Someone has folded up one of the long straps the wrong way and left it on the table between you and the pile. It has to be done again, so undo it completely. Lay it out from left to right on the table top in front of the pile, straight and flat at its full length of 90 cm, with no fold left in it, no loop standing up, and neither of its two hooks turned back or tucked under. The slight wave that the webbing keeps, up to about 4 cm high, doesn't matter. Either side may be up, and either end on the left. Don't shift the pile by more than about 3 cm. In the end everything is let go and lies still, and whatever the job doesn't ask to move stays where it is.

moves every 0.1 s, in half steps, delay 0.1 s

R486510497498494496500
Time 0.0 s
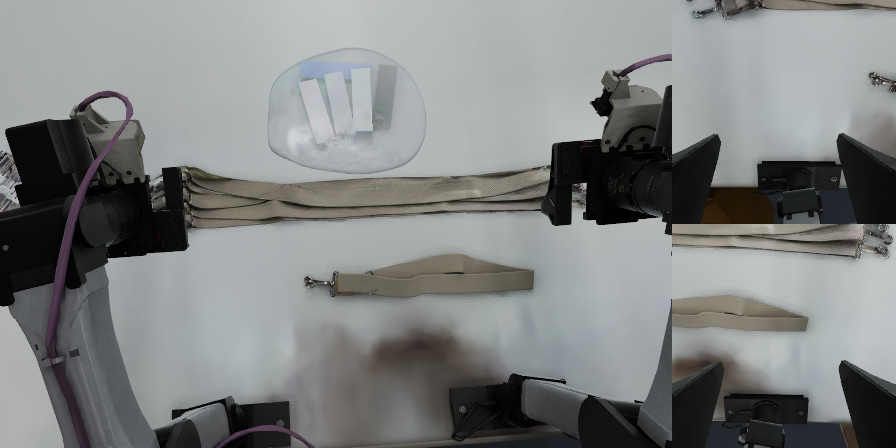C571 R579653309495587549600500509087 L432654299497589545600500507087

R472518494497486494500
R451528488497478488500
R439530483500472482500
R453520482501476484500
R457520482502478482495
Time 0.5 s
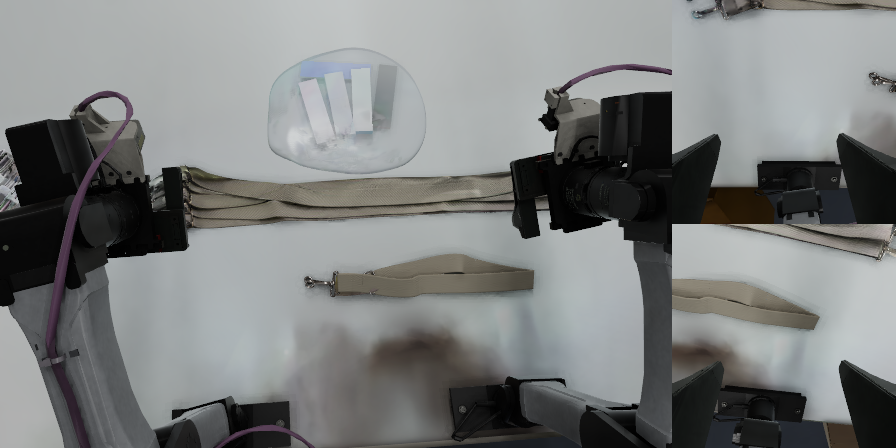C571 R569660307493590543597497524087 L432654299497589545600500507087

R451524484500474482495
R457520484499478484500
R457522486501478484500
R453526488502476482500
R459522486501478484500
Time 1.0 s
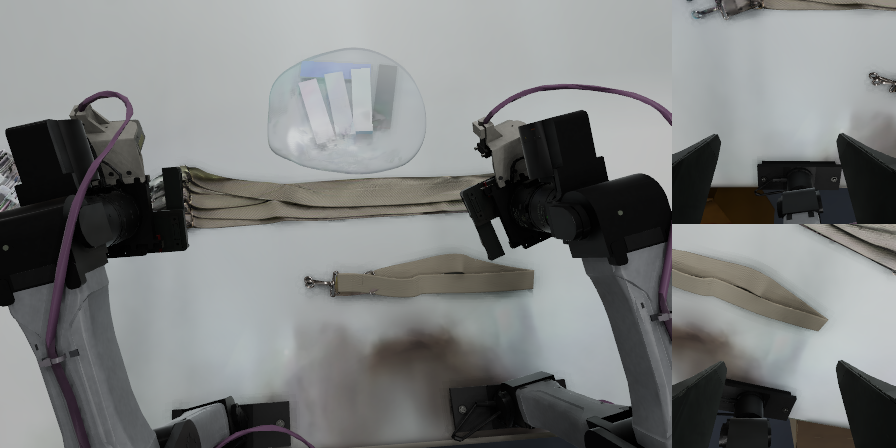C571 R558667303494592538590488543082 L432654299497589545600500507087

R457524488501478484500
R451530490502476482500
R457526490499480486500
R455532492497480484494
R446538493498478482494
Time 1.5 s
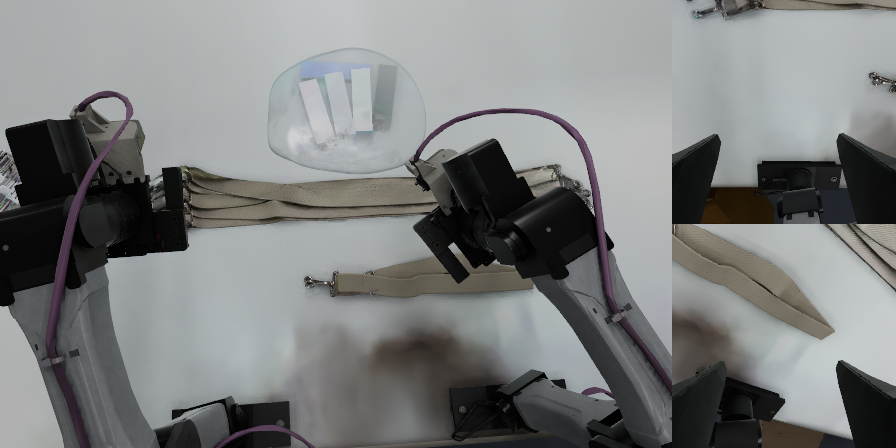C571 R547673300496594535577481560081 L432654299497589545600500507087

R452534494497480484500
R453536492497480484500
R446536493497476484500
R452532494497480486500
R450536494497478484495
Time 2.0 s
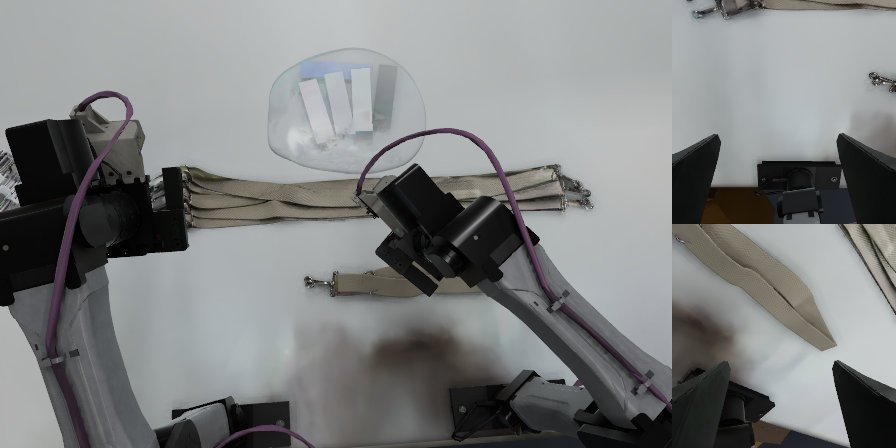C571 R535681297500595530563476574077 L432654299497589545600500507087

R444538493497474484495
R452532494499476486500
R450534496497474484500
R446536495498468482500
R454528500499474486500
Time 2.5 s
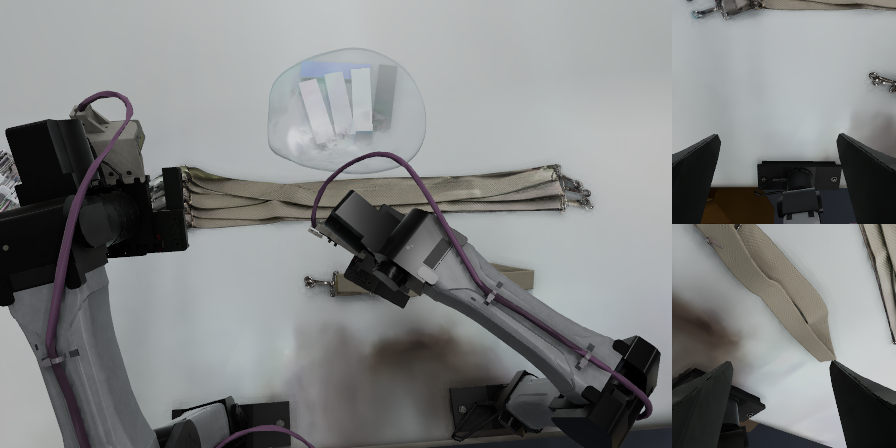C571 R525689293506596526546475585073 L432654299497589545600500507087

R448526503501474486500
R439524507503474484500
R445518509505478488500
R445526507506482482493
R441528509508484477494
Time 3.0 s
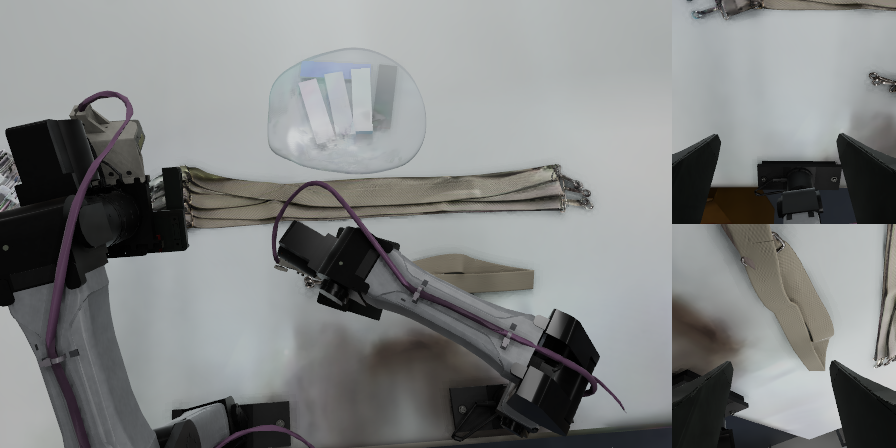C571 R516698291515596523528474593071 L432654299497589545600500507087

R445528509508488477500
R449534508508488475500
R453528512510492479500
R451526514512492481500
R465516511509496487500
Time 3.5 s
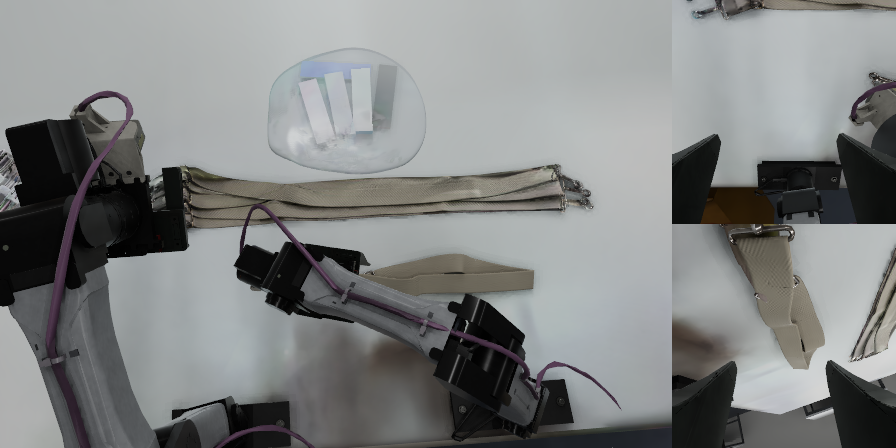C571 R506707290531592525512470595067 L432654299497589545600500507087

R469512511509496491495
R471508512509496493495
R469510511509496491500
R473512508507496491500
R475510508508498495500
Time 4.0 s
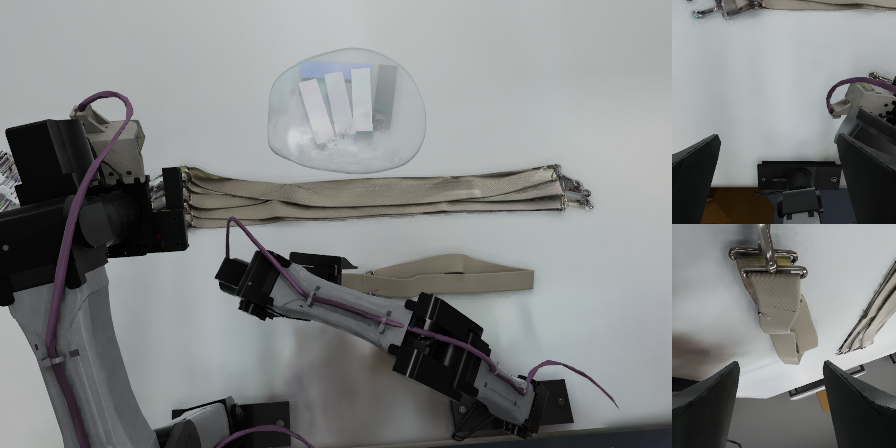C571 R502712291539588527505468595062 L432654299497589545600500507087

R477506508508498495500
R477506508508498495500
R475508508506496495500
R479506508506498497500
R483502507506498501500
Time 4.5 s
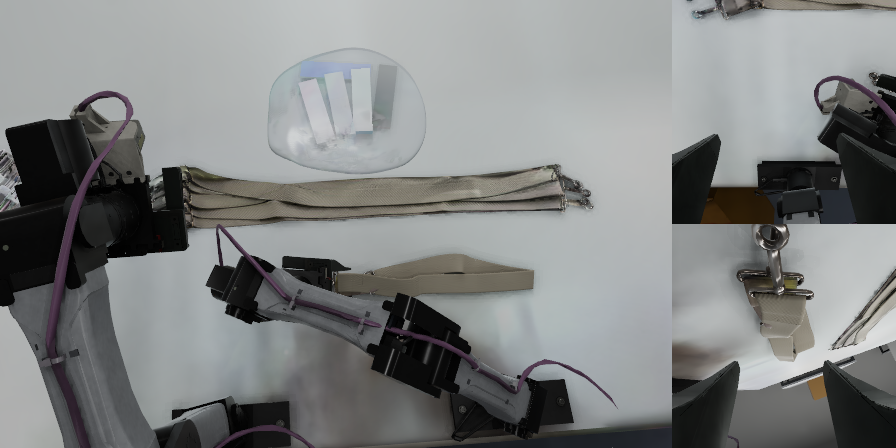C571 R500714291544585529501468595062 L432654299497589545600500507087

R487498507506500503500
R487496507506500503500
R487496507506500503500
R487496507506500503500
R492498505
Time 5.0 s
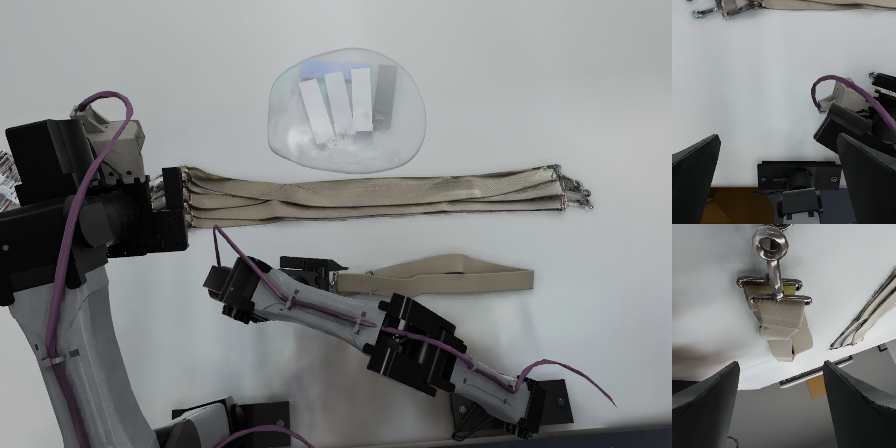C571 R499714291544585530501467594062 L432654299497589545600500507087

R496500502
hold
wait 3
R502512502502500498500
R506524505504500498500
R511536507504500498494
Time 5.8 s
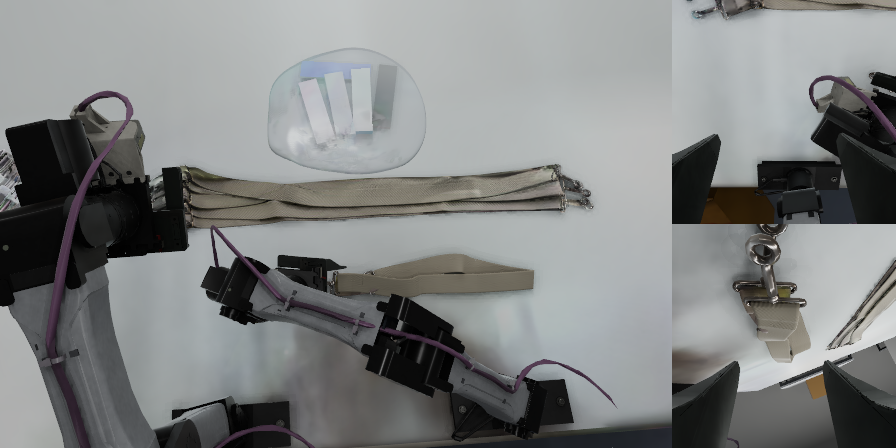C571 R498715292543584532501464593062 L432654299497589545600500507087

R520540506505500494494
R526534504503502492500
R524528504503502494500
R522526504501502494500
R524524504499500494500
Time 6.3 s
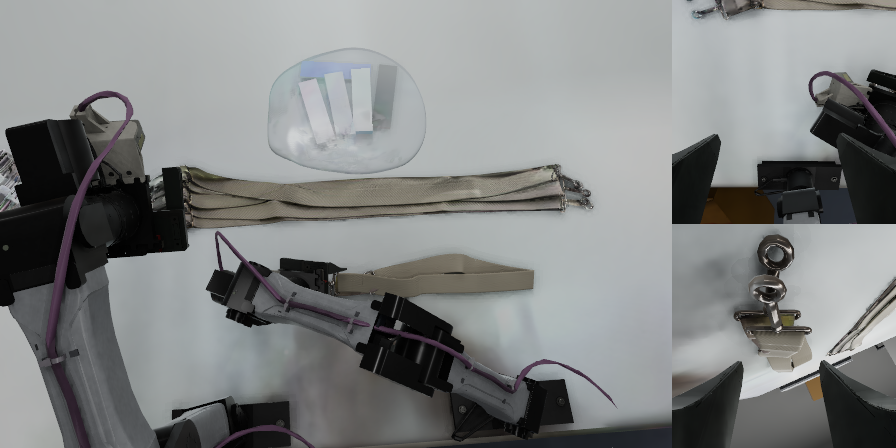C571 R498720293543583535501461592057 L432654299497589545600500507087

R522522504
R526522506499500494500
R525522508
R523516508
R521510508496502496500
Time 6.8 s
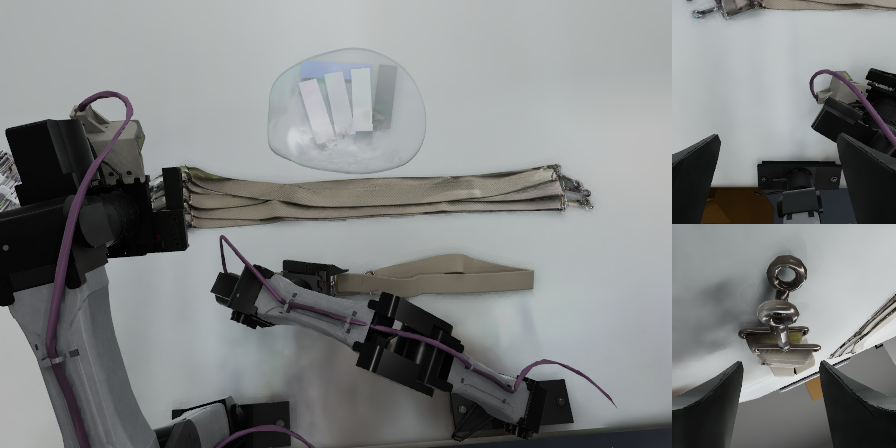C571 R499724293543583535501461592057 L432654299497589545600500507087

R520508506
R518508506
R518506504
R518508504
R514504503
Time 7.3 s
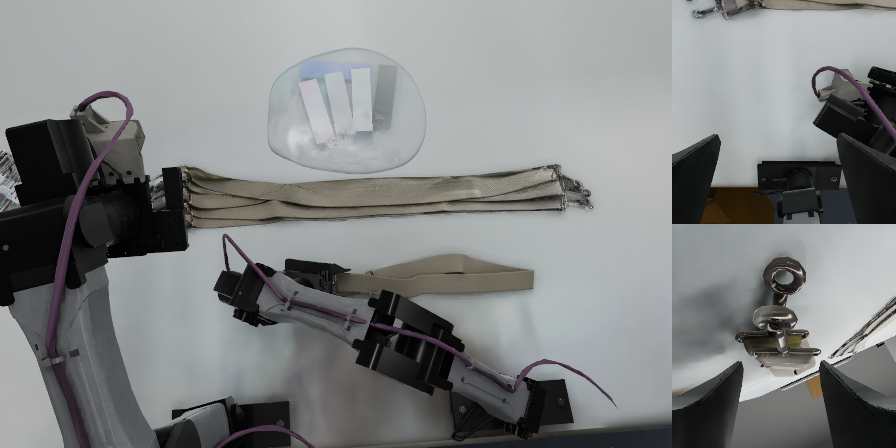C571 R501724294544583535501461592057 L432654299497589545600500507087

R508500503
hold
hold
hold
R498496498
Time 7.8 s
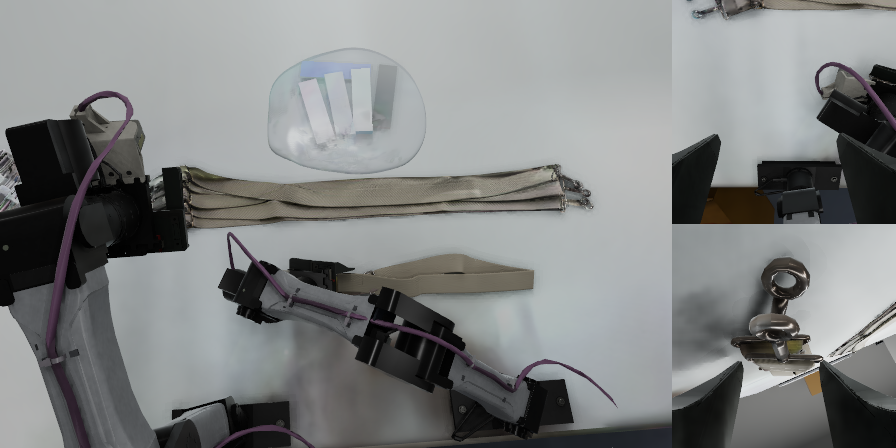C571 R502725294546582534500462592057 L432654299497589545600500507087

R498496498
R498496498
R498496498
R498496500
R498496500
R498496500
hold
R500498500
R500498500502500500460
R500498500502500500460
R498498502502500500461
R498498502500500500463
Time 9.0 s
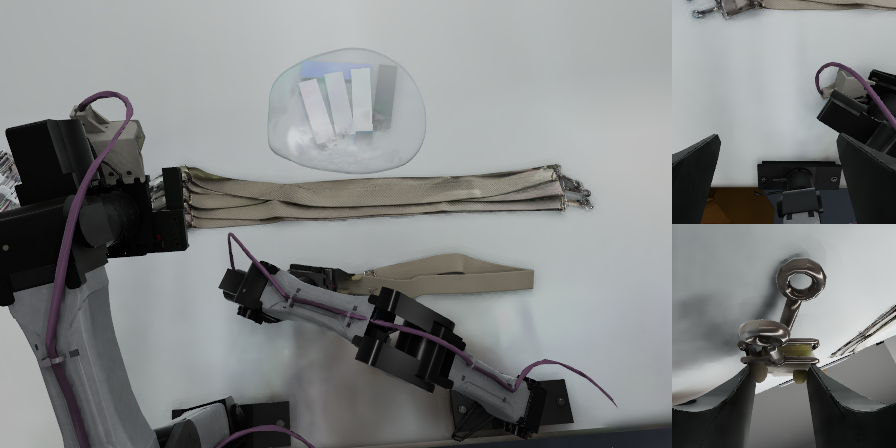C571 R502726294546582534500462593037 L432654299497589545600500507087

R498498502502498500463
R496498502502498502463
R500486496500498504490
R503476490499498506490
R506458482497494514490
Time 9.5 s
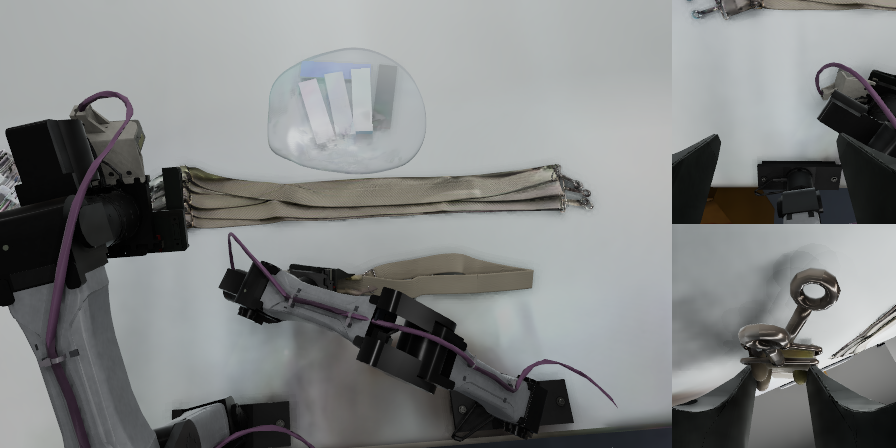C571 R502725294544583534501462592036 L432654299497589545600500507087

R508446475496490518490
R514440473494486524490
R518442473494484528490
R522448474491482529490
R524450474489482529490
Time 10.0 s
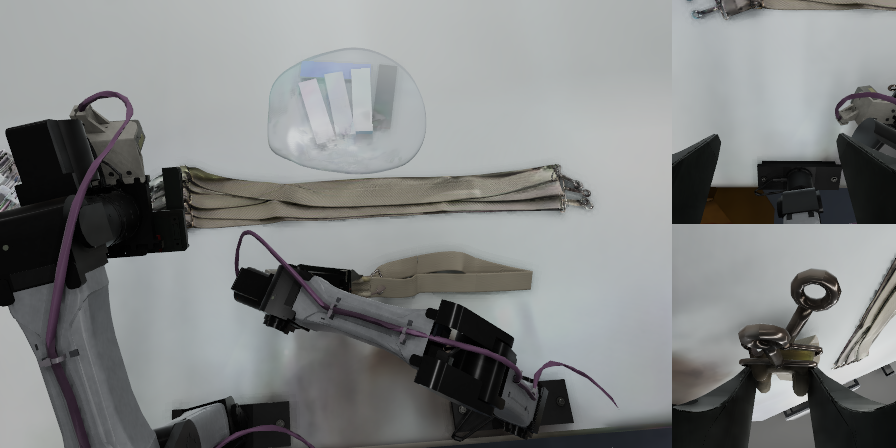C571 R506713290527589535504462592035 L432654299497589545600500507087

R516472479490486517490
R507492487492490505490
R503512494494494497490
R502518496494496495490
R502514498496498496490
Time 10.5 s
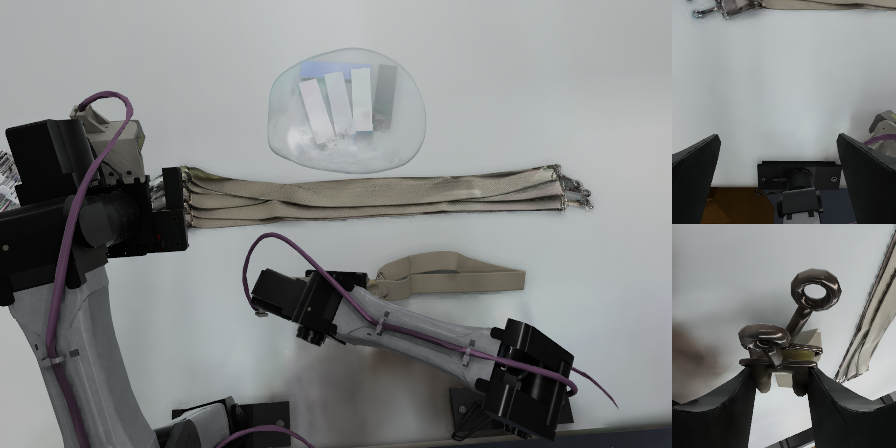C571 R508706287514593535502465594035 L432654299497589545600500507087

R502512498
R502512498
R502512498
R502510500
R500510500
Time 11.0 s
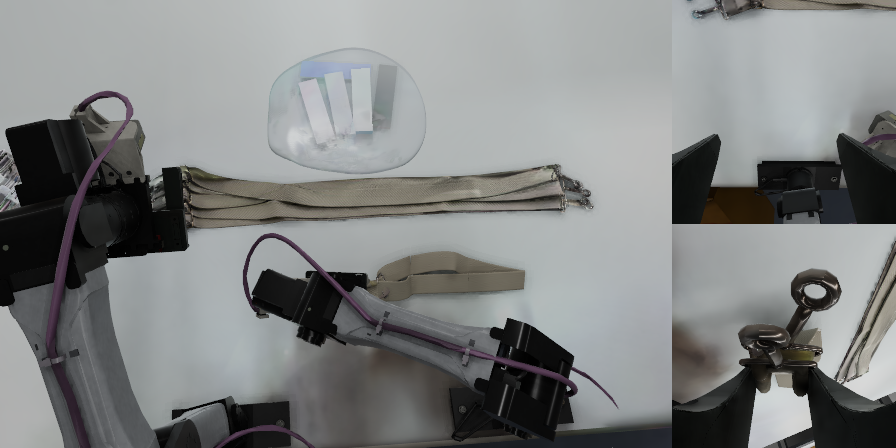C571 R508707287514593534501466594035 L432654299497589545600500507087

R500508500
R500506500
hold
hold
hold
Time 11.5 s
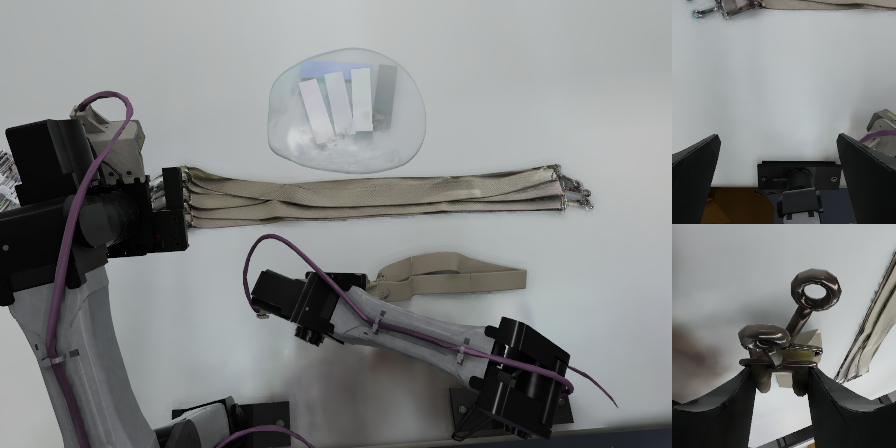C571 R508708287515593533500466594035 L432654299497589545600500507087

R496510504501502494490
R489520507501504488490
R481536514504510476490
R468538523508512473490
R468522521512512483490
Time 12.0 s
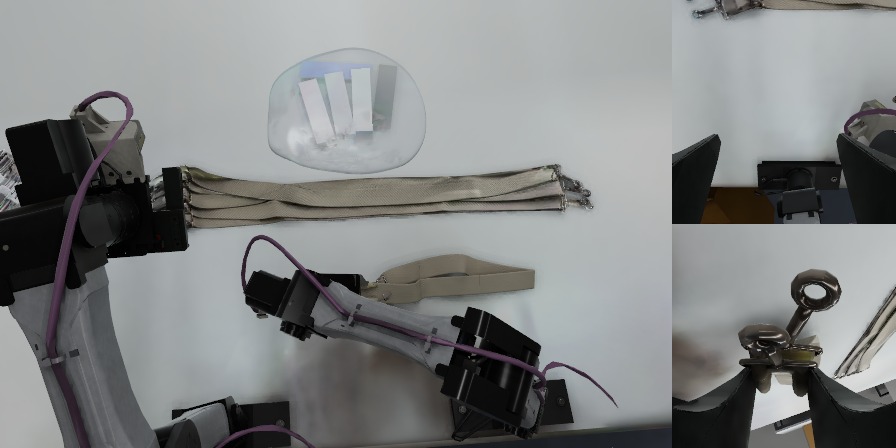C571 R507714288527592530498469595035 L432654299497589545600500507087

R472518522515510489490
R474510522515510491490
R474512522515508489490
R480514520513506491490
R482510519512504495490
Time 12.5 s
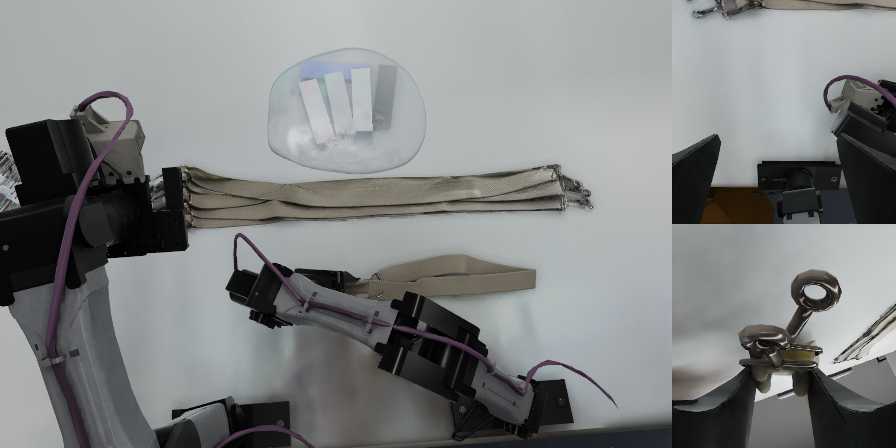C571 R505722291541586530499467594035 L432654299497589545600500507087

R483502517512504499490
R483500517510504499490
R485498515510502499490
R485500515510502499490
R487494513510502501519
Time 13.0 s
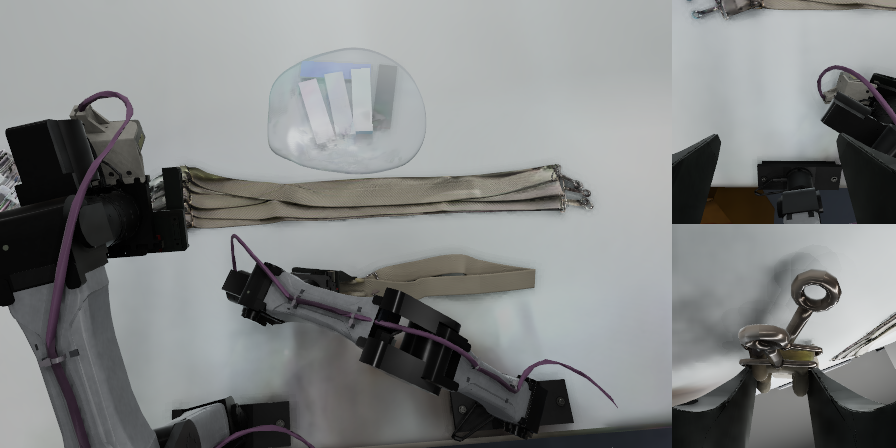C571 R503726292545584531499465594035 L432654299497589545600500507087

R489490511508502501519
R489488509508502503517
R489490509508502503500
R489490509508502503500
R489490509506502503500
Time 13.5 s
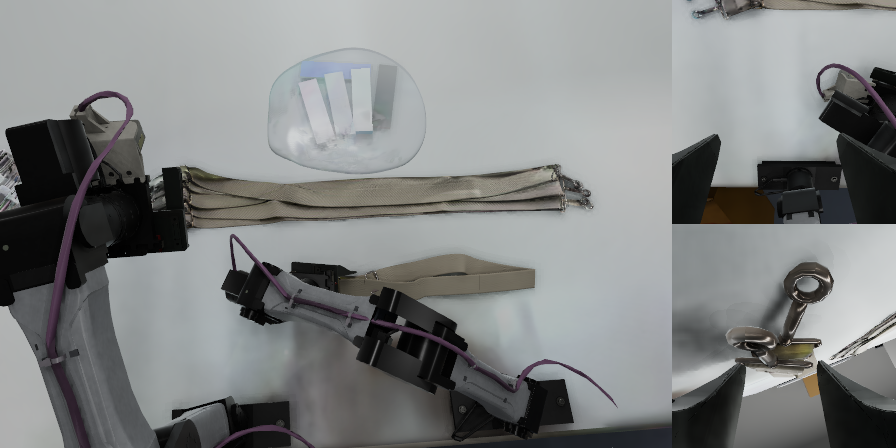C571 R503726293545583532499464593053 L432654299497589545600500507087

R494492505
R494492501510500501500
R494492499516500499500
R494494497514500499500
R496496498510500501500
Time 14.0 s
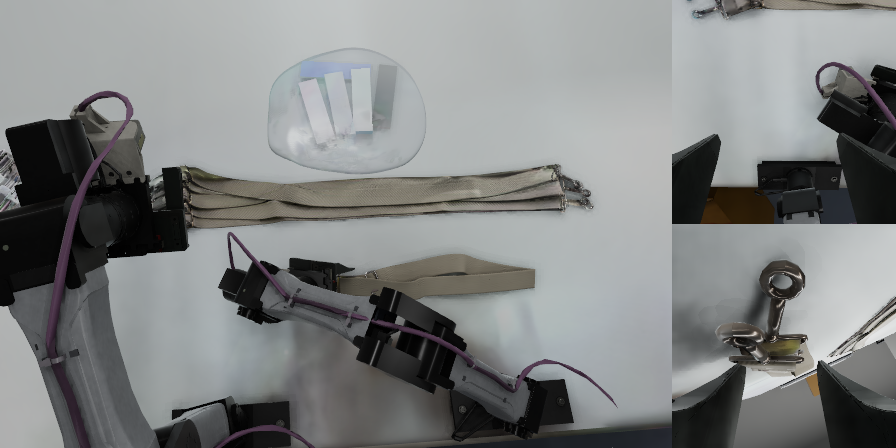C571 R502725295545582536501459591053 L432654299497589545600500507087

R496498496
R498500496
R499500494
R499500494
R499500494
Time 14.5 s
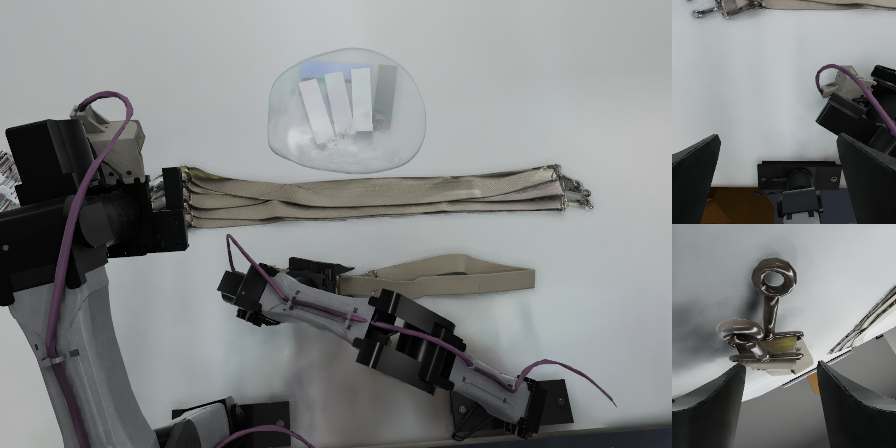C571 R502724295545580539502456590053 L432654299497589545600500507087

R500500496
hold
R504500498
R504500498
hold
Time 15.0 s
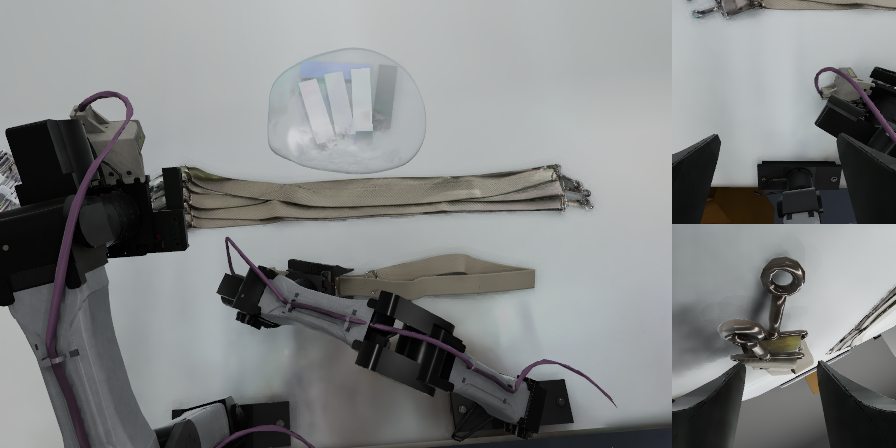C571 R502725294546580539501456590053 L432654299497589545600500507087

hold
hold
R499500494500500500492
R499504488500500500492
R499504490500500500460
R499502492500500500460
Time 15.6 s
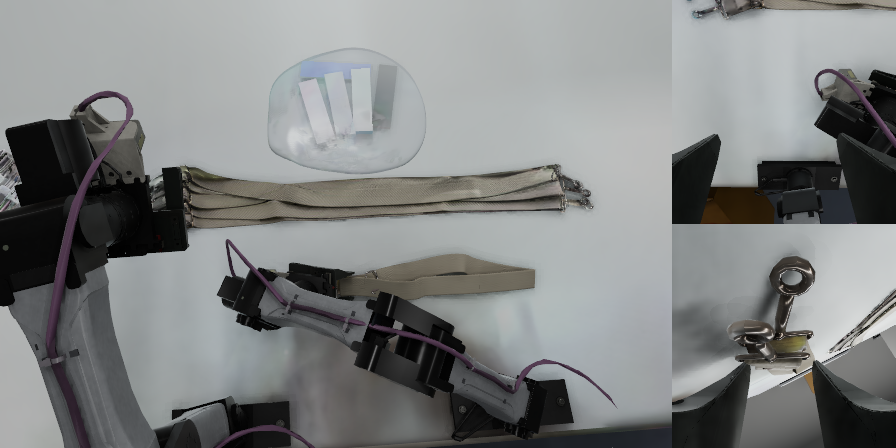C571 R502725293546580539500456590041 L432654299497589545600500507087

R498500498500500502464
R500500498498500502464
R500500498498500502465
R503488490498500504490
R503478484495498508490
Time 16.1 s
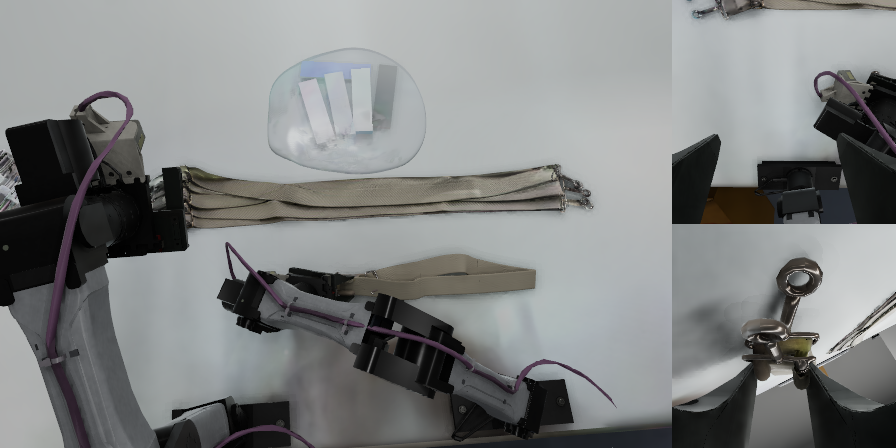C571 R502725293546580539500456590035 L432654299497589545600500507087

R508460477493494515490
R507442470492492523490
R513430471491488529490
R514432473489484533490
R520438476487482533490
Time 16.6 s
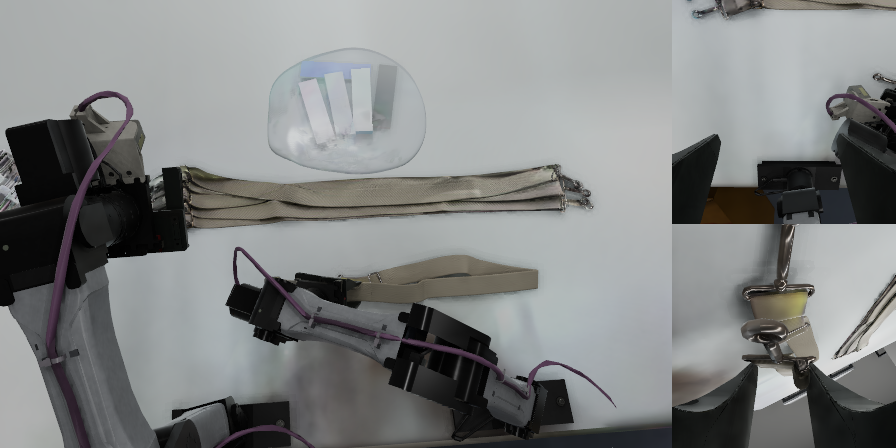C571 R505717289534585540502457590035 L432655299497589545600500507087

R522442476487480533490
R514462483488484521490
R505480488491488511490
R499498494492494503490
R500502496494496499490
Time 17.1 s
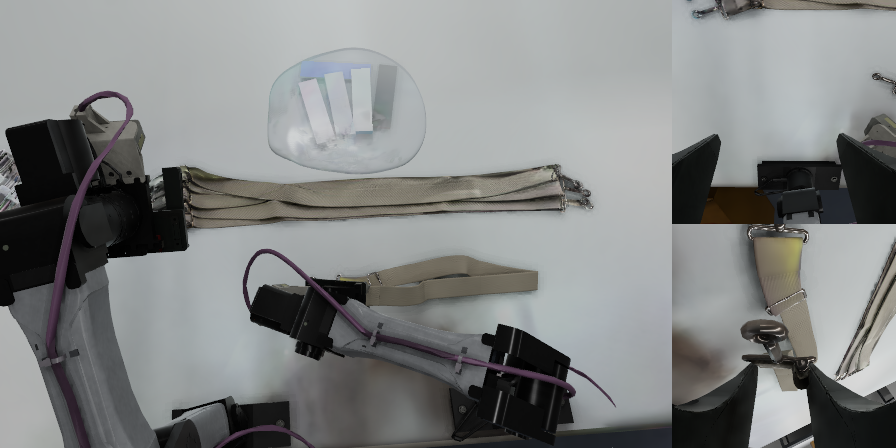C571 R508709285516591539502461592035 L432655299497589545600500507087

hold
hold
hold
hold
hold
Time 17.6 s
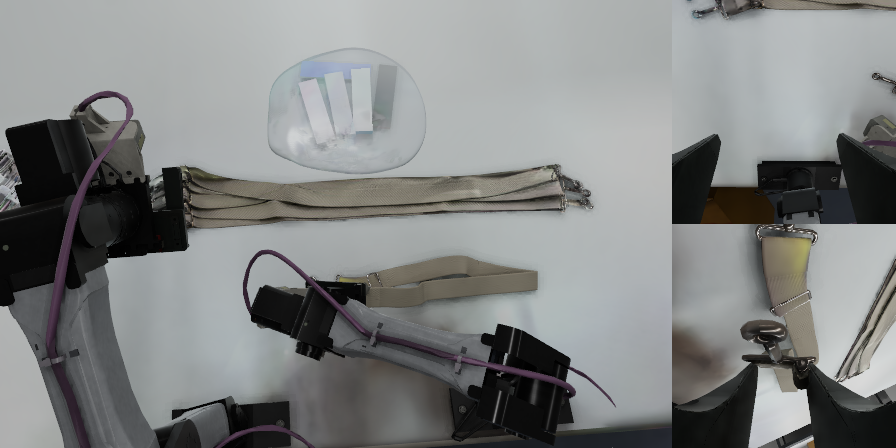C571 R508709284516592537500463593035 L432655299497589545600500507087

hold
R500496502
R508490501499498506490 L508510499500508500500
R516482497499496512490 L518520498500516500500
R533470491500492520490 L532534497502530500500
R543462486500490526490 L549538494506542499500
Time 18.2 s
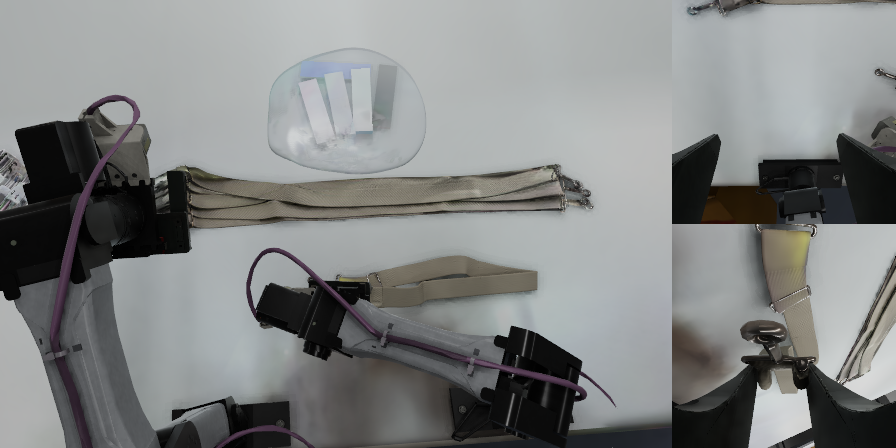C571 R510707284511592537500463593035 L432658299498591542600501504087

R552462482498488528490 L557540491506550497500
R552468484496486528490 L561542491506554497500
R554478485496486528490 L561544493506554497500
R556484485496484526490 L563546491504556496500
R559488487496484526490 L561546491505556494500
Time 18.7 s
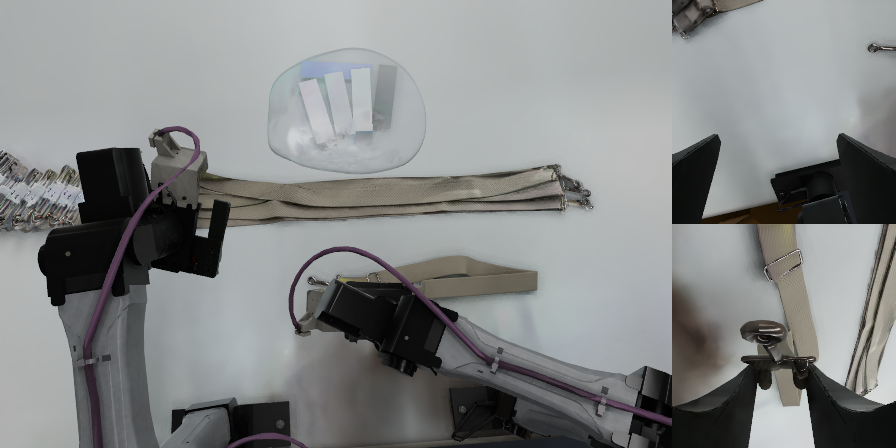C571 R521698282488592537504463593035 L442669298511590541597500474087

R557492489494484528490 L561546493506556495500
R557498489494482528490 L561546493506556495500
R553504489494480528490 L563546491506556495500
R549512490494478528490 L563544493506556495495
R545516492493476530490 L563544491506556495495
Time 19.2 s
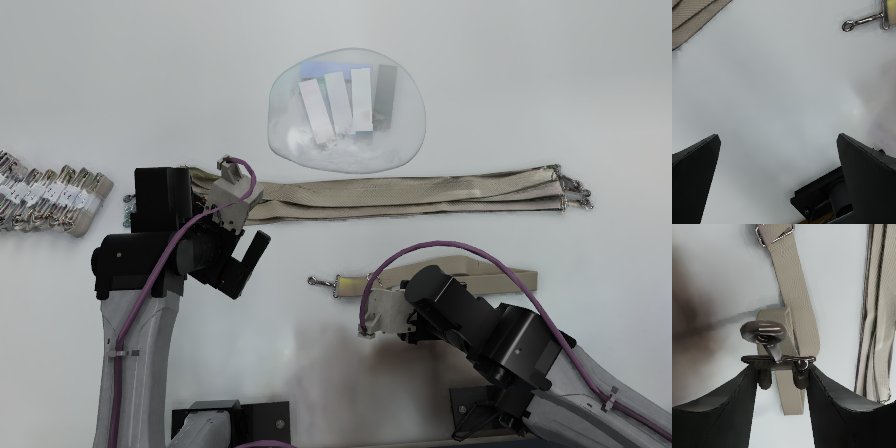C571 R536694282467587537508464593035 L453682296525590534582498443087

R541522492495474530490 L561544493507554493500
R537524491495470532490 L561544493507554493500
R533528491497468534490 L561542493507554493500
R527530492499466536490 L561542493505556492500
R520532496501464540490 L561546495503556492500
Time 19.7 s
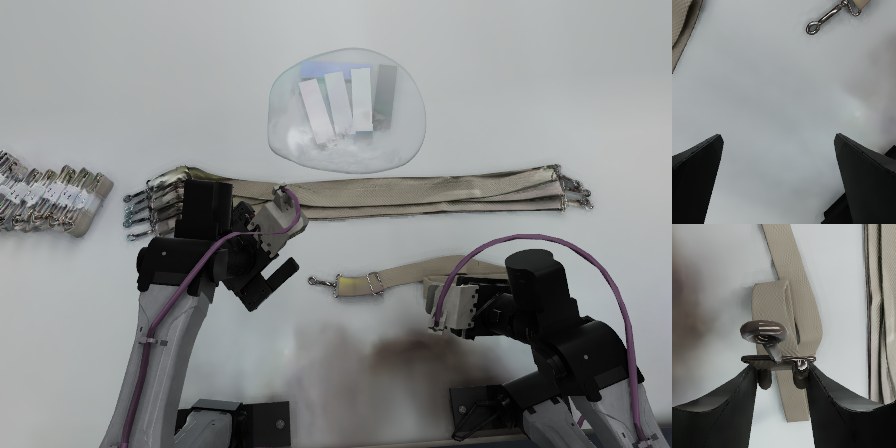C571 R551697283451579536513466593035 L464692295537590525559499419083

R516530499504464543490 L563552495501556492500
R496520502509466535490 L569556496501552492495
R480504504514470523490 L575556496501546492495
R474496502513478515490 L571552496501540492500
R480500498505488510490 L569550494499538494500
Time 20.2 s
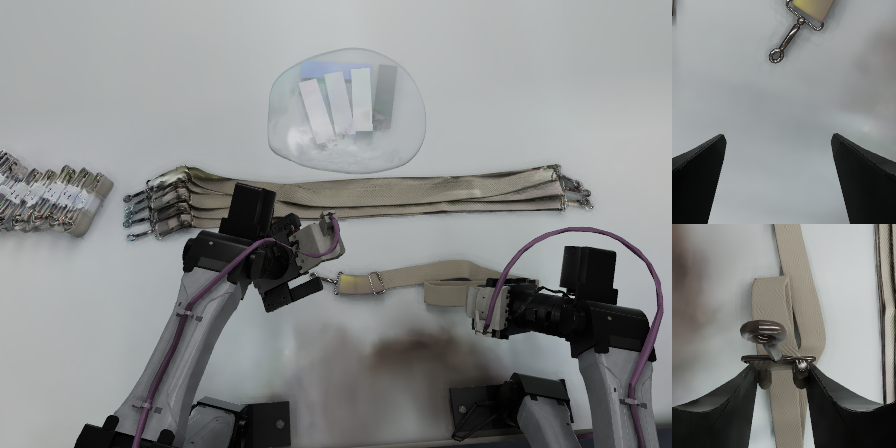C571 R556701283435570529507468594035 L477703295544589513530499404079

R486504497499494508490 L567548496499536494500
R488506495495496508490 L561544495499534494500
R492506495495498506490 L541528494497524494500
R494504495 L537522493497520494500
R498504498 L536520497499518494500
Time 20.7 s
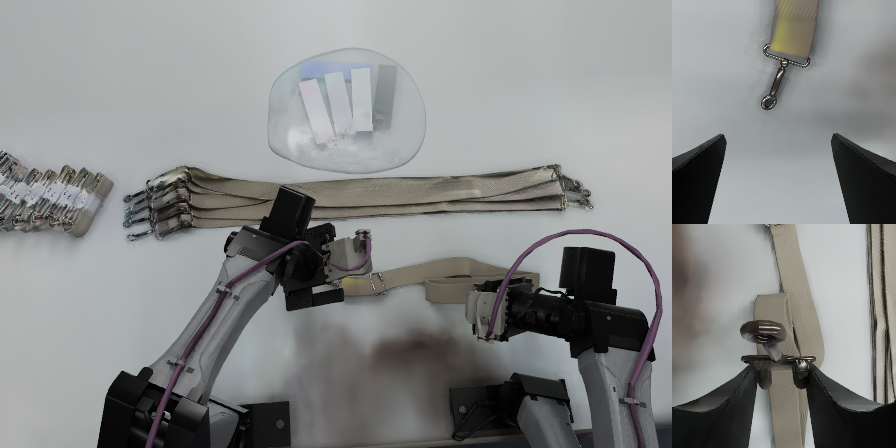C571 R554701283431567528504465594035 L486711295546589503510498401079

R498504498 L538520499499518492500
R500504498 L534518499499516492500
L530512499499514492500
L528510498499514494500
L528510500499514494500
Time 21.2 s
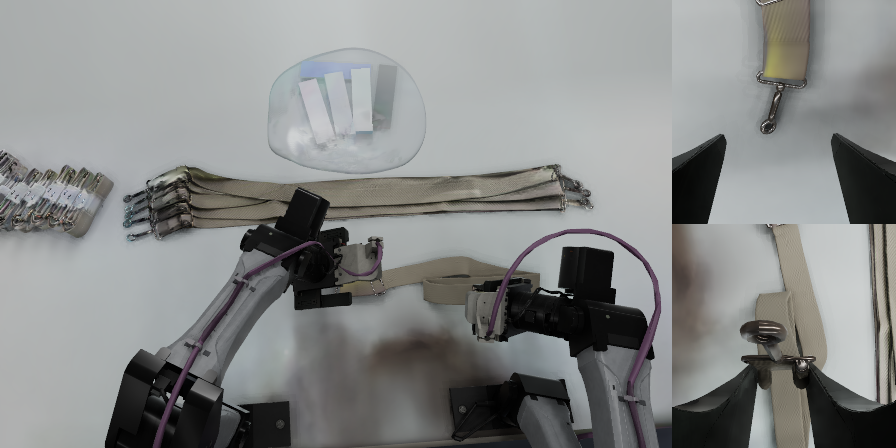C571 R554701283431567527504466594035 L491715295546589499502498400079

L530508503501512492500
L530504507501512492500
L526500504501510492500
L522498504501506492500
L519492508503504490500
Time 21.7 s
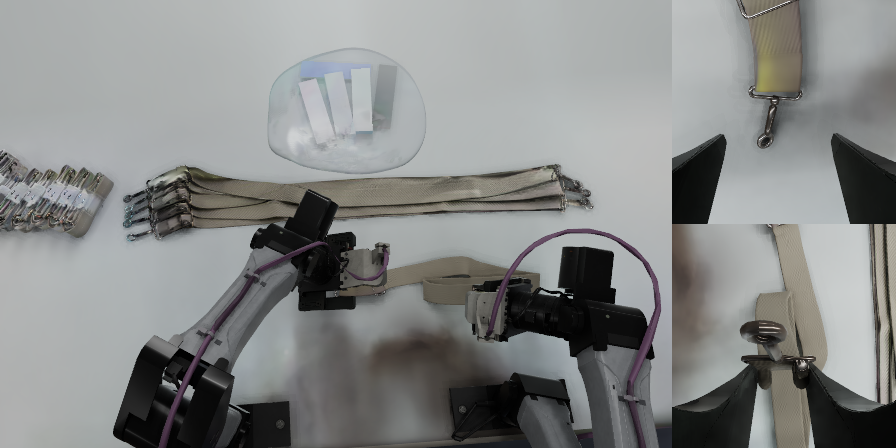C571 R554701283431567527504467594035 L493718294545589496496497400079

L518492506501504492500
L516492503501504492500
L516492503501504492500
L516492505501504494500
L512494505
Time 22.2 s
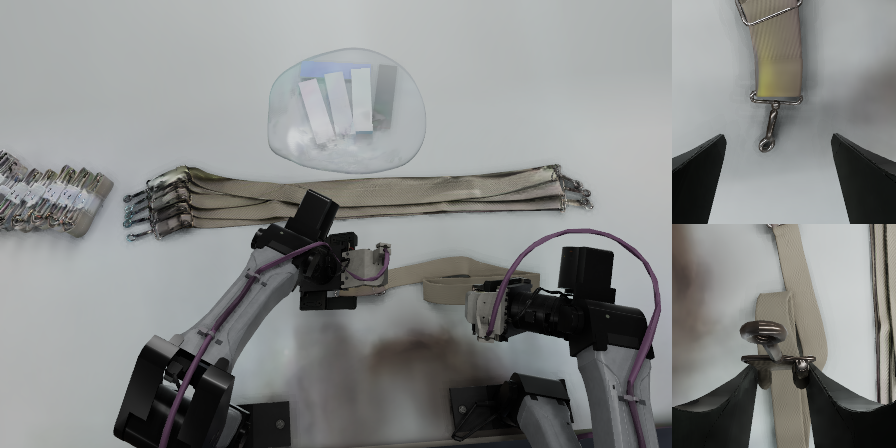C571 R554701283431567527504467594035 L494718294547588495495497400079

L508496505
L502498502
hold
hold
hold
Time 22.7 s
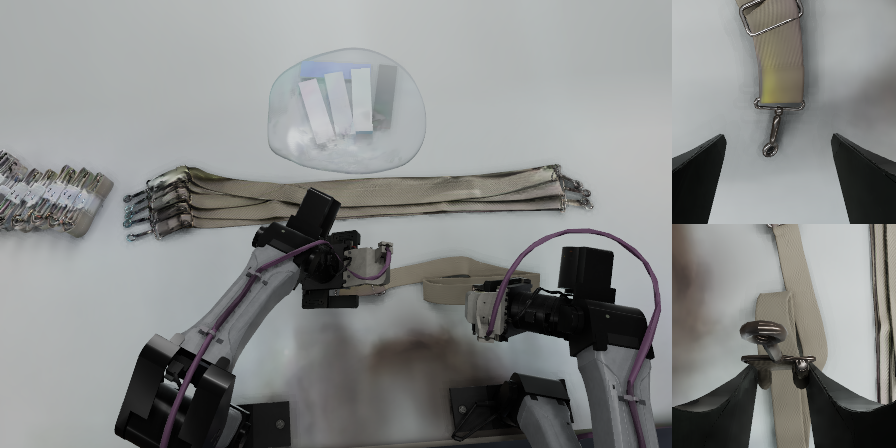C571 R554701283431567527504467594035 L495717295548587495494498400079

hold
L504504498508498501493
L510508497516498499493
L511518485526498502489
L506524472532494505493
L506526474532492507491
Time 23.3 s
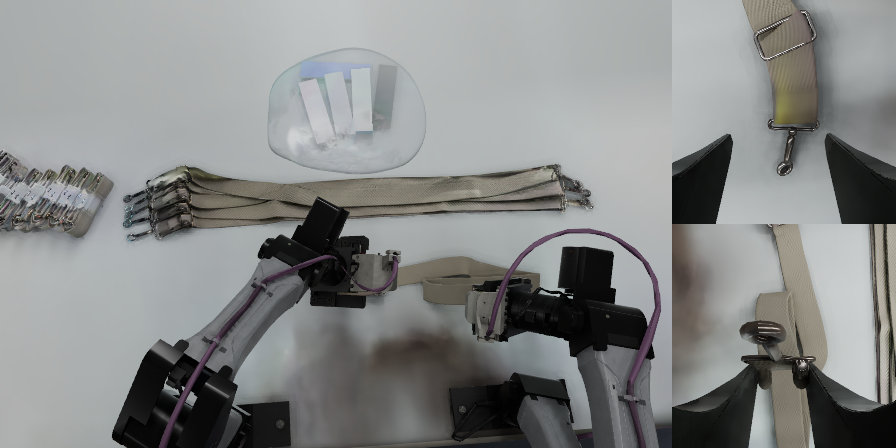C571 R554701283431567527504467594035 L500719296552585505491512401068

L498528480525488508495
L489526485517488510500
L483524490509488509500
L484518497505488508500
L488518499501490506500
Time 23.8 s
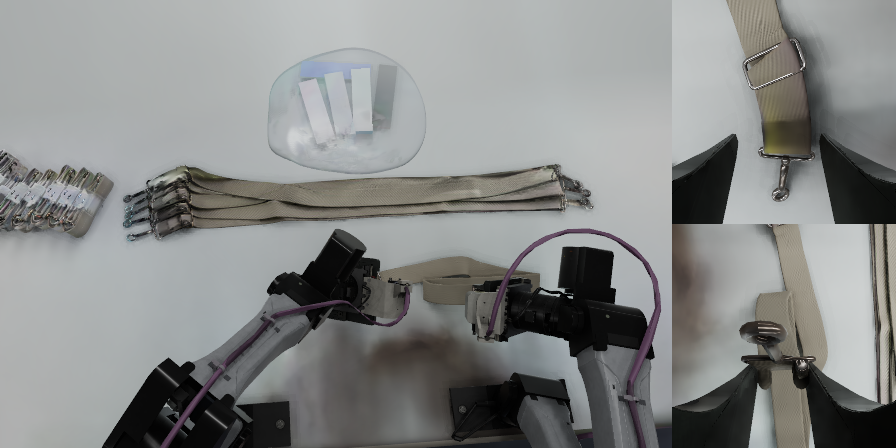C571 R554701283431567527504467594035 L504723294551584519491527404061

L488522497499492506500
L488530495497492506500
L489532493497492506500
L485528489495492508500
L481524486495492508500
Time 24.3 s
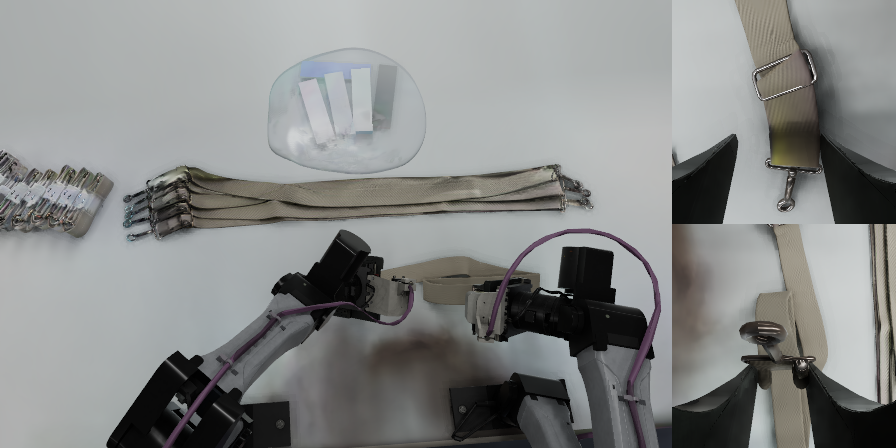C571 R554701283431567527504467594035 L506724296551583521492530405061

L481520488495494508500
L481518488495494506500
L481518488495494506500
L481518488497494506500
L485514493497494506500
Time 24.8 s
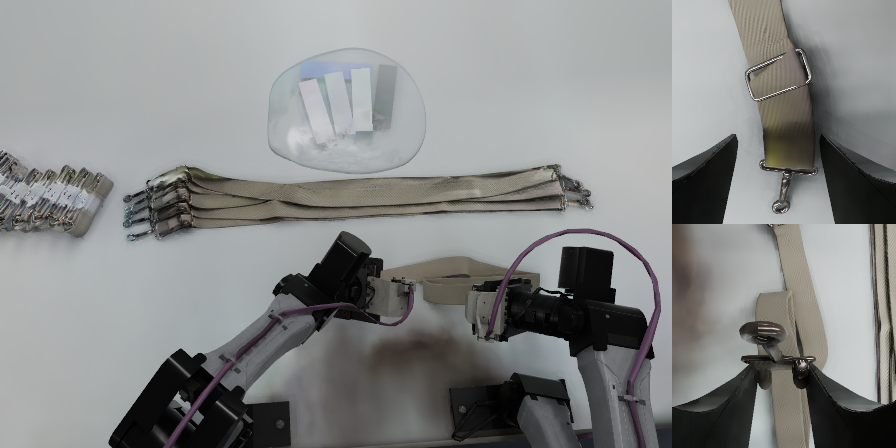C571 R554701283431567527504467594035 L505726295550584521492528404061

L490506497
L490506497
L492506497
L492506497
L492506497
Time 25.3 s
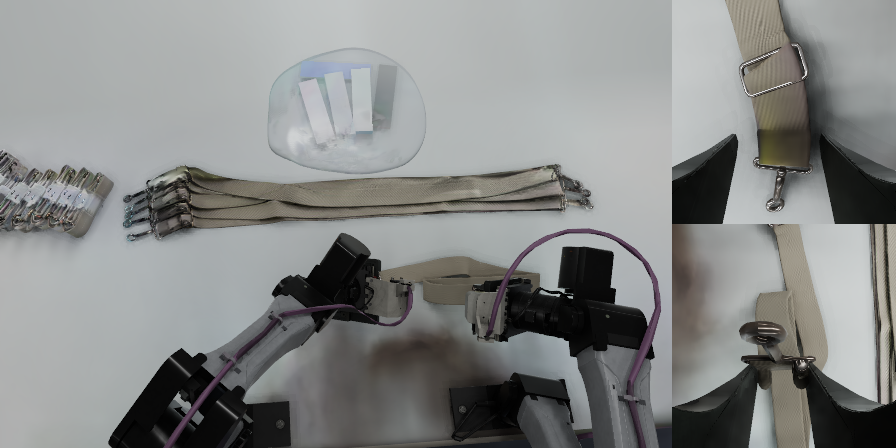C571 R554701283431567527505467594035 L505726294549584521494528404061

L494506495
L494506495
L494506495
L494506497
L494504497
L494504495
L496504496
L496504496
L496504498
L496504500
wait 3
L498504498
L498504498
L498504498
L498504498
L498504498
L498506496494500501494
L497508494488500501494
L501506494488502501460
L502504500492500499460
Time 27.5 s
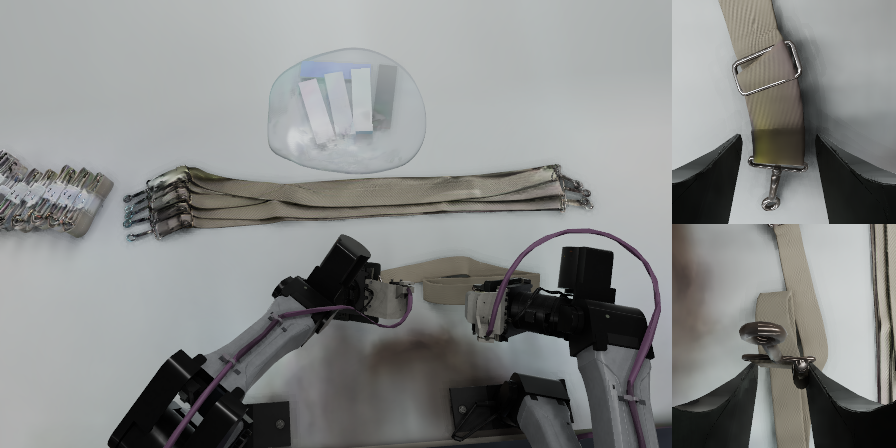C571 R554701283431567527505467594035 L504727293549585519493525403047

L505500510498500498462
L505498512498500498463
L505500512498500498463
L505498512498500498463
L505498512
L505498514
L505498514
L505498514
L505498514
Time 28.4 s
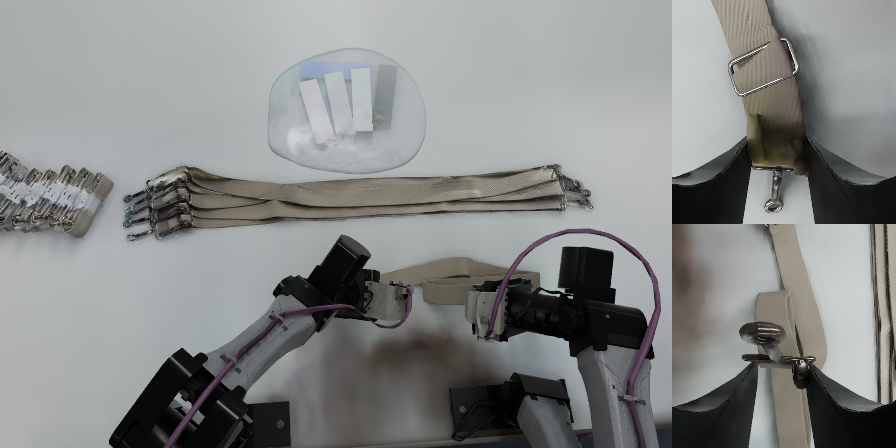C571 R554701283431567527505467594035 L504727292548586517493523403038

L505498514
L505498514
L505498514
L505498514
L505498514
L505498514
L505498514
L505498514
R492502501501498506490 L491496515
R484506505501496510490 L479492516
R469510507500492520490 L454490516
R457512510500490528490 L438486515
R445514511499488536490 L426486516
R500500500500500500490 L500500500500500500490
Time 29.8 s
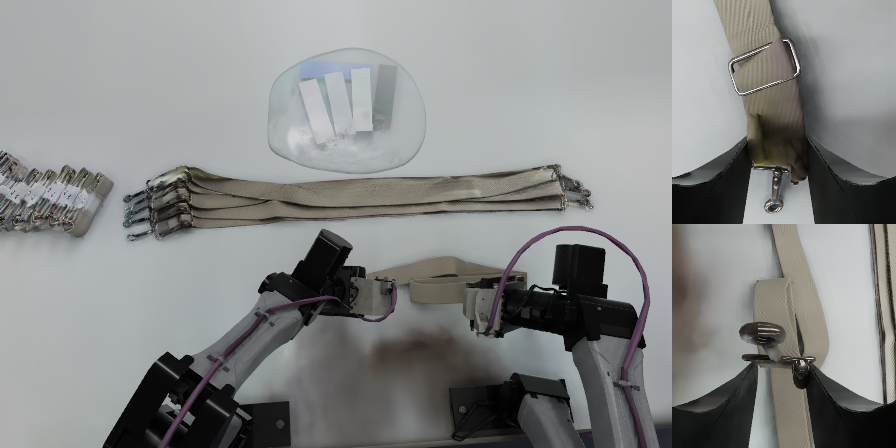C571 R551705285426562525505467594035 L497727292547587515495520402038

R500500500500500500490 L500500500500500500490
R503494508506500497490 L528500498
R500492518510498499490 L524500500497500494490
R499494510506498499490 L522500500497500494490
R499494510506498501490 L522500500497502494490
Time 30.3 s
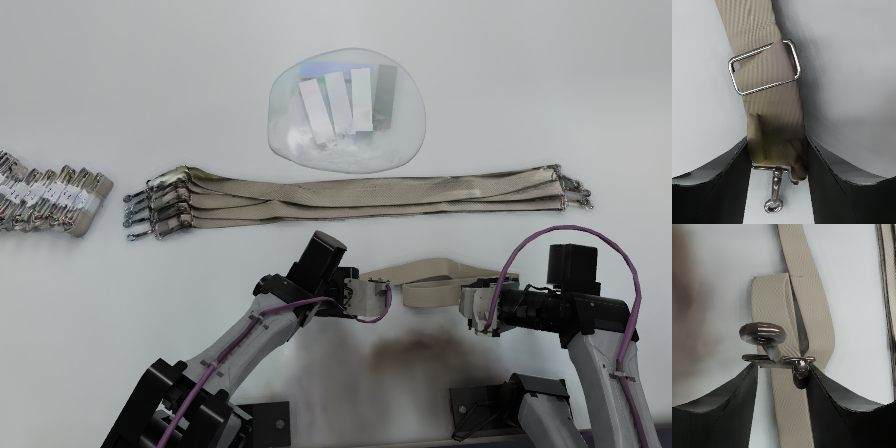C571 R550706284424561523505470595035 L494727292543589517495521402038

R499494508 L522500500497502494490
R499494508 L522500500497502492490
R499492508 L522500500497502492490
R499494506 L522500500495502492490
R499494506 L522500500495502492490
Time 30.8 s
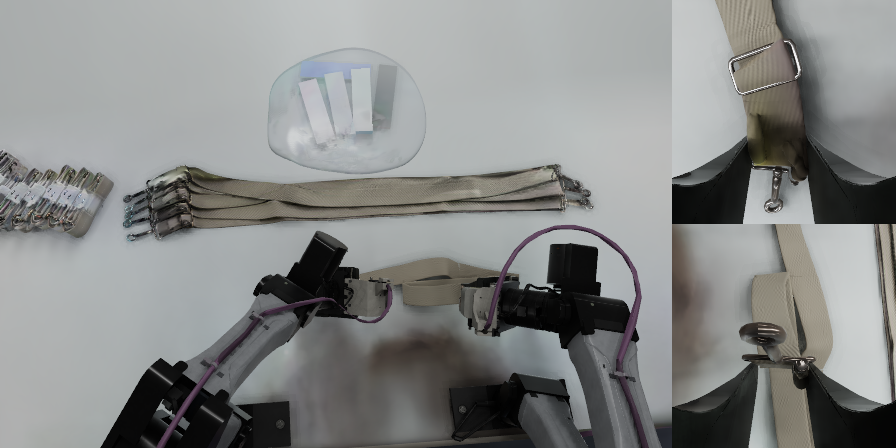C571 R551706284424561524505469595035 L494727292543589518496521402038

R499494506 L522500500497502492490
R498494504 L522500500495502492490
R500494504 L522500500495502492490
R500494504 L522500500497504492490
R500496504 L524500500497504492490
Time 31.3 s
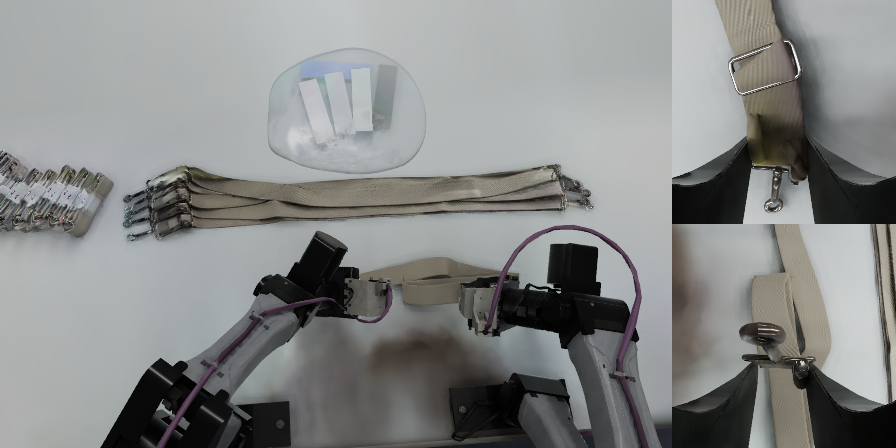C571 R550706285424560524505468595035 L494727292543589518496521402038

R500496504 L522500500495504492490
R500496502 L522500500495504492490
R502492502 L522490500495504492490
R502490502500500504490 L524478500495504492490
R494490501499498510490 L516474503497504490490
R484492501501496512490 L509468509499504488490
R462492499500492518490 L491468515499504486490
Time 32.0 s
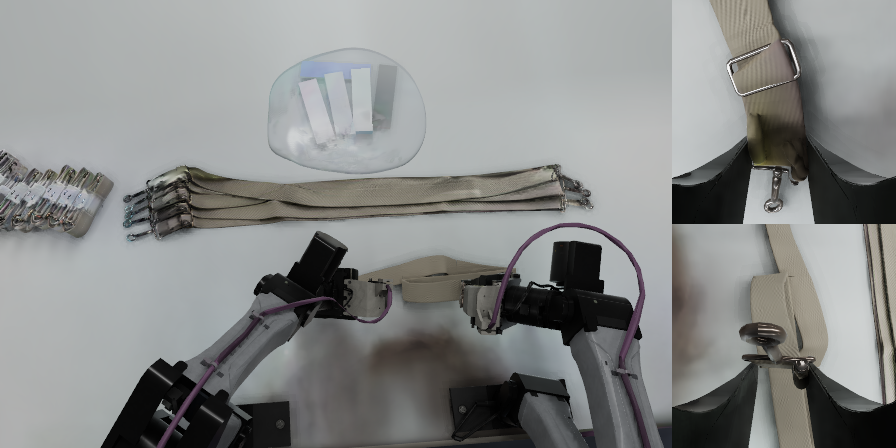C571 R550705286422558524505468595035 L493728291541590515495519402038

R446492501500492524490 L472468520501506484490
R426498494494492528490 L457466528506508482490
R415510481483494531490 L449466528508510481490
R438516469476498524490 L476466526510514481490
R443520467470500523490 L477466528512516479490
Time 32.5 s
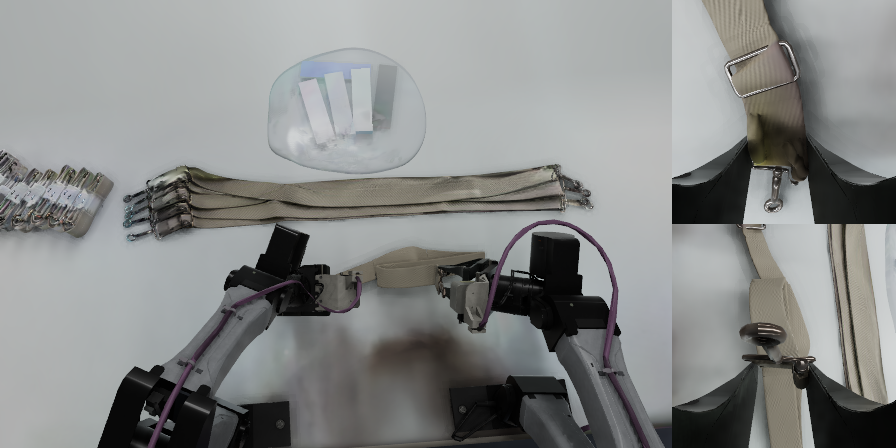C571 R539701291413544523503458591035 L479728291541591511499512401037

R436520476476498524490 L468466527512516479490
R448522473474498518490 L475466530514514481490
R450532470468498519490 L475464534516516481490
R446536479474498520490 L467464535514516481490
R448550479470496521490 L460464543516514481490
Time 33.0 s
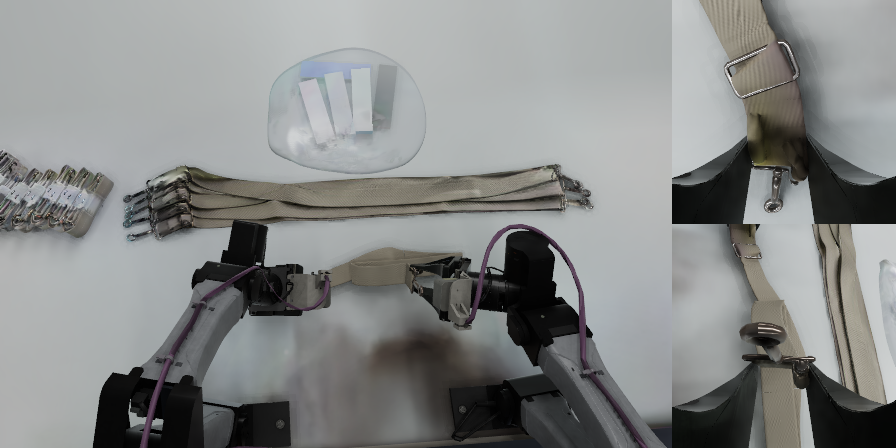C571 R526700292406529519504457590035 L468728290544590507498508400037

R460562478466496521490 L465464551520514482490
R480572480466498517490 L484466549520514482490
R494574477465496513490 L498468546519514484490
R502562476467498507490 L510468543517512485490
R506552474471498506490 L515472537515510485490
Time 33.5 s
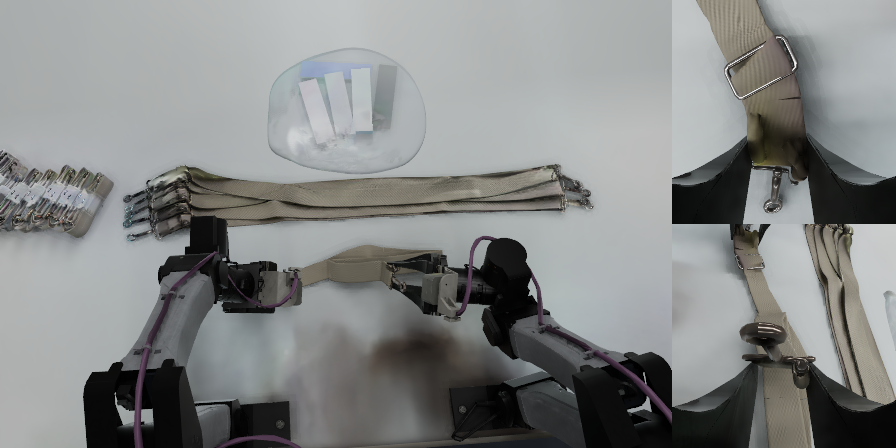C571 R519706294402515513506460592035 L458727292546588506496509401037

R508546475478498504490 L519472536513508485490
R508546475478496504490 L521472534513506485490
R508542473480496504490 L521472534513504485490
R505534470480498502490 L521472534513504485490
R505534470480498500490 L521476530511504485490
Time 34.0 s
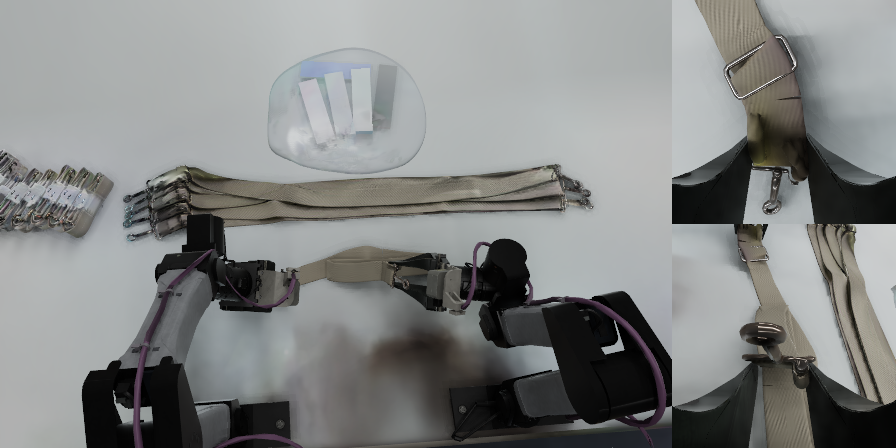C571 R520711296401510511507463593034 L458726293546588507493511401037

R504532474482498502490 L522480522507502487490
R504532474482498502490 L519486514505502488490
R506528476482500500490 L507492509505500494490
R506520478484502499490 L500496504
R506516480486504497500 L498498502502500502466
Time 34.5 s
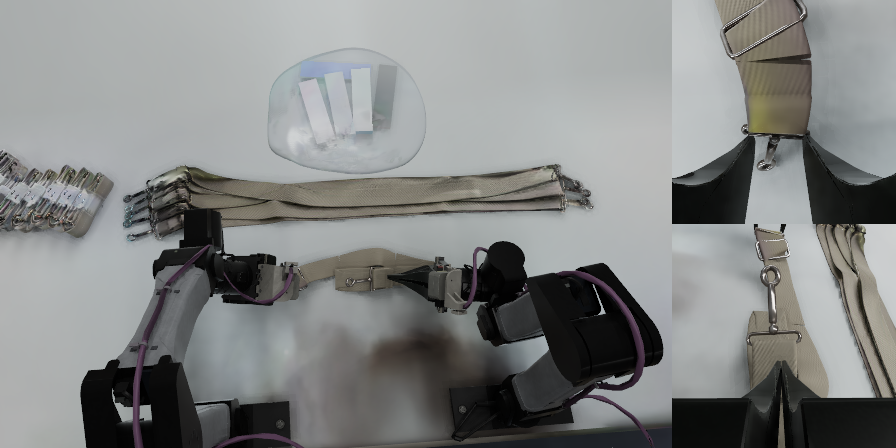C571 R520714295401508508505465594000 L461724296553584509494515401018

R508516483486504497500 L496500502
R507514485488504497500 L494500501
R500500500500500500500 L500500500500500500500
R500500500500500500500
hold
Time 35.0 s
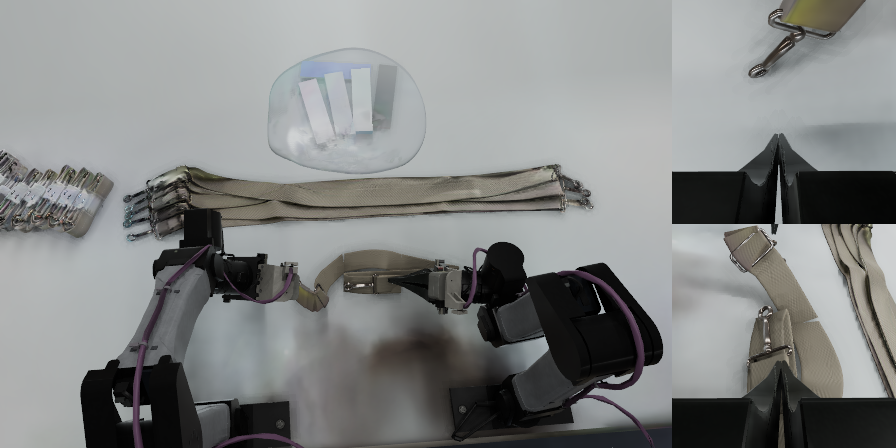C571 R520715293401509507504469595000 L461724296554584509493515401000

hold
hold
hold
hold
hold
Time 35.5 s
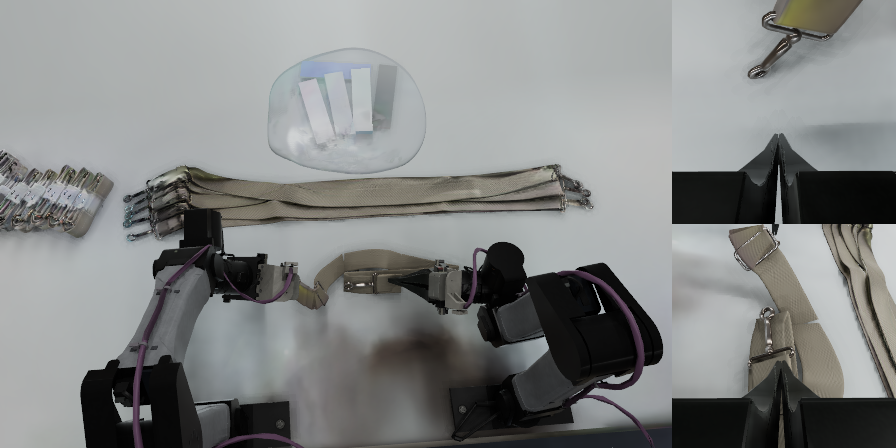C571 R520715293401509507504469595000 L461724296554584509493515401000

hold
L502490496506502497514
L503480492512504495513
L510462483523510490535
L515454471529514484525
L523460466534514481525
L532468461536516479513
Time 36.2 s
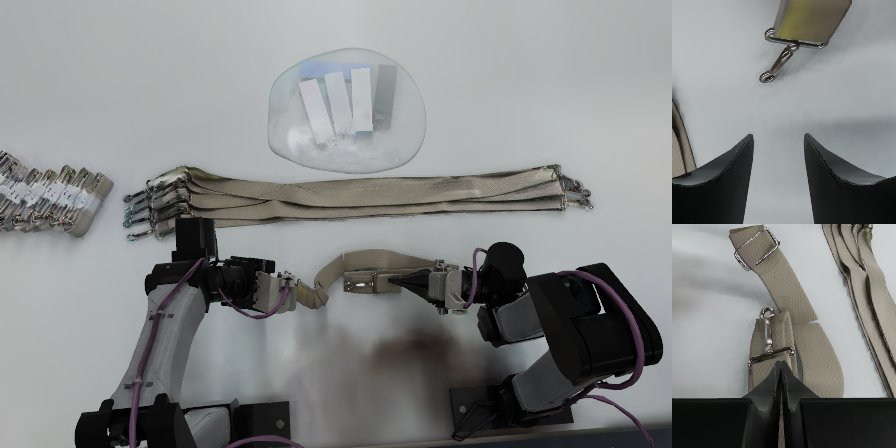C571 R520715293401509507504469595000 L463717295558579518489529405040

L538480459532516481513
L537484467530514483507
L533492471523512484500
L524498478515508487500
L522500482511506489507
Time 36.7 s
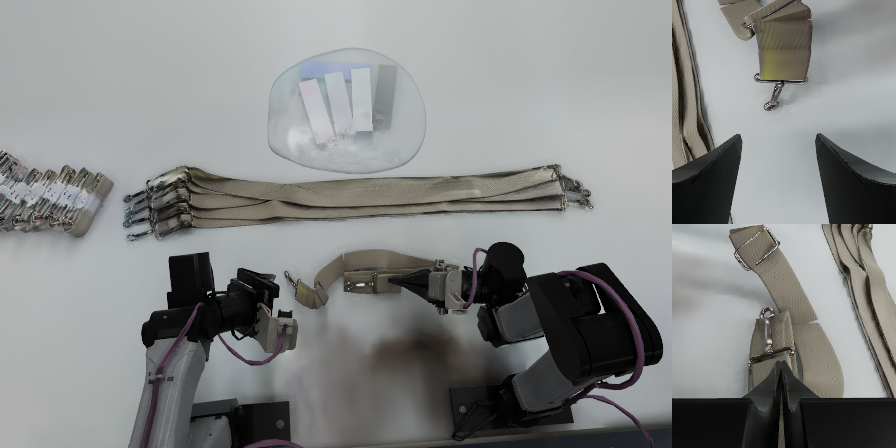C571 R520715293401509507504468595000 L468712288568568528486549414055

L520502482511506491507
L520502480509506491500
L518502479509506493500
L518502481509506493500
L520504482509506493500
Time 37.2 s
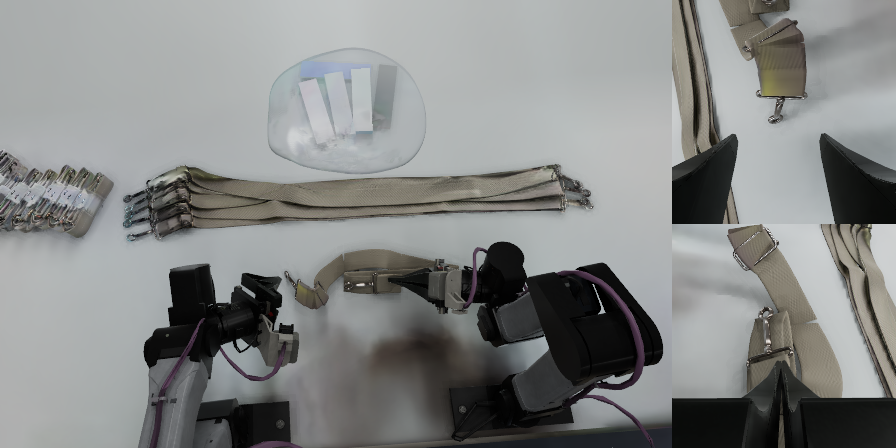C571 R520715294401509507504468595000 L471711286571563531486557419061

L517506483507504493500
L511508485503502494500
L507508489
L505510490
L505510490
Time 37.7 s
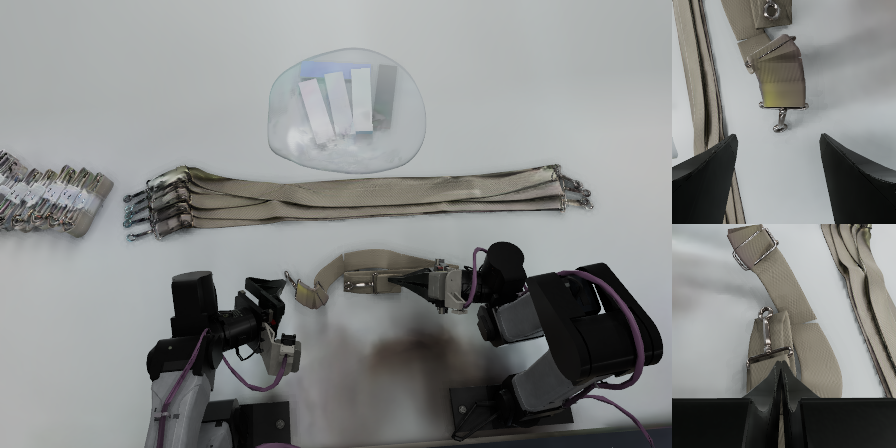C571 R520715294401509508504468595000 L473710285574559533485562423061

L503510490
L503508494
L502504496
hold
hold
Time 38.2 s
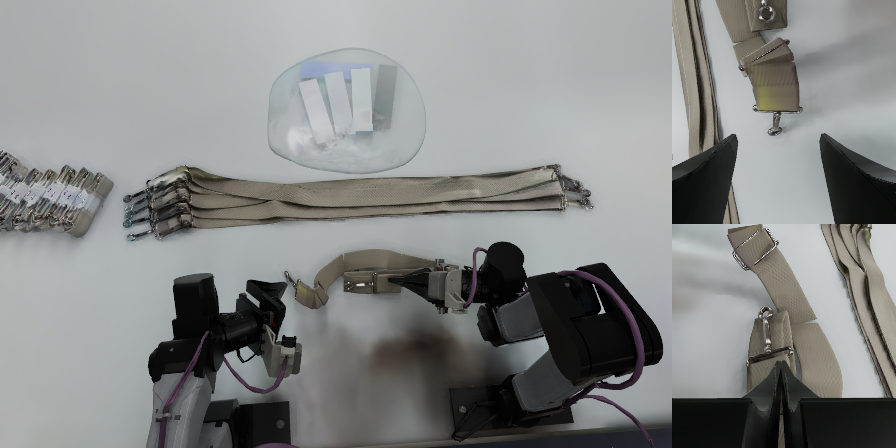C571 R520715294401509508504468595000 L474711284574559532486561422061

hold
hold
L510506505
L519512508500498502500
L525522508494494501500
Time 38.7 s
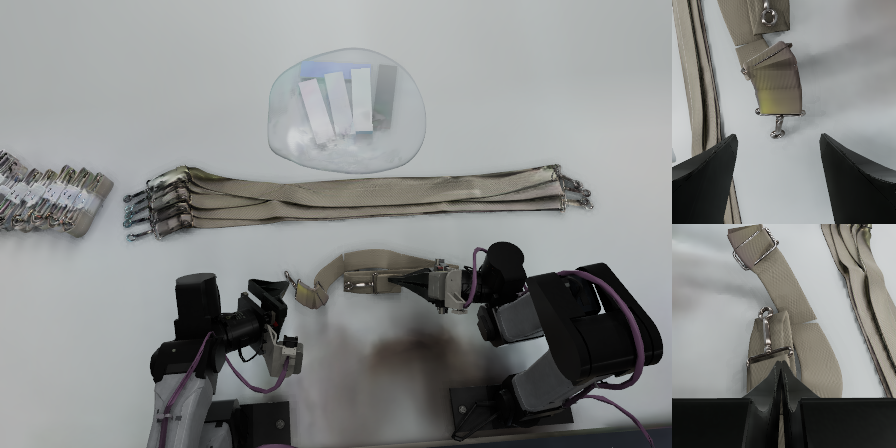C571 R520715294401509508504468595000 L475711285575558533485563424061

L520528506490490503500
L513530507488488505500
L508530505486486505500
L503528506488488505500
L499526506490490505500
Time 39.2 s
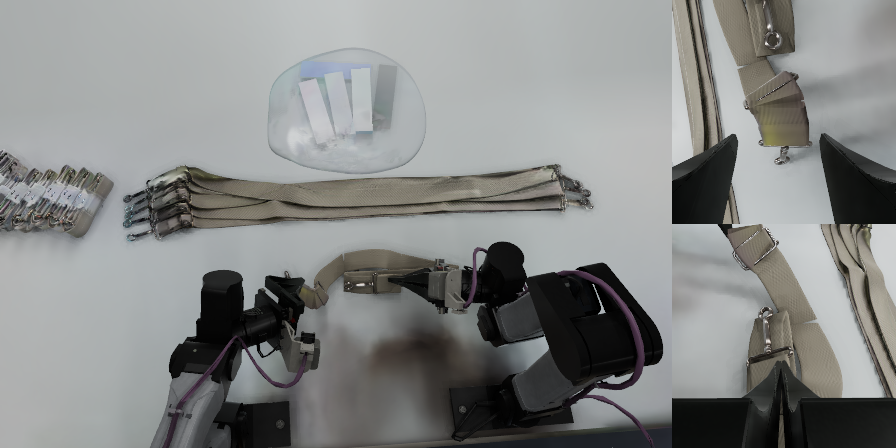C571 R520715294401509508504468595000 L481714287575557533486563423061

L499524506492492505500
L501522506495492506500
L503520506495494506500
L499520506495494506500
L494516505495494506500
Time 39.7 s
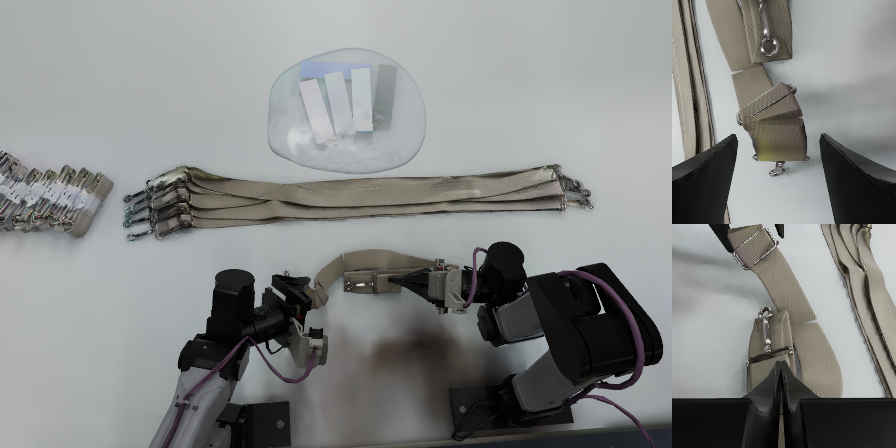C571 R520715294401509508504468595000 L484716288574558533487561422061

L492512503495494506500
L492508503497494506500
L492508503497496506500
L492508503500496504500
L494506503
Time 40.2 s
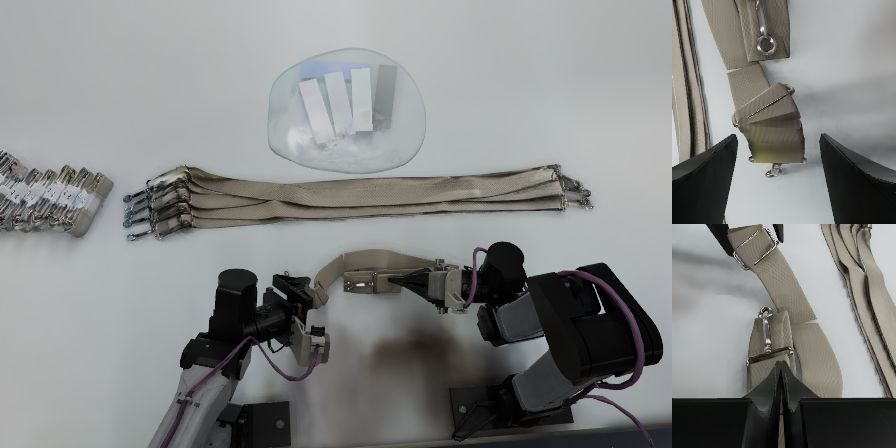C571 R520715294401509508504468595000 L484717288573559533487560421061

L496504502
L496502502
hold
hold
hold
L502500500500500500460
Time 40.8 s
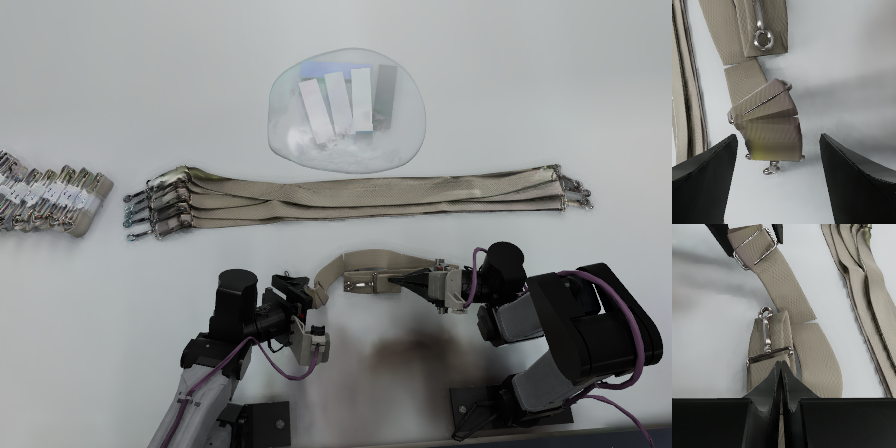C571 R520715294401509508504468595000 L483718288572560533487559421061

L502498500500500500460
L500500500500500500460
L498502498498500500464
L498502498498500500464
L500500498498500500464
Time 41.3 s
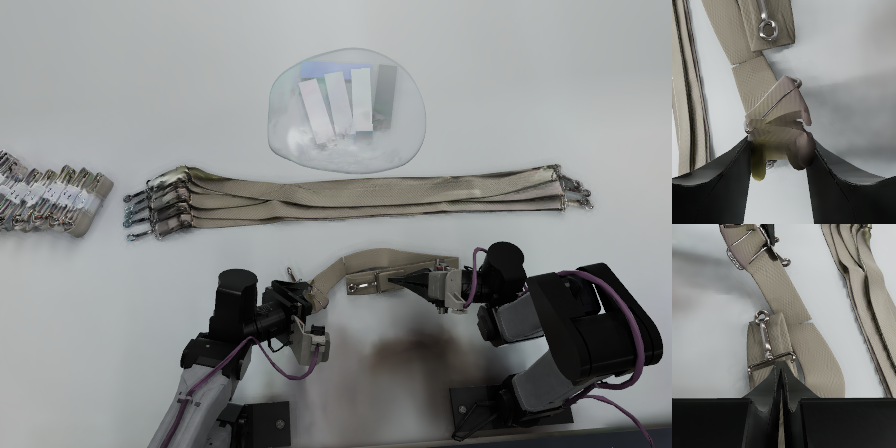C571 R520715294401509508504468595000 L483718288572560534487560421037

hold
hold
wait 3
L496500500497498506490
L490500501495496510490
L475498508494490518490
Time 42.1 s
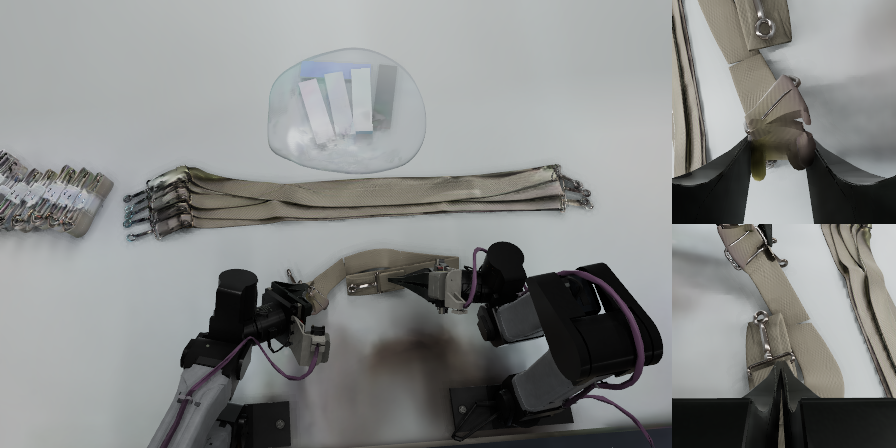C571 R520715294401509508504468595000 L483718287572561533487558420037

L465498513494484526490
L458500516493482534490
L454502520495480536490
L450504524493476538490
L448506524493476538490
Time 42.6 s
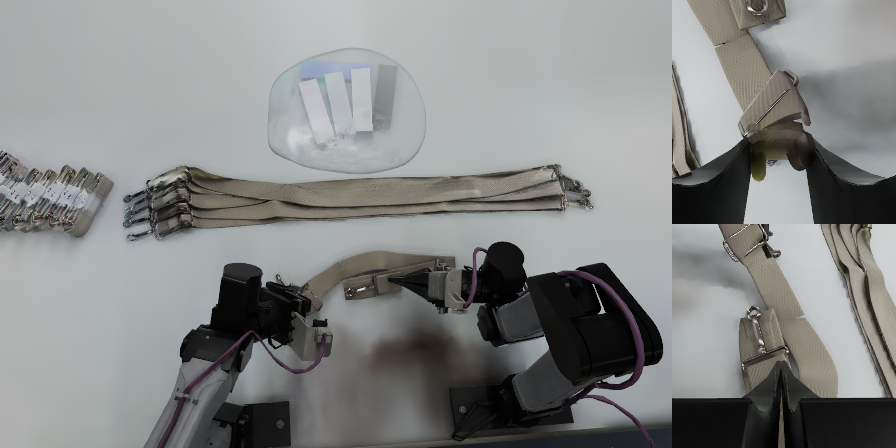C571 R520715294401509508504468595000 L478719286560574530484548413037

L454502524493478538490
L456500524493478536490
L458500526493476534490
L457498528493476534490
L461496529493478534490
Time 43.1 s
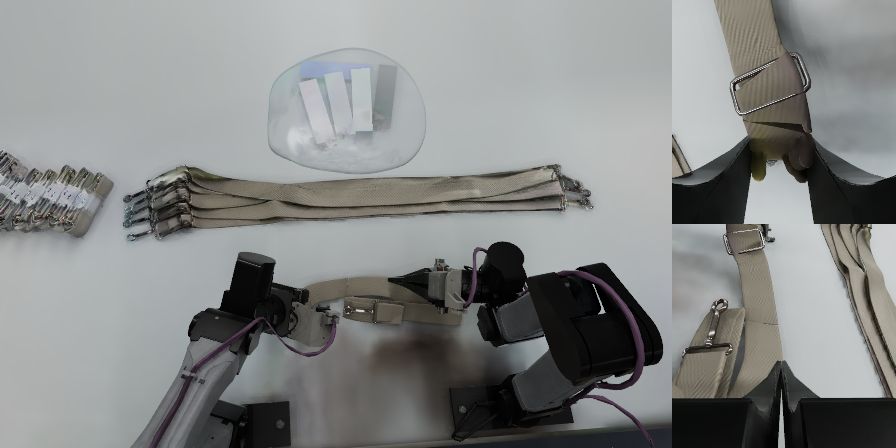C571 R520715294401509508504468595000 L470722287538589526484534407037

L463494531495478534490
L467494535497478534490
L469494537499480532490
L475490534502484524490
L479490532504486518490
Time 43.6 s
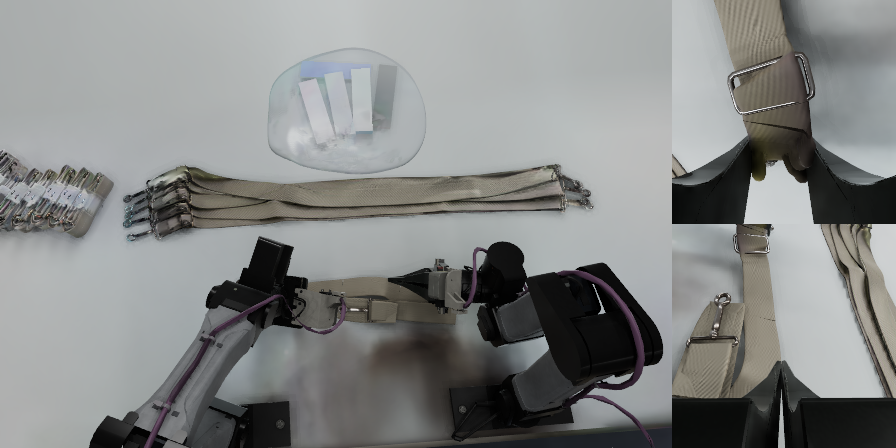C571 R520715294401509508504468595000 L464724289516597518489520403036

L483490533505490514490
L485492531505490514490
L485494531505492512490
L485494533505492512490
L487492529505492510490
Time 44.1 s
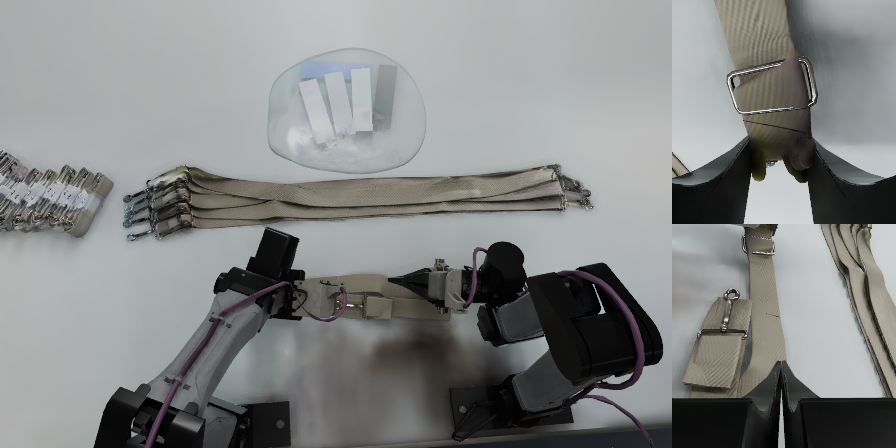C571 R520715294401509508504468595000 L461726291506599516492516402036

L492488525505494508490
L496486524508496505490
L498486524508498503490
L498488522508498503490
L500488520508498503490
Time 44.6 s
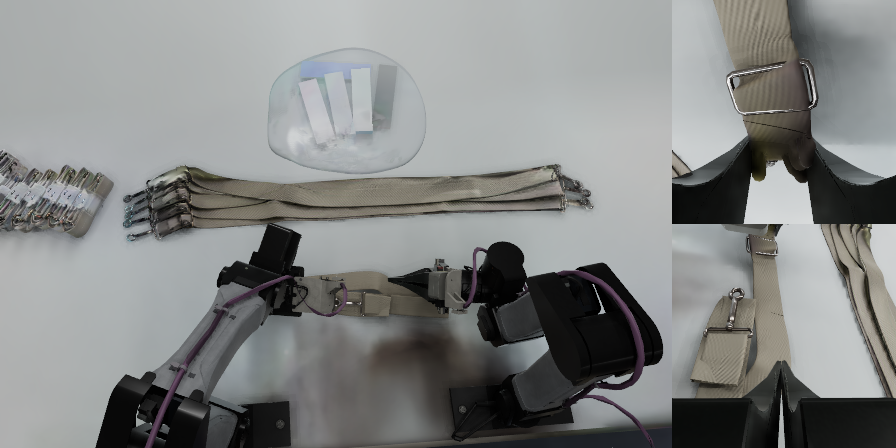C571 R520715294401509508504468595000 L460726292503599515493515401036

L501490516506498503490
L499494512
L499496508
L502500504
hold
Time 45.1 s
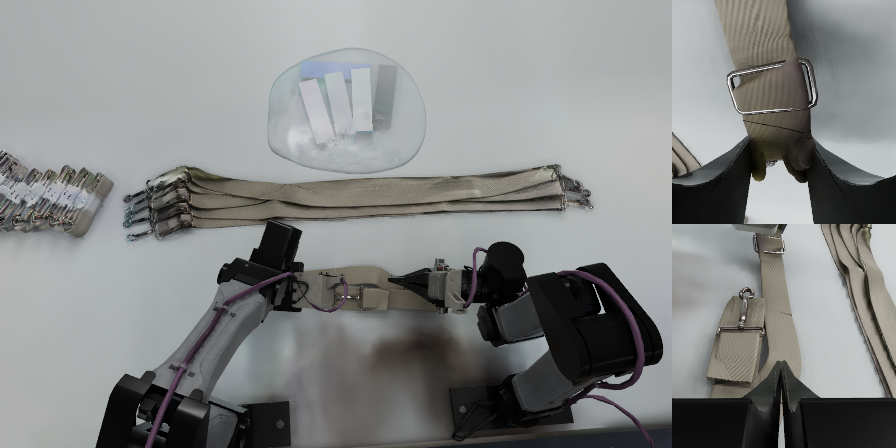C571 R520715294401509508504468595000 L460724294501598517494517402036

hold
hold
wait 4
L500500500500500500521
L500500500500500498521
L500500500500500500518
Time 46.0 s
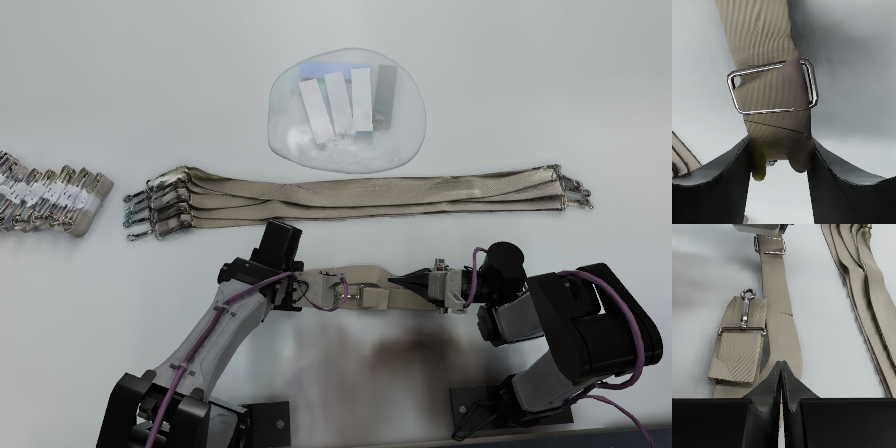C571 R520715294401509508504468595000 L460724295501598518494518402046

hold
hold
hold
hold
L496480496
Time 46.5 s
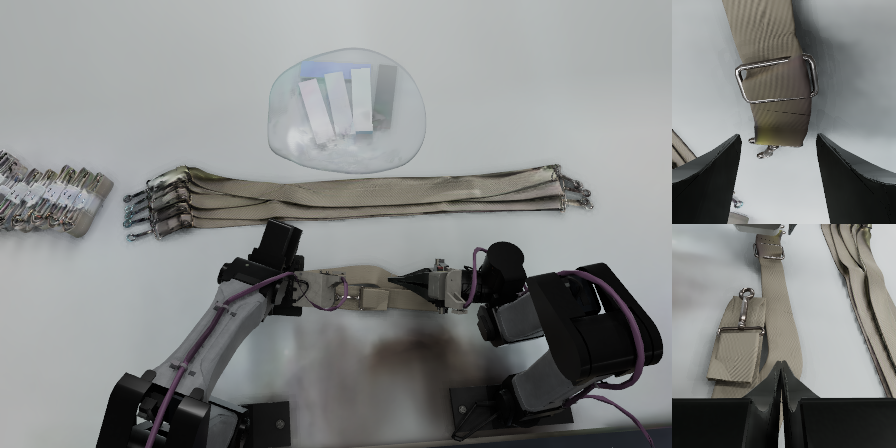C571 R520715294401509508504468595000 L460724295501598518494518402056

L495460492
L483436490500502496500
L472420494503502494500
L472424500505502492500
R498500498499502494514 L458444502499504486506
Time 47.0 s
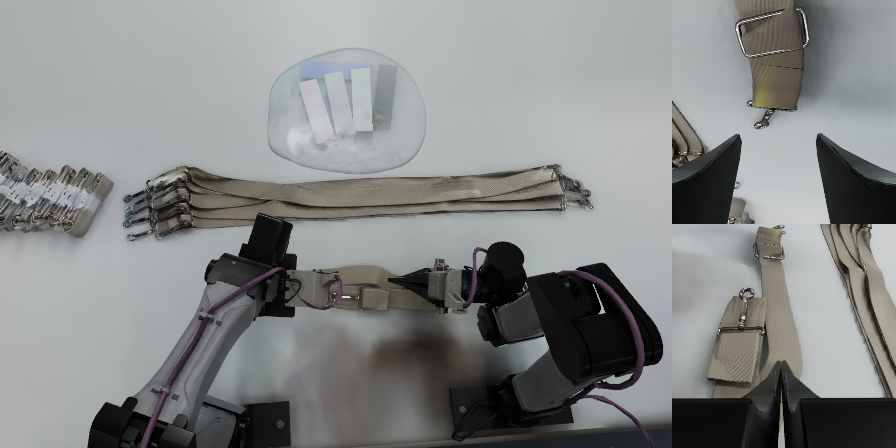C571 R520715294401509508504468595000 L457715293501599516496516401056

R496500498499504488507 L440462497490504479506
R495488506511504487500 L438472497488506477500
R491484511518506481500 L442476501490512473505
R489488511514508473505 L442482501488514471505
R489486513517508471505 L444486501486514471500
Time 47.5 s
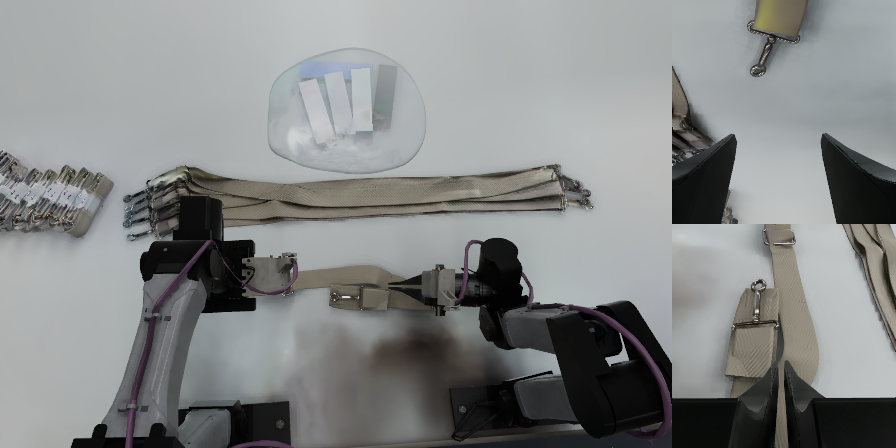C571 R520716290402520508504478598004 L441707293511599509504509400064

R490486521521510470510 L443486505488516471505
R490490521517512467508 L441484507490514471505
R490492519515512467500 L441484507492514473500
R490488521513514463507 L469490507500514480500
R490490517512516459507 L494498505503514486500
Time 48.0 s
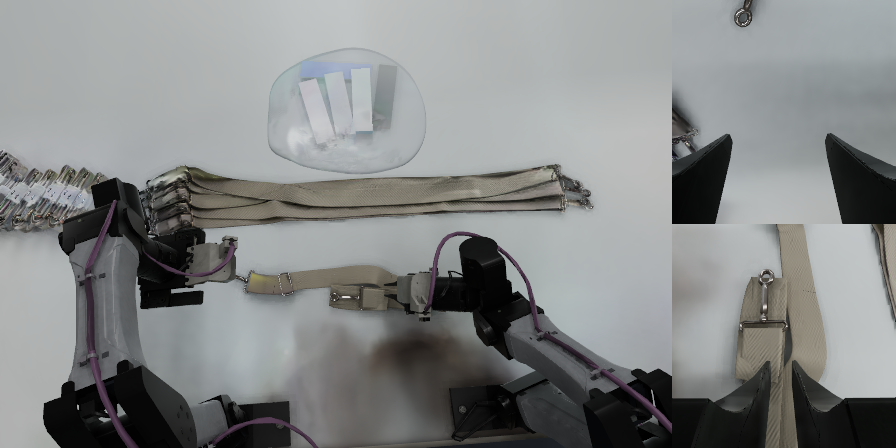C571 R518716289409541511502477597016 L426704293526597498504497400070

R490488519512518455510 L510500501503510490500
R490488521510520453507 L510500497501506492500
R490488523508522453511 L508500495501504492500
R492488523508524453507 L508500495501502492500
R492494521506524452509 L506502497
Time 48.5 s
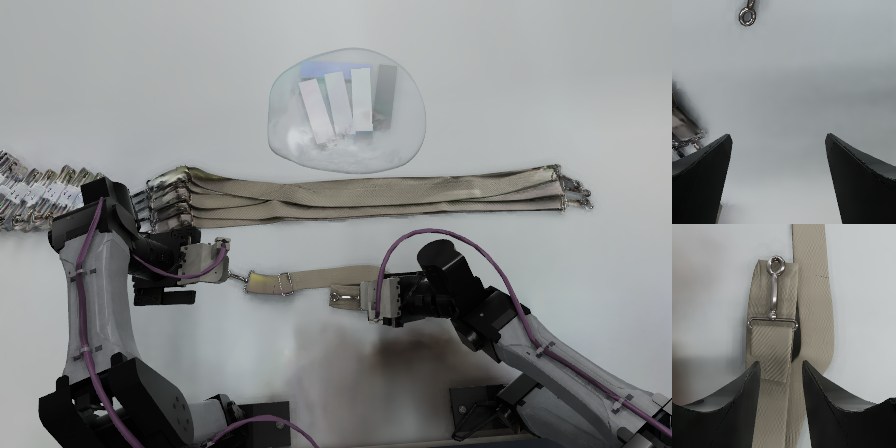C571 R515715287427567515498476597032 L426703293529596498499498400070

R492500519504526450506 L504502496
R490500517504524450507 L502502496
R488498517506524452500 L502502496
R488498517508524455506
R487500515508522455500
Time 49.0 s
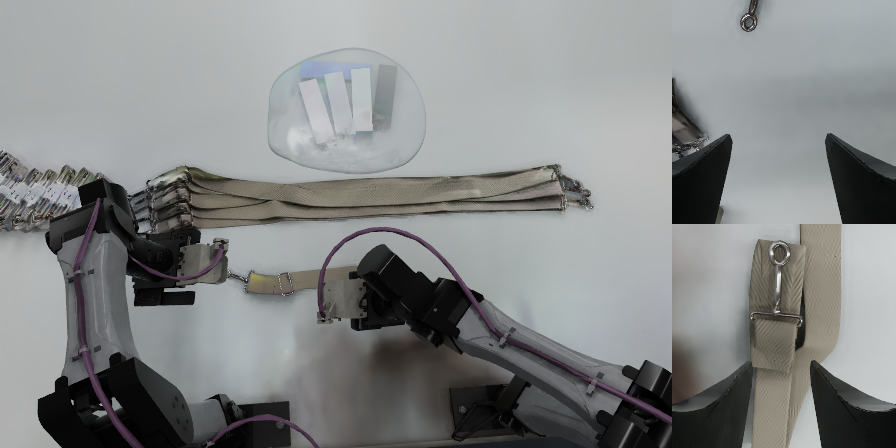C571 R513715286457588519498478598043 L426703294531595499498499400070

R485500515508522455506
R481502512508522455500
R481502512510520457506
R479504510510520457500
R479504510510518459506
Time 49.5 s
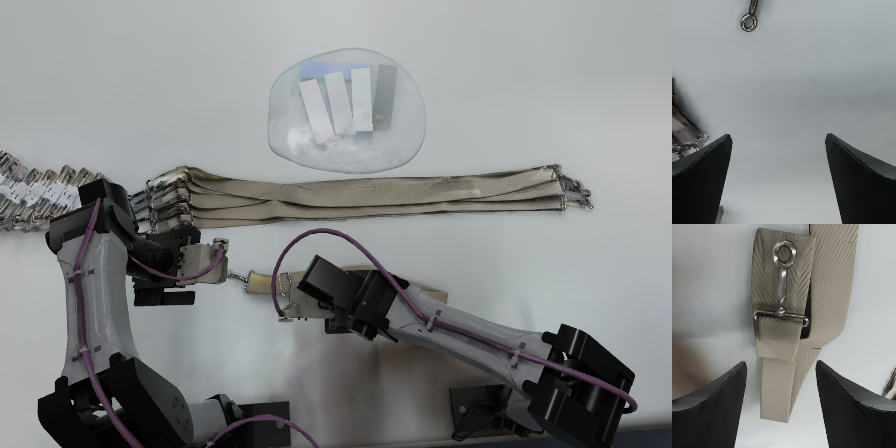C571 R510716285492598520499480598052 L427703294531595499498499400070

R479504510509518463500
R481504508508514473500
R481504506508514473500
R482506504507512468500
R482510502506510472500
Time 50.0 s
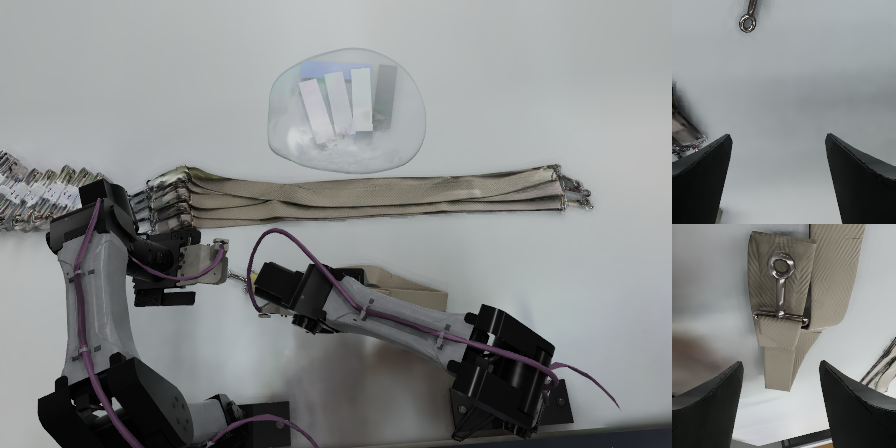C571 R508715285519596520501479598057 L427703293531595499498499400070

R486512505507508485500
R492506505507504493500
R494502505506502497500
R496504504504500496500
R496508504
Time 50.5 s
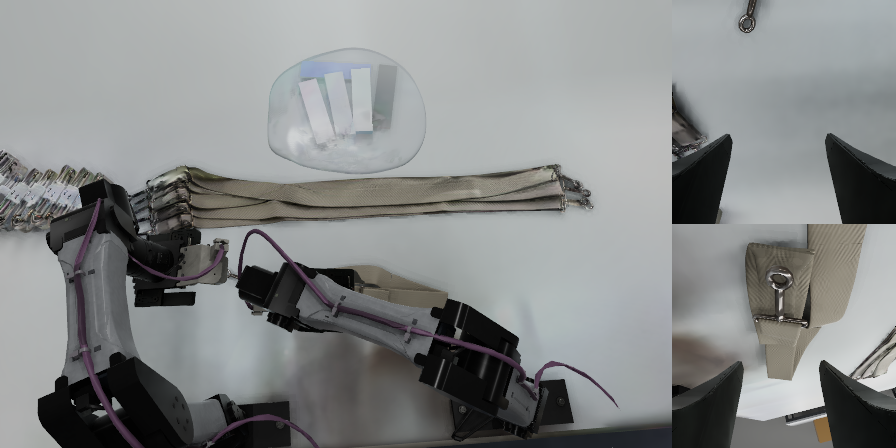C571 R506716285527594521503478597057 L427703293531595498498499400070

R496508502
R498506502
hold
hold
hold
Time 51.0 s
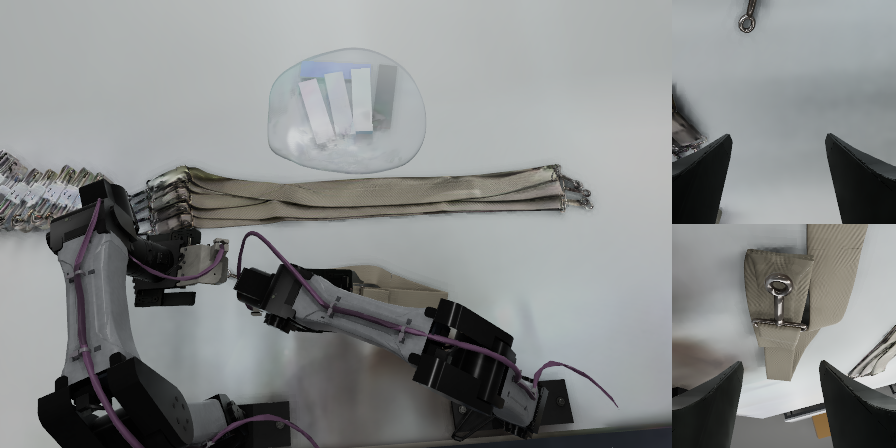C571 R505717285529593522502477597057 L427704293531595498499499400070

hold
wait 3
R502508500506502497500
R506516501512504495500
R510526503515506493500
R516532505515506491500
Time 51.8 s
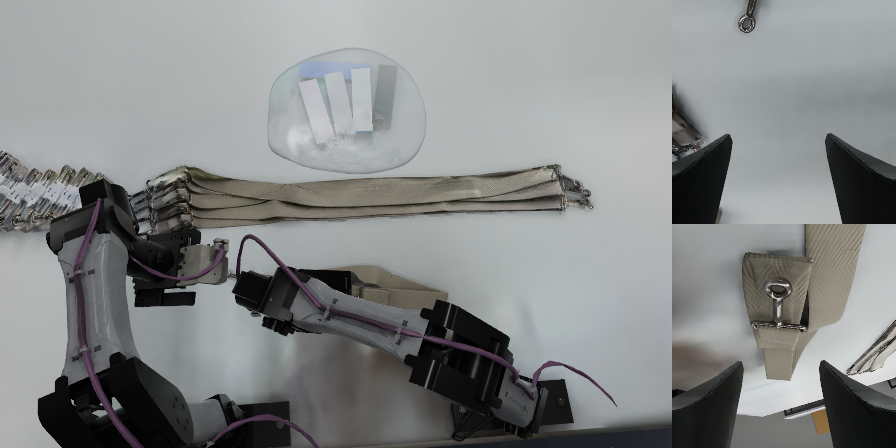C571 R505717286530592525502473596057 L427704293531595498499499400070

R524534504513506489500
R526528502509504489500
R524524502505502492500
R520522502503502494500
R522524502
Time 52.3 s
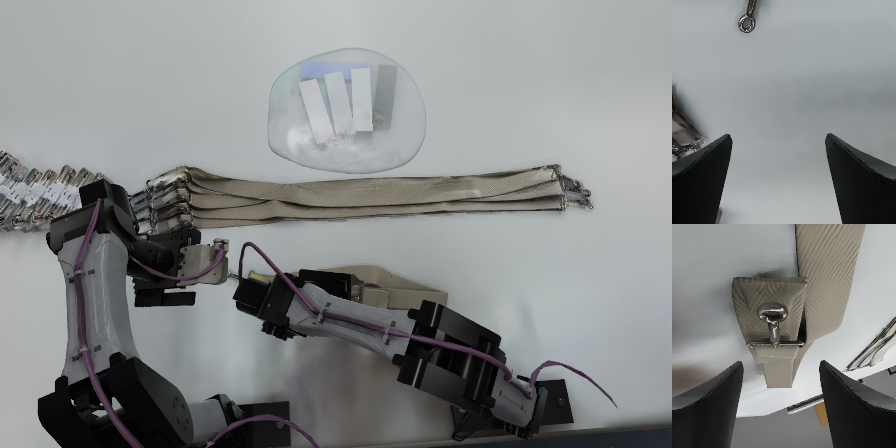C571 R506721287533589530504466594057 L427704293531595498499499400070

R524526502
R526528502
R524522500
R522516500
R520512500
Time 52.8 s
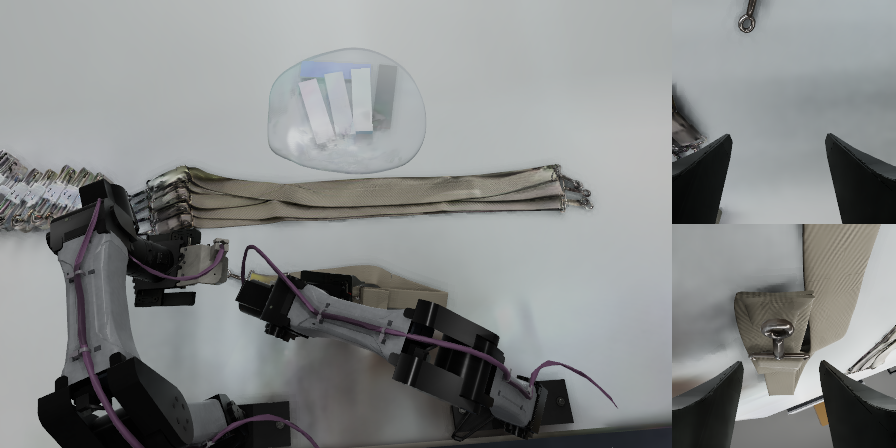C571 R506724287533589531504466594057 L427704293531595498499499400070

R520512500
R516508501
R510504503
R504502502
hold
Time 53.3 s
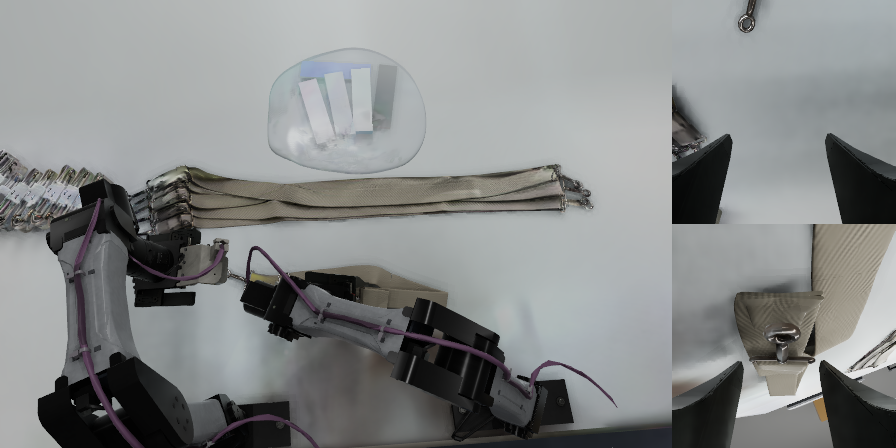C571 R509725287535588531503466594057 L427704293531595498499499400070

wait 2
R496502502
R490504503
R488504503
R486500503
R482492504
R481490506501500506500
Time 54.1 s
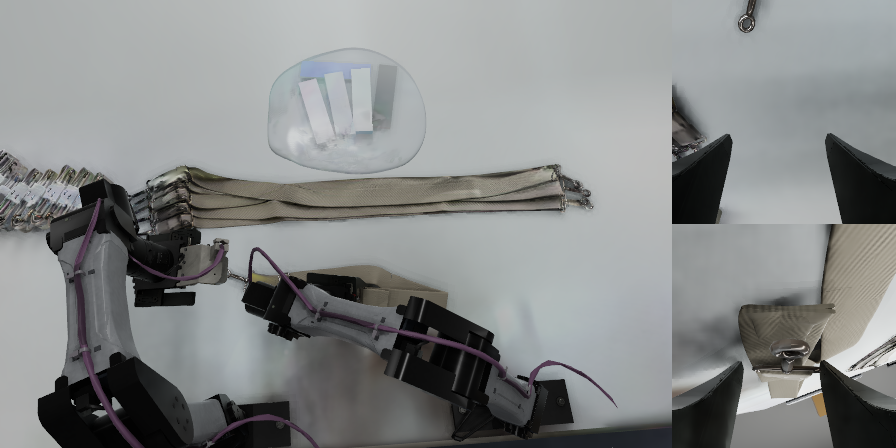C571 R509727287537588530503467594057 L427704293531595498499499400070

R479490506501500506500
R486492505
R492496501
hold
hold
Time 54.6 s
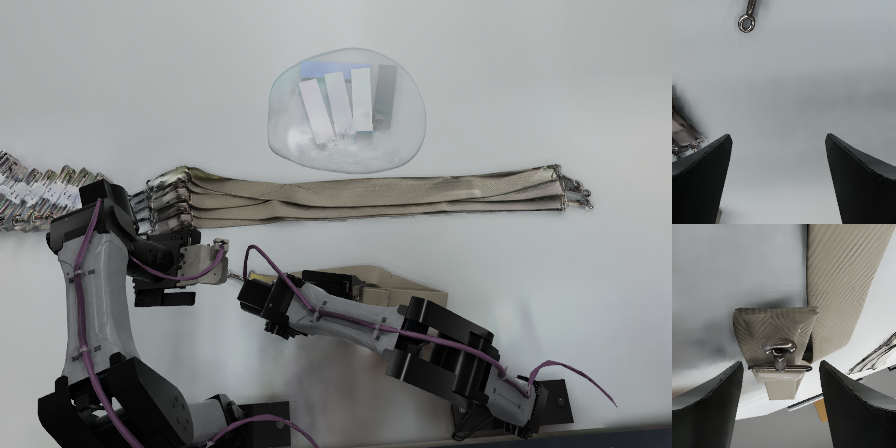C571 R507726288535589531504466594057 L427704293531595498499499400070

hold
hold
R500500498500500500460
R500500498500500502460
R500500498500500502460
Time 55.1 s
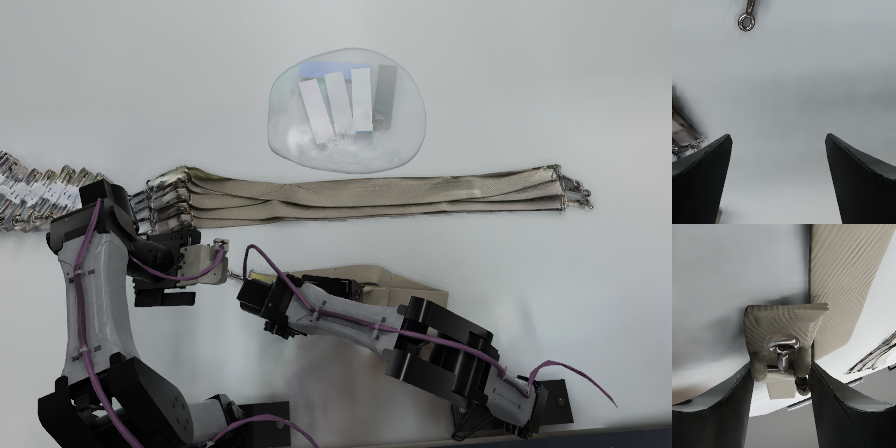C571 R507726288535588531504466594038 L427704293531595498499499400070

R500500498500500500464
R500500498500500500466
R500500498500500502466
R500500498500500500466
hold
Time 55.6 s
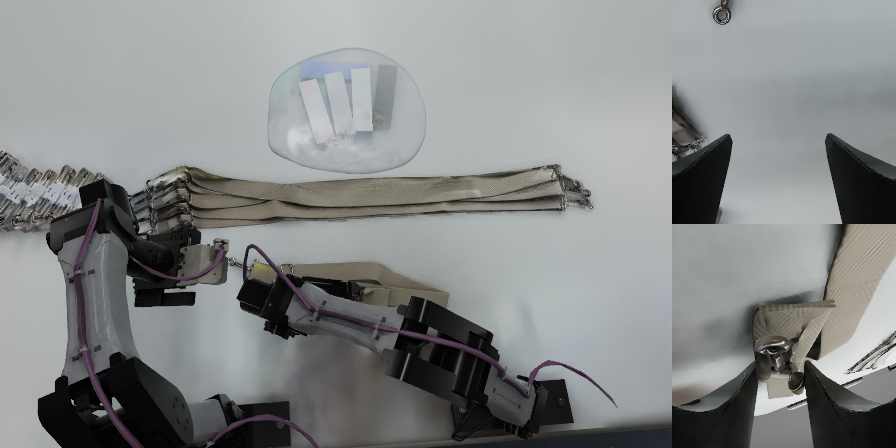C571 R507726288535588531504466594033 L427704293531595498499499400070

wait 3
R500496498499498508490
R500492496501494516490
R505482490500490526490
R503472488499486534490
R505468486499484540490
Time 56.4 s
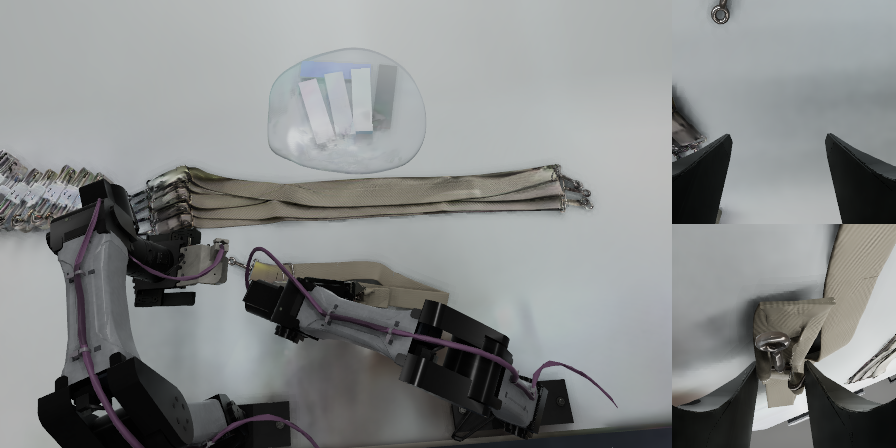C571 R507726287526591533504464593033 L427704293531595498499499400070

R505466484498482542490
R511466485499482540490
R515468487497482538490
R515480491496486524490
R510488495497490510490
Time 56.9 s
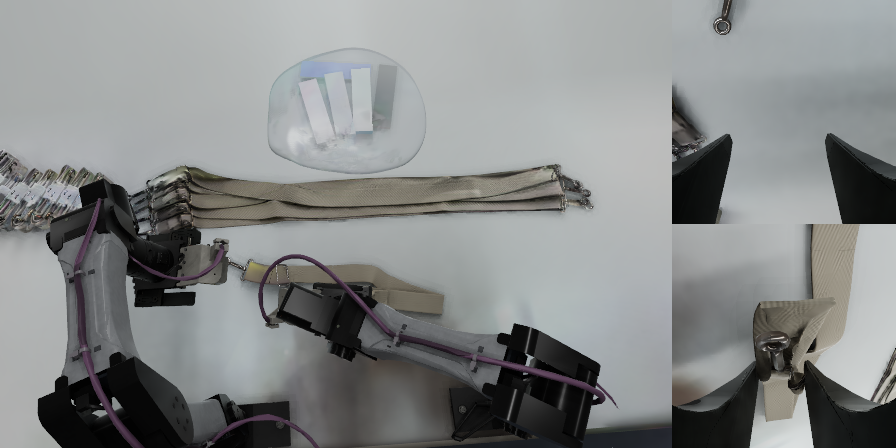C571 R507720285495593536505464593033 L427704293531595498499499400070

R506498497498494502490
R506500499
R506498499
R506498499
R506496501
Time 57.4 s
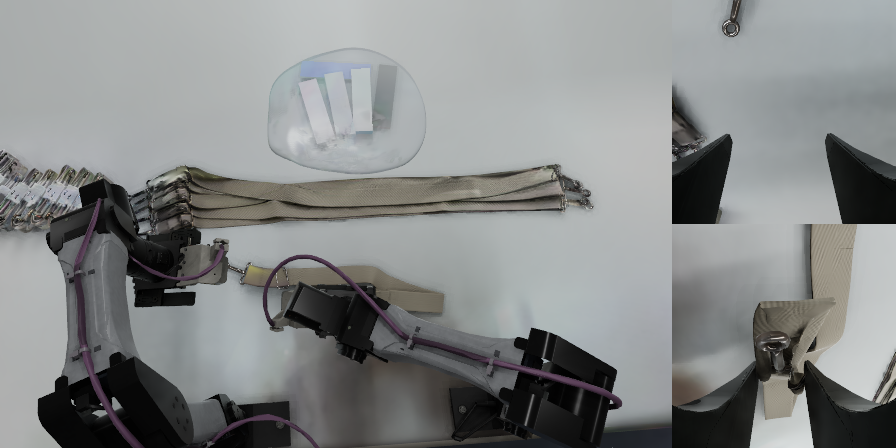C571 R508720284492594534503466594033 L427704293531595498499499400070

R502494502
R502496502
hold
hold
hold
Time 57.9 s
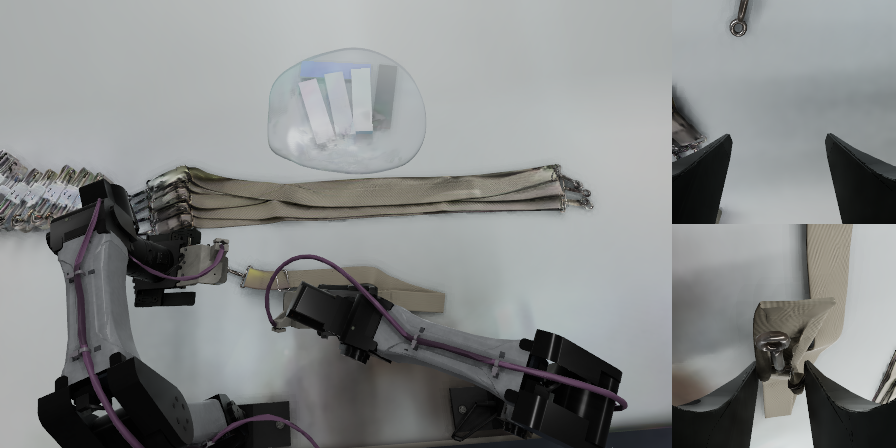C571 R508719284491593534503466594033 L427704293531595498499499400070

hold
R502494498499498506490
R504490496501496512490
R508482495500492522490
R513480491500488526490
R517478487499486530490
R519480486499484530490
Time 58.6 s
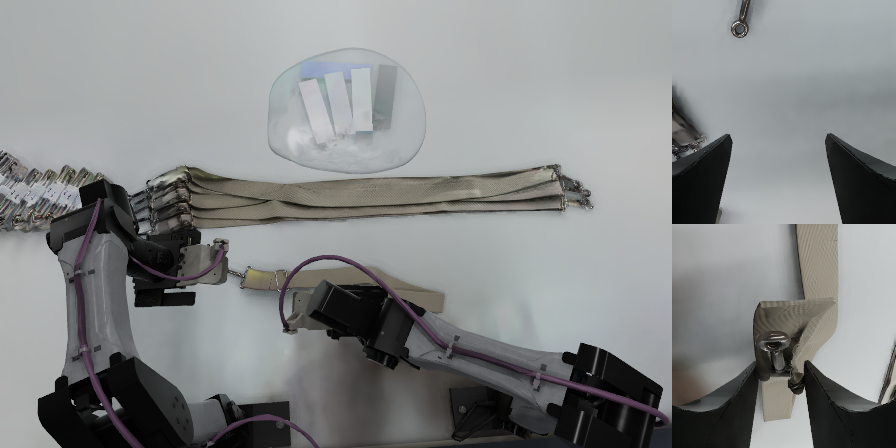C571 R510716284477590536506464593033 L427704293531595498499499400070

R523484486499482532490
R523488486499482532490
R525492484497480530490
R524494482497480530490
R526496482498478528490
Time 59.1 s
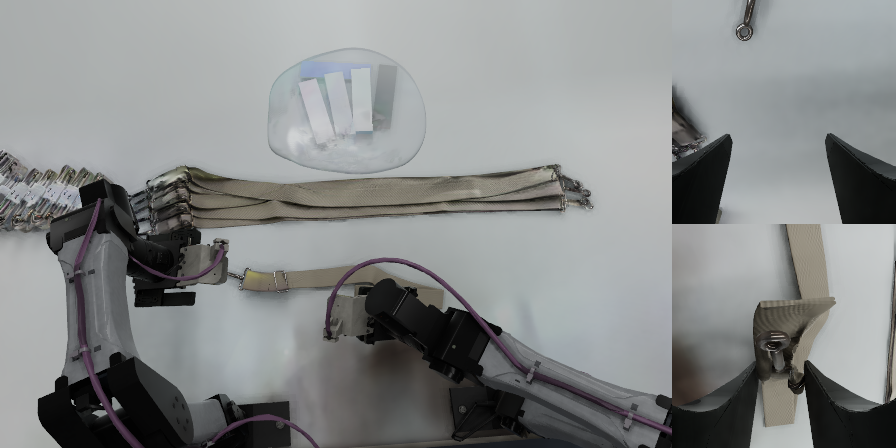C571 R517712283453580536508463593033 L427704293531595498499499400070

R526498482498478528490
R525500484496478526490
R526502482496478524490
R526504482496480522490
R524504480496480520490
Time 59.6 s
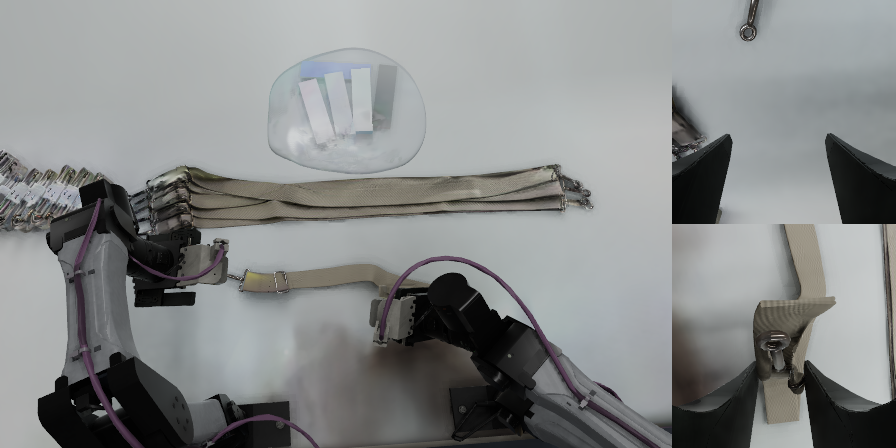C571 R525710283436569534510463593033 L427704293531595498499499400070

R512506481497482514490
R510508481495482512490
R512510483495484510490
R513510485495486510490
R505508484495486508490
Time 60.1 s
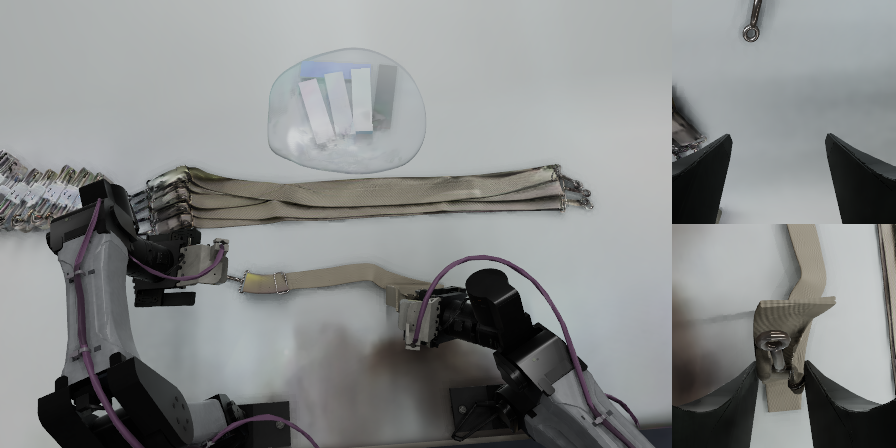C571 R531711283429563532509463593033 L427704293531595498499499400070

R503508486495486506490
R505508486495488506490
R507510487495490506490
R507510487495490506490
R503508488495490506490
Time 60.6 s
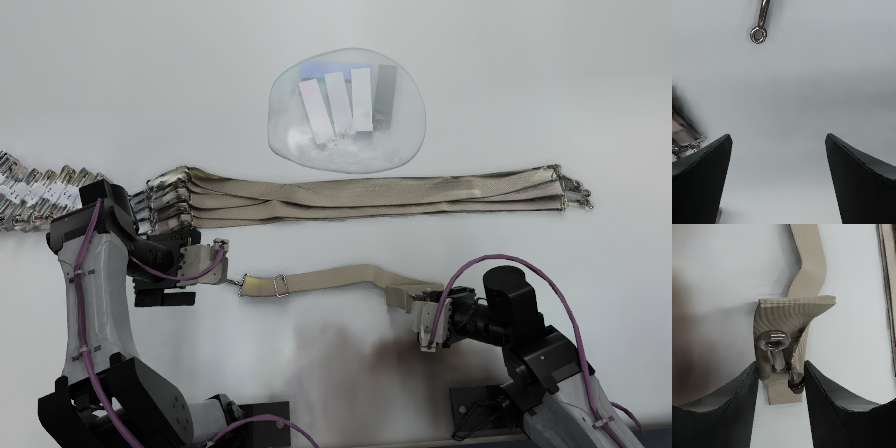C571 R534712282426560530508463593033 L427704293531595498499499400070

R499506488496490504490
R495504488494492503490
R493506487494494501490
R493504489494494501490
R495506490494496501490
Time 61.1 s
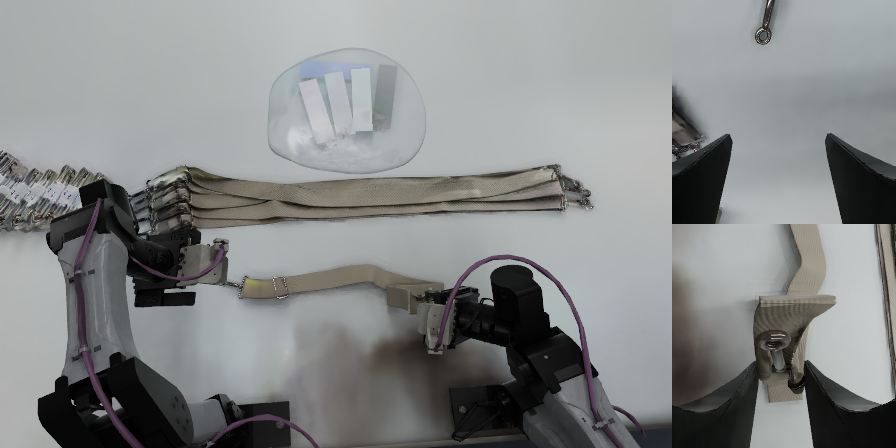C571 R535711282425559530507462592033 L427704293531595498499499400070

R495506490494496501490
R495506492494496501490
R497506492494496501490
R497504494
hold
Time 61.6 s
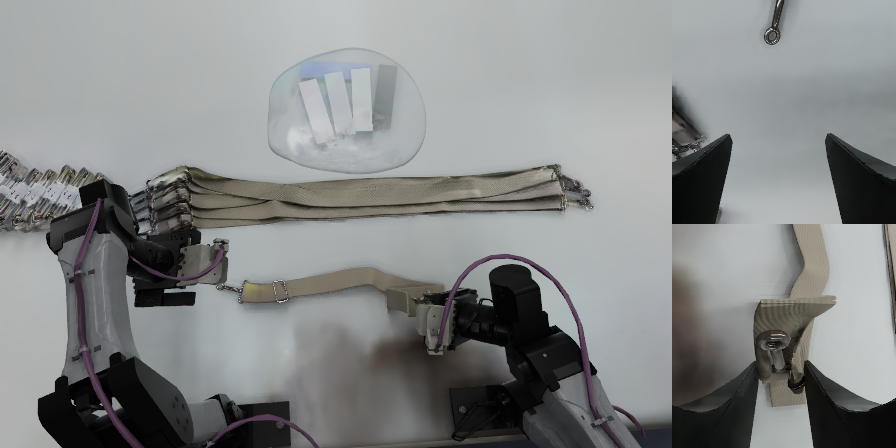C571 R535712281424559526505464593033 L427704293531595498499499400070

hold
hold
hold
R501500506496502500490
R501500510494502499490
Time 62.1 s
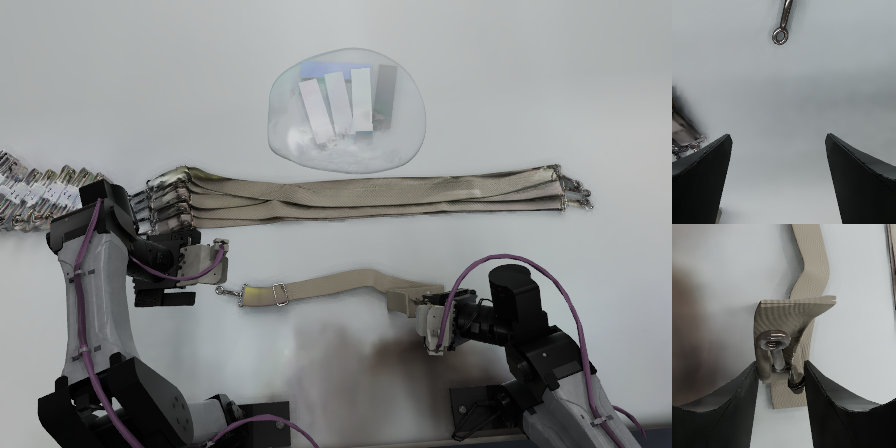C571 R534712281423559525504465594033 L427704293531595498499499400070

R501498516490502499490
R498492524490502499490
R500492526492502497490
R504494520496502498527
R507494517500504496527
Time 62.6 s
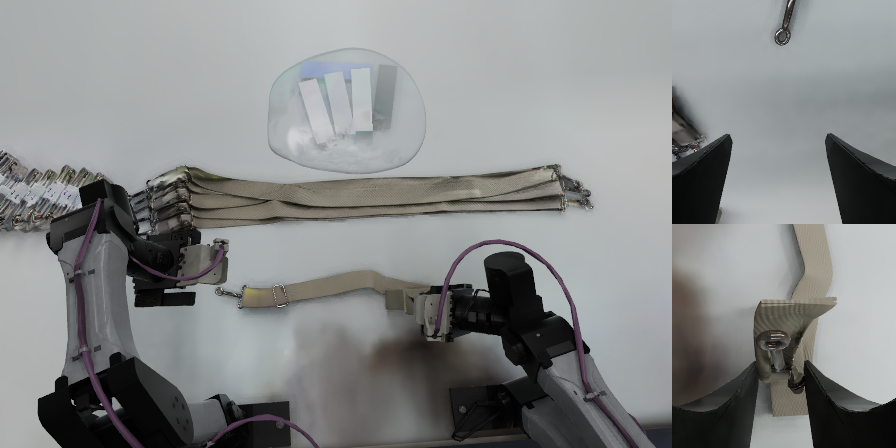C571 R533713282423560519503474596034 L427704293531595498499499400070

R507494515502504496523
R505488516506504499500
R504486518506504499500
R503486516506504499500
R503486516506502499500
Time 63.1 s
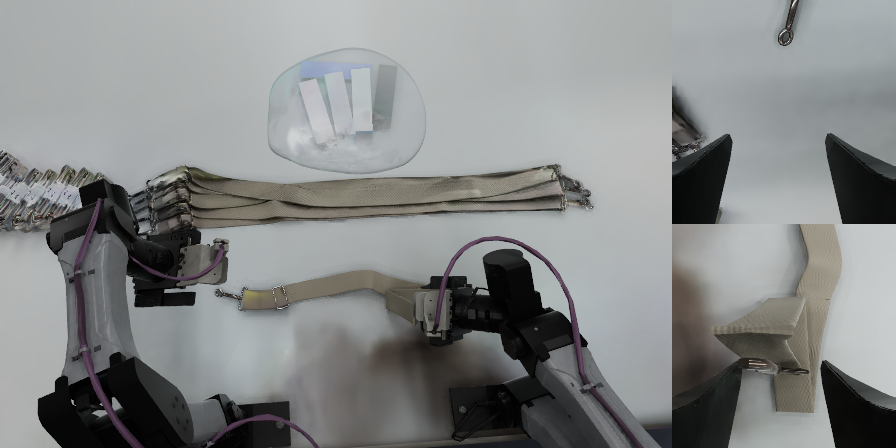C571 R534715282423562518504477597059 L427704293531595498499499400070

R501488514506502499500
R501492510
R500496504
R500496502
R500496502
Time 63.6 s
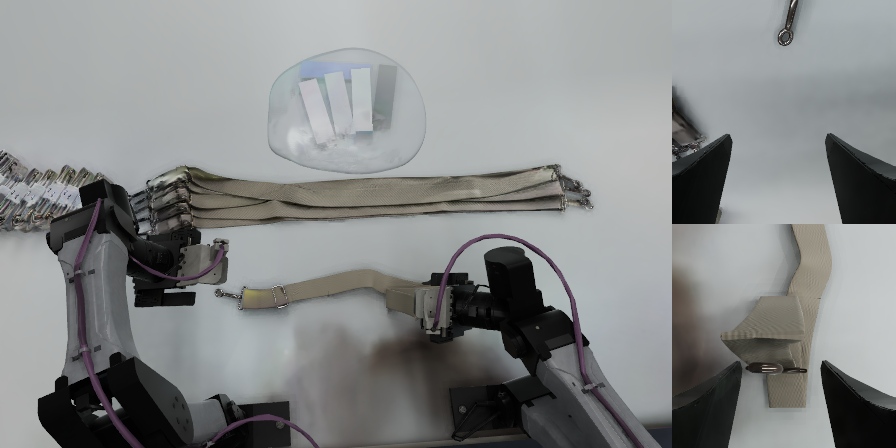C571 R535714283424562520504475597059 L427704293531595498499499400070

hold
hold
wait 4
R492496497500500498500
R488492495502500496500
R479484490505502494500
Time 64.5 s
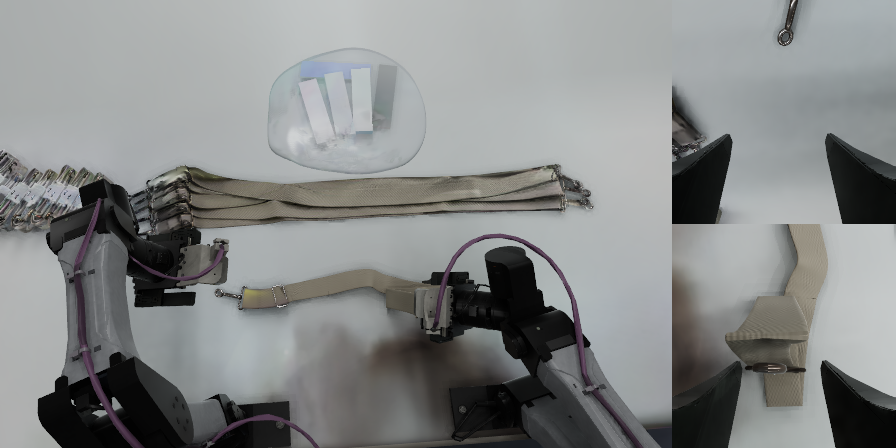C571 R534713284424562521504473596059 L427704293531595498499499400070

R473478486505504492500
R481486492503506494500
R496496502498508496500
R504506502496508496500
R502504500496506498500
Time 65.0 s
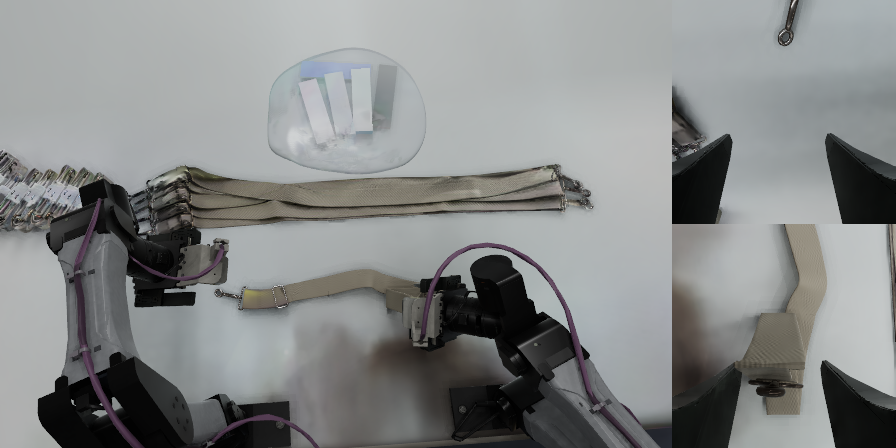C571 R530709282426563523502469595059 L427704293531595498499499400070

R500504500
hold
hold
hold
hold
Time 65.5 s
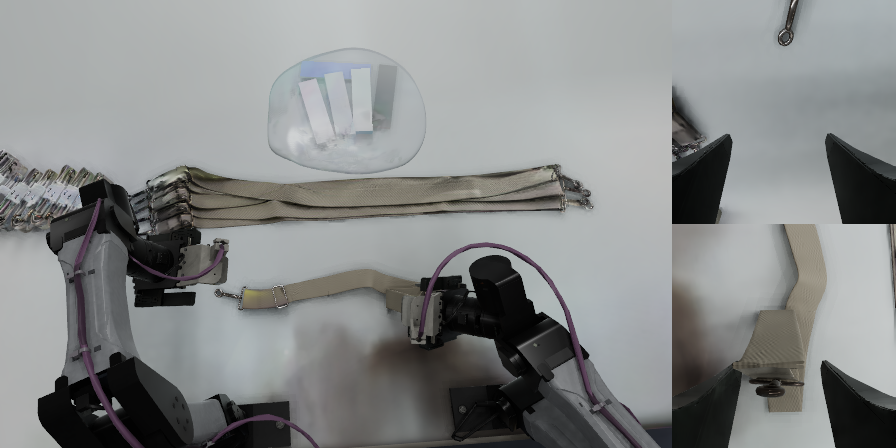C571 R531710282427564524504470595059 L427704293531595498499499400070

hold
R494502495
R493504491
R497506492500500500492
R503510494498500498492
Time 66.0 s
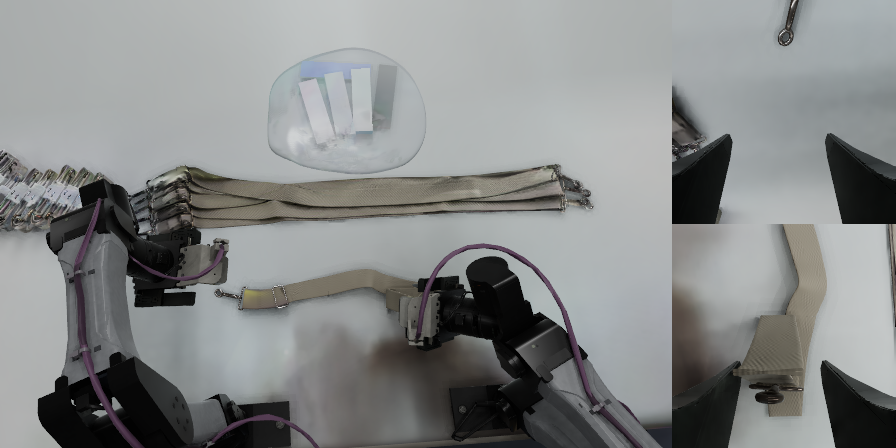C571 R529709282427564524504469595058 L427704293531595498499499400070

R505510494498500498495
R505510494
R503512494
R503510494
R505512494498500498460
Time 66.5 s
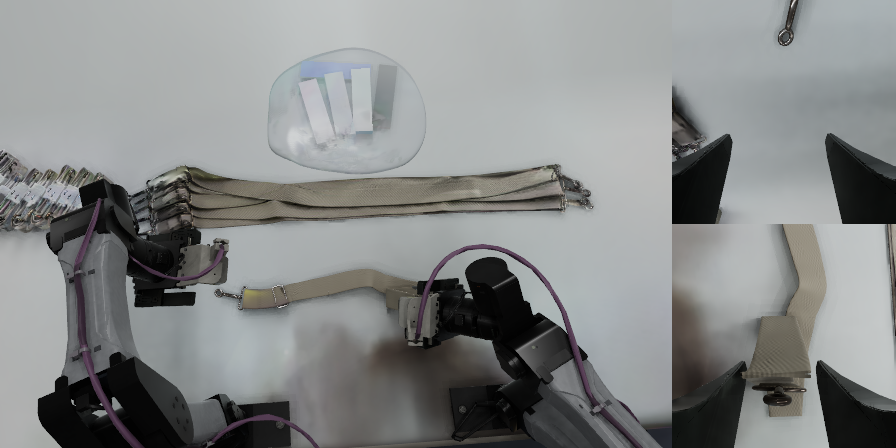C571 R529709282427564524504469595052 L427704293531595498499499400070

R505510494498500500460
R505510494498500500461
R503510494498500500461
R501508494498500500461
R502506496
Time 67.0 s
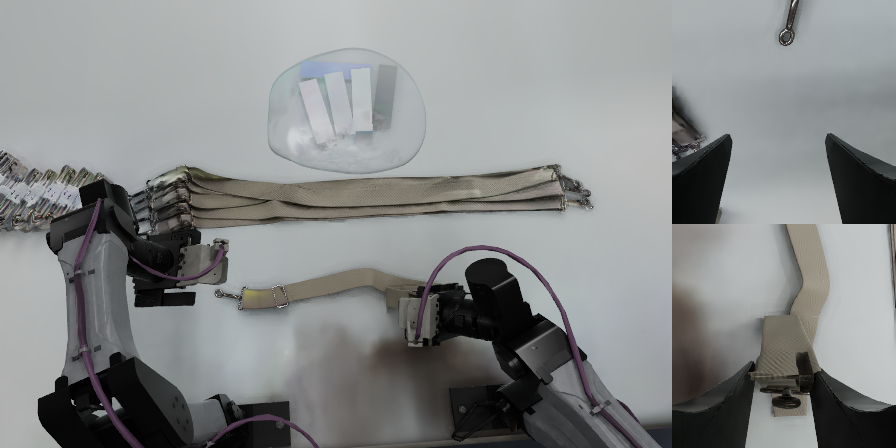C571 R529709282427564524504469595039 L427704293531595498499499400070

R502506496
R500506496
R500504496
R502504498
R502504498
R500504498
R500502498
R502492498498500504490
R504482498495500510490
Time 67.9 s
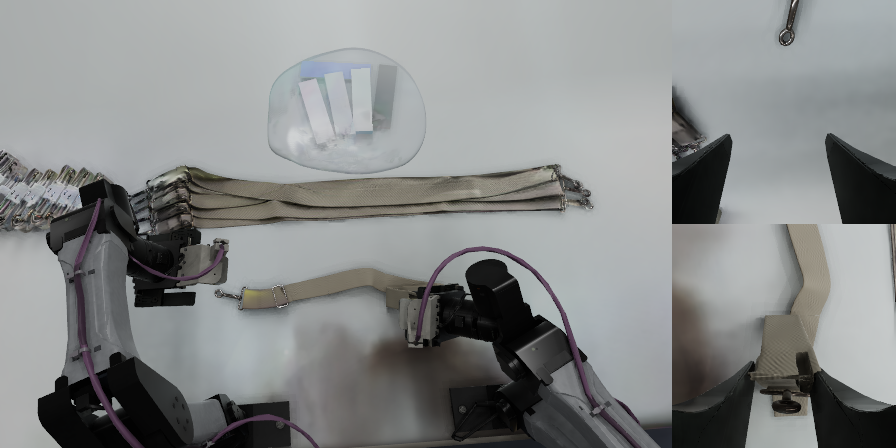C571 R530710281427564524504469595039 L427704293531595498499499400070

R508470503492502519490
R509456507494502528490
R509448511497500532490
R505442512499496536490
R505438514503496538490
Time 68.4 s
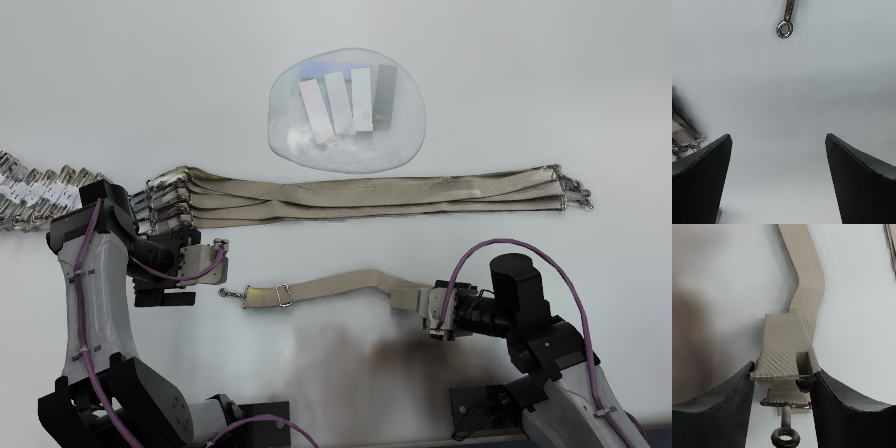C571 R534708281421557524514479597039 L427704293531595498499499400070

R504432518507494539490
R504432520511494539490
R506432523513494539490
R506432523515496539490
R508434525517496538490
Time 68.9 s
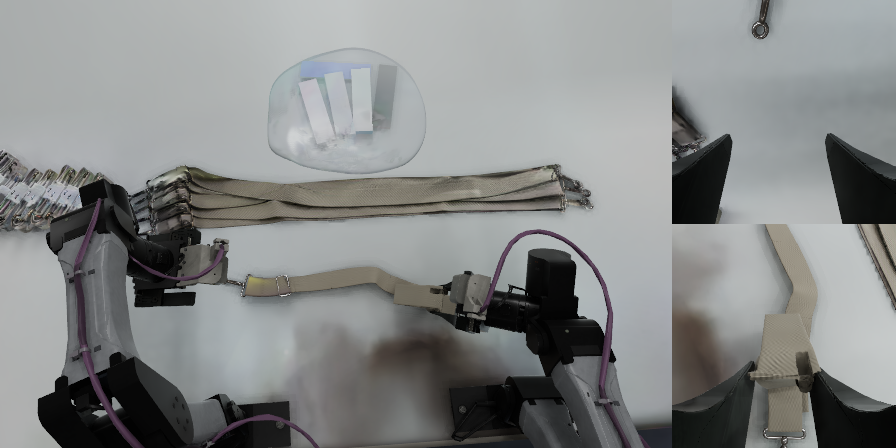C571 R538703283412540525523490597039 L427704293531595498499499400070

R502440520520494526490
R498448520521492516490
R496454520521494508490
R498458520520496506490
R500462520518498504490
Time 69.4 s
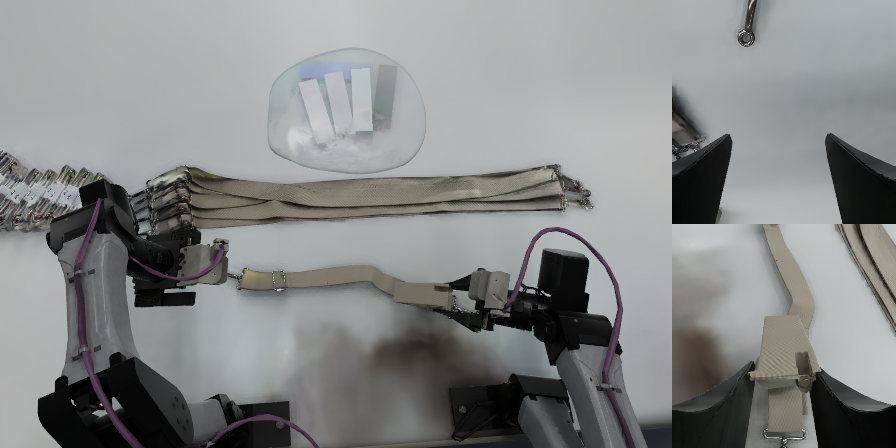C571 R538700283408529525524493597039 L427704293531595498499499400070

R500466520516498503490
R501472516514498503490
R501482510510498501490
R501490506
R500496502
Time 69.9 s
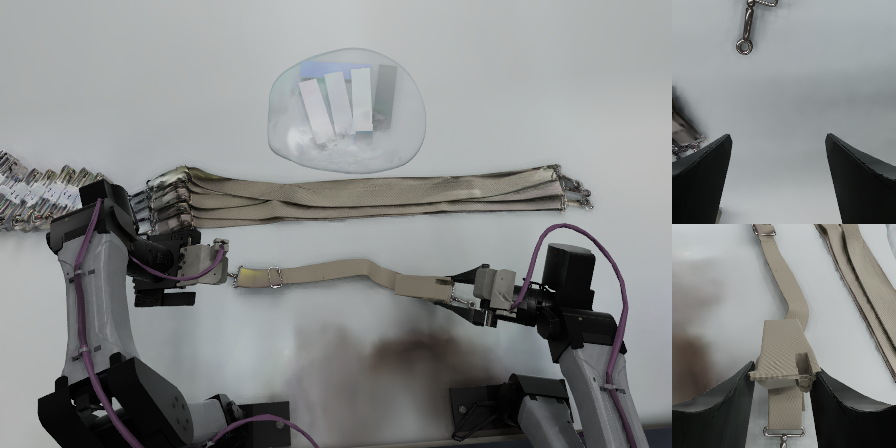C571 R538696285407526526523486596039 L427704293531595498499499400070

hold
hold
R500504498
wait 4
R510504505495500494490 L506502503500502502500
R517504510493498487490 L512504503
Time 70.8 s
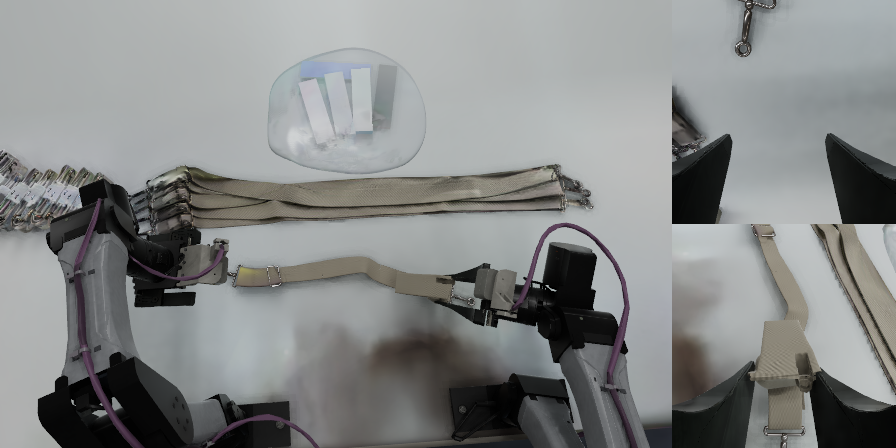C571 R538695285407526525522486597039 L427704293531595498499499400070

R534502525500496476490 L522510506500504504500
R545504534505494466490 L530512507499506506500
R553510539509492461490 L533512511501506508500
R557514539510490457490 L533510511501504510500
R559520535508488455490 L533508509503502510500
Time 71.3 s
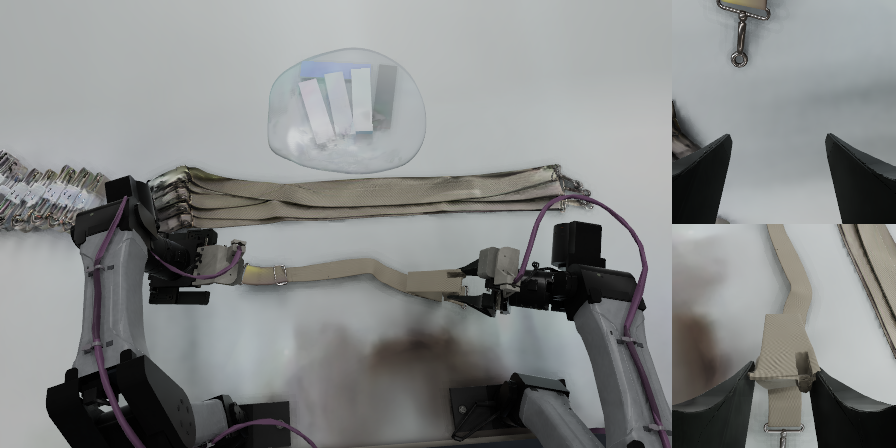C571 R544695288410540520519495598039 L433706294529595495494497400070

R561522533504488452490 L531508509503502510500
R562526527502488452490 L529510509503502510500
R564526526500488454490 L531510509503504510500
R564528522498490454490 L532512507501504510496
R564528522496490453490 L529510509503504508500
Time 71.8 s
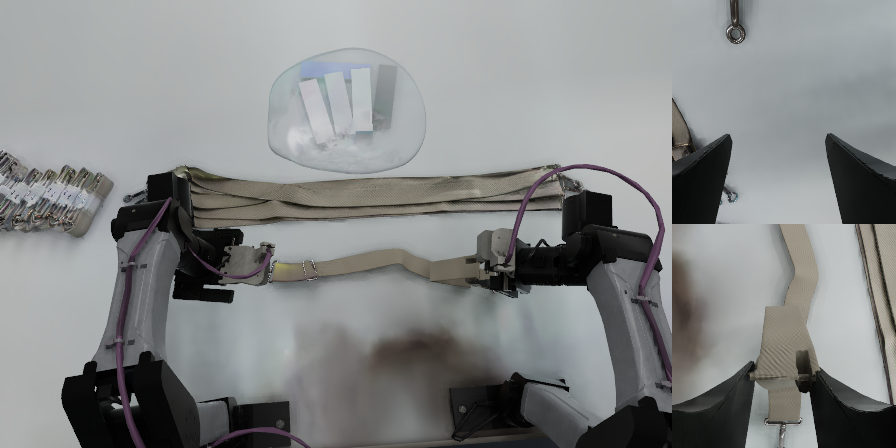C571 R554697294422561513511492599039 L441709296524597494488497401070

R549522512497492466490 L517506508503500506500
R545522510497492468490 L514506505501500506500
R541520508496492472490 L514508505501500506500
R541518510496492472490 L516510505501502506500
R534516505496494476490 L512510503
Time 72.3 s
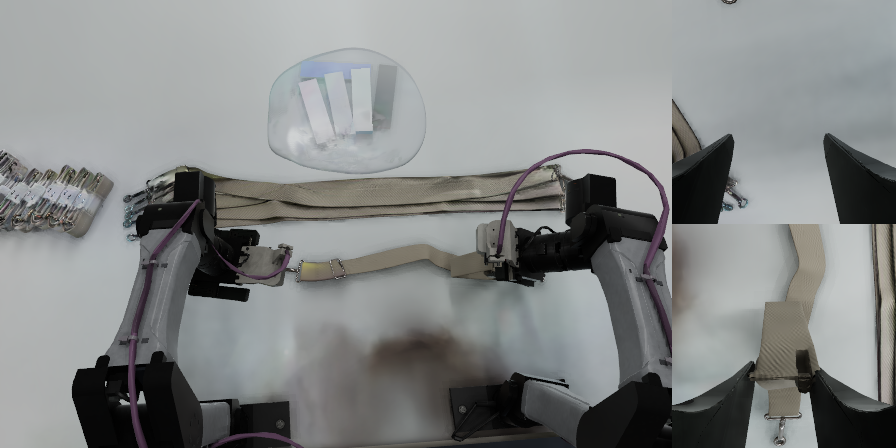C571 R562700298435575509505492600039 L446711297521598494486497401067

R530514505498494478490 L510510503
R526512502498494482490 L510510503502500504500
R526512504498494482490 L512512503501502506500
R524512504498494482490 L512512503501502506500
R524512504498494482490 L510510503
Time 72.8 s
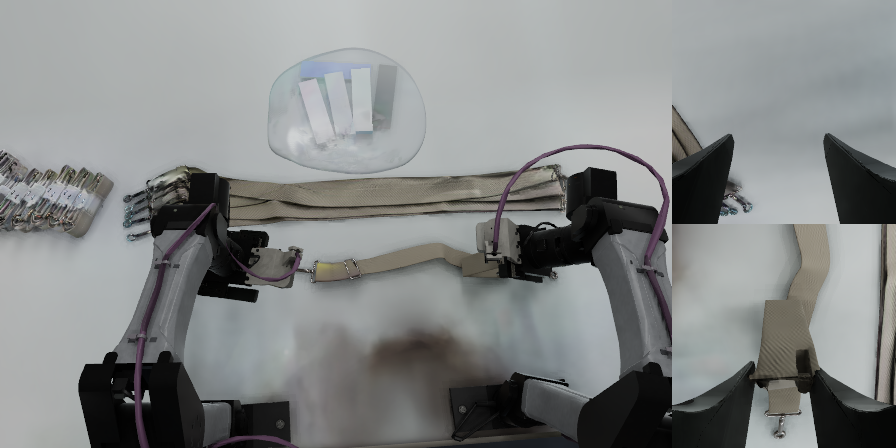C571 R566702299443582507503493600038 L449712297519598494484497401067

R520510504497494486490 L506508503
R514508503499496490490 L502506502
R510506501499496492490 L500506502
R506504501501496494490 L498506504
R506504501501496494490 L498504504
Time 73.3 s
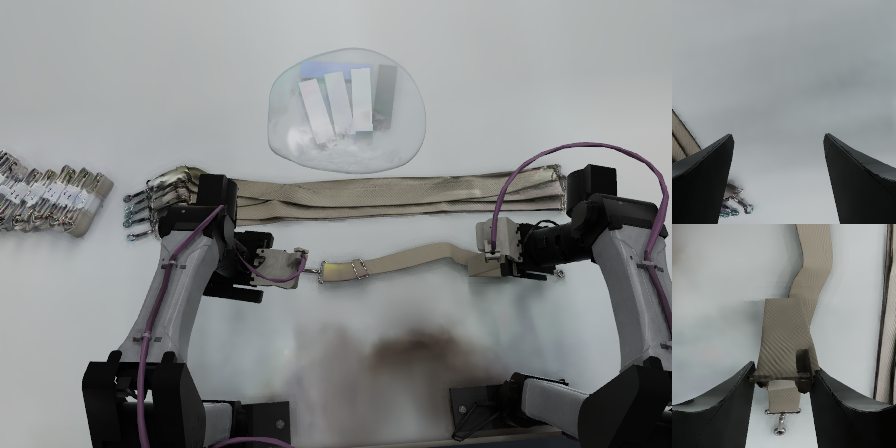C571 R569703299447584506502494600038 L450713297518598494484497401067

R506504501501496494490 L498504502
R504504500
hold
hold
hold
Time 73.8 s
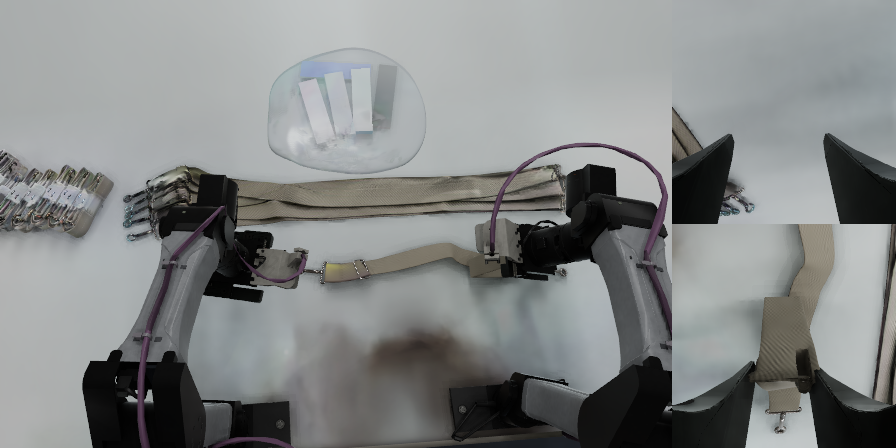C571 R569703299449586505500494600038 L449713297517598495484498401067

hold
hold
L520502502
L540502501
L564500504498496496500
L576500503499492494500
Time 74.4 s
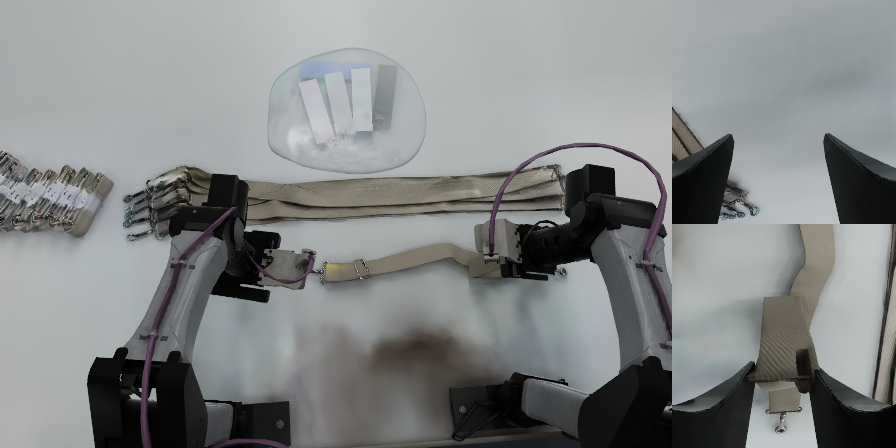C571 R569703299449586505500494600038 L454714298516599495482498402067

L570498506499490494500
L576494509501488492500
L583490513501488490500
L579486517503488490500
L581486517503488488500
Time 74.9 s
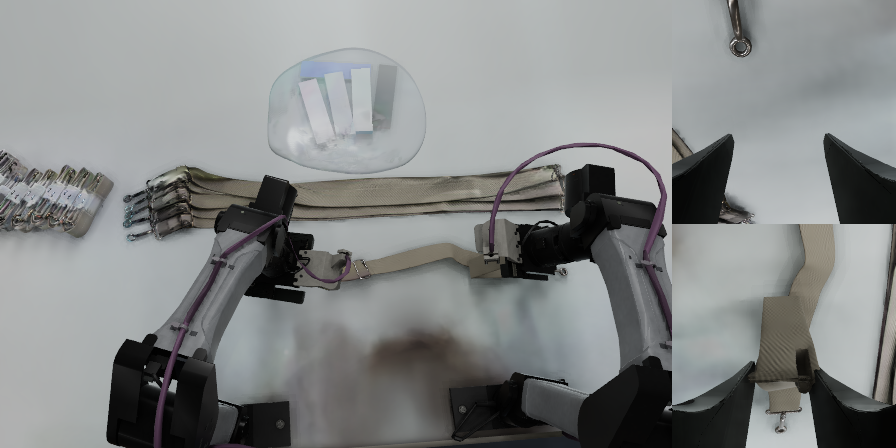C571 R569703299449586505500494600038 L468715297517598493484496401067

L581486517501488490500
L579486515501488490500
L555488513501490490500
L547486512501490490500
L545486514503492492500
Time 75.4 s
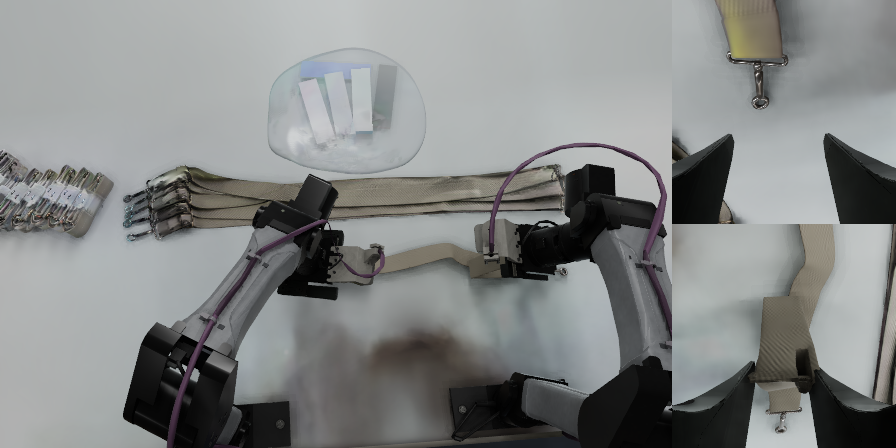C571 R569703299449586505500494600038 L481716298519598494488496401067

L547486516503494492500
L543486514503494492500
L537486515503494492500
L533486515503496492500
L531486515503496492500
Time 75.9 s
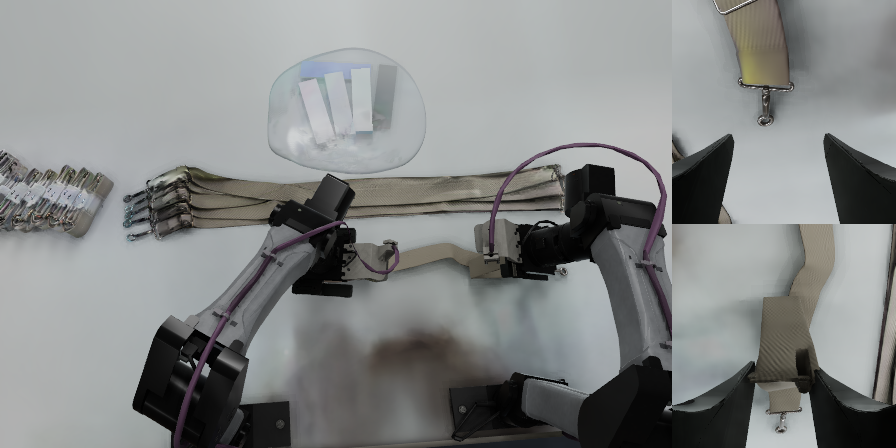C571 R569703299449586505500494600038 L487715298520598494490496401067

L531488513503498492500
L533486513503498492500
L529486513503498492500
L523486514503498492500
L517486514503498492500
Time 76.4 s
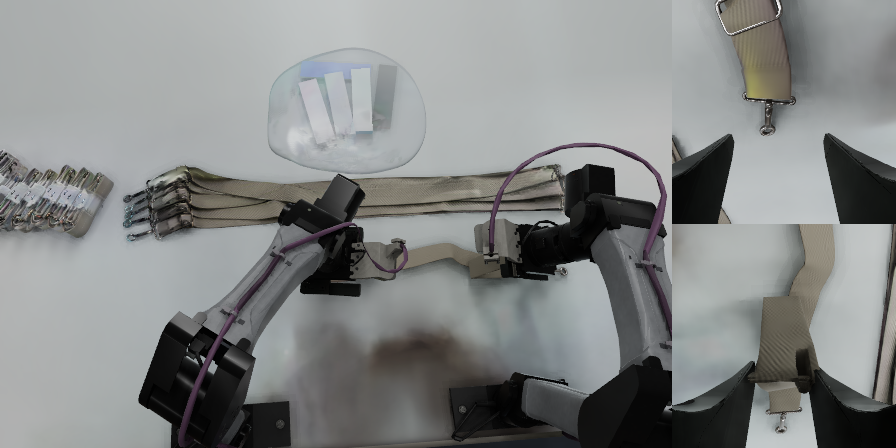C571 R569703299449586505500494600038 L490716299521598495491496400067

L515488513503500492500
L515488513503500492500
L515486513503500492500
L511488511503500494500
L507494507
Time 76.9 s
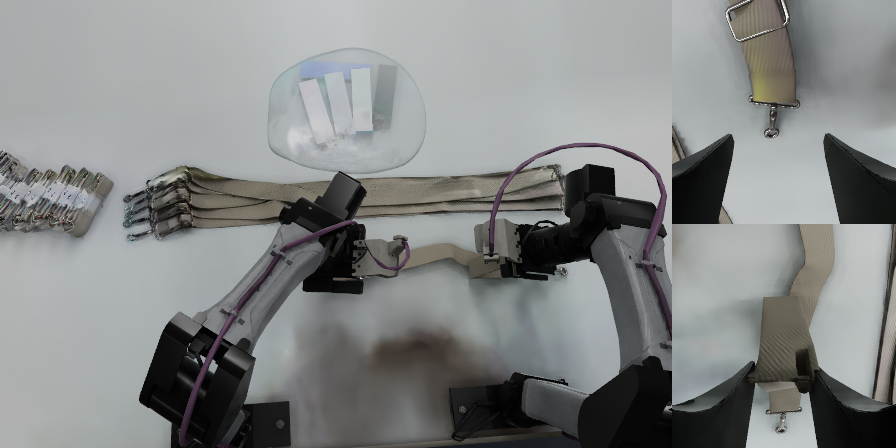C571 R569703299449586505500494600038 L491714300523597495492497400067

L504498502
hold
hold
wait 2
L506514503500498500500
L512530503500494500500
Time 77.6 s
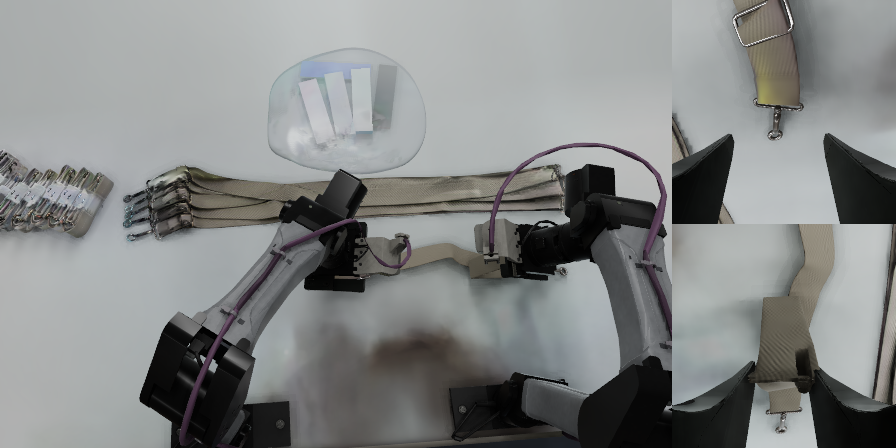C571 R569703299449586505500494600038 L492714301524597496492498400067

L512542499498492502500
L507548487496494504500
L500548480494494505500
L496542480492496505500
L494536481494496505500
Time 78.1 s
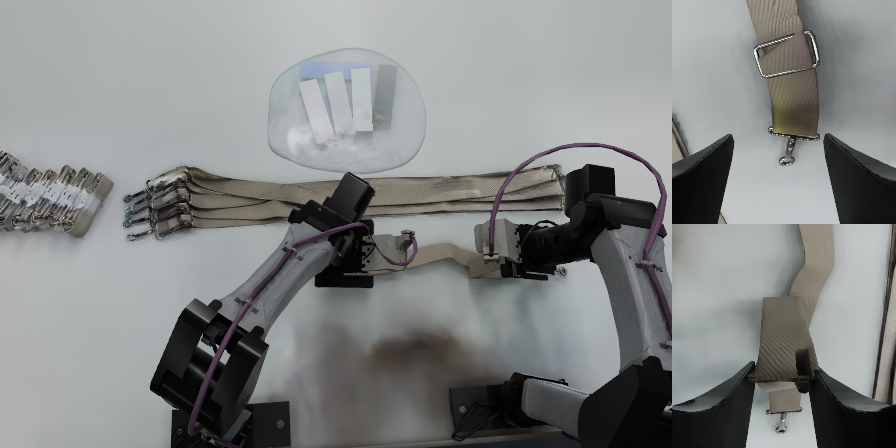C571 R569703299449586505500494600038 L496720303527596499495501400067

L494534481494498505500
L492532479494500505500
L492532481494500505500
L492532481495500506500
L492530481495500506500
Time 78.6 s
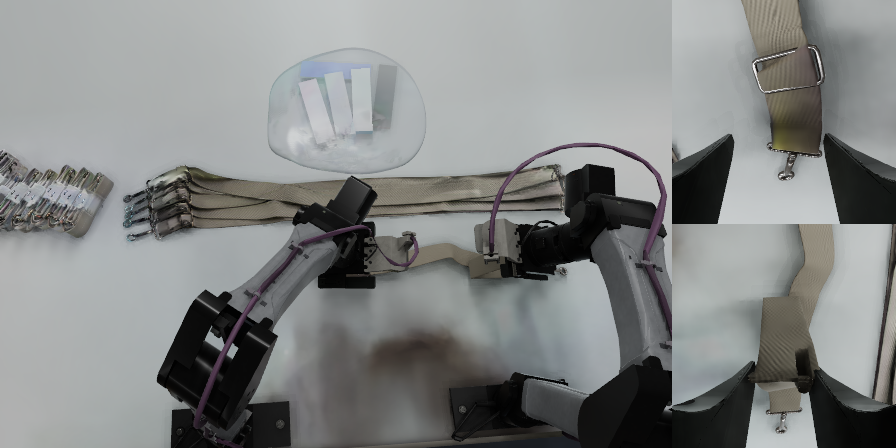C571 R569703299449586505500494600038 L497724303527596499496500400067

L490526479493500507500
L488520481493500507500
L487516483495500506500
L487512483495498506500
L487512483495498506500
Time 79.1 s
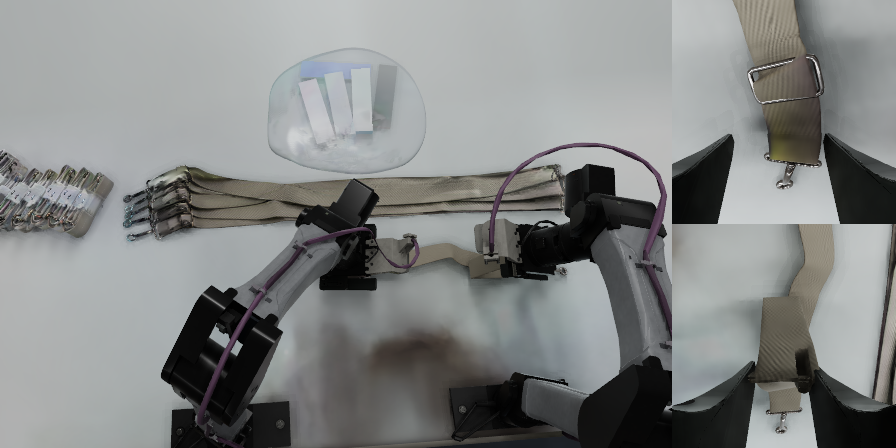C571 R569703299449586505500494600038 L498726303526596498495500400067

L487512483495500506500
L489510487
L493506493
L494504495
L496502498
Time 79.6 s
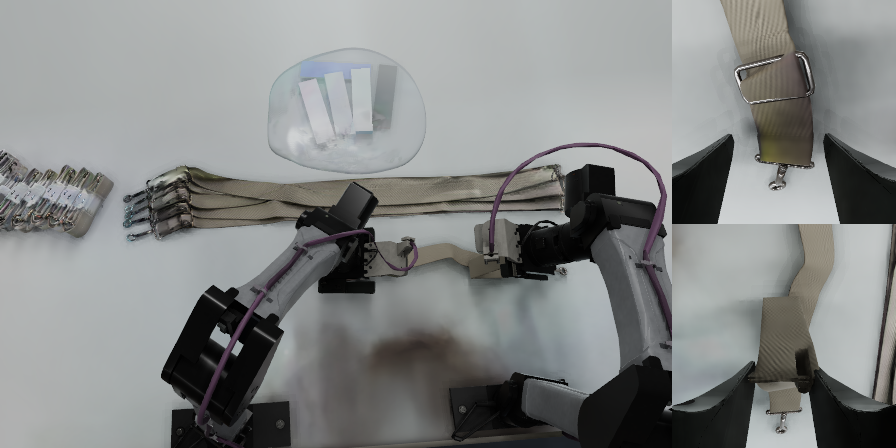C571 R569703299449586505500494600038 L497727301525597497496498400067

hold
hold
hold
L498500500500500500460
L498500500500500500460
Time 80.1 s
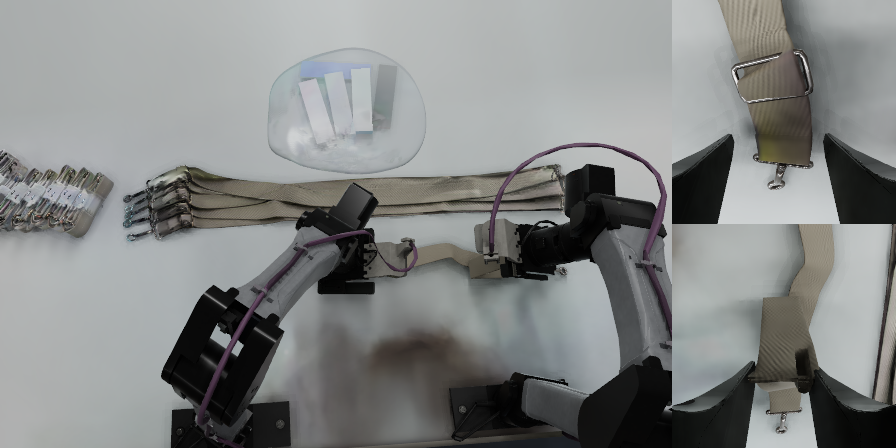C571 R569703299449586505500494600038 L497727301524597497496498400058

L500500498500500500460
L500500500500500500464
L500500500500500500464
L498500500500500500464
hold
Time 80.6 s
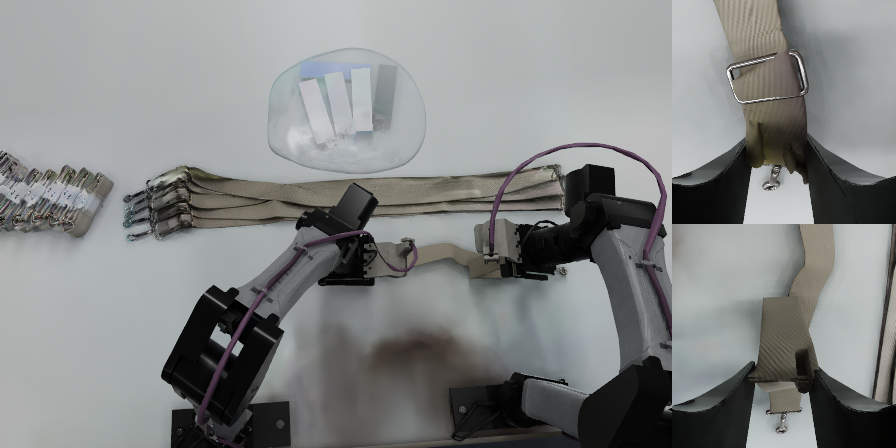C571 R569703299449586505500494600038 L496727301524597497496498400037

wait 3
L494492499
L488484497
L472472498502500500490
L460462499
L438460503506498499490
L425466504508498499490
L444478503508500499490
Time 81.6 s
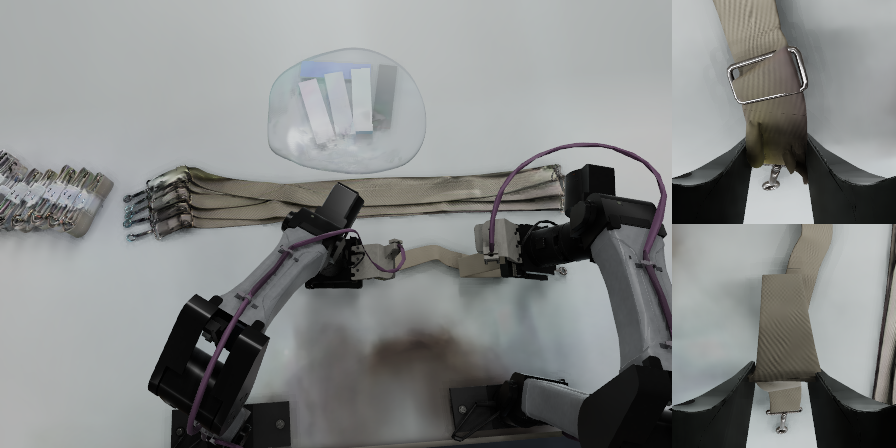C571 R569703299449586505500494600038 L489725299522597495498495400037

L442482501508504501490
L434484500506504501490
L444484503506502501490
L442482503508504501490
L434484498508504501490
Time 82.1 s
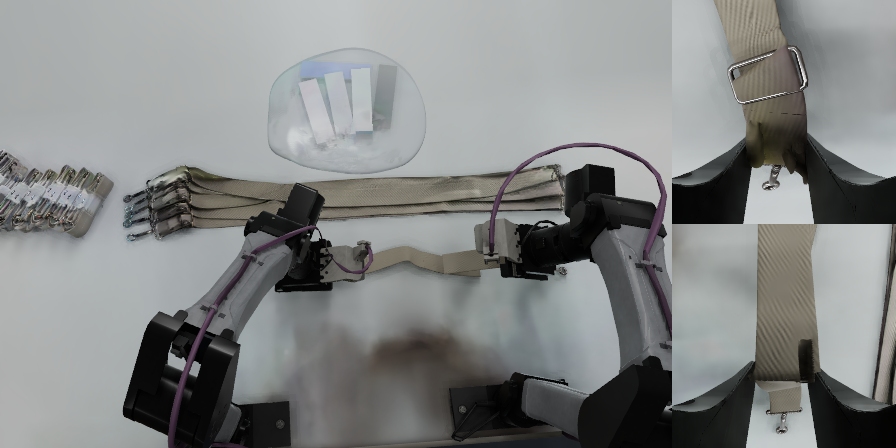C571 R569703299449586505500494600038 L476724297521598495499495400037

L444484501508502501490
L440484503508504501490
L432486500508504501490
L444486499506504501490
L440486501508506501490
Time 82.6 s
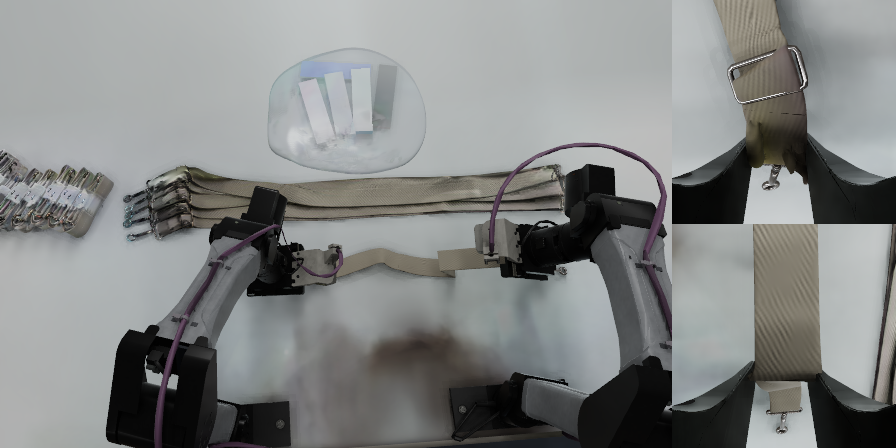C571 R569703299449586505500494600038 L463723295520598495501495400037

L432486500508506501490
L444486499506504501490
L442486501508506503490
L434488498508506503490
L444488499508504503490
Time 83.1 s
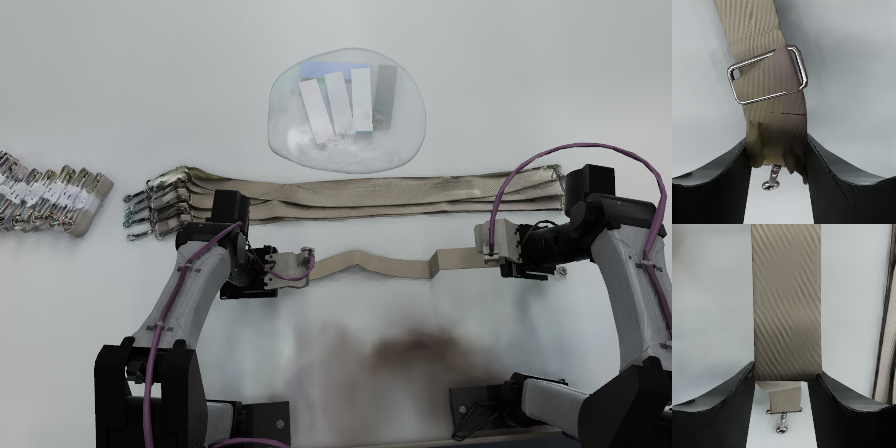C571 R569703299449586505500494600038 L451723294519598496502495400037

R502506500499500494490 L438488499508506503490
R504512500499500486490 L430488496506506503490
R506512501499500488490 L442488497506504503490
R510520501498504478490 L450488500506506503490
R514526503499504468490 L452488500506506503490
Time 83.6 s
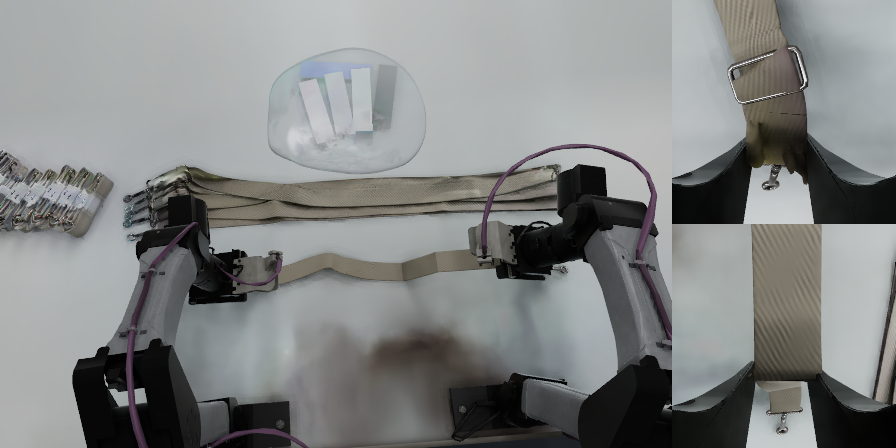C571 R569705299453588504498495600038 L438723292518598496503495400037

R514534501495504459490 L448490501506504503490
R520536498496506453490 L449492504508506503490
R524540498496508451490 L465494505506506501490
R528542496496508449490 L477496508506506501490
R530544499496508449490 L485500509504506500490
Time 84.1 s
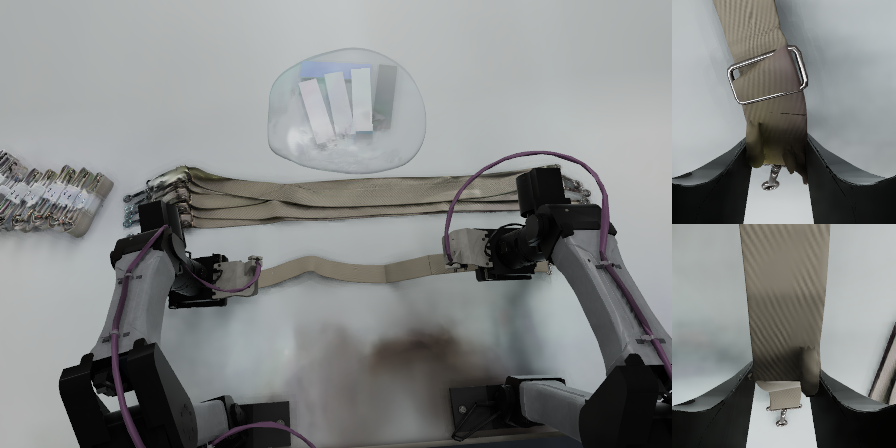C571 R569713300475597503494496600038 L430723290517598497502496400037

R530542499496508449490 L485506509
R526526498497508462490 L487506509
R526520500499508466490 L488506505
R522520504503508468490 L485506507
R518522504501506470490 L485508507
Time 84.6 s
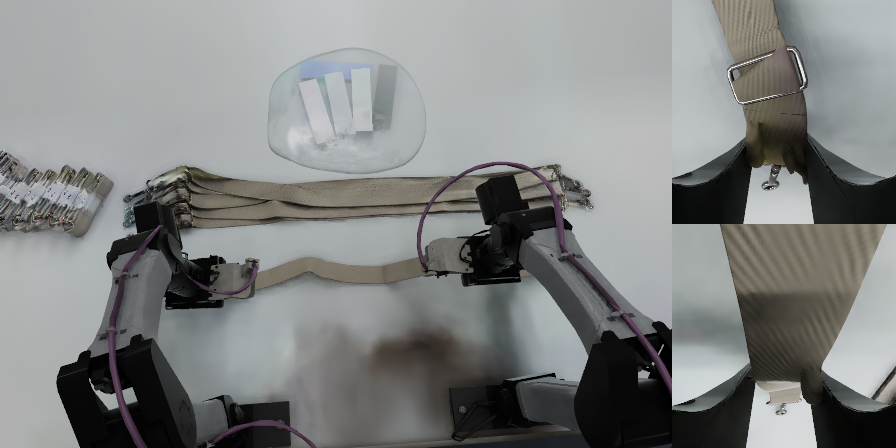C571 R571720300499600500494500600038 L429724290518598496501496400037

R518516502500506474490 L488508505
R518512504502506478490 L490508505
R516512505504504478490 L490508505
R514514503502504478490 L490508505
R512516503502504478490 L490510503
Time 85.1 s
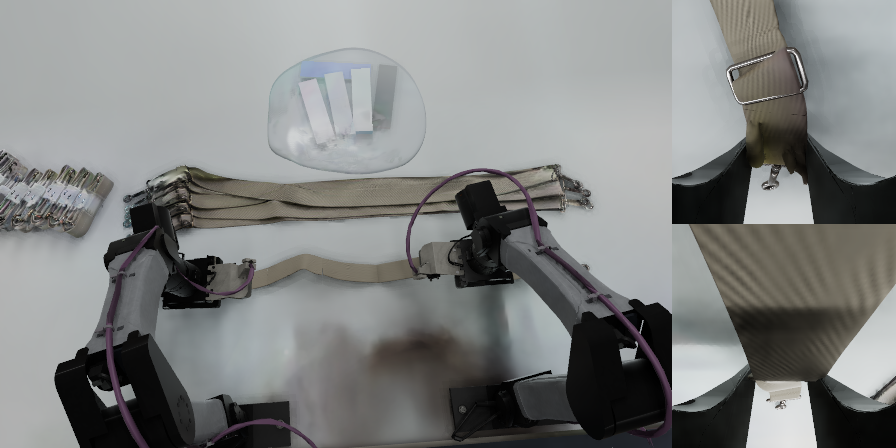C571 R572724300512599499494501600038 L427725290517598496501496400037

R512510503502504482490 L492508503
R512502505503504488490 L494506503
R510498505505504492490 L494504505
R508496505505502494490 L494504505
R508496505505502494490 L496502504
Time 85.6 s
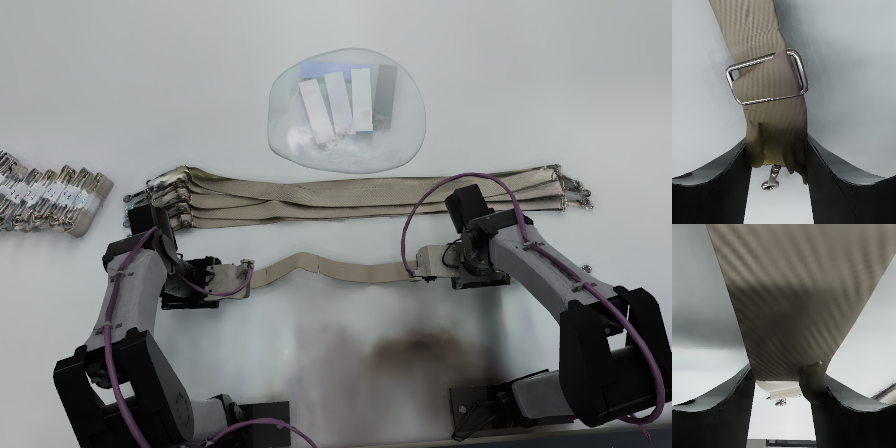C571 R573726299518598499495502600038 L426726290518598497501496400037

R505496506505502494490
R504496504
R504498502
hold
hold
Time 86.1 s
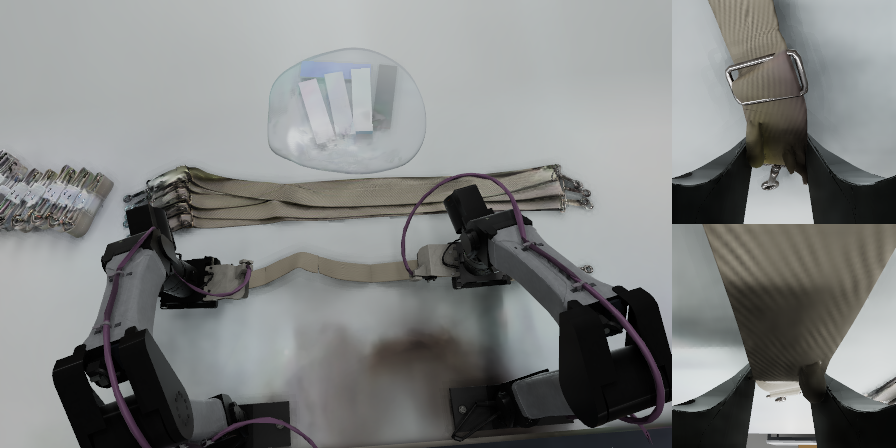C571 R574726300521598500496501600037 L426726291517598497500497400037

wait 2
L500500500
L496500500
L492500499
L488500501
L486498501
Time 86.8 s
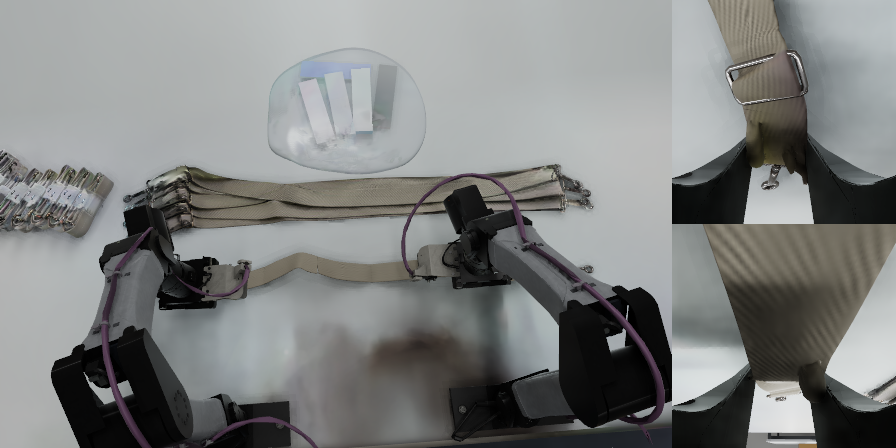C571 R574726300521598500496501600037 L425726290518598497501497400037

L486496503
L490494505
L493494507
L497494510
L497492510
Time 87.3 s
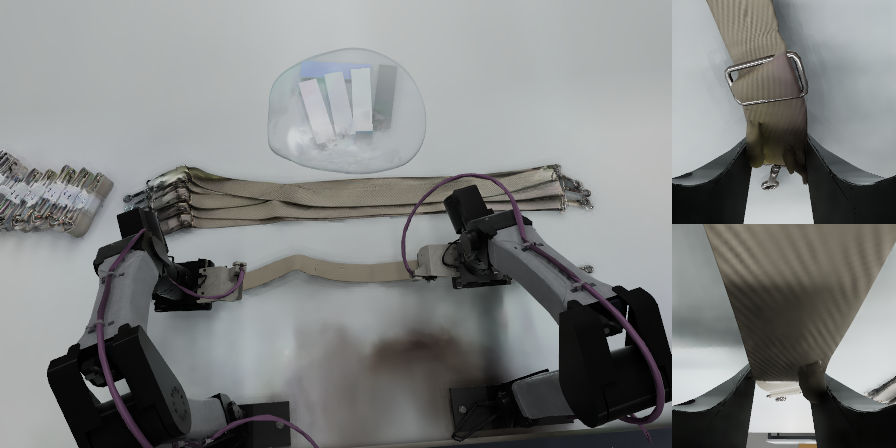C571 R574726300521598500496501600037 L423727290518598497501496400037

L497492510
L497494508
L500498504
hold
hold
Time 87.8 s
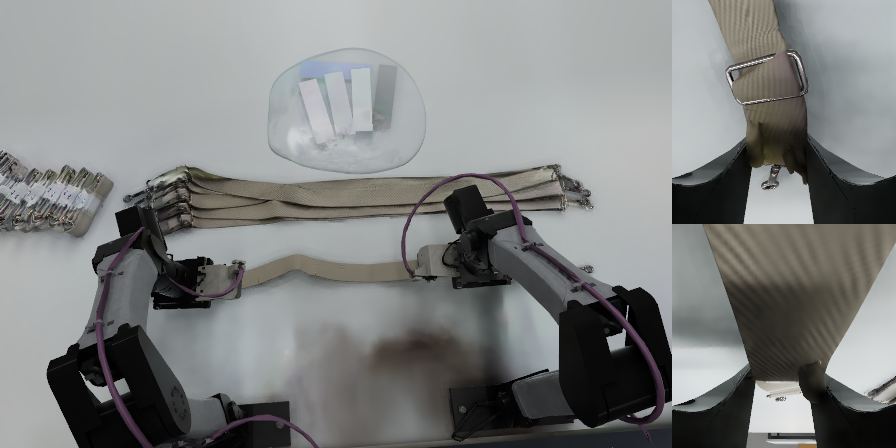C571 R574726300521598500496501600037 L423726291518598498500498400037

hold
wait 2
L498500500
L496500500
L492500497
L488500497
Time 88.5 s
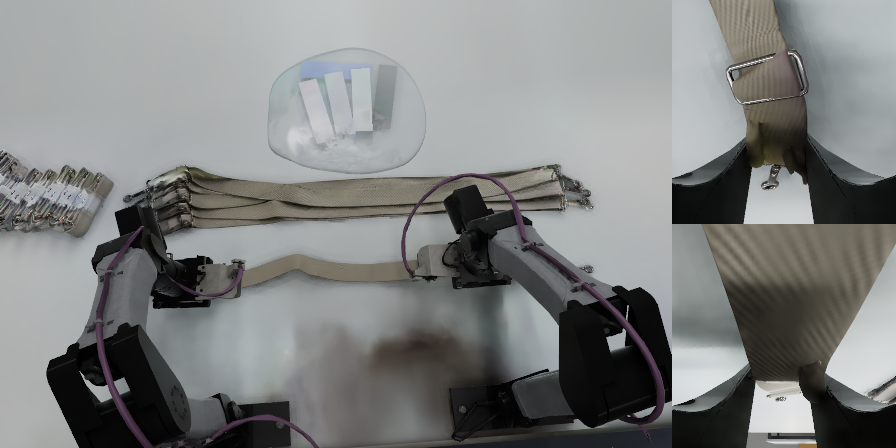C571 R574726300521598500496501600037 L422726291517598498500498400037

L488500497
L492500497
L496498498
L496498498
L496498498
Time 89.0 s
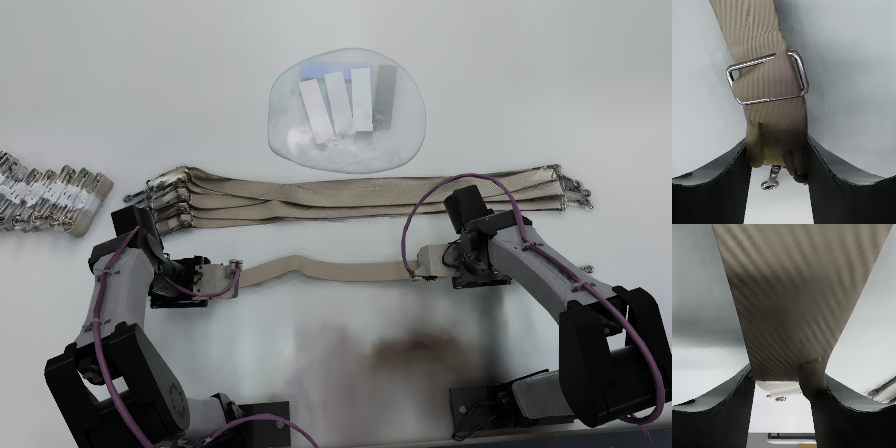C571 R574726300521598500496501600037 L421726291517598498500498400037

L498500496
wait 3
R500502502
R500504502498500496490 L500502498
R500508500499500492490 L500504498500500498490
R502512500499500488490 L500506498
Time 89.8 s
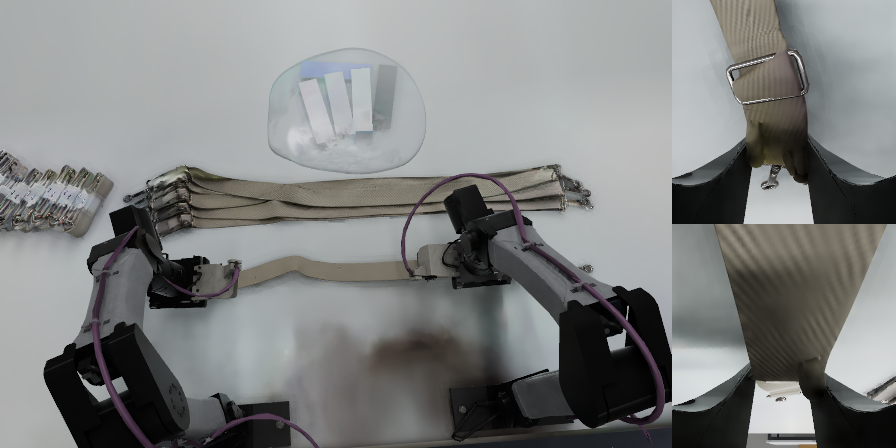C571 R574726300521598501496500600037 L421726291518598498500498400037

R504514500499502490524 L502506498500500496527
R506514497497502492524 L504506500500500496527
R507512493495502494522 L506504501500500496523
R507510493495502494500 L506504501
R505510492495502494500 L506504501
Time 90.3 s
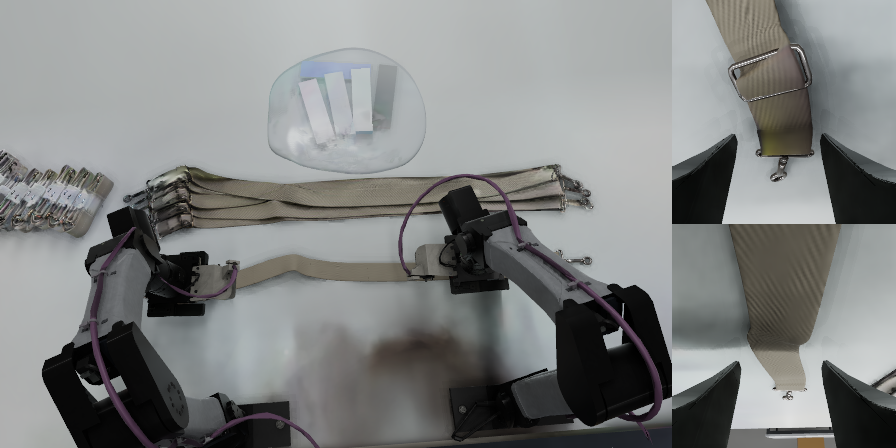C571 R573726301523597503495498600060 L420726291518598498500498400062

R505512492495500494500 L506504501
R505508494496500496500 L504502500
R500484496498500502500 L502482500
R496462498499500508500 L502462500
R497424506500500518500 L496426504
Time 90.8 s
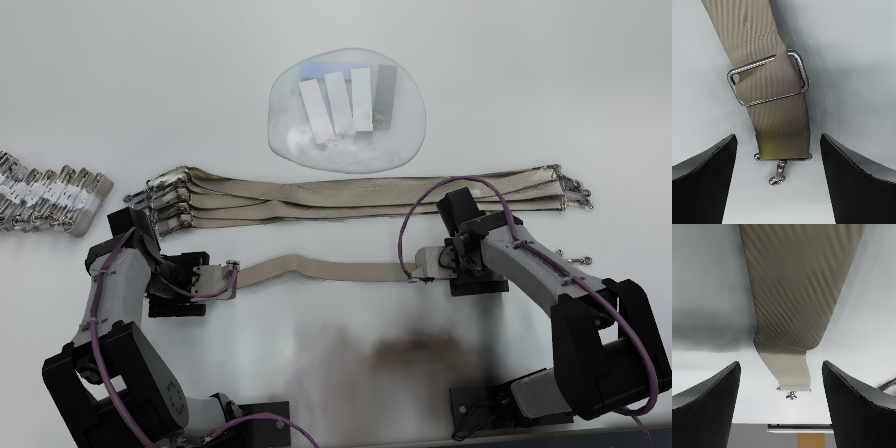C571 R574727299526597499496503600061 L422726290520598496500496400062

R494390522509500531500 L489394513507498507500
R515380537515500537500 L478374518511494513500
R533386537515500537500 L472370518513490517500
R552400531511496535506 L467374511508486521508
R560404531511494535506 L463376505506482523508
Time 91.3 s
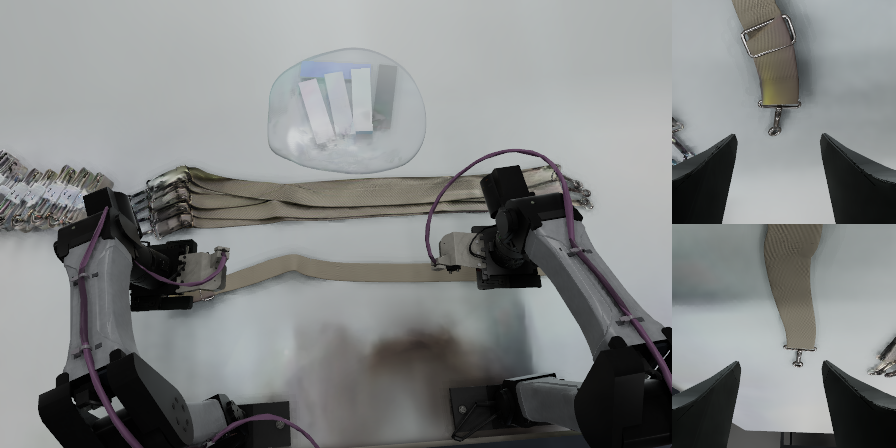C571 R581709298513599495502505600062 L421706291520598495502495400064

R548420530512490529506 L470414503506486521505
R527438530514486523500 L476450500507490517500
R514454525512486519500 L485476493501494510500
R510462521511490515500 L489480493501494508500
R510466521511492513500 L490482497503496508500
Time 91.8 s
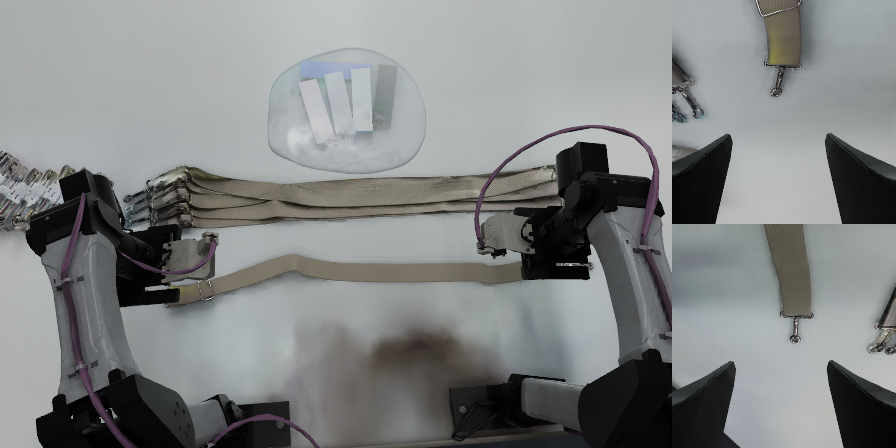C571 R591698300500600496502504600068 L417696292514599498507497400070

R508470519509494511500 L490482497503496508500
R509472517507494511500 L492484497503496506500
R509474517507496511500 L494486499504498504500
R509474517507496511500 L498494498
R507476517507496509500
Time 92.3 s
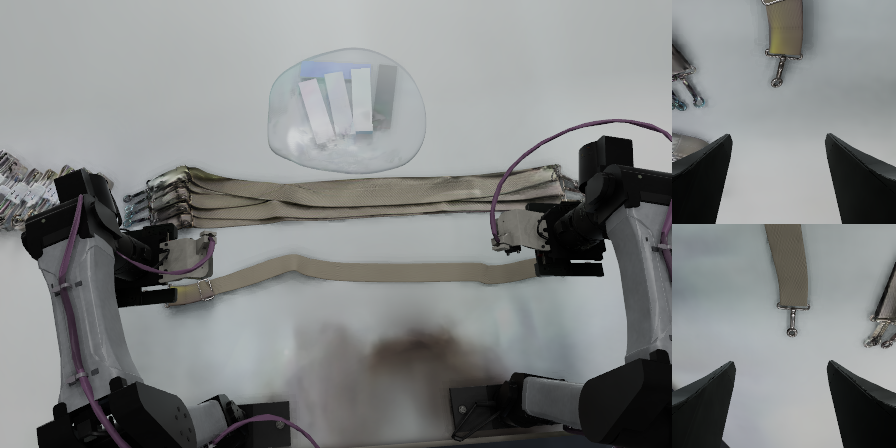C571 R594694300496600496501504600068 L416693291511599499509498400070

R503480516509496507500
R499484516507496507500
R499484514508496505500
R499484514508498505500
R499484514508498505500
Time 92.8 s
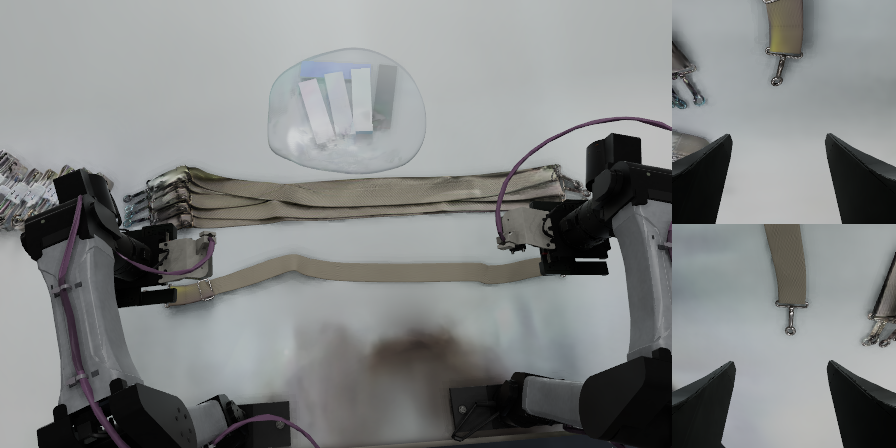C571 R594693301495600497500503600068 L416693291511599500509499400070

R499488510506498505500
R497494506
R498496502
hold
hold
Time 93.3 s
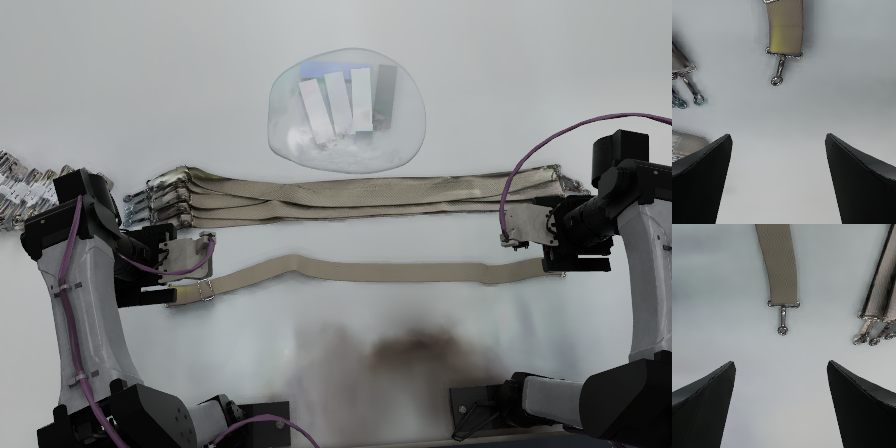C571 R594692302493600500499500600068 L416693291510599500509499400070

hold
hold
hold
hold
hold
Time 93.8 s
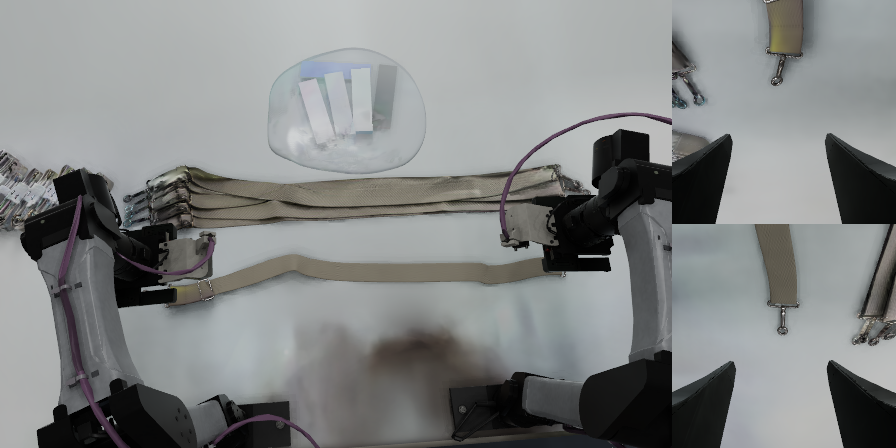C571 R594692302493600500499500600068 L416693291510599500509499400070

hold
hold
hold
hold
hold
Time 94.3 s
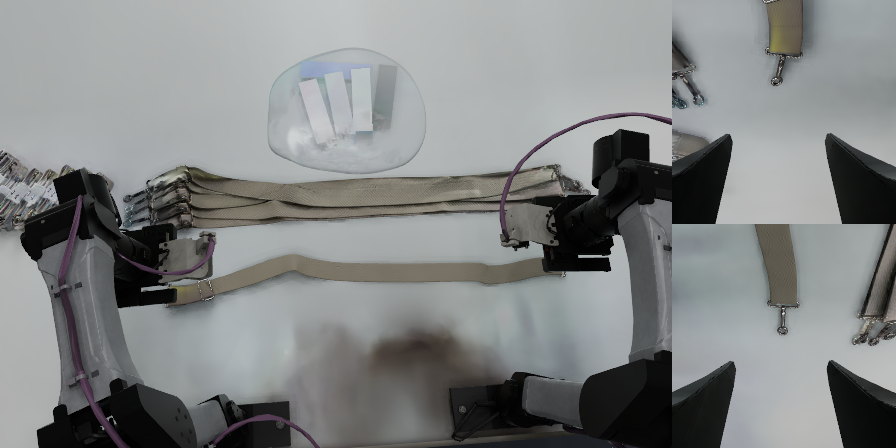C571 R594692302493600500499500600068 L416693291511599499509498400070

hold
hold
hold
hold
hold
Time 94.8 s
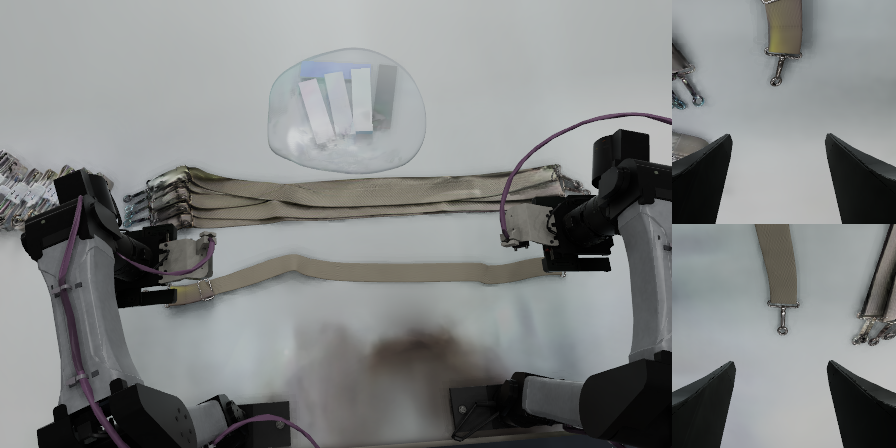C571 R594692302493600500499500600068 L416693291511599499509498400070

done
